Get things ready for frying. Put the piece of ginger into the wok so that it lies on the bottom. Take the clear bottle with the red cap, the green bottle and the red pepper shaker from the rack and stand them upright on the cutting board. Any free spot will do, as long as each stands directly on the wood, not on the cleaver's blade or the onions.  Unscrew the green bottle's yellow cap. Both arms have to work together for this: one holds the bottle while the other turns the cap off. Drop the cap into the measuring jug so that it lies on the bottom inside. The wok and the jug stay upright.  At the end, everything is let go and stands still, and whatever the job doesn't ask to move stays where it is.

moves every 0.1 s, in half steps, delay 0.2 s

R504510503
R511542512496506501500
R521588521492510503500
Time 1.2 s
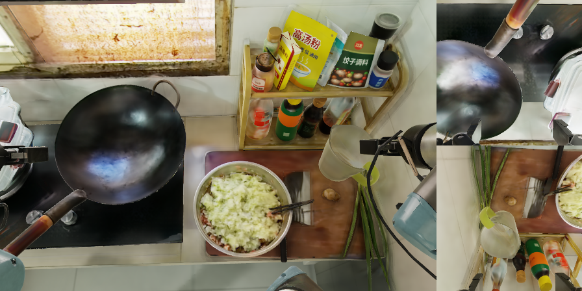C563 R585652331499588548400501497088 L399651326498587548400499497088

R528644530485518506500
R530696534481524506500
R522738531479528507500
R511766520477532505500
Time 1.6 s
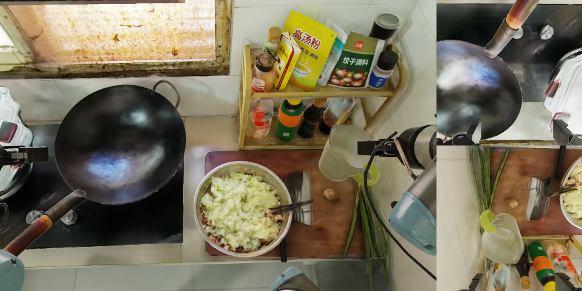C563 R587661333500589545400500501088 L399651326498587548400499497088

R503712510481524504500
R491714495482526502500
R480708481482526502500
R472704468482526500500
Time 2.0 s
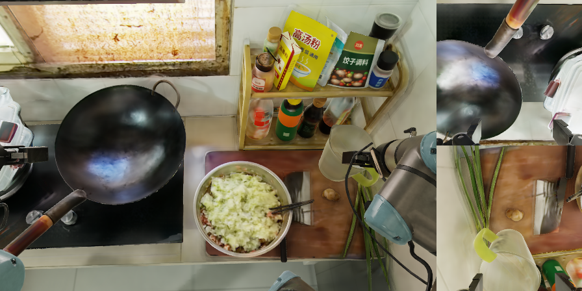C563 R590692336503593536401498514088 L399651326498587548400499497088

R471686462484524500500
R473644464488518498500
R479596473492512499500
R486556482496508499500
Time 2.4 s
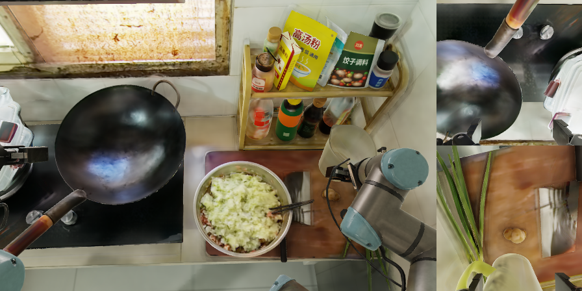C563 R587713334506595530403499523088 L399651326498587548400499497088

R493530491
R497514495
R498508498
R498504498
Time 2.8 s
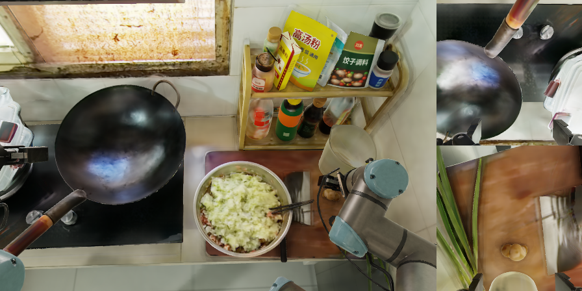C563 R585722331508596527404500527088 L399651326498587548400499497088

hold
hold
hold
hold
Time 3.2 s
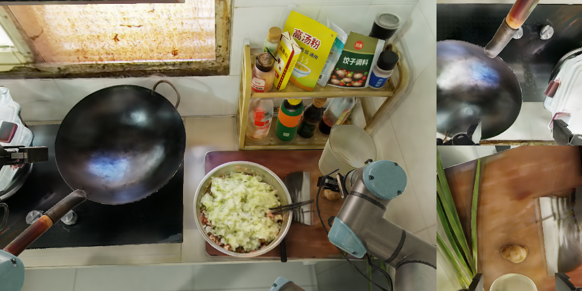C563 R585722331508596527404500528088 L399651326498587548400499497088

hold
R503510505500500500477
R505522507500500500477
R507534511500500500477
R509540511
R508542513500500500485
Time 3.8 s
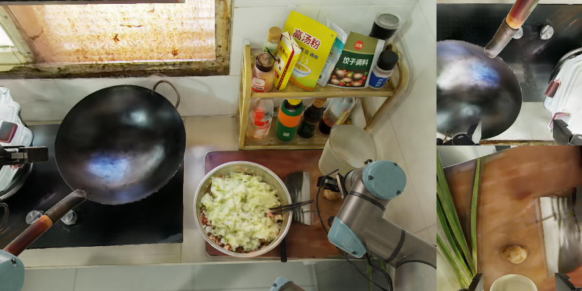C563 R585723331508596527404500528083 L399651326498587548400499497088

R508544513
R508544513
R509544511
R509540511
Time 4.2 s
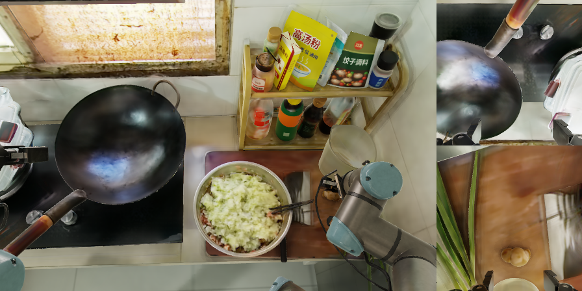C563 R586729333508596527404500528065 L399651326498587548400499497088

R507538511
R507534509
R507532509
R505528507
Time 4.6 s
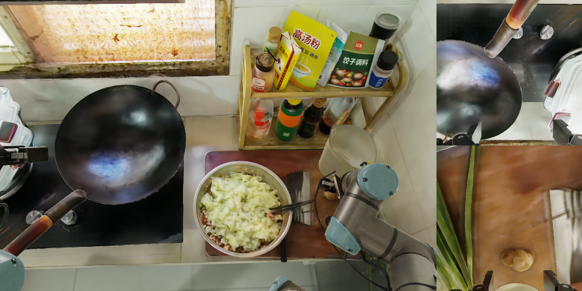C563 R587734334508596527404500528065 L399651326498587548400499497088

R505526507
R503524506
R503522506
R503520506
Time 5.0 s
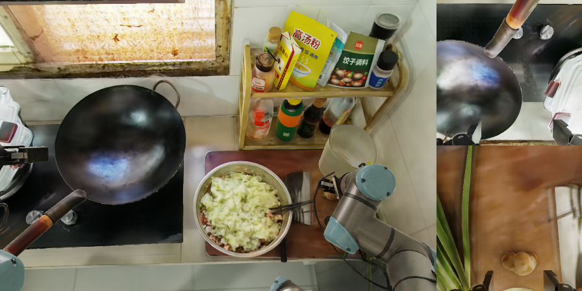C563 R588737335508596527404500528065 L399651326498587548400499497088

R501518506
R501516504
R501514504
R501512504
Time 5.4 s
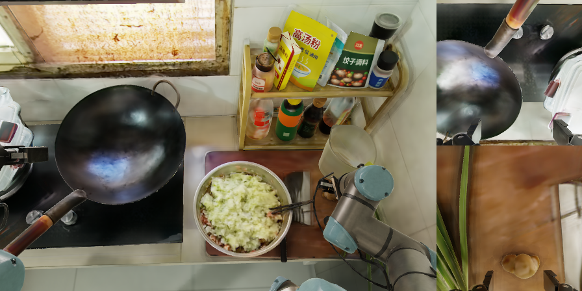C563 R588739336508596527404500528065 L399651326498587548400499497088

R502510502
R502508502
R502508502
R502508502
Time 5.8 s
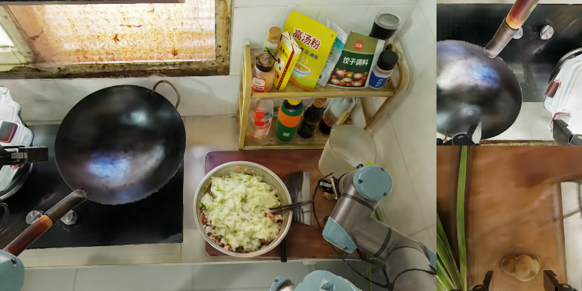C563 R588741336508596527404500528065 L399651326498587548400499497088

R502508502
R502508502
R500508502
R500508502
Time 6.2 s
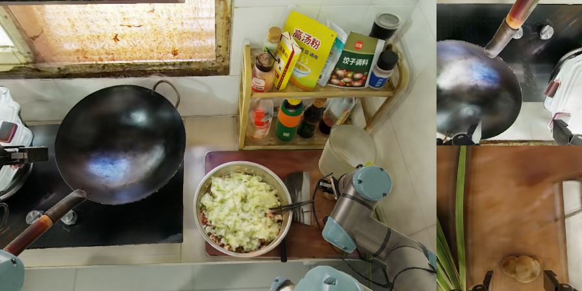C563 R588742336508596527404500528065 L399651326498587548400499497088

R500508502
R502508502
R502508502
R502508502
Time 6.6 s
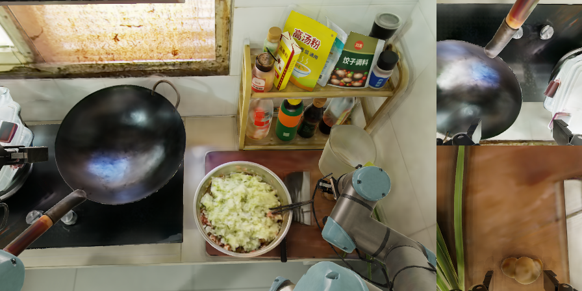C563 R588743336508596527404500528065 L399651326498587548400499497088

R502506502
R500504502
hold
hold
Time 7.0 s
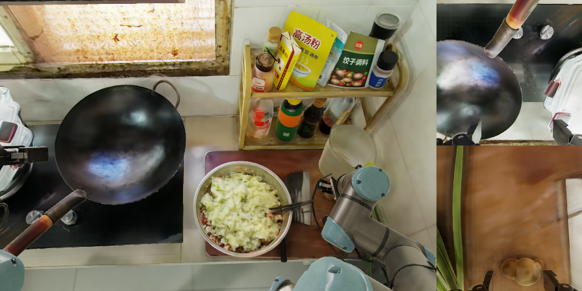C563 R589743337508596527404500528065 L399651326498587548400499497088

hold
hold
R500500500500500500460
R500500500500500500460
R500500500500500500460
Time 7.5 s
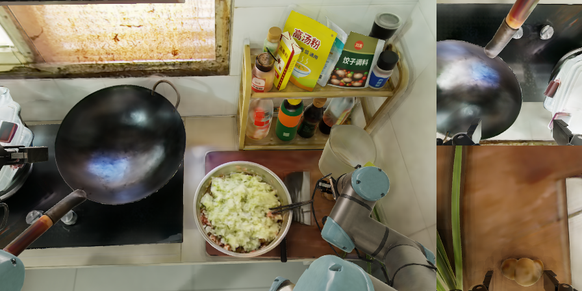C563 R588744337508596527404500528065 L399651326498587548400499497088

hold
R502500498500500500460
R500500498500500500460
R500500500500500500474
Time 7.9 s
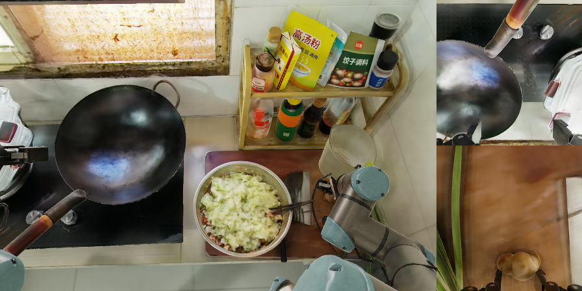C563 R588744337508596527404500528034 L399651326498587548400499497088

R500500500500500500476
R502500500500500500480
R502500500500500500491
hold
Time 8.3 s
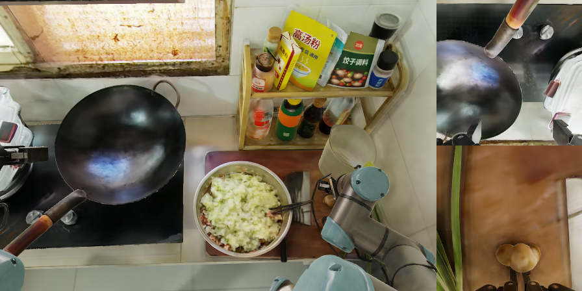C563 R588744337508596527404500528005 L399651326498587548400499497088

hold
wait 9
R500498500500500500540
R500498500500500500540
R500498500500500500540
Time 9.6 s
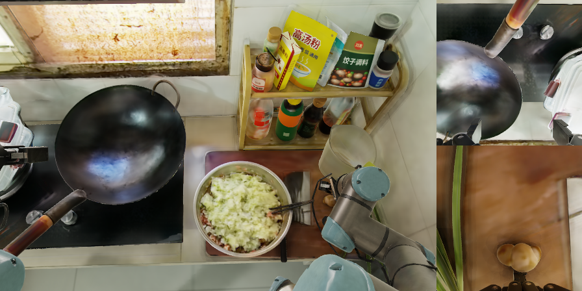C563 R589744337508596527404500528000 L399651326498587548400499497088

R500498500500500500540
R500498500500500500540
R500498502500500500540
R500498502500500500537
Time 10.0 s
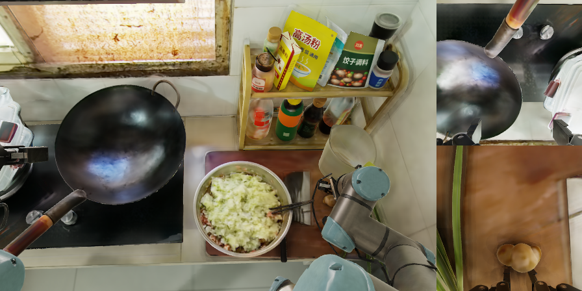C563 R589744337508596527404500528031 L399651326498587548400499497088

R500498500500500500535
R497500494498500500531
R496502487496500501519
R494504483494500501505
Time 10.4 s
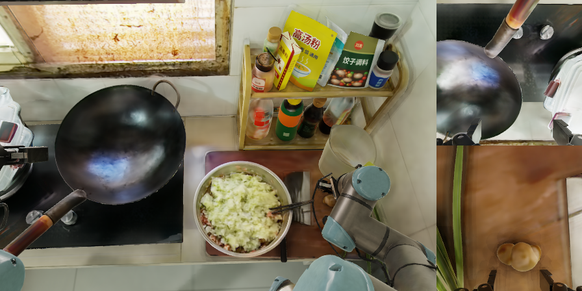C563 R589744337508596527404500528070 L399651326498587548400499497088

R494506481494500501500
R494506481492500501500
R494506481492500501500
R494506481494500503500
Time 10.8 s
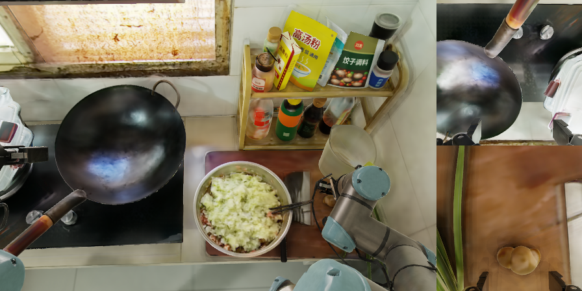C563 R588744335507597525404500528075 L399651326498587548400499497088

R494504483494500501500
R496504485
R498504486496500501500
R498504488
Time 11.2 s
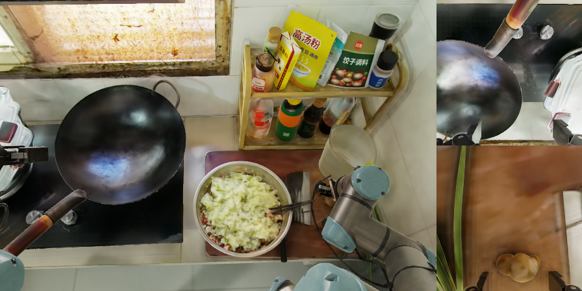C563 R587744333506597522404500528075 L399651326498587548400499497088

R498504488496500501500
R498504488
R497504490496500501500
R497504490
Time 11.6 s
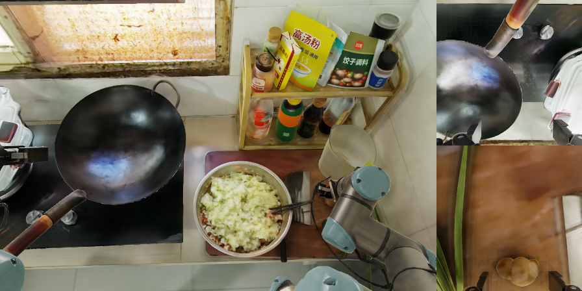C563 R587744332506598521404500528075 L399651326498587548400499497088

R497504490496500501500
R499504490
R499504490496502501500
R499504490
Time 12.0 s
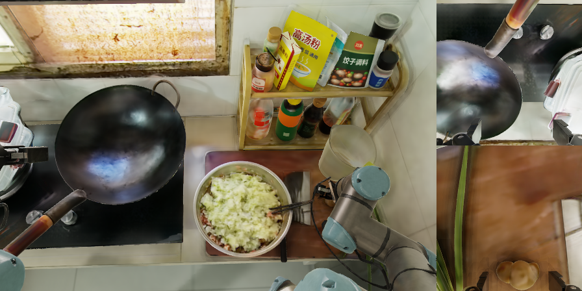C563 R587745331505598520404500528075 L399651326498587548400499497088

R499504490496502501500
R499504490
R499502492
R501502494
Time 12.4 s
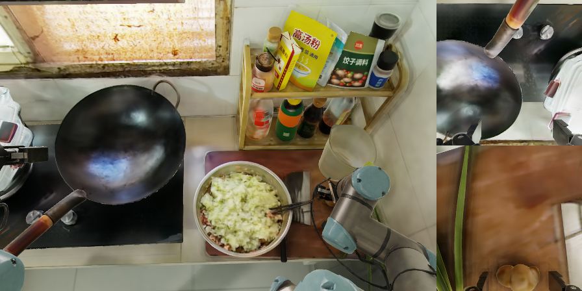C563 R586745330505598518404500528075 L399651326498587548400499497088

R501502494
R501502496
R501502496
R501502496
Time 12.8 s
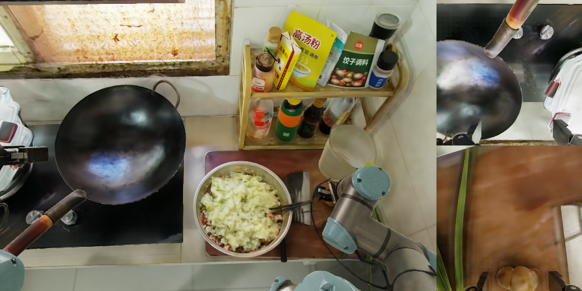C563 R586745329505598518404500529075 L399651326498587548400499497088

hold
hold
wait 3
R500500502498500500460
R500500502498500500460
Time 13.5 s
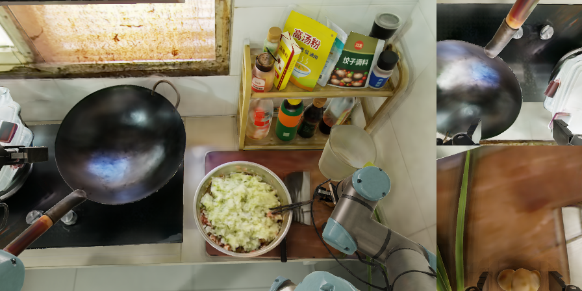C563 R586745329505598517404500529075 L399651326498587548400499497088

R500500502498500500460
hold
R498500502500500500460
R498500500500500500460
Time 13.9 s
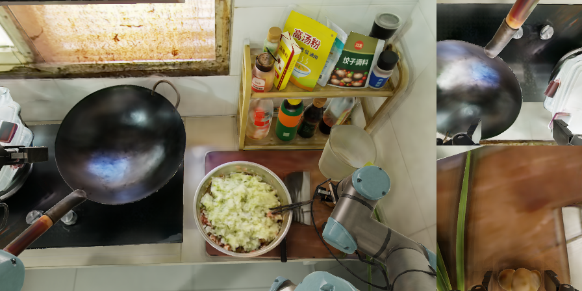C563 R587745329505598517404500529053 L399651326498587548400499497088

R498500500500500500460
R500500500500500500460
hold
hold
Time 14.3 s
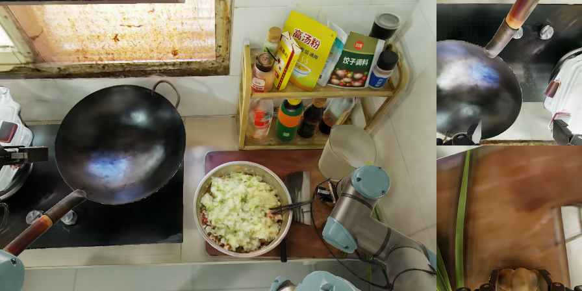C563 R586745329505598517404500529053 L399651326498587548400499497088

R500458500
R500416500
R460390509
R423376518
R386376525
R361378529
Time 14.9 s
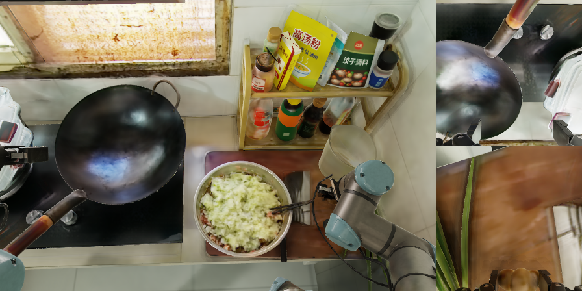C563 R584736330505599516404500529053 L399651326498587548400499497088

R386406523
R380408524
R375406525
R363398530
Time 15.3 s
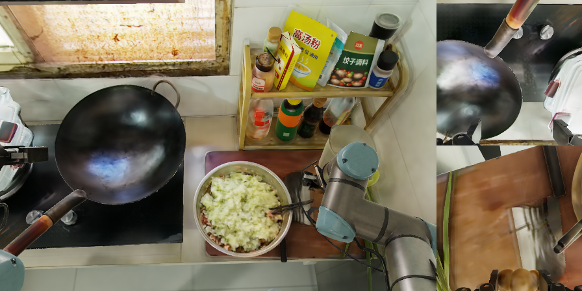C563 R571724333505599516404500529053 L399651326498587548400499497088

R390418525
R381412526
R375410527
R363400530
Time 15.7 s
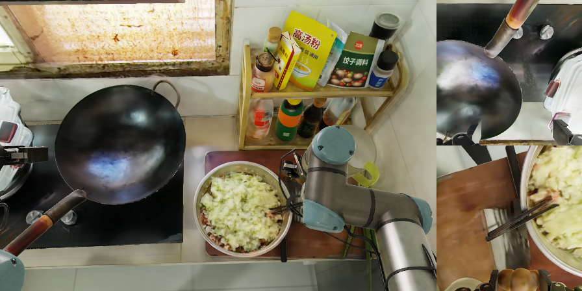C563 R556713336505599516404500529053 L399651326498587548400499497088

R350392532
R382416524
R377414526
R373410525
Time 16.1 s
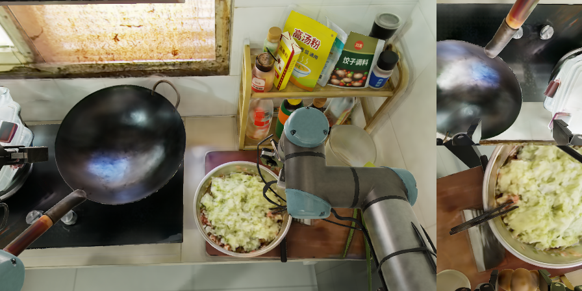C563 R541702340505599516404500529053 L399651326498587548400499497088

R361402529
R350392532
R382416524
R379414526
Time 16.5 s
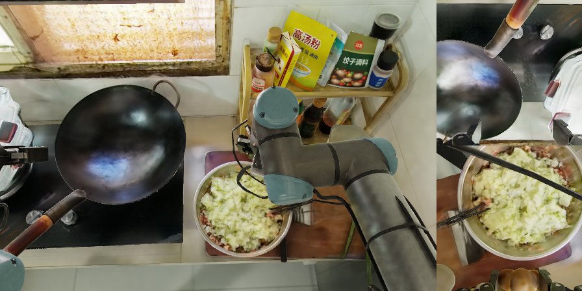C563 R523690343505599516404500529053 L399651326498587548400499497088

R373410527
R361402529
R350392532
R382416524
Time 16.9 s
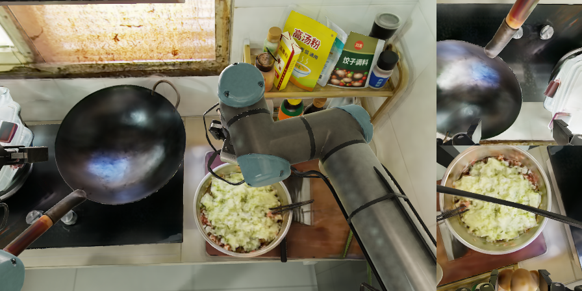C563 R508679347505599516404500529053 L399651326498587548400499497088

R379414526
R413440518
R440458512
R465476507
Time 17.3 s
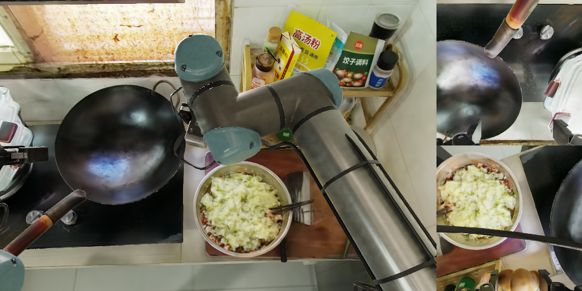C563 R494669350505599516404500529053 L399651326498587548400499497088

R481488504
R492494501
R496496501
hold
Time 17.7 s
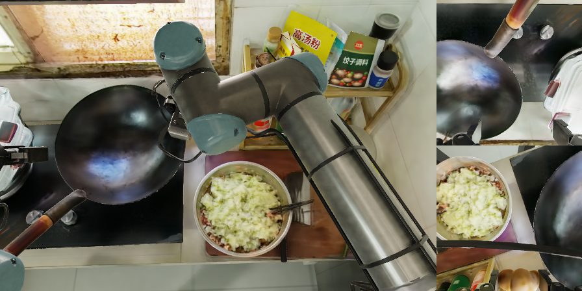C563 R489665351505599516404500529053 L399651326498587548400499497088

hold
hold
hold
R479518507500494500490
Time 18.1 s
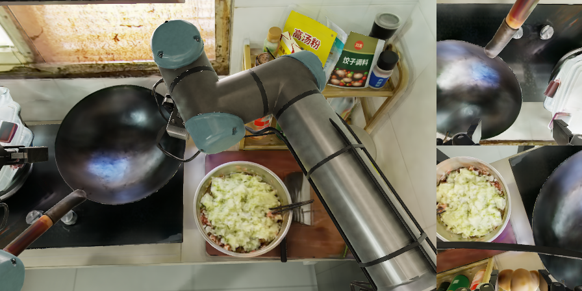C563 R488665351505599516404500529053 L399651326498587548400499497088

R418564527500478500490
R333630544500458500490
R343620539500462500490
R279676535500448500490
R328638521500460500490
R287682505500450500490
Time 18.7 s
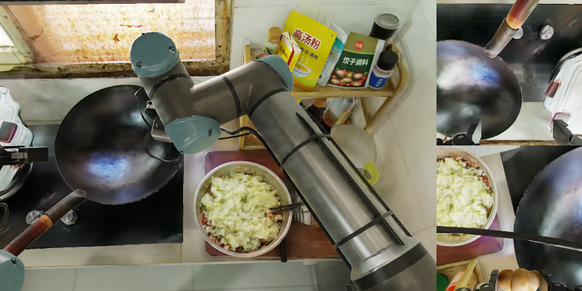C563 R472678356503599517401500515053 L399651326498587548400499497088

R337640498500462500490
R319664483500458500490
R344646477500462500490
R382612480500472500490
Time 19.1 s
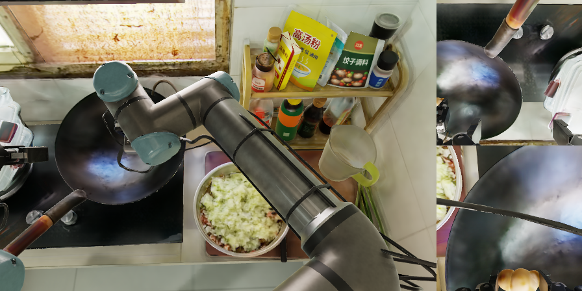C563 R452695357500599517400501499053 L399651326498587548400499497088

R424574484500482502490
R457542490500490502490
R478520495
R490510497
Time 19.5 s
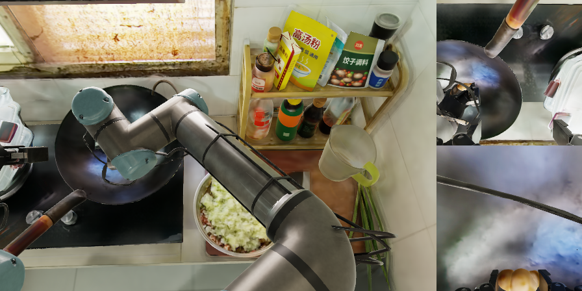C563 R436709355498599517401501486053 L399651326498587548400499497088

R496506497
hold
hold
hold
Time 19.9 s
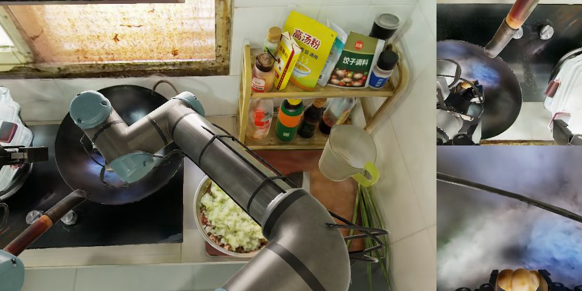C563 R434711355497598517401500485053 L399651326498587548400499497088

hold
hold
hold
R500500502
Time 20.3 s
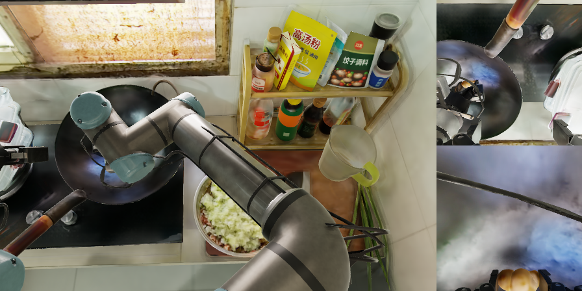C563 R434711354497599517401500484053 L399651326498587548400499497088

R500502502
R500504502
R500506502
R500508502
R500510502
R500510500
R500510500
R502510500
R500510500
R500510502
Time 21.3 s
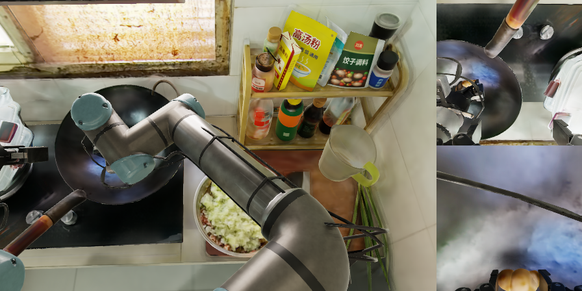C563 R434712354497599517401500484053 L399651326498587548400499497088

R500508502
R500506502
R500504502
hold
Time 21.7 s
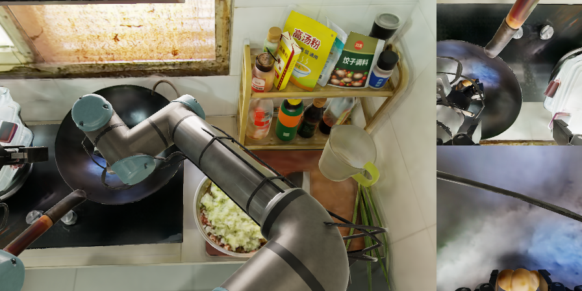C563 R434713354497599517401500484053 L399651326498587548400499497088

hold
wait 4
R500500500500500500516
R500498500500500500516
R500498500500500500516
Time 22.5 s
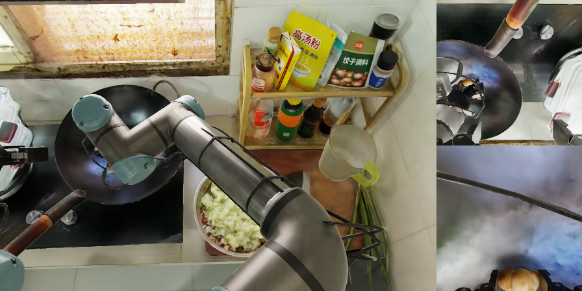C563 R434714354497599517401500485053 L399651326498587548400499497088

R500498500500500500516
R505464495500500500516
R508428489
R538398501502508498496
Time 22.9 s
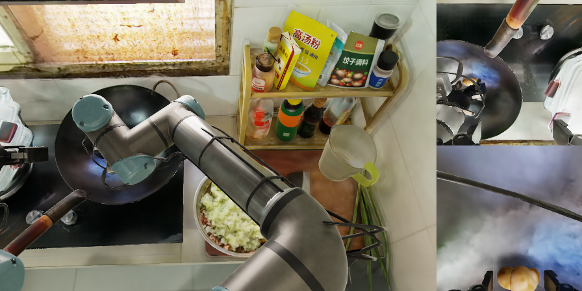C563 R434714354497599517401500485069 L399651326498587548400499497088

R567374513506518499500
R601370530508526499500
R626372541510534499490
R604402536508528499500
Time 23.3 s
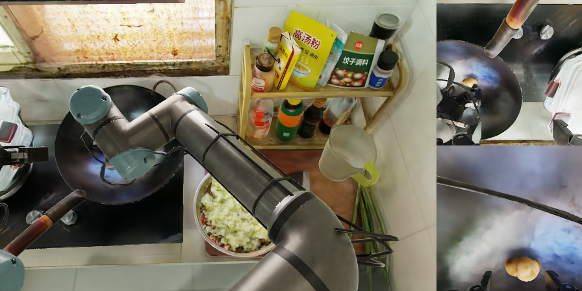C563 R438704355498598517401501488068 L399651326498587548400499497088

R614408540508530499500
R621408543508532499500
R637400549510536499504
R610420539508528499506
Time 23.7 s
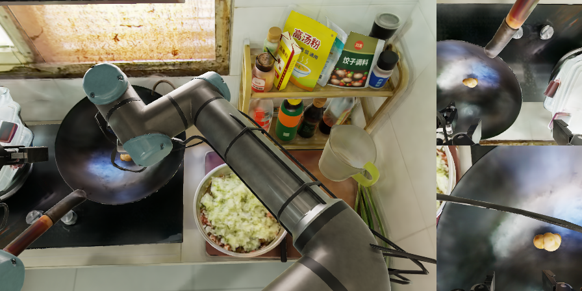C563 R451691360501598521400501500060 L399651326498587548400499497088

R618416540508530499506
R623412543508532499506
R637402549510536497500
R607418541508528499500
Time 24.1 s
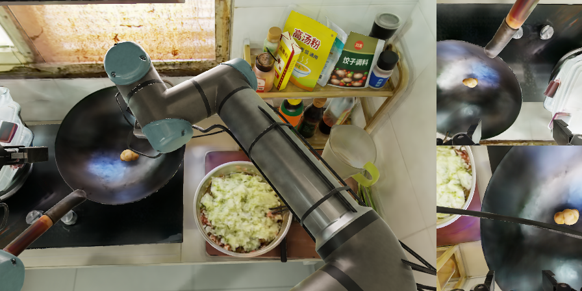C563 R468680366505597524401502515065 L399651326498587548400499497088

R615414542508530499500
R621410545510532499500
R634400551510536499500
R610418539508530499500
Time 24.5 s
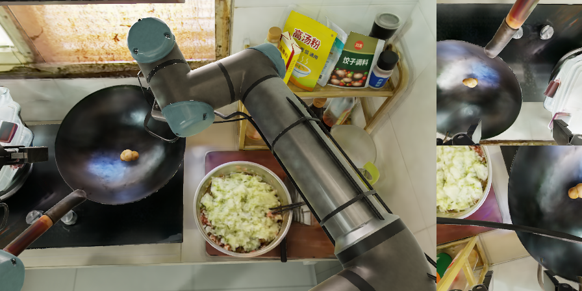C563 R480671371509596526404502526065 L399651326498587548400499497088

R615412542508530499500
R583436529506522499500
R558452520504516499500
R535470511504510501500
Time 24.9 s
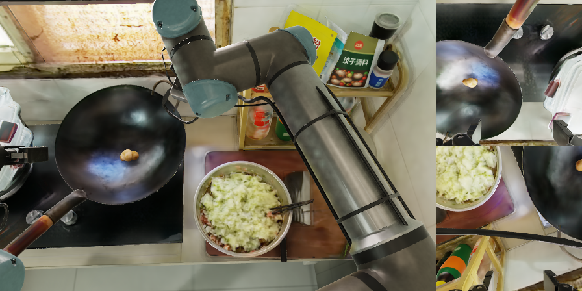C563 R495661376513595528408501539065 L399651326498587548400499497088

R518482504
R508488499
R504492499
R502494498
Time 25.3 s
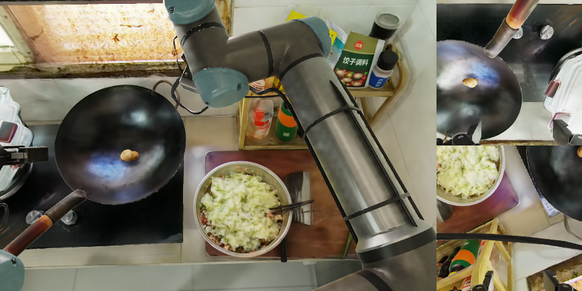C563 R500657378515595528410501544065 L399651326498587548400499497088

hold
hold
hold
hold
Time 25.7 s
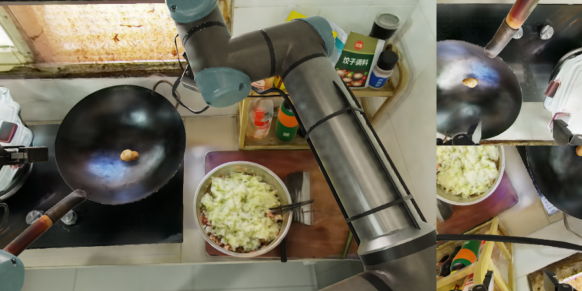C563 R501656378515595529410500545065 L399651326498587548400499497088

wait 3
R552474521500502498500
R650426553502510498500
R703400564504514499500
R680408555504514499500
R630432536502510498500
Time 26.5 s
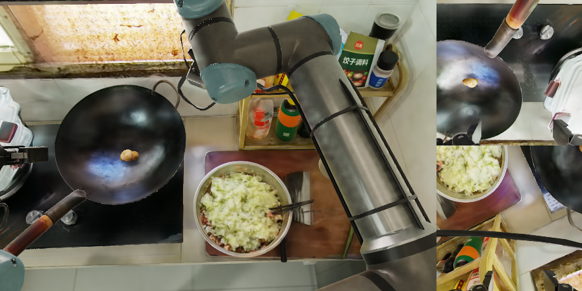C563 R510652382516594529411500546065 L399651326498587548400499497088

R576460518502506500500
R539478507
R518488502
R508492501
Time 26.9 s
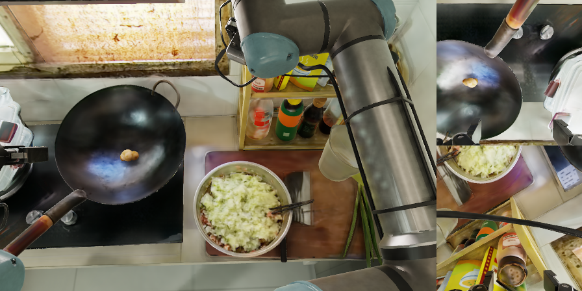C563 R525645386517594529413500550065 L399651326498587548400499497088

R504494501
hold
hold
hold
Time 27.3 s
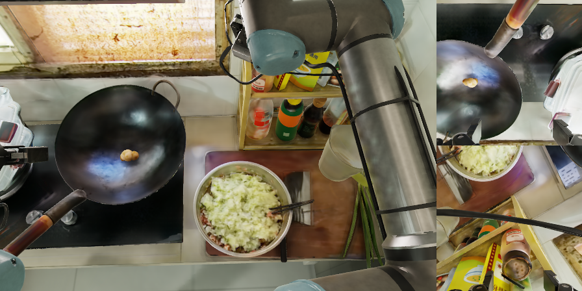C563 R526644386517594530413500550065 L399651326498587548400499497088

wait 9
R504514503
R505522507
R507530509
R509532509
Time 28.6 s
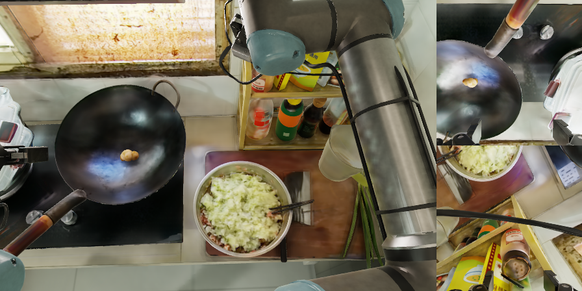C563 R526644386517594530413500550065 L399651326498587548400499497088

R509532509
R509530509
R507522507
R505520507
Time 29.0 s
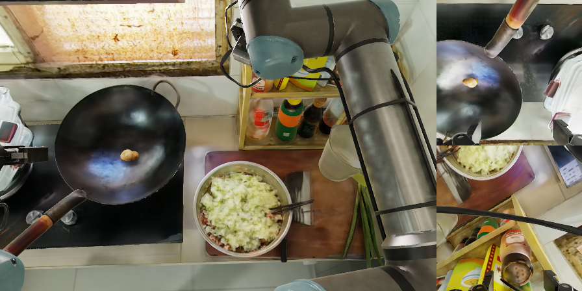C563 R527648387517594530413500550065 L399651326498587548400499497088

R505520507
R505520507
R505520507
R505518507
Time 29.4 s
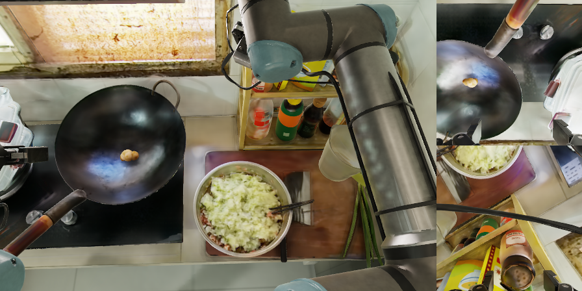C563 R527650388517594530413500550065 L399651326498587548400499497088

R505518507
R505516507
R505516507
R505516507
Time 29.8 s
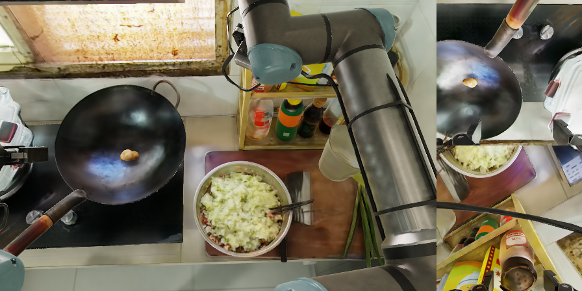C563 R528652389517594530413500550065 L399651326498587548400499497088

R503516505
R503514505
R503512505
R503512505
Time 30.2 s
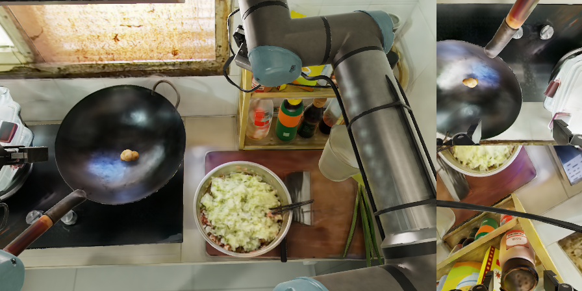C563 R528654389517594530413500550065 L399651326498587548400499497088

R503512505
R503512505
R503512505
R503512505
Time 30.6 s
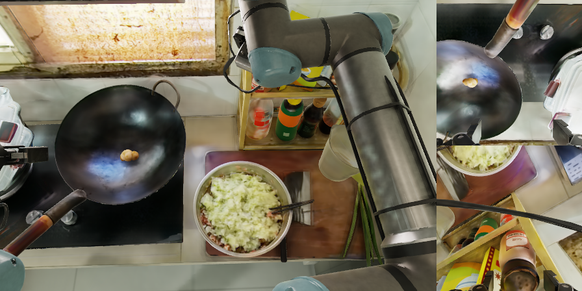C563 R528655389517594530413500550065 L399651326498587548400499497088

R503512505
R503512505
R503512505
R501510504
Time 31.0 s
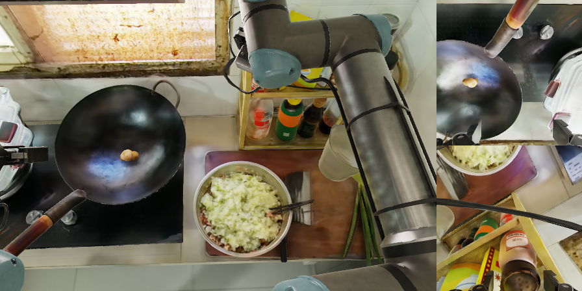C563 R528656390517594530413500550065 L399651326498587548400499497088

R501508504
R502506502
R502506502
R502504502
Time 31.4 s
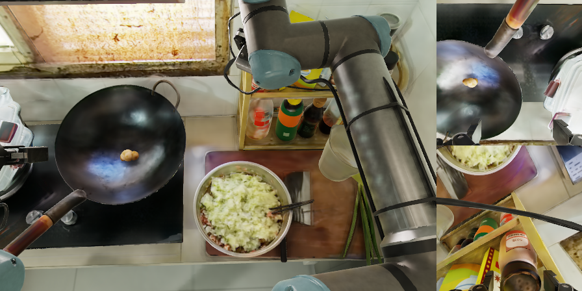C563 R528657390517594530413500550065 L399651326498587548400499497088

R502504502
hold
hold
hold
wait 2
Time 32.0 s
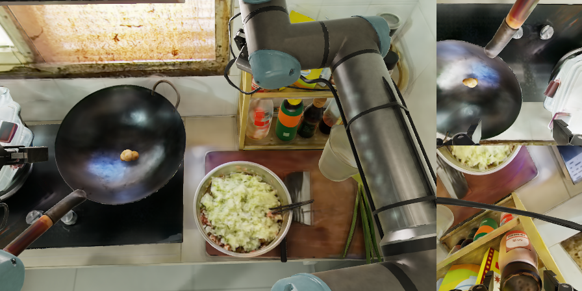C563 R529657390517594530413500550065 L399651326498587548400499497088

hold
R500498500500500500460
R500498500500500500460
R500498500500500500460
hold
R500500500500500500460
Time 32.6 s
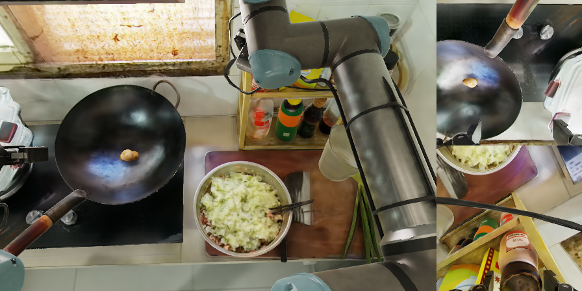C563 R529657390517594530413500550060 L399651326498587548400499497088

R500500500500500500460
R500500500500500500460
R500462500500500500460
R500422500
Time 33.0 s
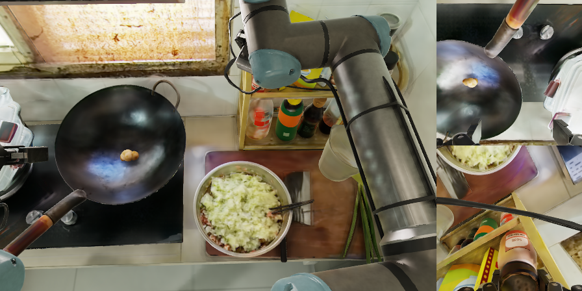C563 R529657390517594530413500550048 L399651326498587548400499497088

R501406478
R500404458
R526402429500486500490
R551398406500472500490
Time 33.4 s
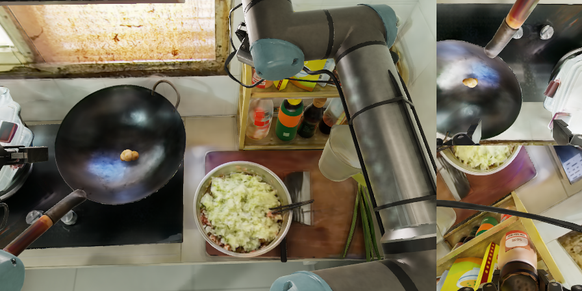C563 R529649389517594529413500550048 L399651326498587548400499497088

R549418420502472500490
R540444441500478500490
R525468465500486500490
R513484482500492500490
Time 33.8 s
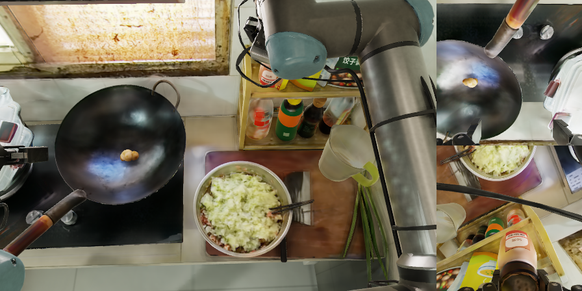C563 R533639381514594531410500543048 L399651326498587548400499497088

R506492489
R503496492
R501498496
R500498498
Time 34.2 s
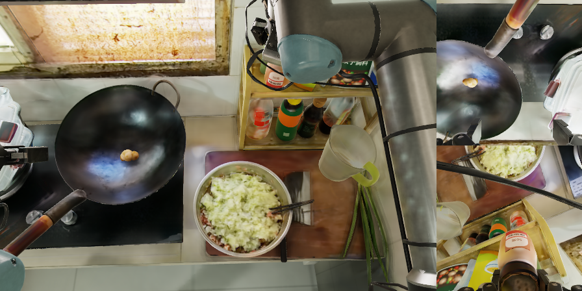C563 R535636378513594531408500539048 L399651326498587548400499497088

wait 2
R504504499
R514514488
R532528474500496500490
R549546454500492500490
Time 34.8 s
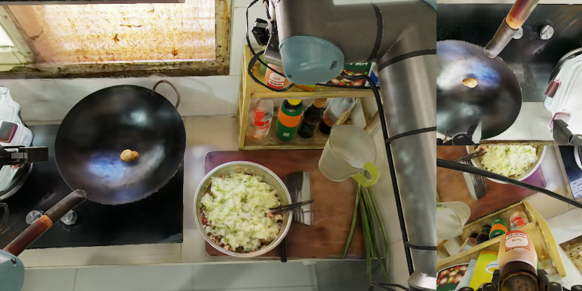C563 R535636377513594531408500538048 L399651326498587548400499497088

R565568434500488500490
R578588414498486500490
R585608396498484500490
R587626383498484500490
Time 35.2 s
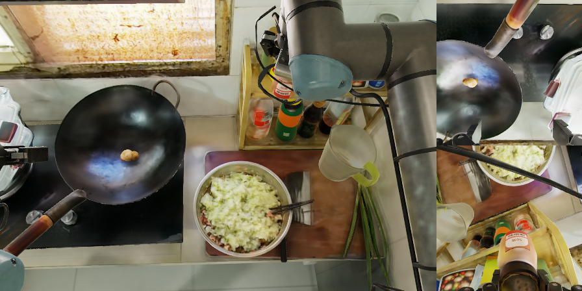C563 R541641373512594531407500536048 L399651326498587548400499497088

R582642372500482500490
R575652367500482500490
R564654367502482500490
R553652376502484500490
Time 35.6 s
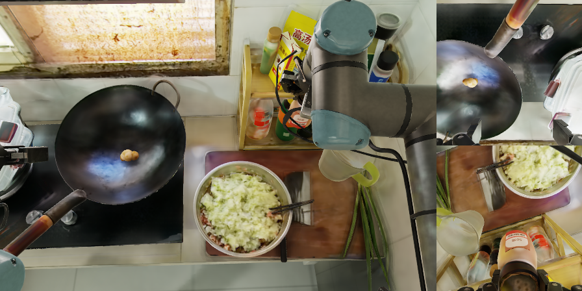C563 R552657357510594532404500529048 L399651326498587548400499497088

R541640389502484500490
R531620407502488500490
R519590432502490500490
R512560457502494500490
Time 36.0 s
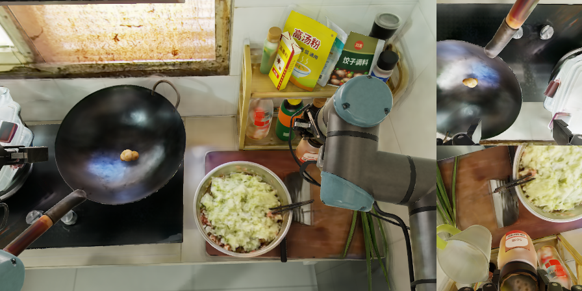C563 R558673344508594533403500523048 L399651326498587548400499497088

R505534475
R504518488
R501508494
R500504498
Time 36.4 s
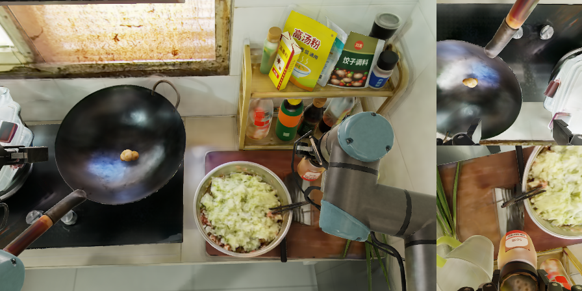C563 R560682337506594534402500520048 L399651326498587548400499497088

hold
hold
R510512503
R531544506498494500490
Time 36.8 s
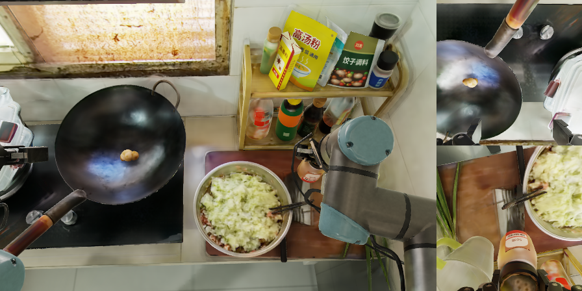C563 R560682337506594534402500519048 L399651326498587548400499497088

R562588506496490499490
R593634502496484499490
R616672492496478501490
R626692477498476502490
R622692464500476500490
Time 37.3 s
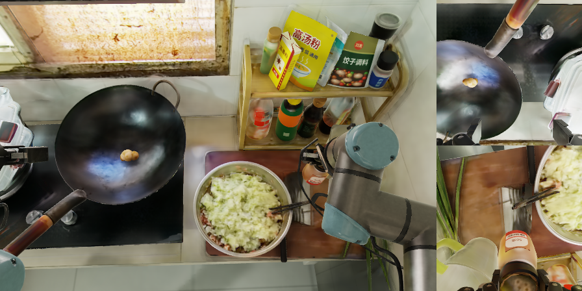C563 R568694337505594533401500515048 L399651326498587548400499497088

R605672456502478500490
R578634460502482500490
R550588471502488500490
R529552482502492500490
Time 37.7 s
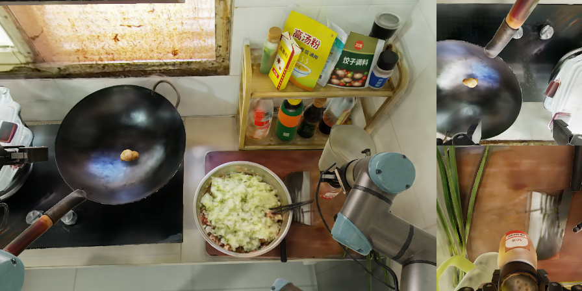C563 R582716333502594533400500505048 L399651326498587548400499497088

R514528490
R507514495
R502508498
R500504500
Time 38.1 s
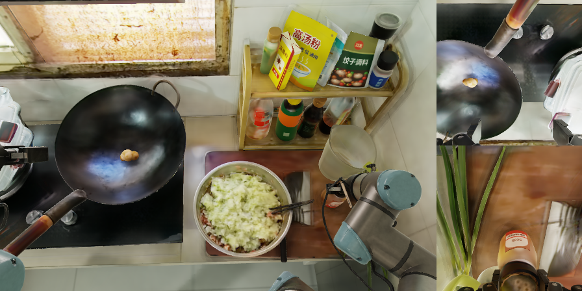C563 R586721331501594534400500502048 L399651326498587548400499497088

hold
hold
R500502500
R500504500
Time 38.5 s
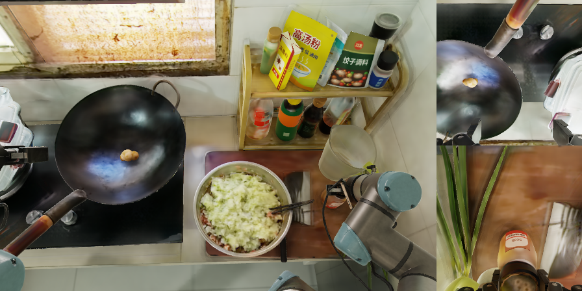C563 R586722331500594534400500501048 L399651326498587548400499497088

R500506500
R500508500
R500508500
R500508500
R500506500
R500506500
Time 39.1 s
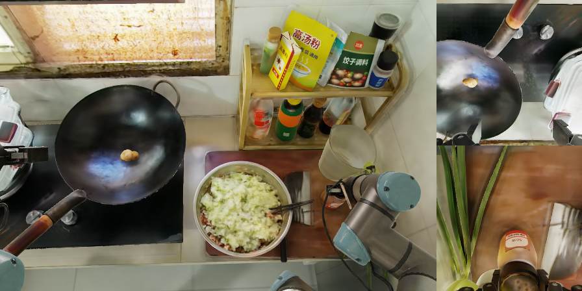C563 R586723331500594534400500501048 L399651326498587548400499497088

R500506500
R500506500
R500506500
R500508500
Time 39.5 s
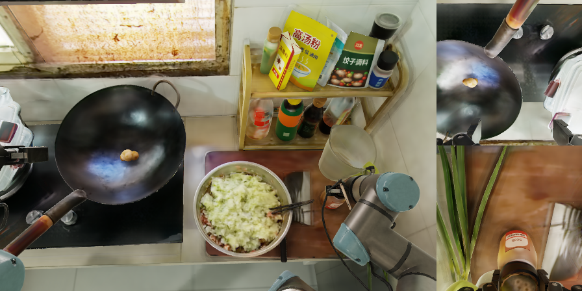C563 R586724331500594534400500501048 L399651326498587548400499497088

R500508500
R500508500
R500504500
hold
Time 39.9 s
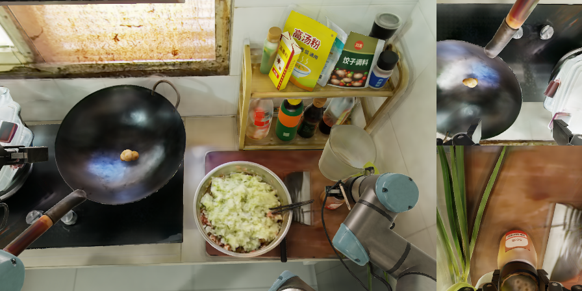C563 R586725331500594534400500501048 L399651326498587548400499497088

hold
hold
hold
R500500500500500500518
R500500500500500500518
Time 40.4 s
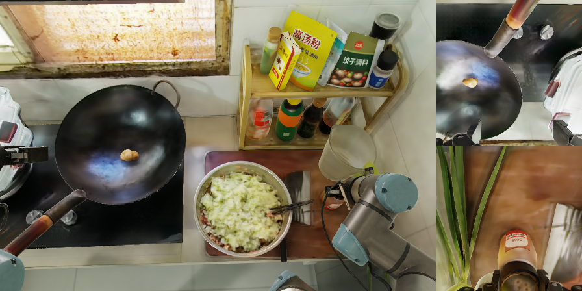C563 R586725331500594534400500501048 L399651326498587548400499497088

R500500500500500500518
R500500500500500500518
R500466488500500500518
R499432476
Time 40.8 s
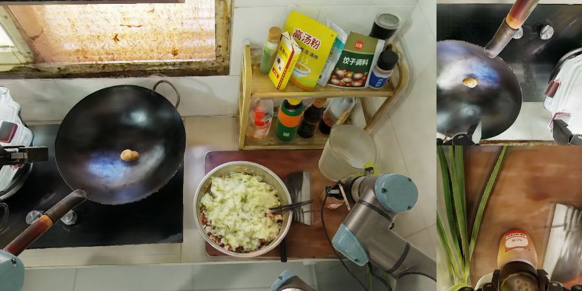C563 R586725331500594534400500501061 L399651326498587548400499497088

R491404491510504499516
R485386508521506497516
R474388545537510495516
R466394574549512495516
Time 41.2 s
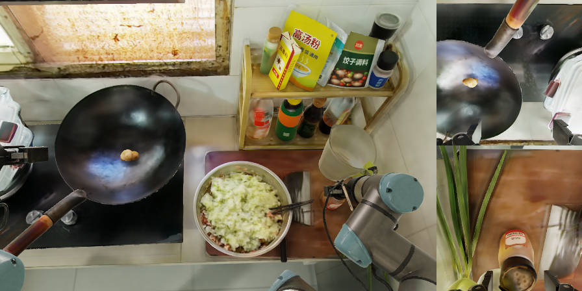C563 R585718330500593536400500502066 L399651326498587548400499497088

R459400597557514494508
R453404611561514494500
R450406616565516495500
R450410618565516495500
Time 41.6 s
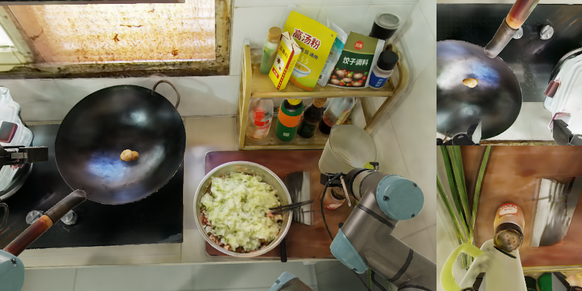C563 R582705339506584554400502508082 L399651326498587548400499497088

R447410620567516495500
R448410618568516493500
R460432589551512495500
R470454560535508497500
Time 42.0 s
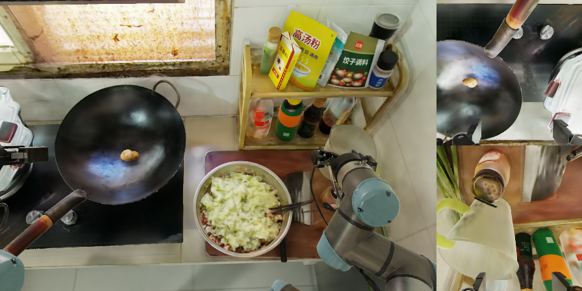C563 R576694354512566574401501515082 L399651326498587548400499497088

R482474532520504499500
R492486517510502499500
R497492508
R499494504
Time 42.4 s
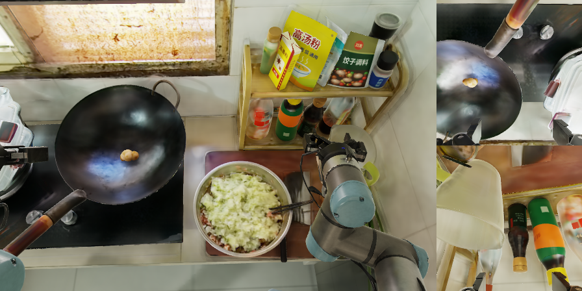C563 R572689360516555582402500518082 L399651326498587548400499497088

R500496502
hold
hold
hold
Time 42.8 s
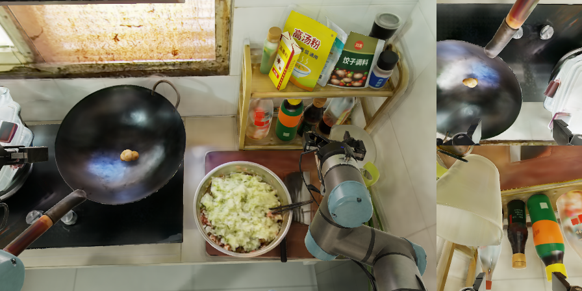C563 R572688361516554583402500519082 L399651326498587548400499497088

hold
hold
hold
R495502509
R481512536
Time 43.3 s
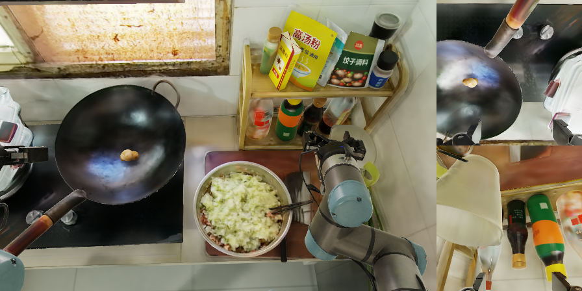C563 R572689361516554583402500519082 L399651326498587548400499497088

R456528571
R425550603504500501500
R399570621
R383582617506502499500
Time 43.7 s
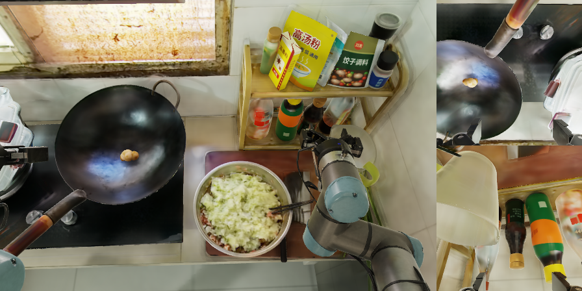C563 R570690365516554583402500518082 L399651326498587548400499497088

R394576597506502501500
R421558564
R448538537
R471522518
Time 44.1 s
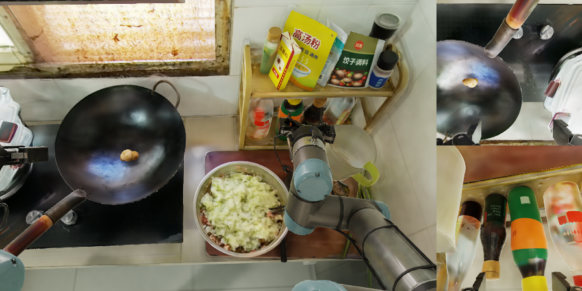C563 R558698378516552584402500519082 L399651326498587548400499497088

R485512508
R493506505
R498504502
hold
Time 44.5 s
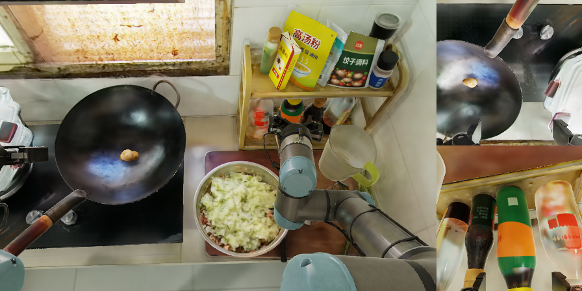C563 R554701382516551584402500519082 L399651326498587548400499497088

hold
hold
hold
R503502510
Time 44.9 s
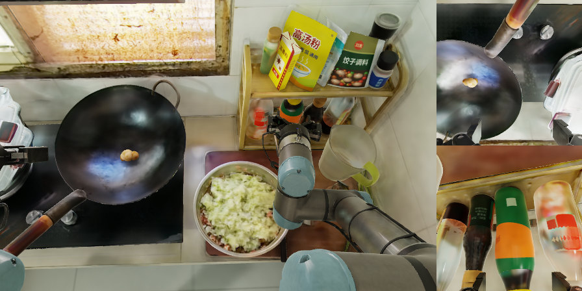C563 R553702382516551584402499519082 L399651326498587548400499497088

R505506521
R506510529
R507514535
R507514537
R505514535
R506512533
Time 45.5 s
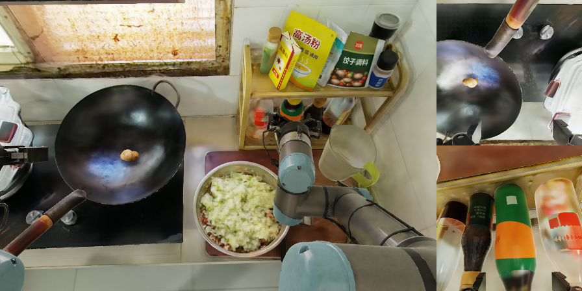C563 R554703385516551584402499519082 L399651326498587548400499497088

R506510531
R504510527
R505508525
R505508523
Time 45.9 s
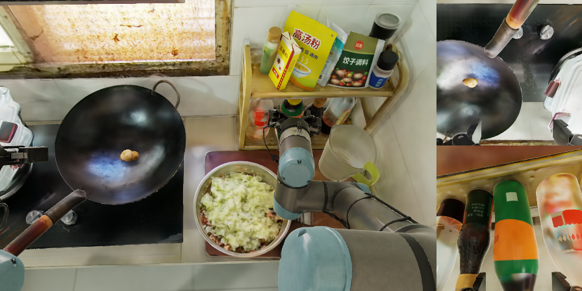C563 R555704389516551584402499519082 L399651326498587548400499497088

R503508521
R504506519
R504506517
R504506517
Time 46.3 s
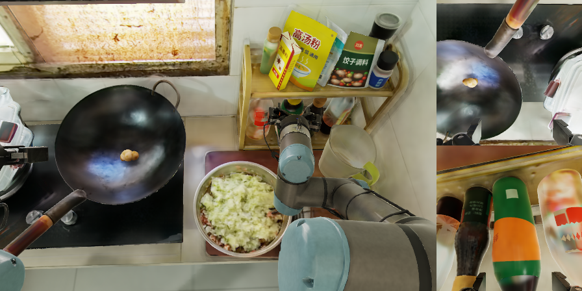C563 R555705392516551584402499519082 L399651326498587548400499497088

R502504514
R502504512
R503504510
R503502510
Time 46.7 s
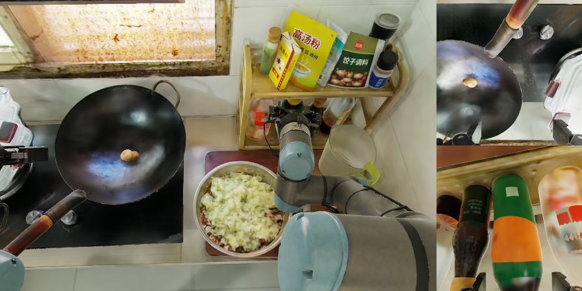C563 R555706393516551584402499519082 L399651326498587548400499497088

R503502508
R501502508
R501504508
R501504508
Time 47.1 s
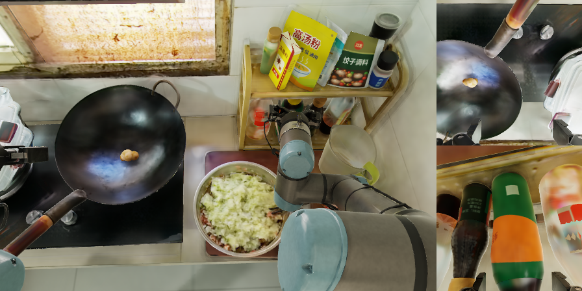C563 R556706394516551584402499519082 L399651326498587548400499497088

R501504510
R503502510
R503502510
R503502508
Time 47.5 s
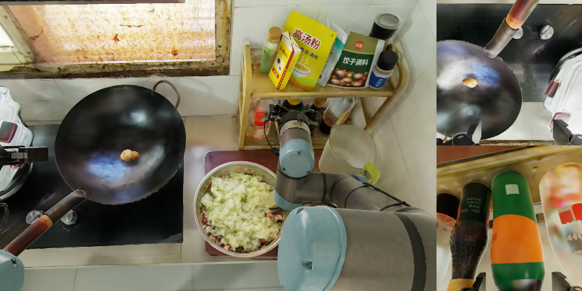C563 R556707395516551584402499519082 L399651326498587548400499497088

R503504508
R501504508
R501502506
R499502504
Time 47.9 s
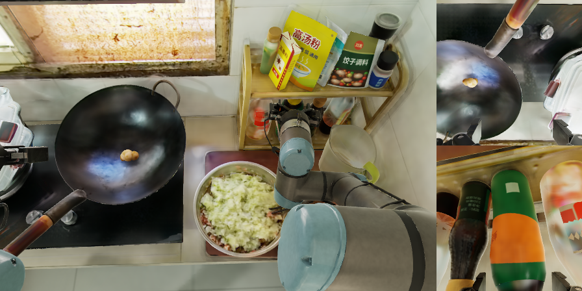C563 R556707396516551584402499519082 L399651326498587548400499497088

hold
hold
hold
R500500502500500498460
R500500502500500498460
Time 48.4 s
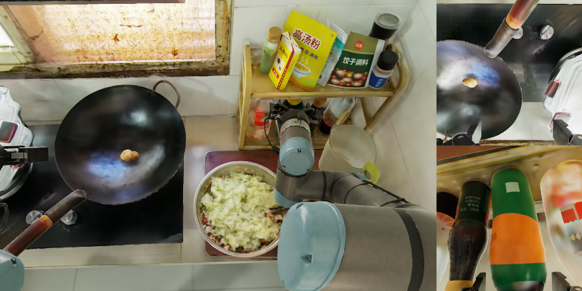C563 R556707396516551584402499519082 L399651326498587548400499497088

R500498500500500498460
hold
R500500500500500500460
R500500500500500500460
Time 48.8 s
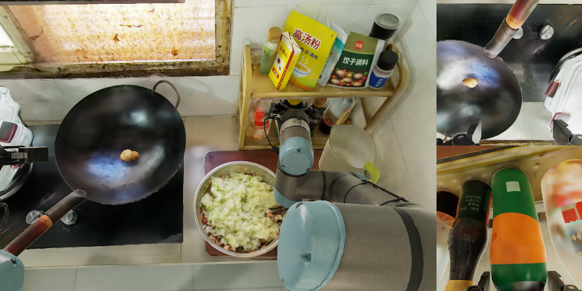C563 R556707397517551584402500519064 L399651326498587548400499497088

R500500500500500500460
R500500500500500500460
R497478492
R492456483
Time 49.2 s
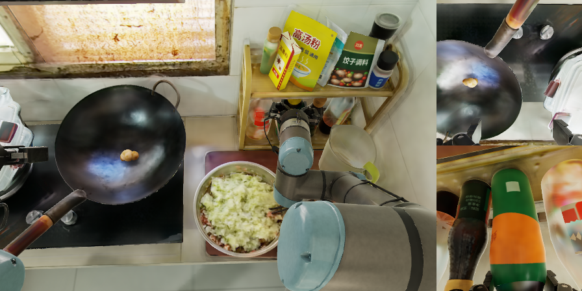C563 R556707397517551584402500519063 L399651326498587548400499497088

R488454472
R484452466
R485464464
R483476461
R481482459
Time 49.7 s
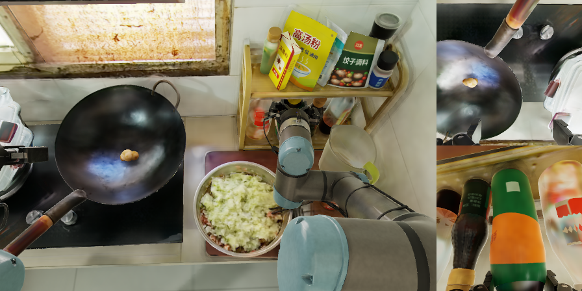C563 R555703393517552584402501519063 L399651326498587548400499497088

R482488457
R480490455
R480492453
R481492459
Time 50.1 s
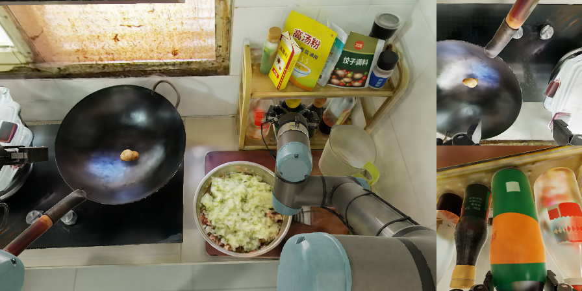C563 R553701389517552584402501519063 L399651326498587548400499497088

R481492459
R481492459
R482492457
R480492455
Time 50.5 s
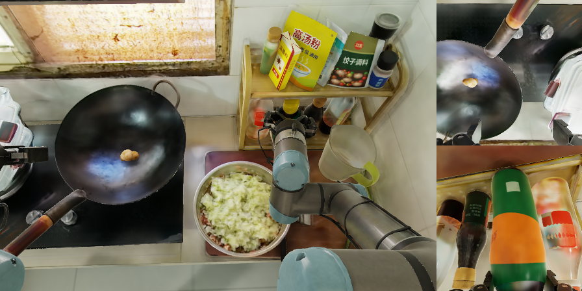C563 R551701384517552584402501519063 L399651326498587548400499497088

R480492455
R480492453
R482492457
R471476446
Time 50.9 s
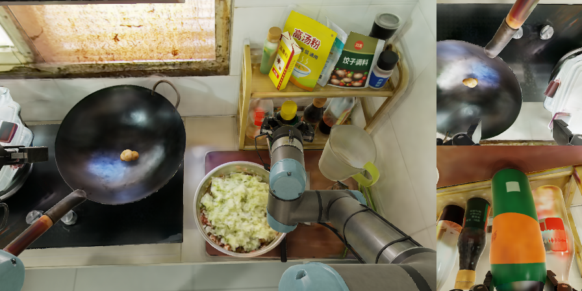C563 R548701378517552584402501519063 L399651326498587548400499497088

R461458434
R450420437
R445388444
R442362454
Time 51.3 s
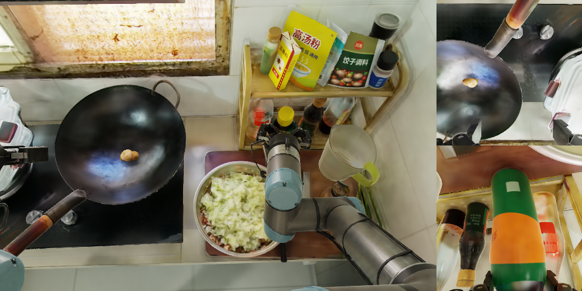C563 R544698372517552584402501519063 L399651326498587548400499497088

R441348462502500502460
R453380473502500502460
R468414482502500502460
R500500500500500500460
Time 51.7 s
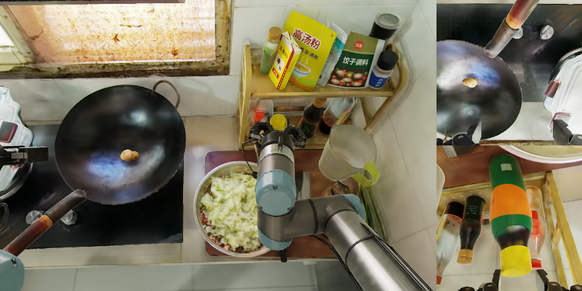C563 R538685367517551584402500519044 L399651326498587548400499497088

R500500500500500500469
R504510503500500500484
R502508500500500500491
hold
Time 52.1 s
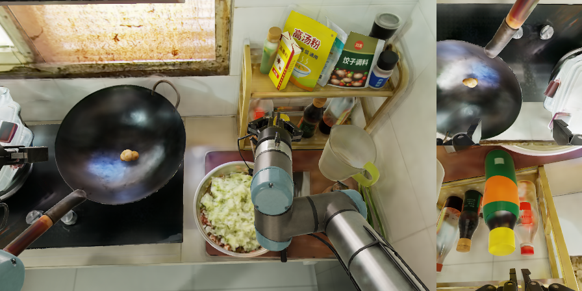C563 R536679366516551584402500519007 L399651326498587548400499497088

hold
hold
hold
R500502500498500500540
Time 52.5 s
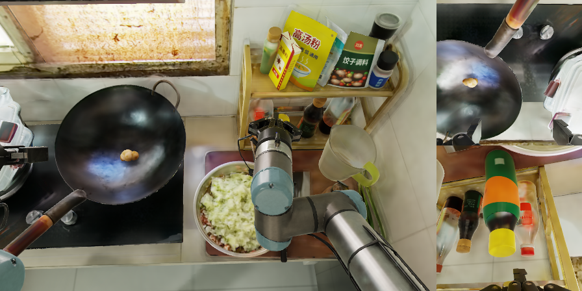C563 R536679366516551585402500519001 L399651326498587548400499497088

R500500500498500500540
R509506493498500500540
R516508486500500500540
R523512481500500500540
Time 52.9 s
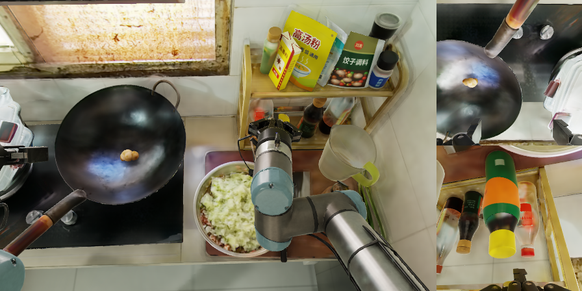C563 R536680366516551584402500519009 L399651326498587548400499497088

R527518477502500500540
R527524481502500500540
R524530487502500500540
R521536493500500500540
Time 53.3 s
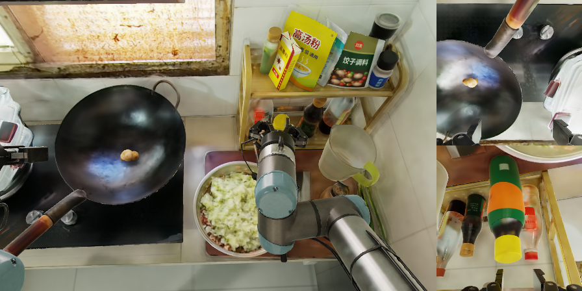C563 R539682364516552584402500519045 L399651326498587548400499497088

R519534496500500500531
R514538502500500500517
R509540505500500500508
R507542511500500500505
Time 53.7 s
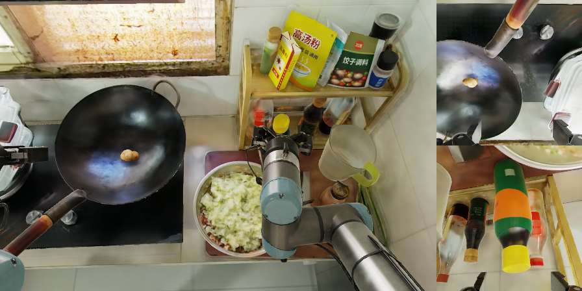C563 R541685363516551584402500519081 L399651326498587548400499497088

R504544513
R504542513
R504544515
R504542515
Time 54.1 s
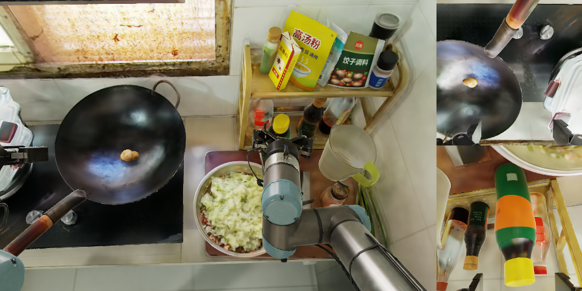C563 R542690364516552584402500519087 L399651326498587548400499497088

R504542515
R502540514
R502536512
R503534510
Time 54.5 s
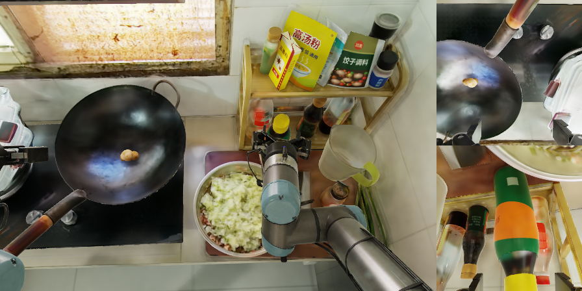C563 R542696366516552584402500519087 L399651326498587548400499497088

R503524508
R503522508
R501520508
R501520508
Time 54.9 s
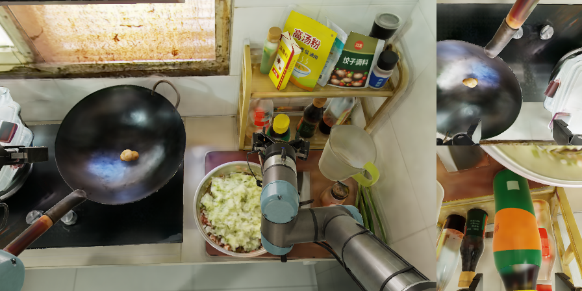C563 R543700367516552584402500519087 L399651326498587548400499497088

R501520508
R501518508
R501516508
R501514506
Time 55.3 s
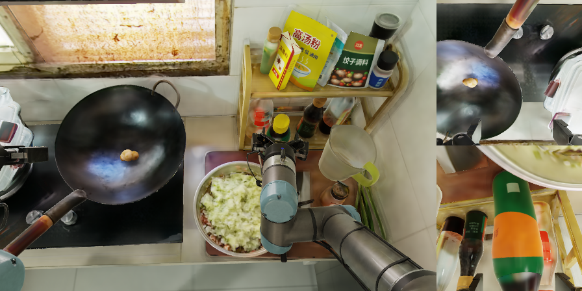C563 R543702368516552584402500519087 L399651326498587548400499497088

R501514506
R501512506
R501510506
R501508506
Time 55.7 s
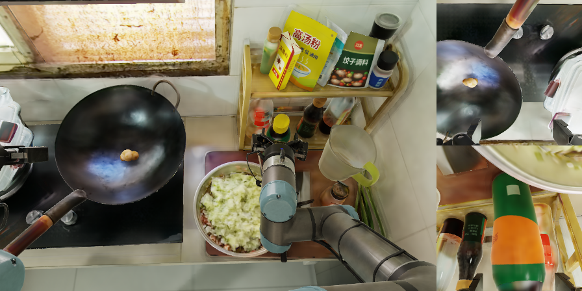C563 R543704369516552584402500519087 L399651326498587548400499497088

R501506506
R501506506
R501504506
R501504506
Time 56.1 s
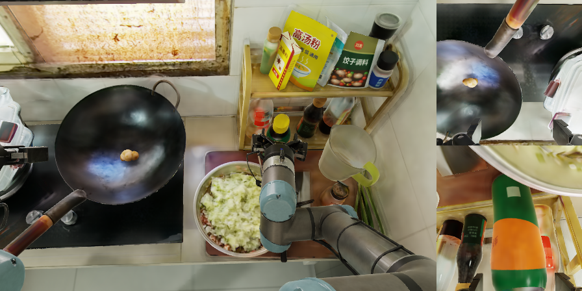C563 R543705369516552584402500519087 L399651326498587548400499497088

R501504506
R501504506
R501504506
R501504506
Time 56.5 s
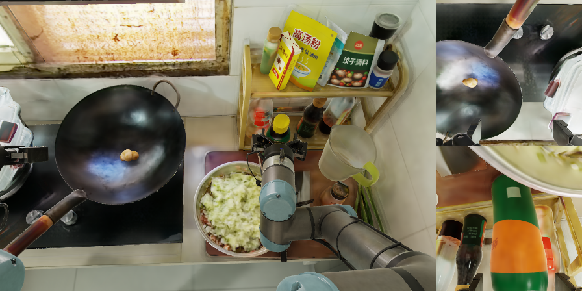C563 R543706370516552584402500519087 L399651326498587548400499497088

R501504506
R501504506
R501504506
R501502504
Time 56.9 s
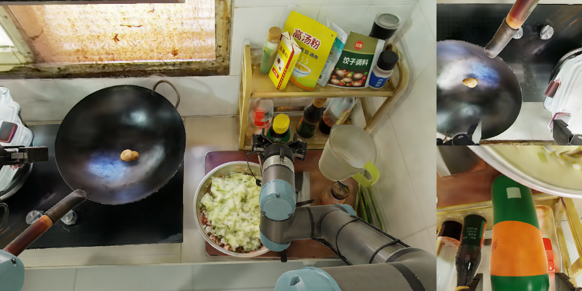C563 R543707371516552584402500519087 L399651326498587548400499497088

R501500504
hold
hold
hold
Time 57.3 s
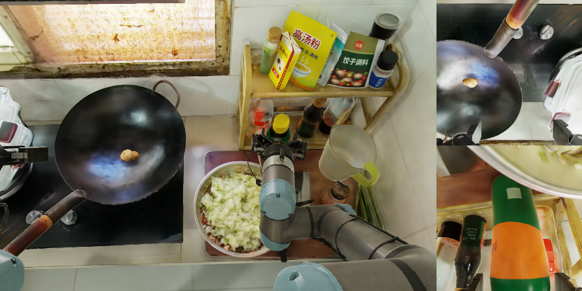C563 R543707371516551584402500519087 L399651326498587548400499497088

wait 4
R500500500500500500460
R500500500500500500460
R500500500500500500460
hold
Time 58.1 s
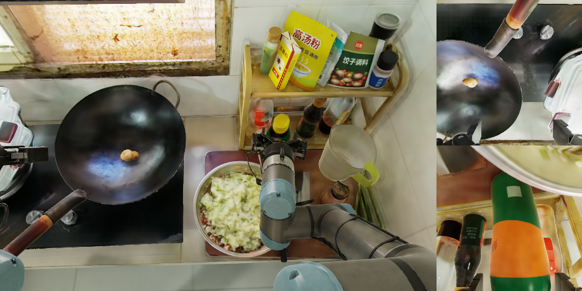C563 R543707371516551584402500519087 L399651326498587548400499497088

R500500500500500500460
R500500498500500500460
R500502498500500500460
R497454494500500500460
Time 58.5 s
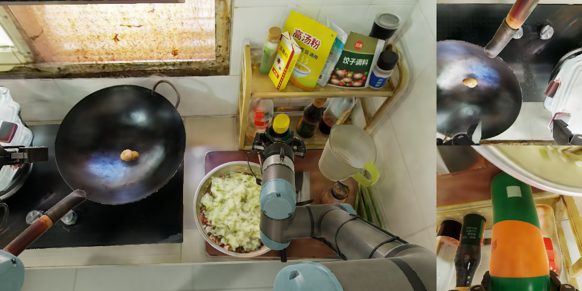C563 R543707371516551584402500519068 L399651326498587548400499497088

R496406487
R469370474502494500490
R440342464504486503490
R444374466504486503490
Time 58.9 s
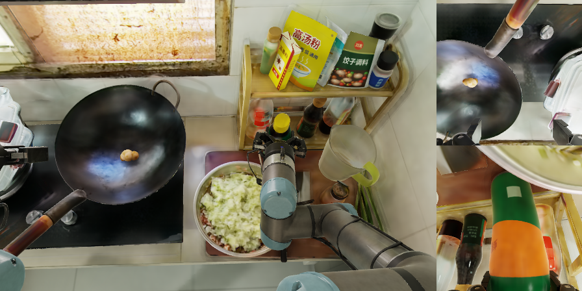C563 R543702370516552584402500519068 L399651326498587548400499497088

R427372460503482505490
R417370454503480505490
R404358449503476505490
R423384457504482503490
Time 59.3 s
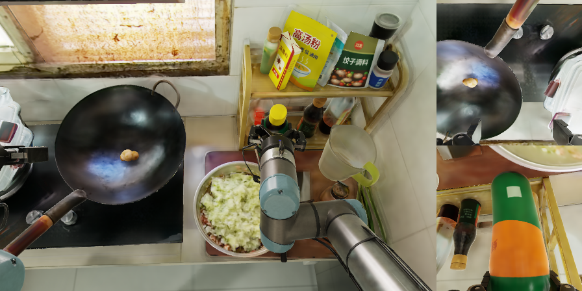C563 R537688367511552585401499514068 L399651326498587548400499497088

R417378454503480505490
R412374450503478505490
R402360446503476505490
R421386455501480504490
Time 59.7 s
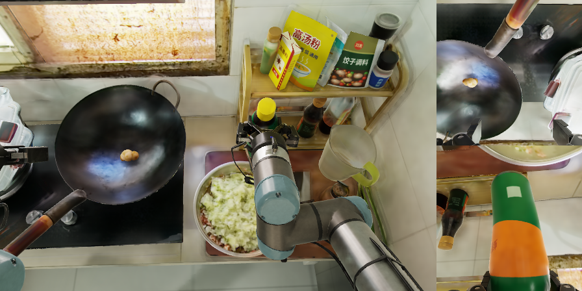C563 R527674361503551586400498505068 L399651326498587548400499497088

R444416468502486502490
R468448480502492502490
R483470490
R491480493
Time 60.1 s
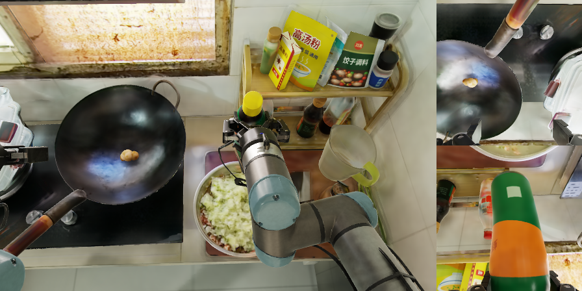C563 R517660356495551586400496496068 L399651326498587548400499497088

R495486495
R496490497
R498494500
hold
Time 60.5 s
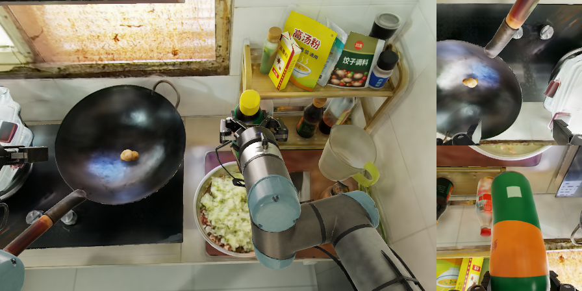C563 R516659355494551586400496496068 L399651326498587548400499497088

hold
hold
R458490484502490500490
R363466439503468505490
R275442385503446508490
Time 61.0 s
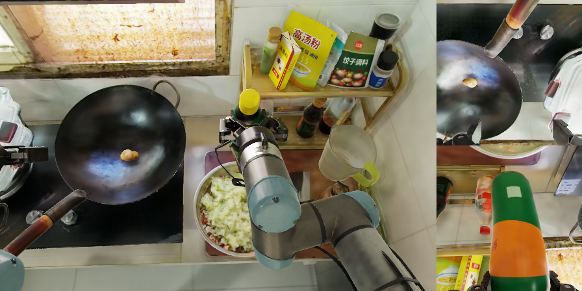C563 R515658355494550586400496495068 L399651326498587548400499497088

R295448391503450508490
R304450383501450508490
R370466416501466504490
R419478443502478502490
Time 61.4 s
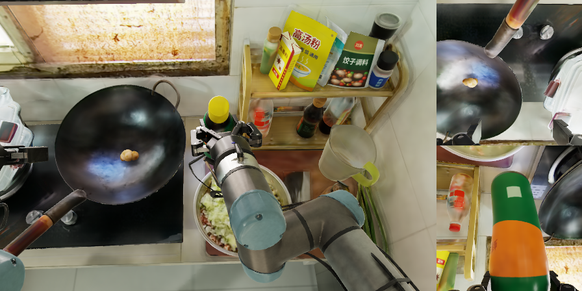C563 R492652344476548584403493476067 L399651326498587548400499497088

R456488468500488502490
R480496483
R491498493
R497500495
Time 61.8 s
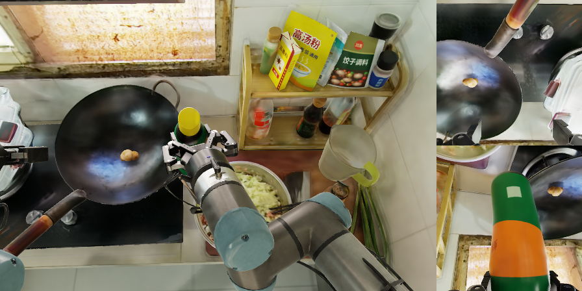C563 R483649338468547582406492468067 L399651326498587548400499497088

hold
hold
hold
hold
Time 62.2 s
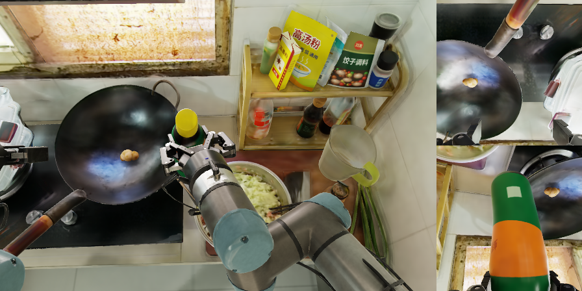C563 R482649337467548582406491467067 L399651326498587548400499497088

hold
L504502501500502500500
L512508502498508500500
L525516505494516499500
L545526508490528497500
L563538511487540494500
L581546513483552492500
L597554513481562489500
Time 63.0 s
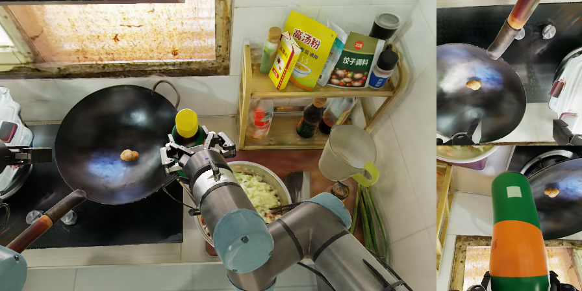C563 R482649337467548582406491467067 L402652327501588547400499503088

L613558513482572485500
L626560511484580482500
L634558510487586476500
L640556507490592470500
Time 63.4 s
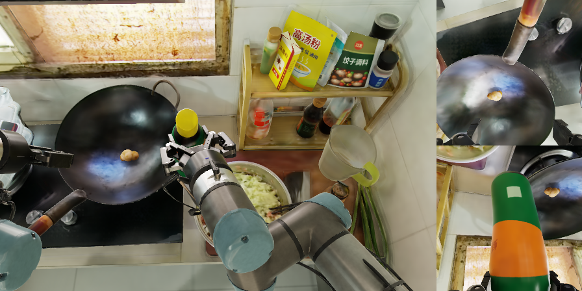C563 R482649337467548582406491467067 L415659329517591537405506531088

L645550506495596465500
L645542506499596460500
L645532506506596454500
L638522507511592449500
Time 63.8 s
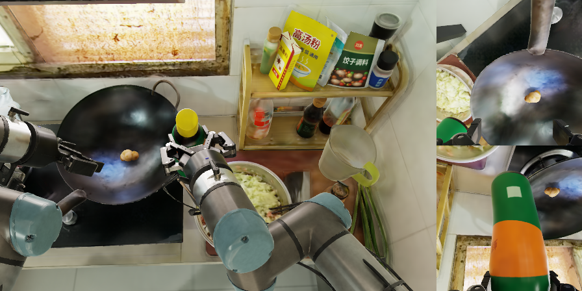C563 R482649337467548582406491467067 L430665329537590524422516560088

L632512508517588446500
L624504509522582440500
L613494511526576439500
L601488514529568437500
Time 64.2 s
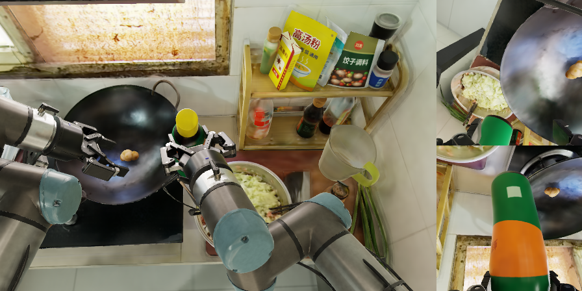C563 R482649337467548582406491467067 L449668330563577505460527588088

L589482516531560436500
L576476520533550438500
L564474523532542440500
L551474523532534444500
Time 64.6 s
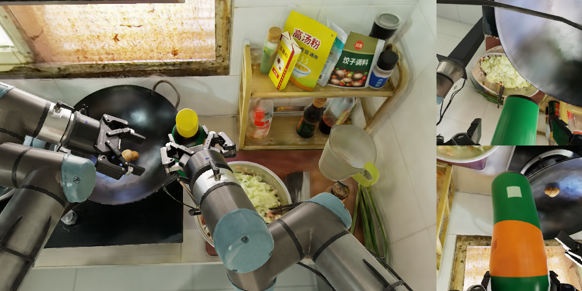C563 R482649337467548582406491467067 L460667332579561494490523597088

L541474522531528450500
L532478520526520457500
L522482517521514466500
L514486514515510476500
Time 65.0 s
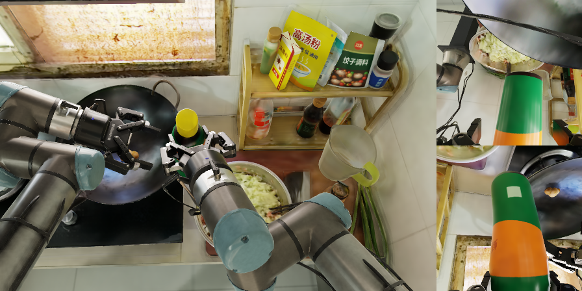C563 R482649337467548582406491467067 L467664335591540487511508599088

L509492509510506483500
L505496505505504491500
L502498502503502494500
hold
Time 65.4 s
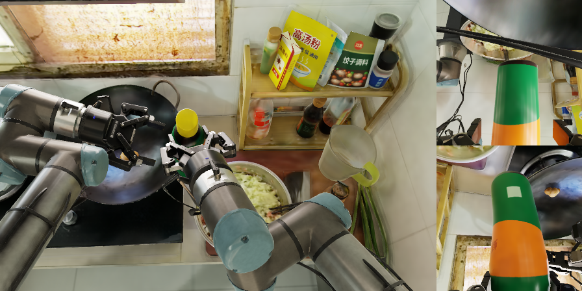C563 R482649337467548582406491467067 L469662336594532485515501599088

hold
hold
hold
hold
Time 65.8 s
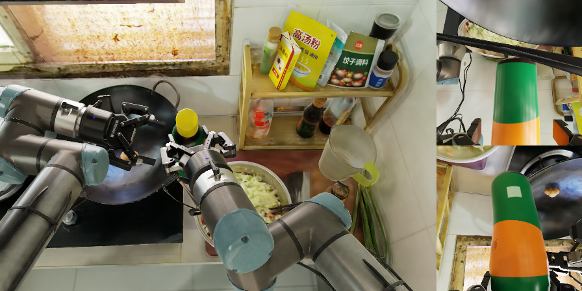C563 R482649337467548582406491467067 L469662336594531485516500599088

hold
L512502500
L524506499500500498500
L535506497
L541508495501500496500
L541508495
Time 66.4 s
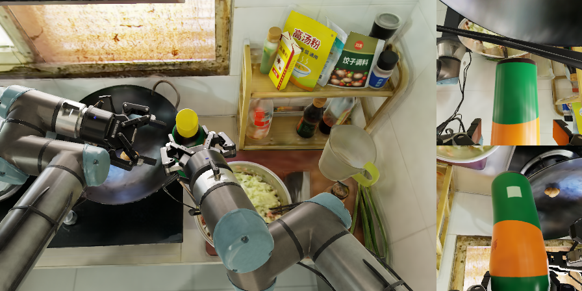C563 R482649337467548582406491467067 L470662336594531485516500599088

L539508495503500496500
L535506495
L533506496
L531504496
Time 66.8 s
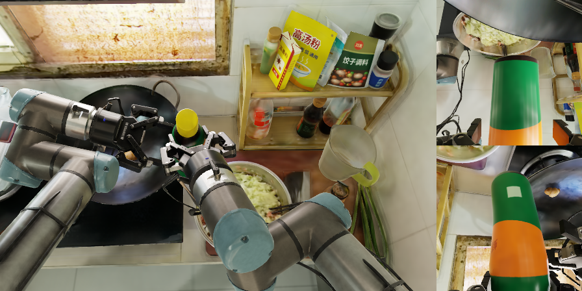C563 R482649337467548582406491467067 L475663336594529485516499599088

L529504496
L525504495
L523504497
L521504497
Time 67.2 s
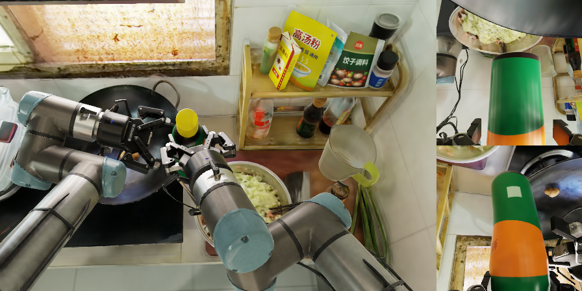C563 R482649337467548582406491467067 L478664335595529485516499599088

L519504496
L516504498
L516502498
L514502498
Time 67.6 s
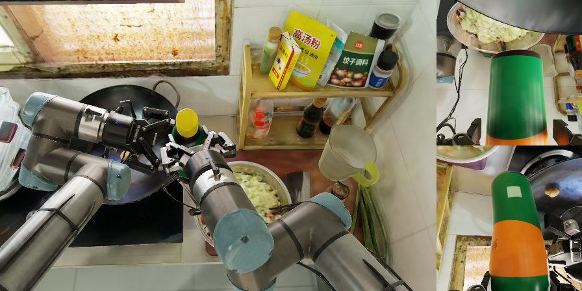C563 R482649337467548582406491467067 L481664335595529485516499599088

L512502498
L510502499
L510502499
L508502499
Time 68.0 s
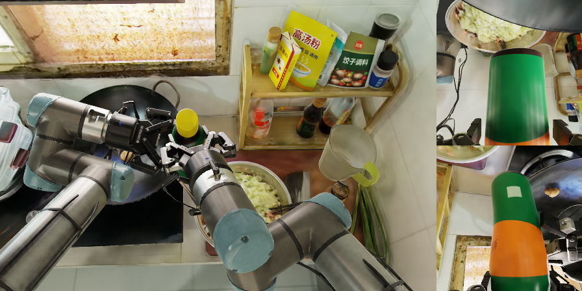C563 R482649337467548582406491467067 L483665335595529485516499599088

L508502499
L508502499
L508500499
L510500499
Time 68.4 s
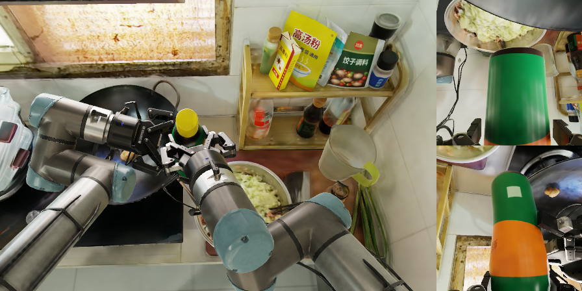C563 R482649337467548582406491467067 L484665335595529485516499599088

L510500497
L510502497
L510502497
L508502499
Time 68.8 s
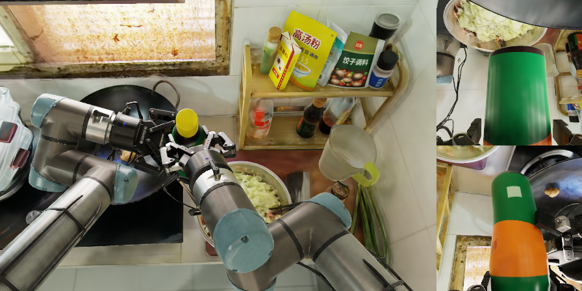C563 R482649337467548582406491467067 L484665334595529485516499599088

L506502499500500500460
L504500501500500500460
L504500501500500500460
hold
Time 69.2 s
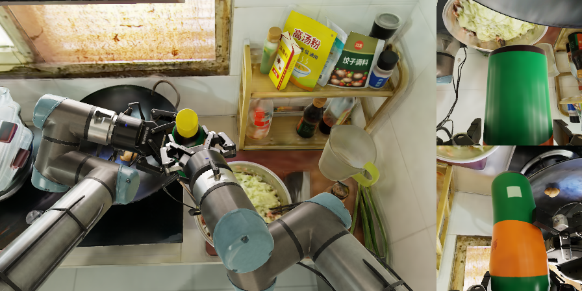C563 R482649337467548582406491467067 L485665334595529485516499599088

L502500500500500500460
L502500500500500500460
L500500500500500500460
L500500500500500500460
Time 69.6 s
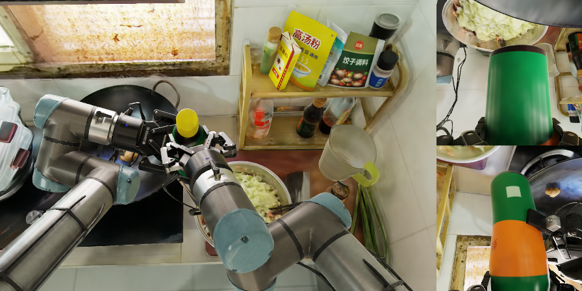C563 R482649337468548582406492468067 L486665334595529486516499599075

R498500500500500500520
R498500500500500500520
R498500500500500500520
R498500500500500500520
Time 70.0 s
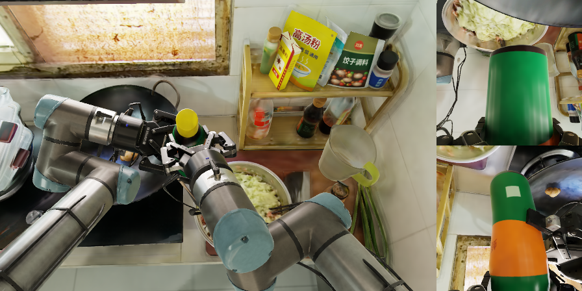C563 R482649337468548582406492468067 L486665334595529486516499599075

R498500500500500500520
R500502500500500500506
hold
hold
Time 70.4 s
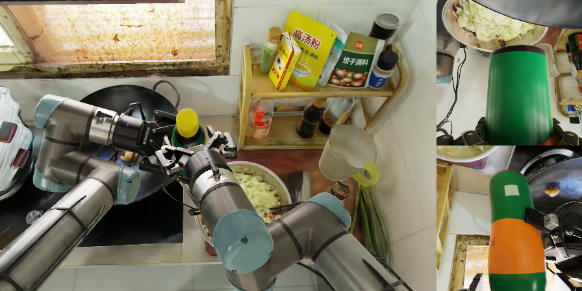C563 R482649337467547582406492467087 L486666334595529486515499599075

L500496498
hold
R503456494484506498500
R506410487470510498500
R508372483456516496500
R513350478448518497500
R513380480442522496500
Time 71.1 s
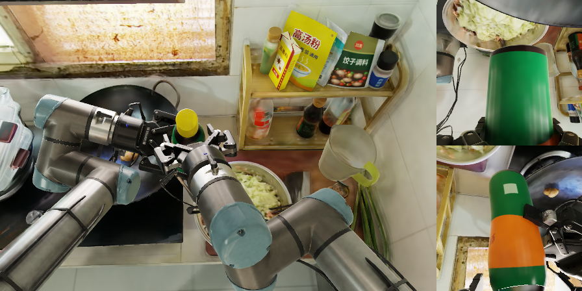C563 R482643337470554579405490471087 L486665334595529485516499599075

R513414482440522496500
R510448485438522496500
R508470489438524496500
R507482493436524495500
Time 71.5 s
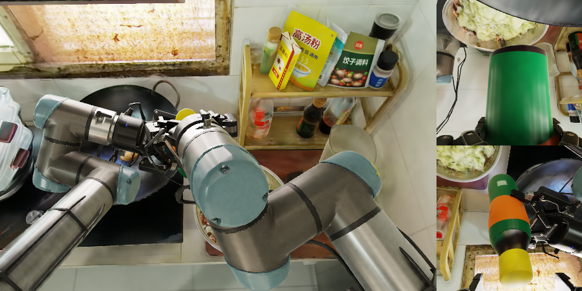C563 R483630335477572566403486482087 L486665334595529485516499599075

R507486493436524495500
R505488495436524495500
R505490495436524495500
R505490495436524495500
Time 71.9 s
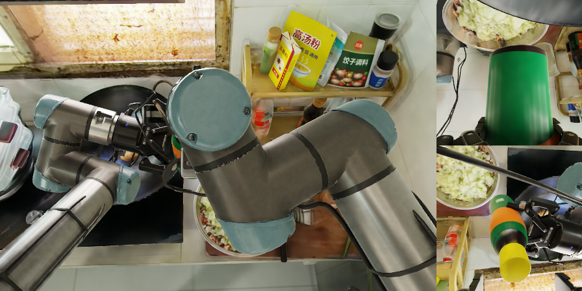C563 R484628334484587546401485495087 L486665334595529485516499599075

R505490495436524495500
R505490495436524495500
R505488495436524497500
R505490497452518497500
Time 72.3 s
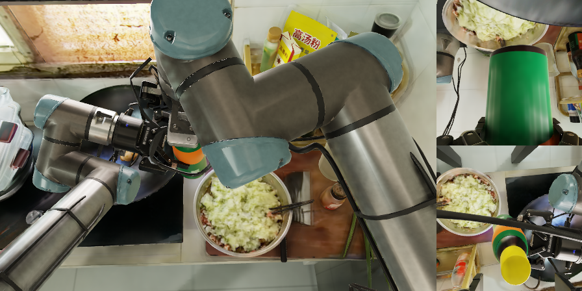C563 R484627334489596526401487507087 L486665334595529486516499599075

R502492498468512500500
R502496498482508500500
R502498500490504501500
hold
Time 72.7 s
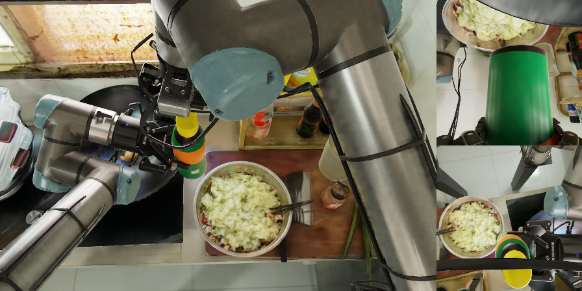C563 R485626333492600504402491518087 L486665334595529486516499599075

hold
hold
hold
hold
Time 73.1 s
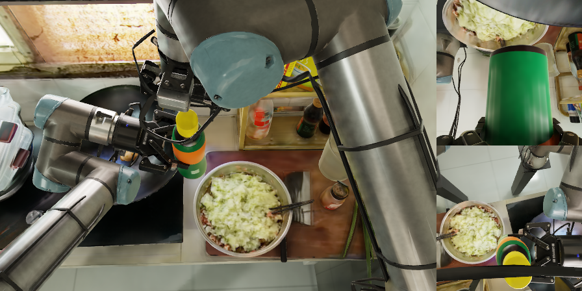C563 R485626333491600502402491519087 L486665334595529485516499599075

hold
hold
R498508500502500498481
R498516500502500498481
R498522498502500498481
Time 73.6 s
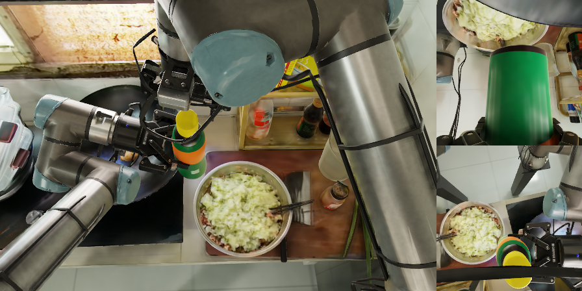C563 R485626334491600502402491519087 L486665334595529485516499599075

R499522496
R499522496502500500488
R499522496
R498520498
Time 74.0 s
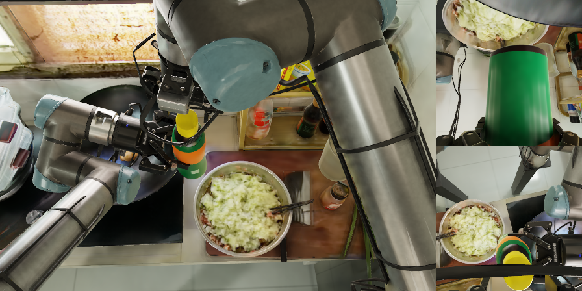C563 R485629334492600502402492519068 L486665334595529485516499599075

R498518498
R498516498
R499514496
R499514496
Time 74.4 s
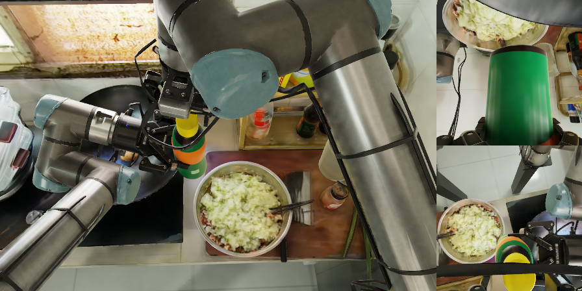C563 R484631334492600503402491519068 L486665334595529485516499599075

R499512496
R499508496
R499508496
R499506496
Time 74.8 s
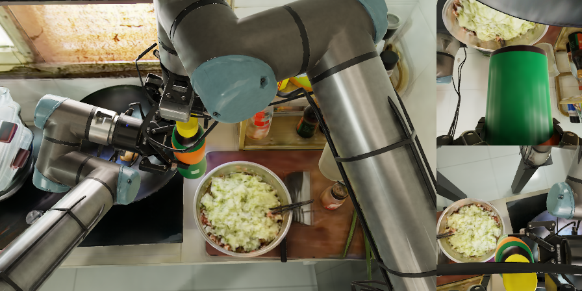C563 R484633334492600503402491519068 L486665334595529485516499599075

R499506496
R498506498
R498506498
R498506498
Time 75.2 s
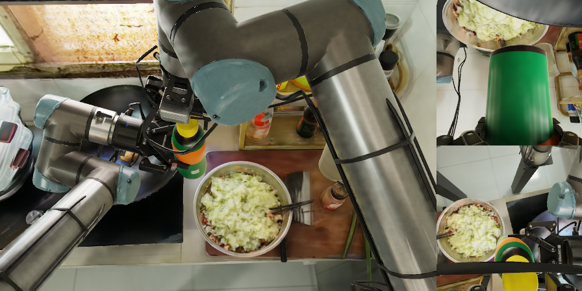C563 R484634334492600503402491519068 L486665334595529485516499599075

R499506496
R499506496
R501506496
R501506496
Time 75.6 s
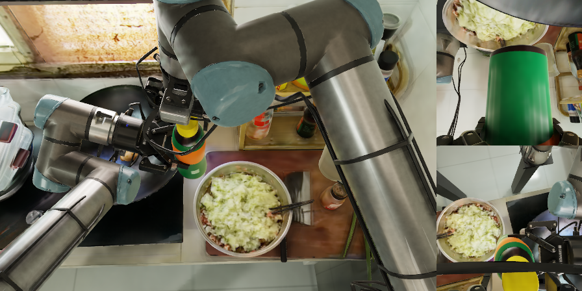C563 R484635334492600503402491519068 L486665334595529485516499599075

R500506498
R498506498
R498504498500500500460
R498502498500500500460
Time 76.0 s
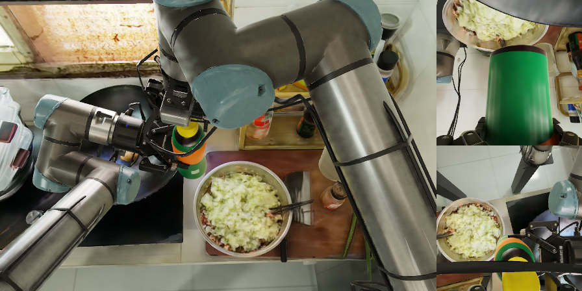C563 R484636334492600503402491519068 L486665334595529485516499599075

R501500496500500500460
hold
R501498496500500500460
R501498496500500500460
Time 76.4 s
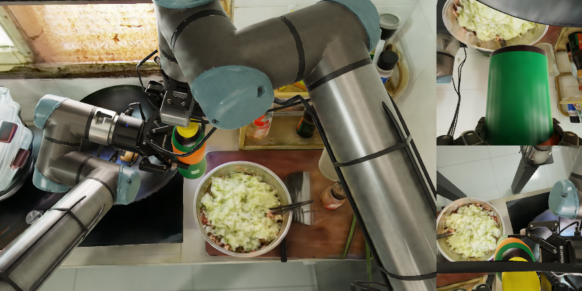C563 R484637334492600503402491519045 L486665334595529485516499599075

R501498496500500500460
R500498498500500500460
hold
hold
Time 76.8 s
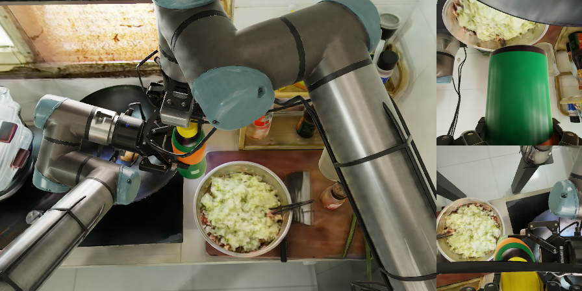C563 R484636334492600503402491519045 L486665334595529485516499599075

hold
R498498498504452499490
R500498498508406497490
R500496498513360496490
R500496498515332496490
R500496500515316494490
R500496500517308494490
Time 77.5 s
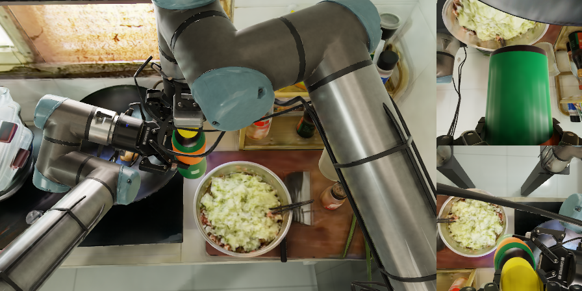C563 R484636334492600503401492488045 L486665334595529485516498599075

R500494500517302494490
R500494500517294494490
R500494500517288494490
R500494500519280494490
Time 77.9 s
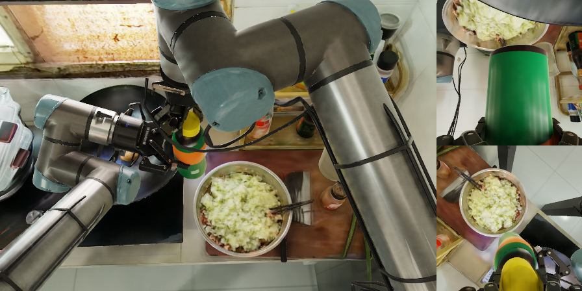C563 R484636334492600503439497421045 L486665334595529485516498599075

R502494502519274493490
R502494502521268493490
R502488502517308494490
R502486502513348496490
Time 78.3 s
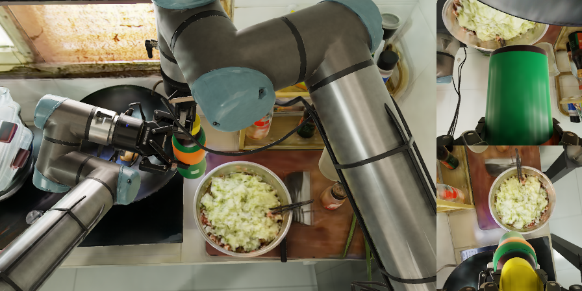C563 R484636333491600503496502400045 L486665334595529485516499599075

R502486502508388497490
R502488502506428499490
R501494504502460498490
R501498504502480498490
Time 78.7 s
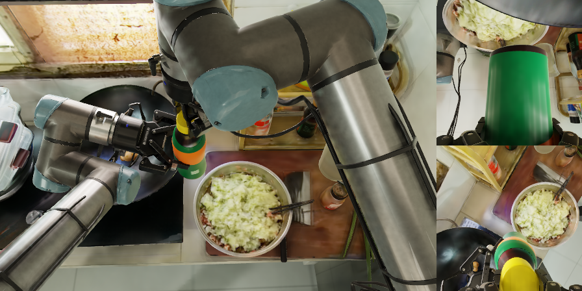C563 R484634333491600503559508419045 L486665334595529485516499599075

R499500504500492500490
R499502504
R499502504
R499502504
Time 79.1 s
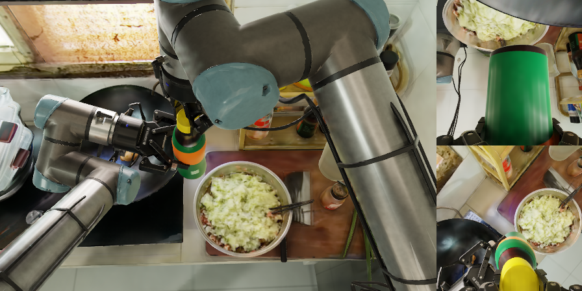C563 R484633333491600503565508425045 L486665334595529485516499599075

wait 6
R504474501
R504450499
R508416497
R510392497
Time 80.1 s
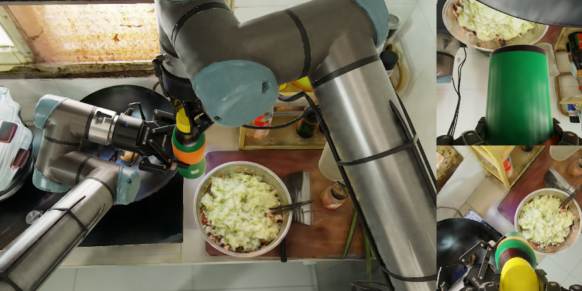C563 R484633334491600502565508425045 L486665334595529486515499599075

R508408497
R507434495
R505462497
R503482496
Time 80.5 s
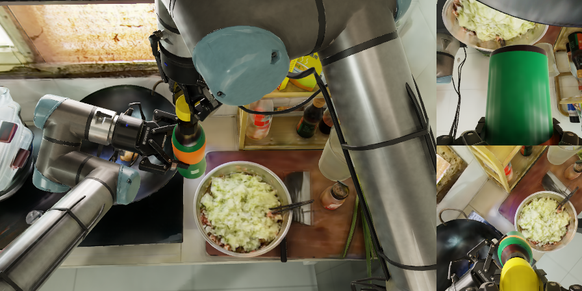C563 R485622334491600503565508425045 L486665334595529486515499599075

R502492498
R500496498
hold
hold
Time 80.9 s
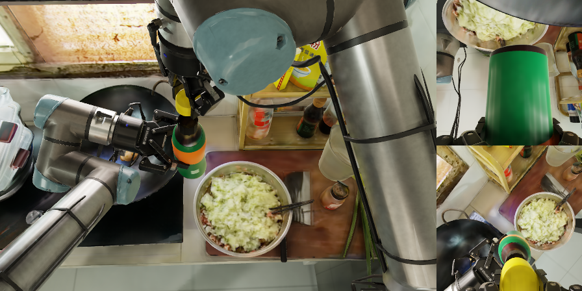C563 R485619333491600503565508425045 L486665334595529486516499599075

hold
R505506505500502500490
R525516522502512500490
R554534546506524503490
R592554569509540505490
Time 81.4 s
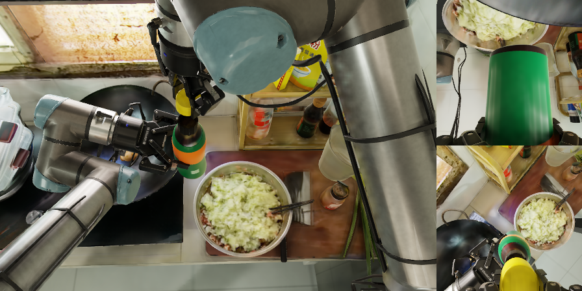C563 R486619334491600503565508424045 L486665334595529485516499599075

R628576584513554508490
R661600593517566510490
R688620590519574511490
R705636578519580511490
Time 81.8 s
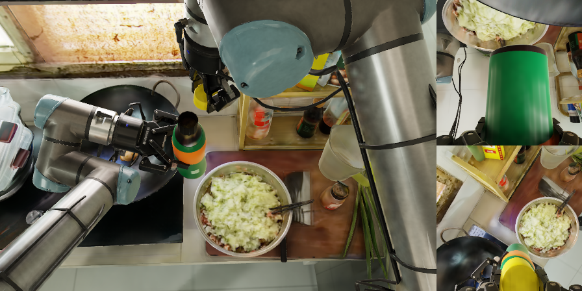C563 R495625341490599507553511416045 L486665334595529485516499599075

R662610554515562508490
R664614539515562508490
R659616522515560508490
R656618511515558508490
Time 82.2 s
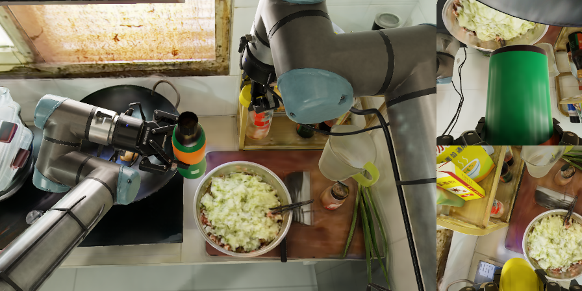C563 R519641352490598518522520404045 L486665334595529485516499599075

R641610503515554506490
R609588497511542506490
R573558496508528503490
R543534496506516503490
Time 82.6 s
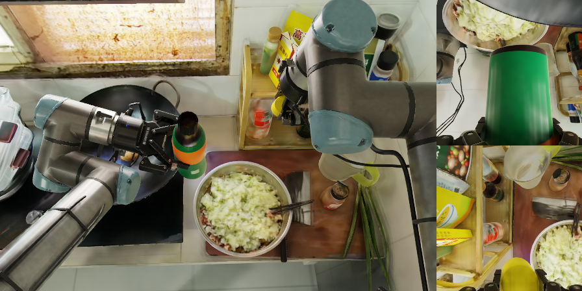C563 R535653353492596525501525403045 L486665334595529485516499599075

R521518497502508500490
R510508497
R504504499
hold
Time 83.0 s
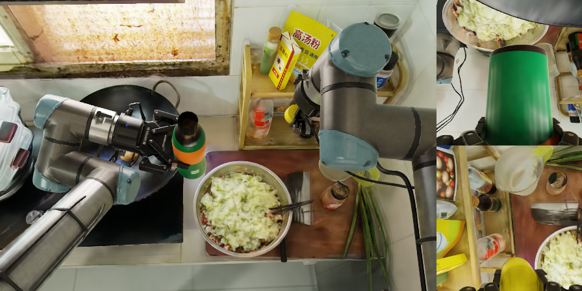C563 R542658353494596528492527404045 L486665334595529485516499599075

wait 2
R508506503502504500490
R530526516504514503490
R562556533507528505490
R602590548509546507490
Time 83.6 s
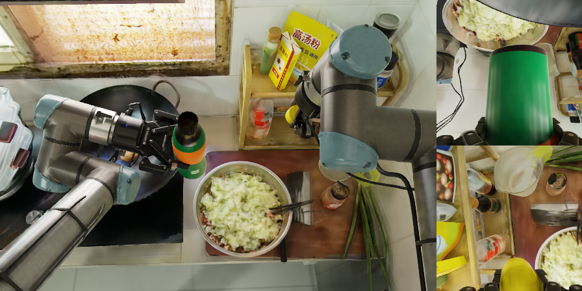C563 R543659353494596528491528404045 L486665334595529485516499599075

R640624555513562508490
R673650552517574510490
R694668541519582511490
R654634525515566508490
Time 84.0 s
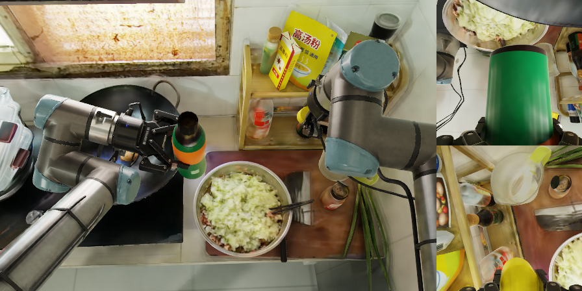C563 R556670359498594534471532410045 L486665334595529485516499599075

R656634507515566510490
R651630490515566510490
R646628480515566510490
R631616471515560508490
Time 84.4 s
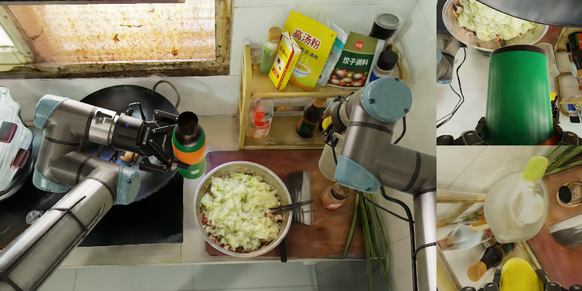C563 R577687362505591540445536425045 L486665334595529485516499599075

R601590473511548506490
R565560479507532505490
R538536487504518503490
R519520493502510502490
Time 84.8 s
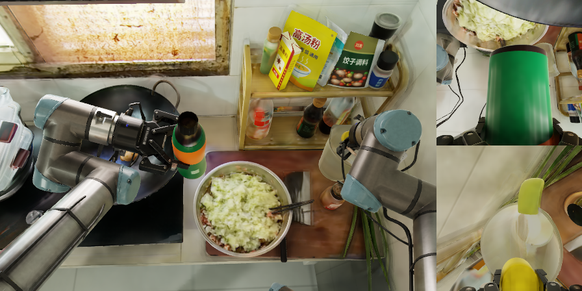C563 R591700359513589543428538442045 L486665334595529485516499599075

R508512497
R504508499
R502506500
hold
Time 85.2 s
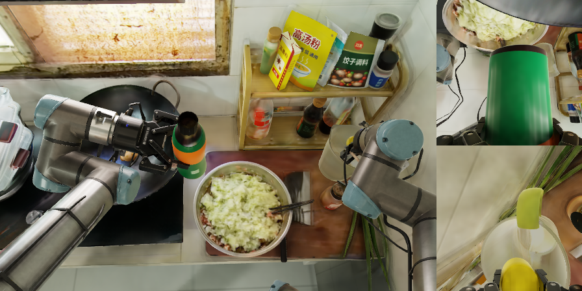C563 R594702358514589544425538446045 L486665334595529485516499599075

hold
hold
hold
hold
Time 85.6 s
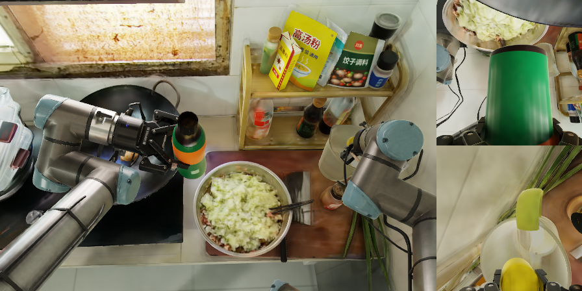C563 R594703358514589543425538446045 L486665334595529485516499599075

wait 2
R500498500500500500515
R500496500500500500515
R500496500500500500515
R500496500500500500515
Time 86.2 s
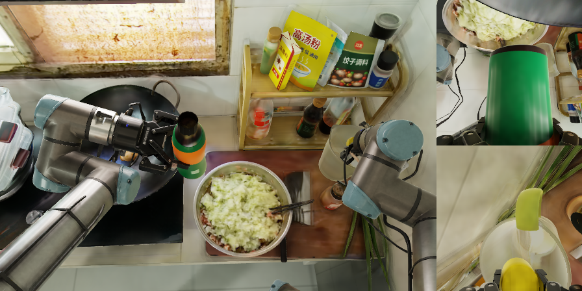C563 R594703358513589543425538446045 L486665334595529485516499599075

R495476489500500498515
R493454479
R493456479
R494466483
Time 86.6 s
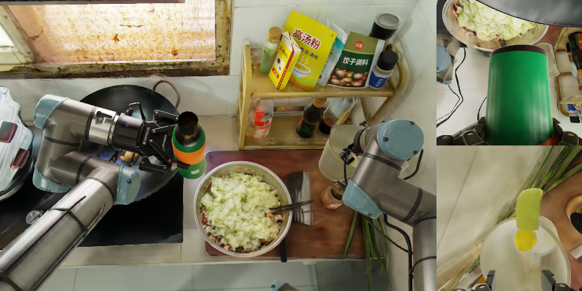C563 R594702357513589543425538446060 L486665334595529485516499599075

R497480490
R499490494
R500494498
hold
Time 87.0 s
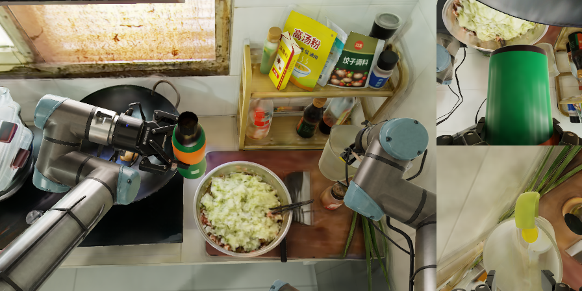C563 R593697355514589543425538446060 L486665334595529485516499599075

hold
hold
hold
hold
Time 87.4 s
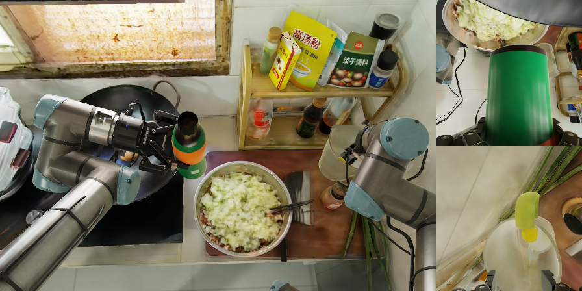C563 R593697355514589543425538446060 L486665334595529485516499599075

R495502505504500503500
R481502524511504508500
R457500549522508517500
R426500573534512529500
R392496594545514540500
R363490604554514552500
R335482603556514562500
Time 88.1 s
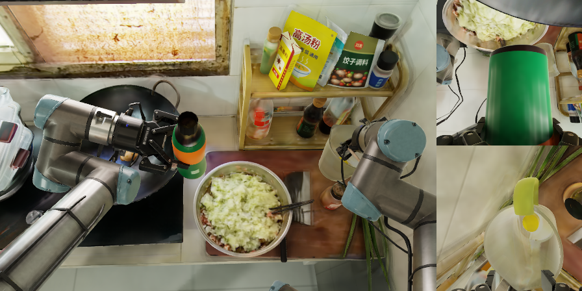C563 R589696360511586550421538451060 L486665334595529485516499599075

R316474590555510570500
R304470572551504573500
R305466550545498573500
R319466528537494568500
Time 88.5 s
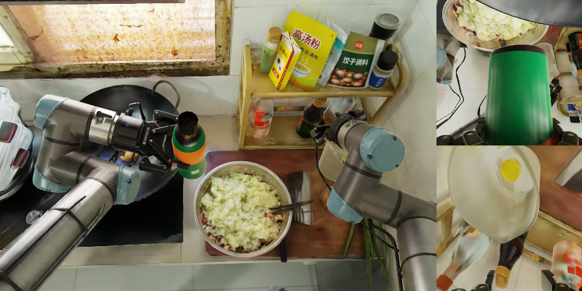C563 R568693374493570571410526466060 L486665334595529485516499599075

R343470511528492558500
R379478500520492545500
R420488495512494530500
R452496496506496519500
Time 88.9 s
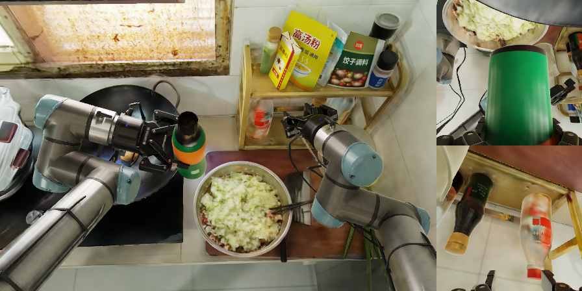C563 R548689378475554580406507466060 L486665334595529485516499599075

R474500496503498510500
R486502498
R492504499
R494504499
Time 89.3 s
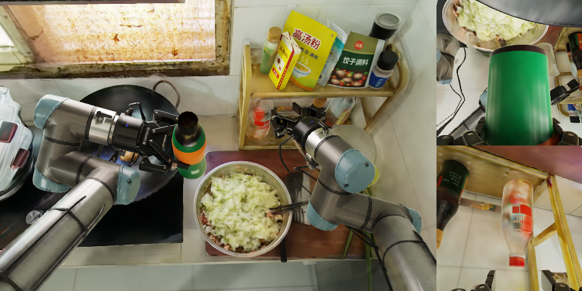C563 R543688378470550582406501465060 L486665334595529485516499599075

R496506497
R496504497
hold
hold
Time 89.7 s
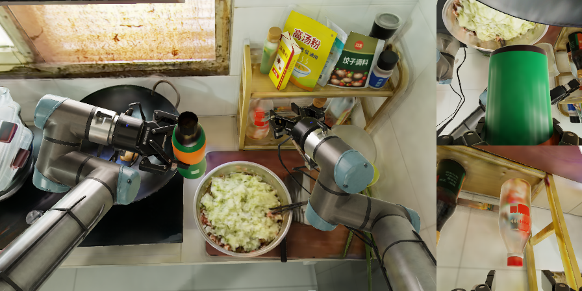C563 R542688378470549582406500465060 L486665334595529485516499599075

hold
hold
hold
R499506510500500500514
R495514520500498500514
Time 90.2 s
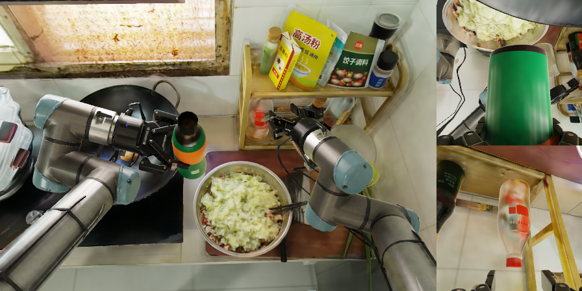C563 R542688377469549581406500465060 L486665334595529485516499599075

R492520527500498500514
R489524535500498500514
R487526537500498500507
R487524533
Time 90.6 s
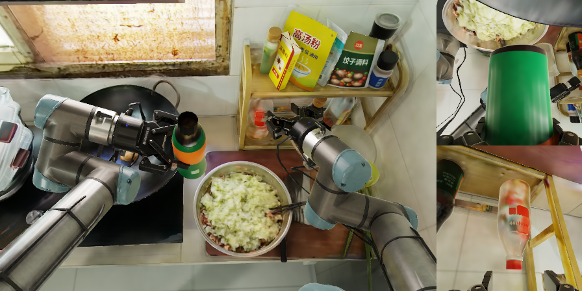C563 R541690379469550581407500464070 L486665334595529485516499599075

R487524533
R487524535
R487526537500498500500
R487528537
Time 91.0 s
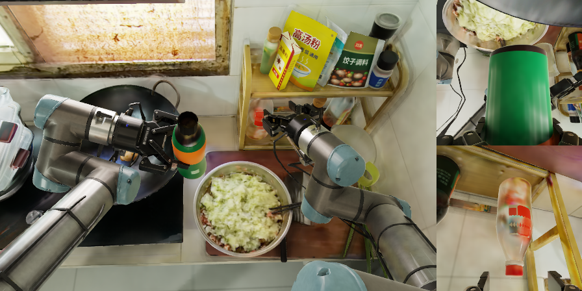C563 R540693383468550581407500464074 L486665334595529485516499599075

R487528539
R489524533500498500500
R489524533
R487524535502496500500
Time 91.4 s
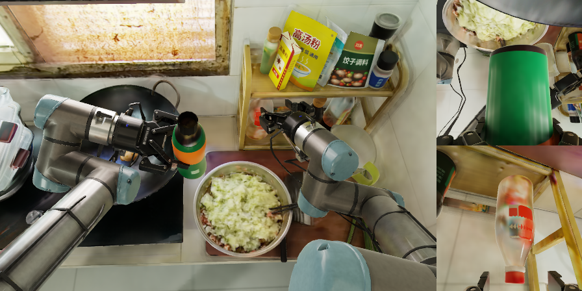C563 R538696387468550580407499463074 L486665334595529485516499599075

R487526537
R487526537
R487526535
R487524533
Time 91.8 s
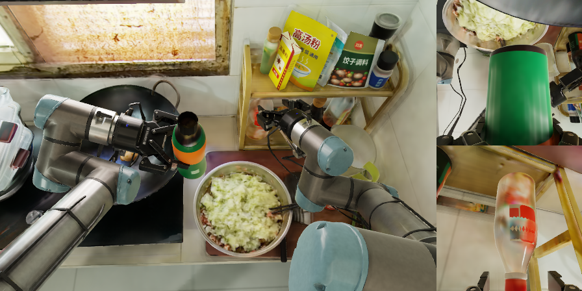C563 R537700391467550580407500462074 L486665334595529485516499599075

R488522531
R488520529
R490518527
R491516525
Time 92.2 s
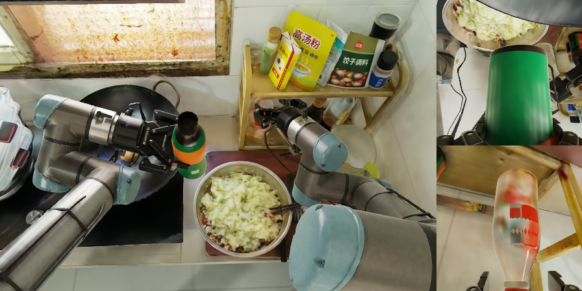C563 R535703395466549580408500461074 L486665334595529485516499599075

R493514523
R493512519
R494512517
R494510515
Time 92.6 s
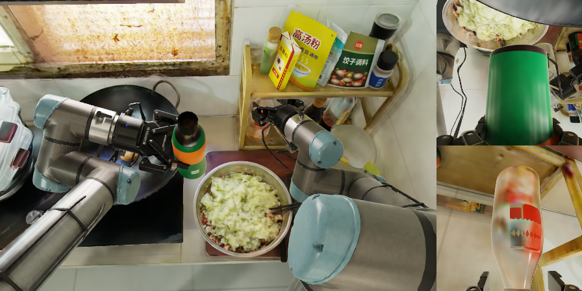C563 R534705398466549580408500461074 L486665334595529485516499599075

R494510515
R494508513
R496506514
R496506512
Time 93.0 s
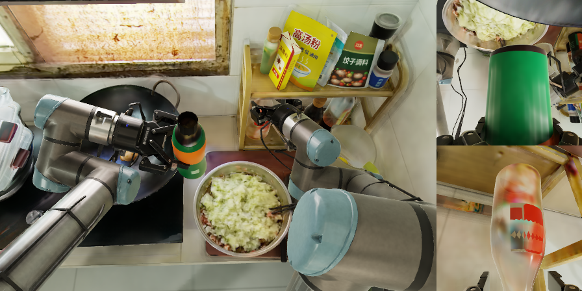C563 R533706399466549580408500461074 L486665334595529485516499599075

R497504510
R497504510
R497504510
R497504510
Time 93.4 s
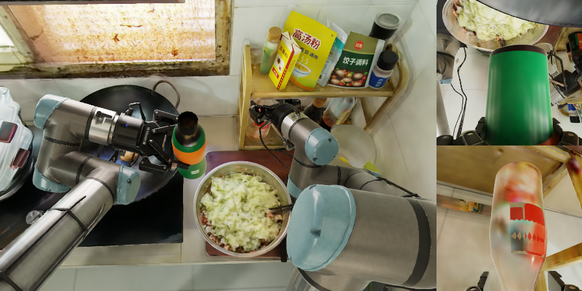C563 R533707401466549580408500461074 L486665334595529485516499599075

R497504508
R499504508
R499504508
R499504508
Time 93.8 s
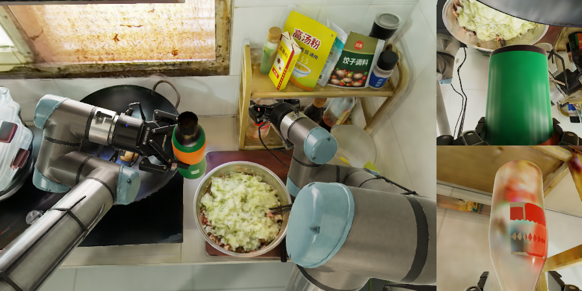C563 R532708401466549580408500461074 L486665334595529485516499599075

R497504508
R497504508
R497502508
R497502508
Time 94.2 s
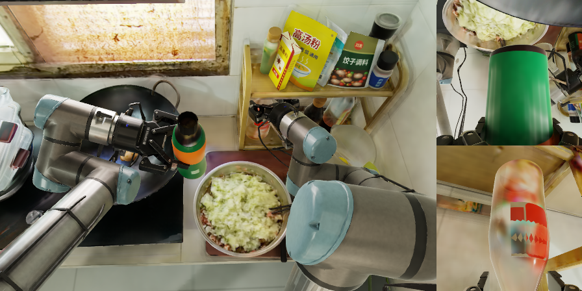C563 R532708402466549580408500461074 L486665334595529485516499599075

R499502506
R499500506
hold
hold
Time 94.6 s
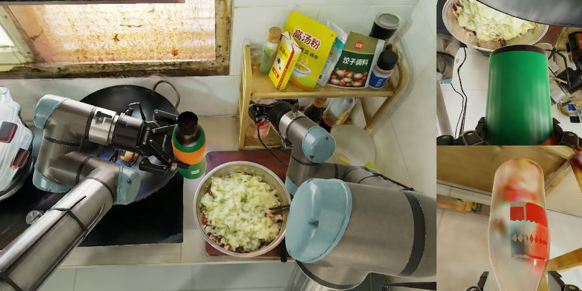C563 R532709403466549580408500461074 L486665334595529485516499599075

hold
hold
hold
R500500500500498500460
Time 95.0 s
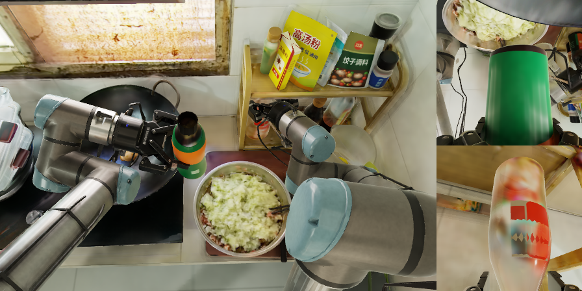C563 R532709403466549580408500461074 L486665334595529485516499599075

R500500498500498500460
R500500498500498500460
hold
R502500498498500500460
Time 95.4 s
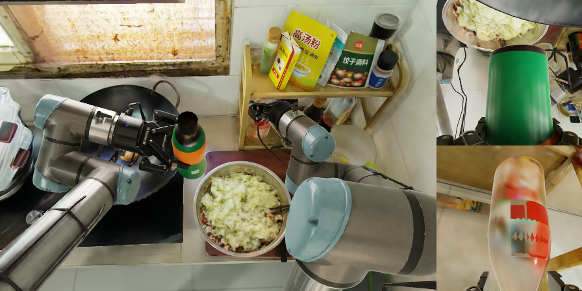C563 R531709403466549580408500461065 L486665334595529485516499599075

R502500498498500500460
R500500498498500500460
R500500500500500500460
hold
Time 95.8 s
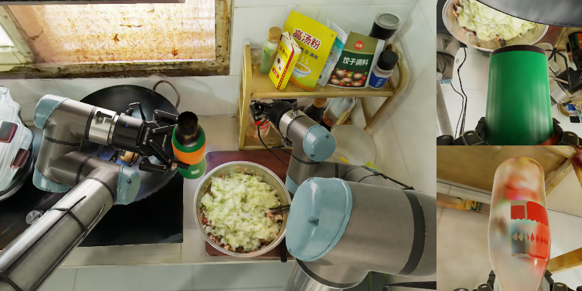C563 R532709403465549580408500461056 L486665334595529485516499599075

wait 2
R504492488
R505484476
R508470471
R508456469
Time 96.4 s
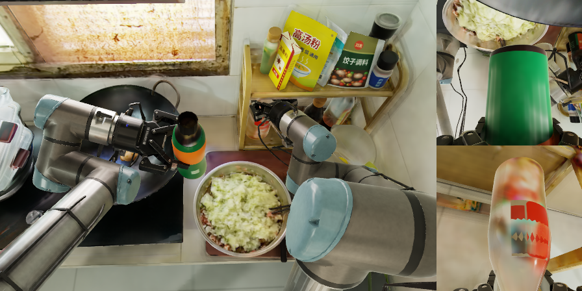C563 R532709403465549580408500460056 L486665334595529485516499599075

R509458465
R509464461
R509472463
R509482461
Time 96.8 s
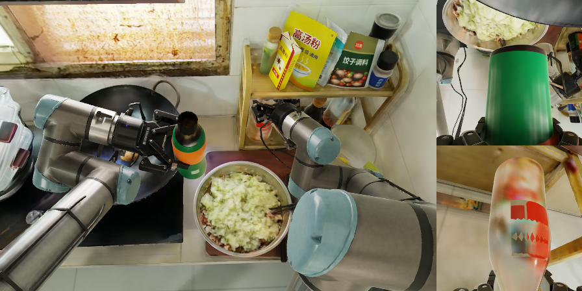C563 R533705399465549580408499461056 L486665334595529485516499599075

R510486459
R510490455
R510492453
R510494459
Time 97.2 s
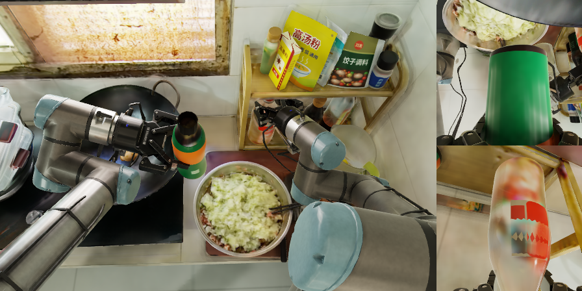C563 R534703394465549580408499461056 L486665334595529485516499599075

R510494459
R510494459
R512494455
R512494453
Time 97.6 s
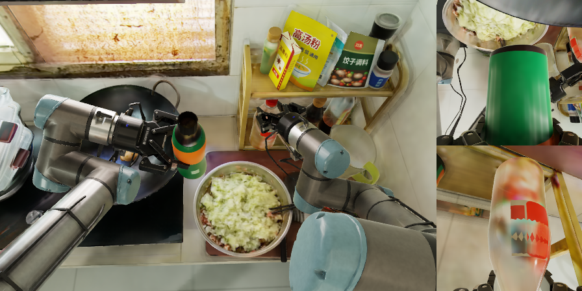C563 R535702389465550580408499461056 L486665334595529485516499599075

R512494453
R513496451
R513496451
R510496453
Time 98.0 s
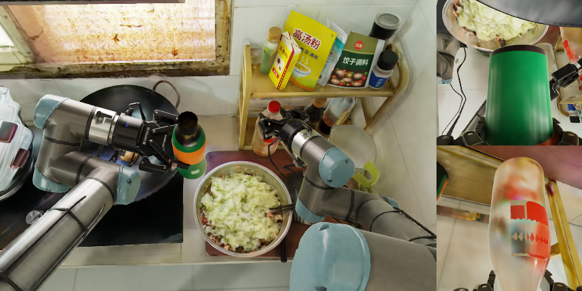C563 R537702383465550580408499461056 L486665334595529485516499599075

R510496455
R510496459
R509496463
R507498467
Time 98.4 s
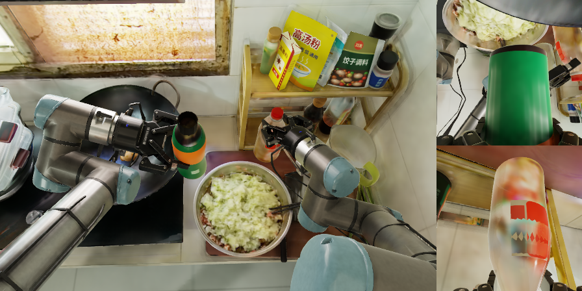C563 R538702378465549580408499461056 L486665334595529485516499599075

R504500468500498500490
R502502472
R500502474500496500490
R499502476500494500490
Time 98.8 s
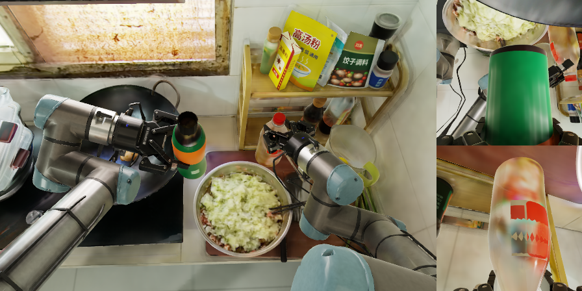C563 R539702374465549580408499460056 L486665334595529485516499599075

R499502478
R499502480
R498500482500496500490
R498500484
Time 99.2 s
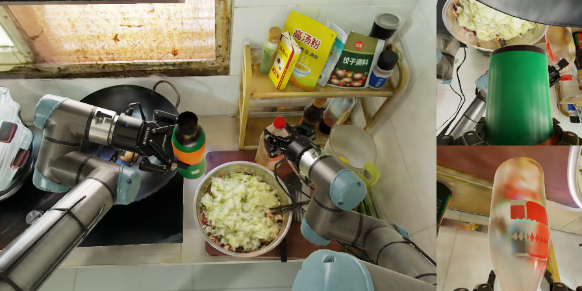C563 R539703371464550579409499459056 L486665334595529485516499599075

R500500486500496500490
R500500488
R499500490
R499502492
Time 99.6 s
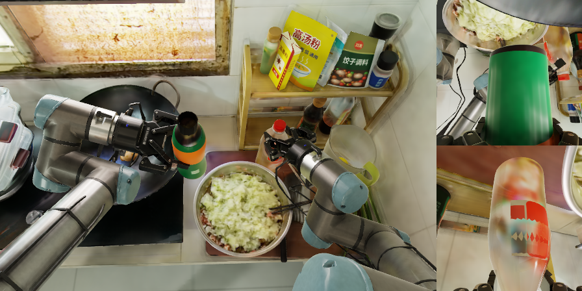C563 R539703369462550578410499457056 L486665334595529485516499599075

R499502494
R501504496
R500504498
R500506498
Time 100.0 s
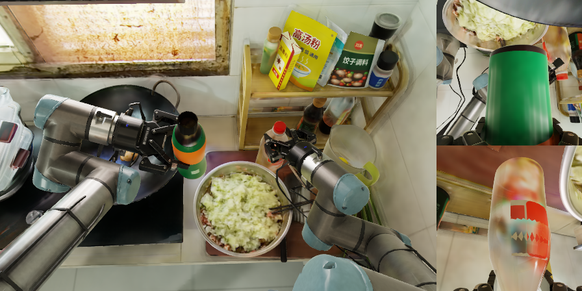C563 R539704368462550578410499456056 L486665334595529485516499599075

R500508500
R500508500
R500508500
R500508500
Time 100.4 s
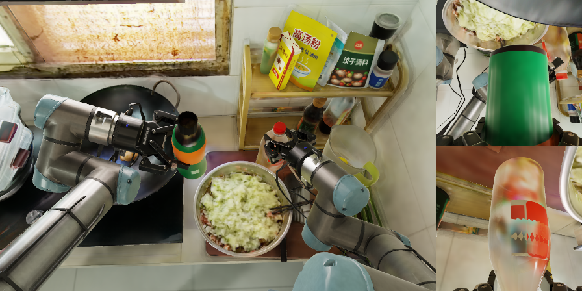C563 R539704368462550578410499456056 L486665334595529485516499599075

R500508500
R500508500
R500506500
hold
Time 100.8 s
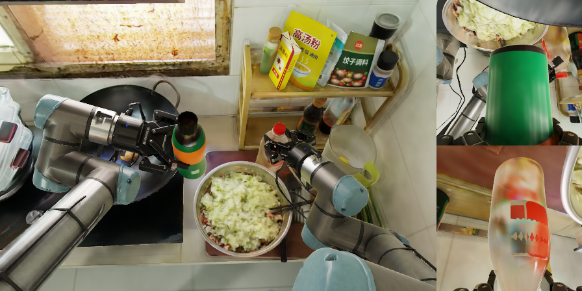C563 R539705368462550578410499456056 L486665334595529485516499599075

hold
hold
hold
R500500500500500500522
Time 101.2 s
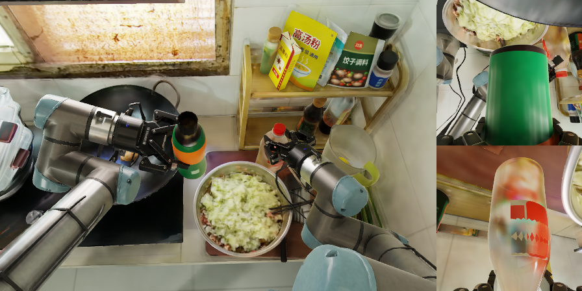C563 R539705368462549578410499456056 L486665334595529485516499599075

R500500500500500500522
R500500500500500500522
R500500500500500500522
R502468482500500500512
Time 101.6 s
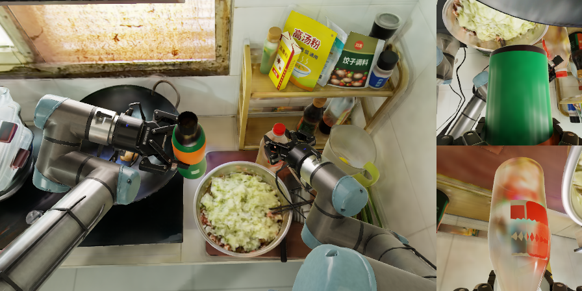C563 R539705368462549578410499456056 L486665334595529485516499599075

R507436467
R484396457484502496490
R458368452469506490490
R432350454455508486495
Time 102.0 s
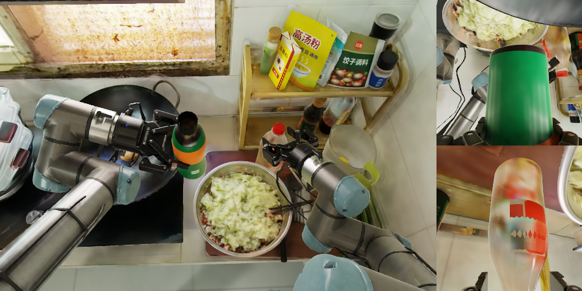C563 R539702366462550578410499456073 L486665334595529485516499599075

R437378461461506489500
R425372459457508486500
R417366458455508486500
R407354457450510485500
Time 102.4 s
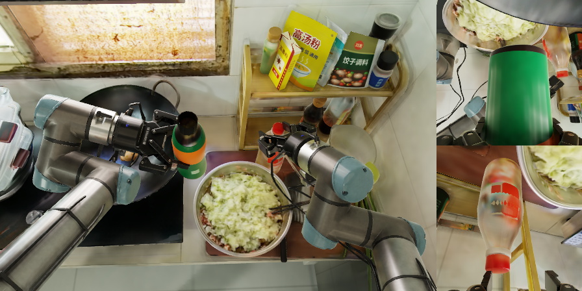C563 R533688362466563570409496459068 L486665334595529485516499599075

R424382465459508488500
R420374463457508486500
R416368462454508486500
R406356461448510485500
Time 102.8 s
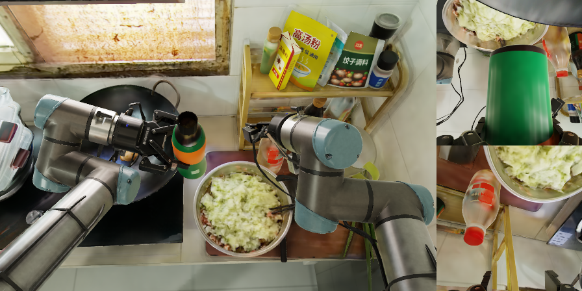C563 R522672358473578556407493464068 L486665334595529485516499599075

R426386468459508488500
R420378465455508486500
R416374462454508486500
R406358461448510485500
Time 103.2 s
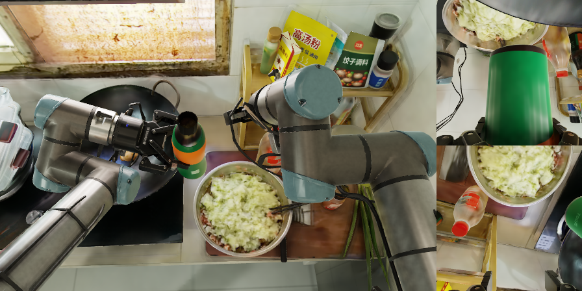C563 R513657354479589541405492469068 L486665334595529485516499599075

R426386468459508488500
R420380465455508488500
R416374464454508486500
R433400471463506489500
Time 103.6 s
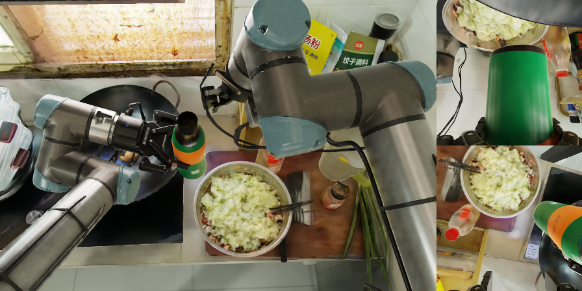C563 R504643351485596525404491473068 L486665334595529485516499599075

R453426477473504492500
R472458486485504494500
R485478492492502497500
R493490495
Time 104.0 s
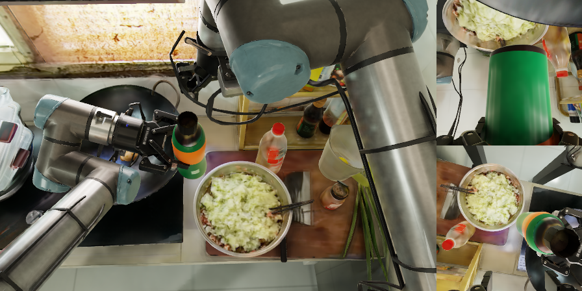C563 R496631347489599510403492477068 L486665334595529485516499599075

R496494497
R498496498
hold
hold
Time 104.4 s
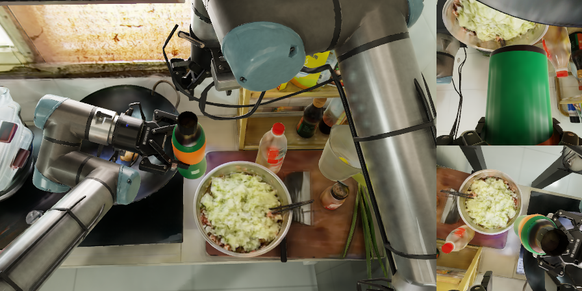C563 R494629347491599507403492478068 L486665334595529485516499599075

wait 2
R479492475498500500500
R442476421492502499500
R426466393490502497500
R434468404490502497500
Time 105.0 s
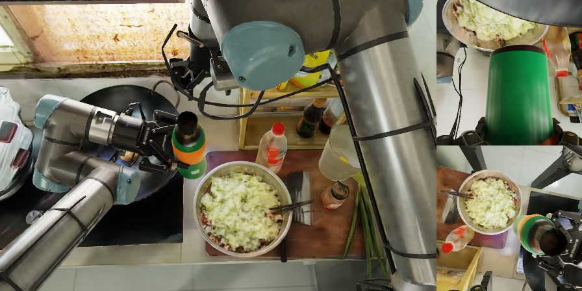C563 R494629346491599507403492478068 L486665334595529485516499599075

R455478431494502497500
R475488460
R487494480
R493498491
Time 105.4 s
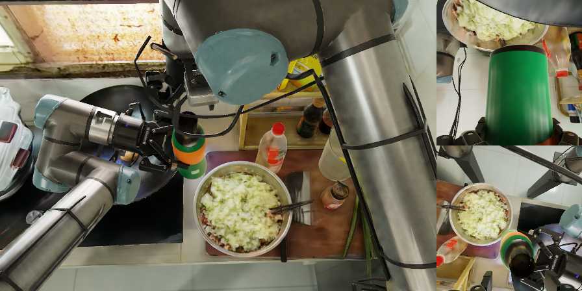C563 R486625335492600504402493479068 L486665334595529485516499599075

R497498495
hold
hold
hold
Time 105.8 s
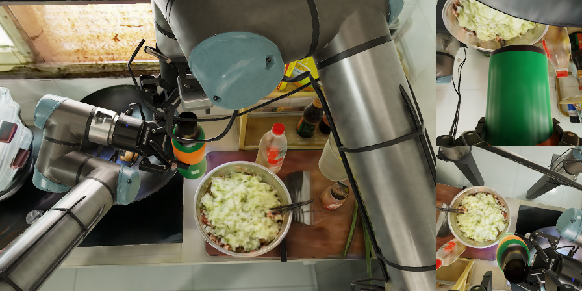C563 R485625333492600503402493479068 L486665334595529485516499599075

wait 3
R502510502498500502500
R499520504
R499526504
R500530502
R500528500
R500526500
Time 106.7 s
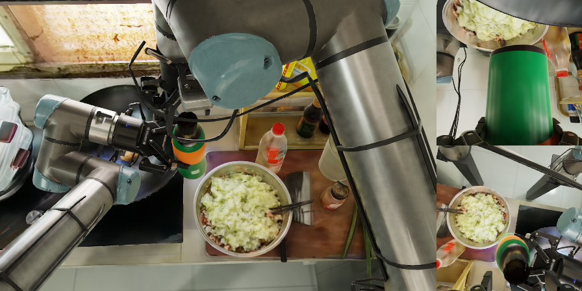C563 R484627334492600502402492480068 L486665334595529485516499599075

R500520500
R500518498
R500516498
R500514498
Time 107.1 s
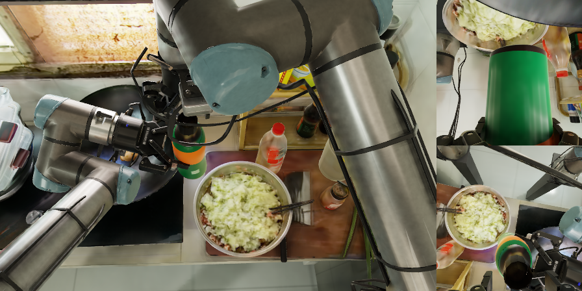C563 R484631334492600502402492480068 L486665334595529485516499599075

R500514498
R500514498
R500512498
R500510498
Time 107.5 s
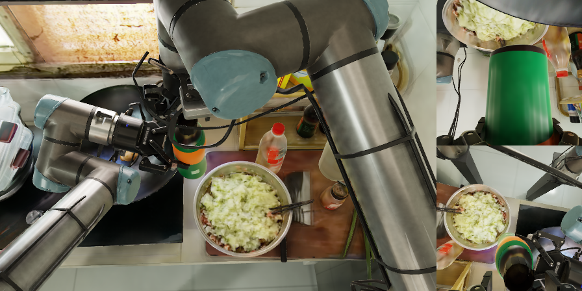C563 R484632334492600502402492480068 L486665334595529485516499599075

R498510498
R498508498
R498508498
R499506496
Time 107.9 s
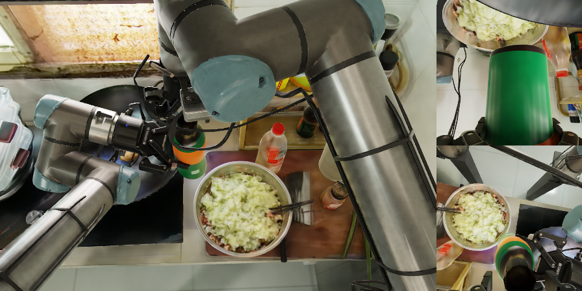C563 R484634334492600502402492480068 L486665334595529485516499599075

R499506496
R499506496
R499506496
R499506496
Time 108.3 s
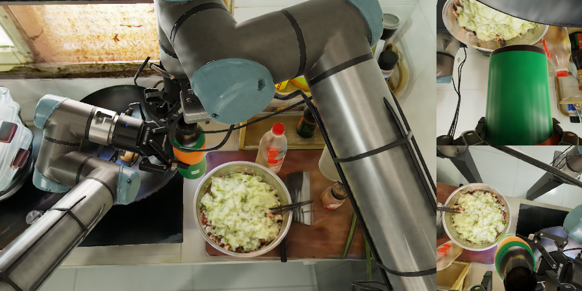C563 R484635334492600502402492480068 L486665334595529485516499599075

R499506496
R499504496
R501504496
R501504496
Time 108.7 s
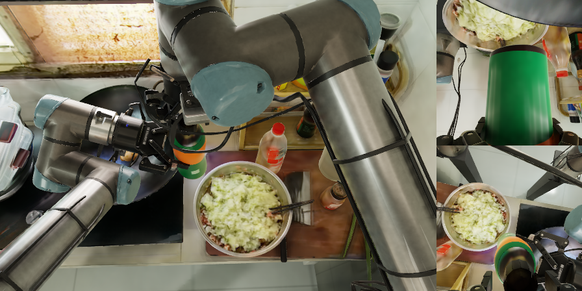C563 R484636334492600502402492480068 L486665334595529485516499599075

R501502496500498502460
R500500498500498502460
R500498498500500502460
hold
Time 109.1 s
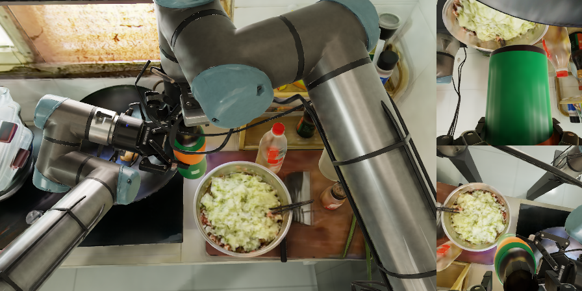C563 R484637334492600502402492479068 L486665334595529485516499599075

R500498498500500500460
R500498498500500500460
R500498498500500500460
R500498498500500500460
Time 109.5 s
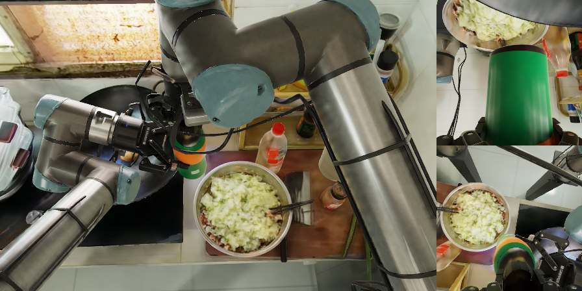C563 R484637334491600502403492479040 L486665334595529485516499599075

R500498498500500500460 L500500502500500500514
L500500502500500500513
L500500502500500500513
L500500502500500500513
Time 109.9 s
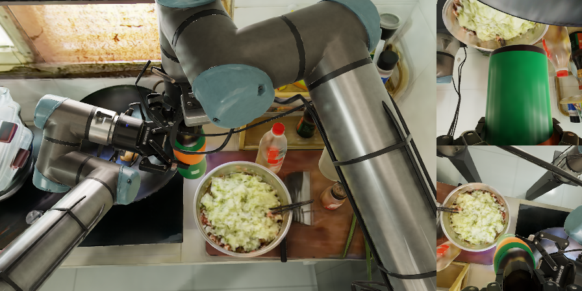C563 R484637334491600502403491479040 L486665334595529485516499599075

L500502502500500500512
hold
hold
R521486497
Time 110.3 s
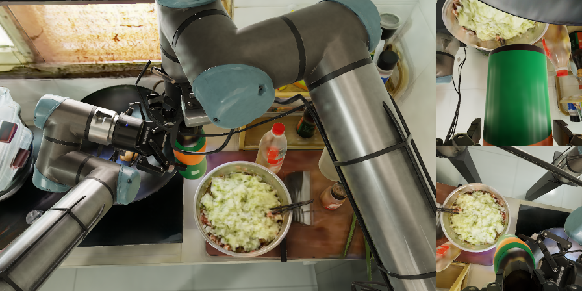C563 R484637334491600501403492479040 L486665334595529485516498599088

R541472494
R576448488
R605428484
R591438486
R566454489
R539474493
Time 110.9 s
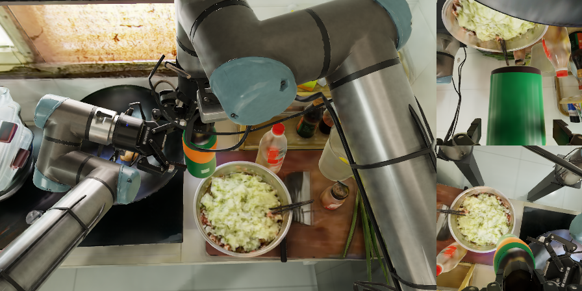C563 R493631332491600502403492479040 L486665334595529485516499599088

R519486496
R508494497
R504496499
hold
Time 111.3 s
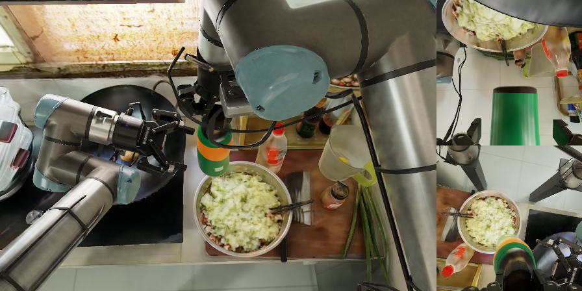C563 R498628332491600502403492479040 L486665334595529485516499599088

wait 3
R510504499
R542512492500502498490
R588524480501504496490
R638544462501508494490
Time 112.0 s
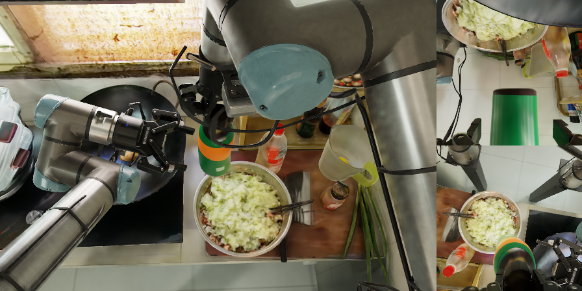C563 R499627331491600502403491479040 L486665334595529485516499599088

R684564440501510492490
R711590416499512492490
R723614391499514490490
R670598408499510494490
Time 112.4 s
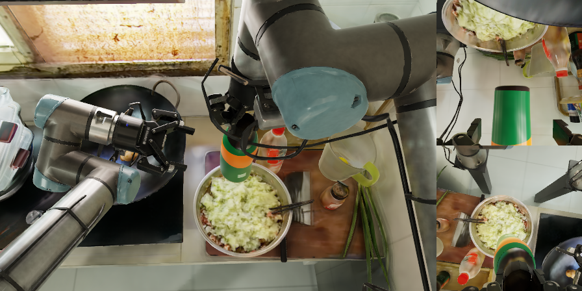C563 R513631328493600502402493482040 L486665334595529485516498599088

R660614393497510492490
R643628384497512494490
R636644375495512493490
R620650375495512493490
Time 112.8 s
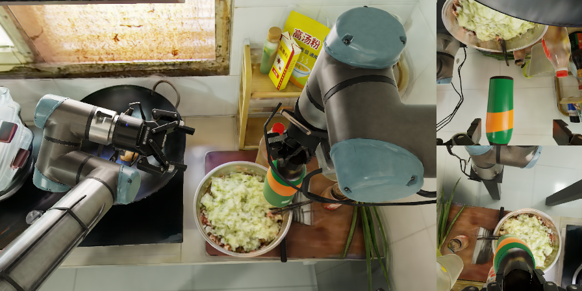C563 R539645314497600502401497487040 L486665334595529485516498599088

R596640390495510495490
R568612414497508495490
R542576445496504497490
R522546469
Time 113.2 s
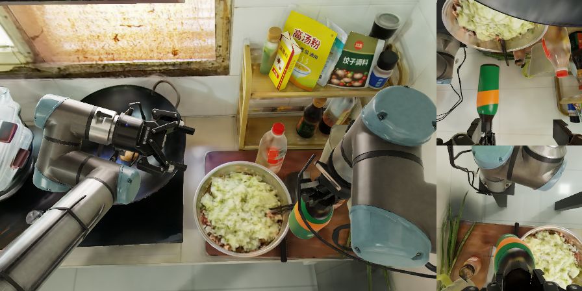C563 R553661300499600500400499492040 L486665334595529485516498599088

R512526484
R507514493
R505508497
R502506498
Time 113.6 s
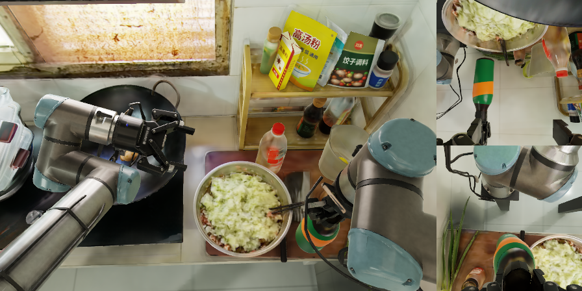C563 R555667296500600500400500493040 L486665334595529485516498599088

hold
hold
hold
hold
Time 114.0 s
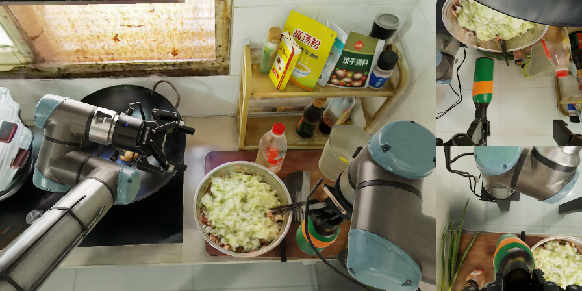C563 R556667296500600499400500493040 L486665334595529485516498599088

R524528513
R582592535
R637656543
R652674539
R624640525
R581596511
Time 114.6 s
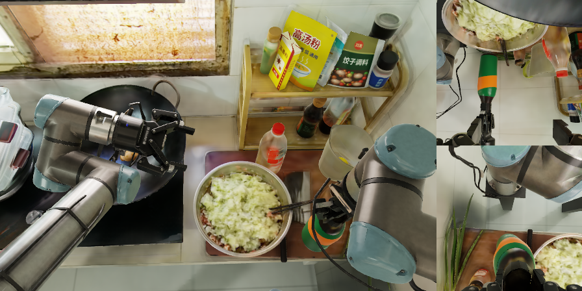C563 R563676299500600500400500493040 L486665334595529485516499599088

R544552504
R522526501
R510512501
R506506501
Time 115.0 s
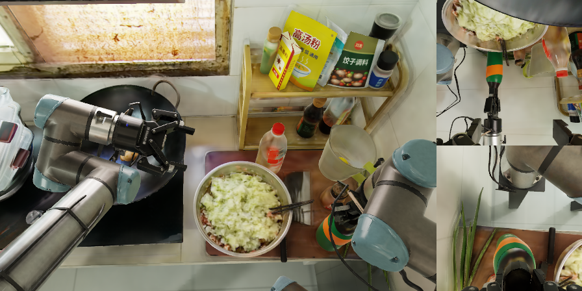C563 R576690301500600500400500493040 L486665334595529485516498599088

hold
hold
hold
hold
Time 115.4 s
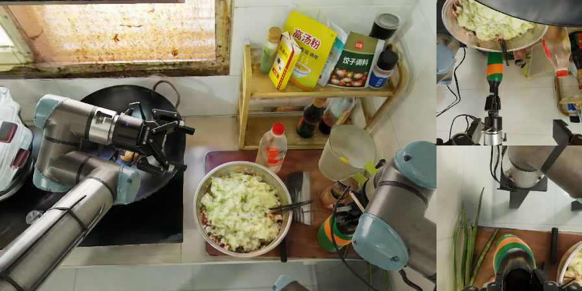C563 R577691301500600499400500493040 L486665334595529485516498599088

R498500500
R498504500
R498506500
R498508500
R498510500
R498508500
R498508500
R498506500
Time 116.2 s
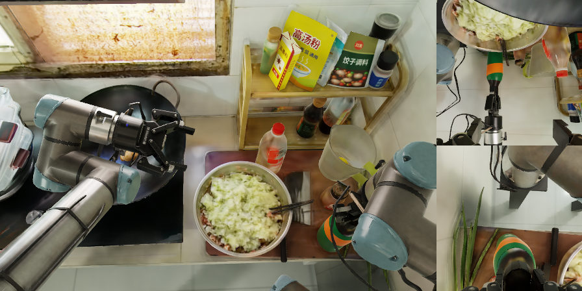C563 R576692301500600499400500493040 L486665334595529485516498599088

R498508500
R500508500
R500508500
R500508500
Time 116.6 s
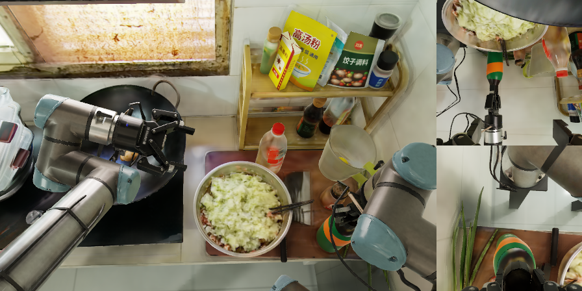C563 R576693301500600499400500493040 L486665334595529485516499599088

R500508500
R500508500
R500506500
R500504500
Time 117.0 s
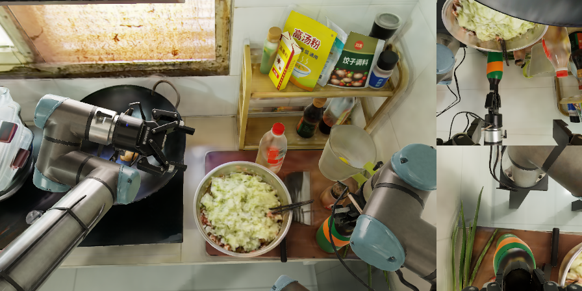C563 R576694301500600499400500493040 L486665334595529485516499599088

hold
hold
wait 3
R500500500502500500518
R500500500500500500518
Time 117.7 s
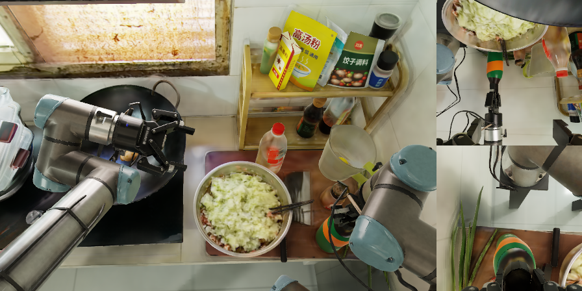C563 R576695301500600499400500493040 L486665334595529485516499599088

R500500500500500500518
R500500500500500500518
R500462500500500500518
R500426500
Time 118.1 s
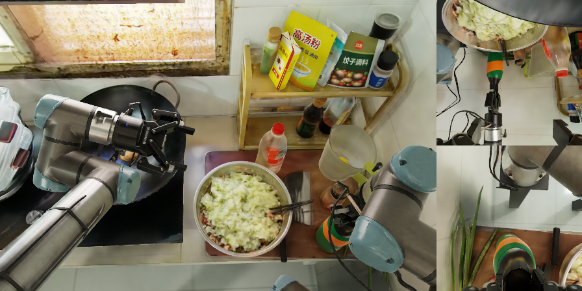C563 R576695301500600500400500493047 L486665334595529485516499599088

R500390500
R500368500
R498394500
R498424500
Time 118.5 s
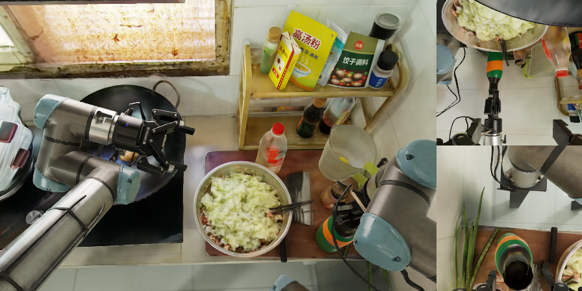C563 R576685301500600500400500493058 L486665334595529485516499599088

R498456500
R500478500
R500490500
hold
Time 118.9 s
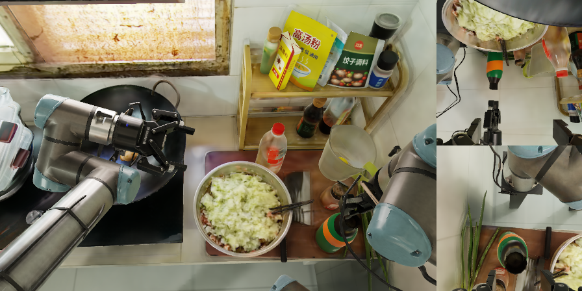C563 R576676301500600500400500493058 L486665334595529485516499599088

hold
hold
hold
hold
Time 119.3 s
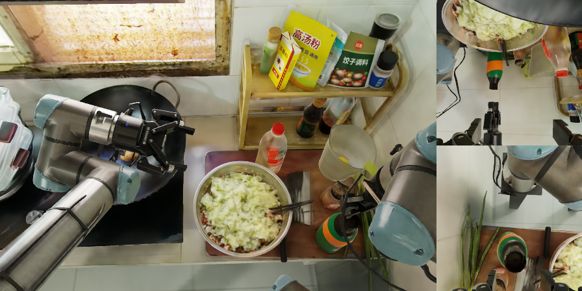C563 R576676301500600500400500493058 L486665334595529485516499599088

hold
hold
hold
hold
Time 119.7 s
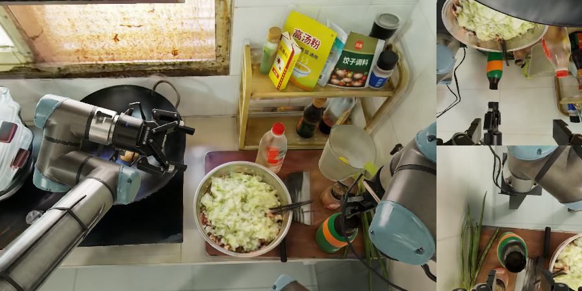C563 R576676301500600500400500493058 L486665334595529485516499599088

hold
hold
hold
hold
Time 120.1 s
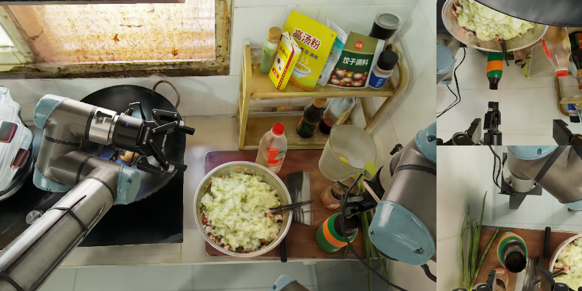C563 R576676301500600500400500493058 L486665334595529485516499599088

hold
hold
hold
hold
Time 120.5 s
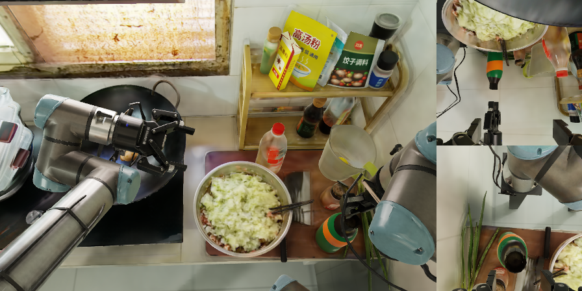C563 R576676301500600500400500493058 L486665334595529485516499599088

done
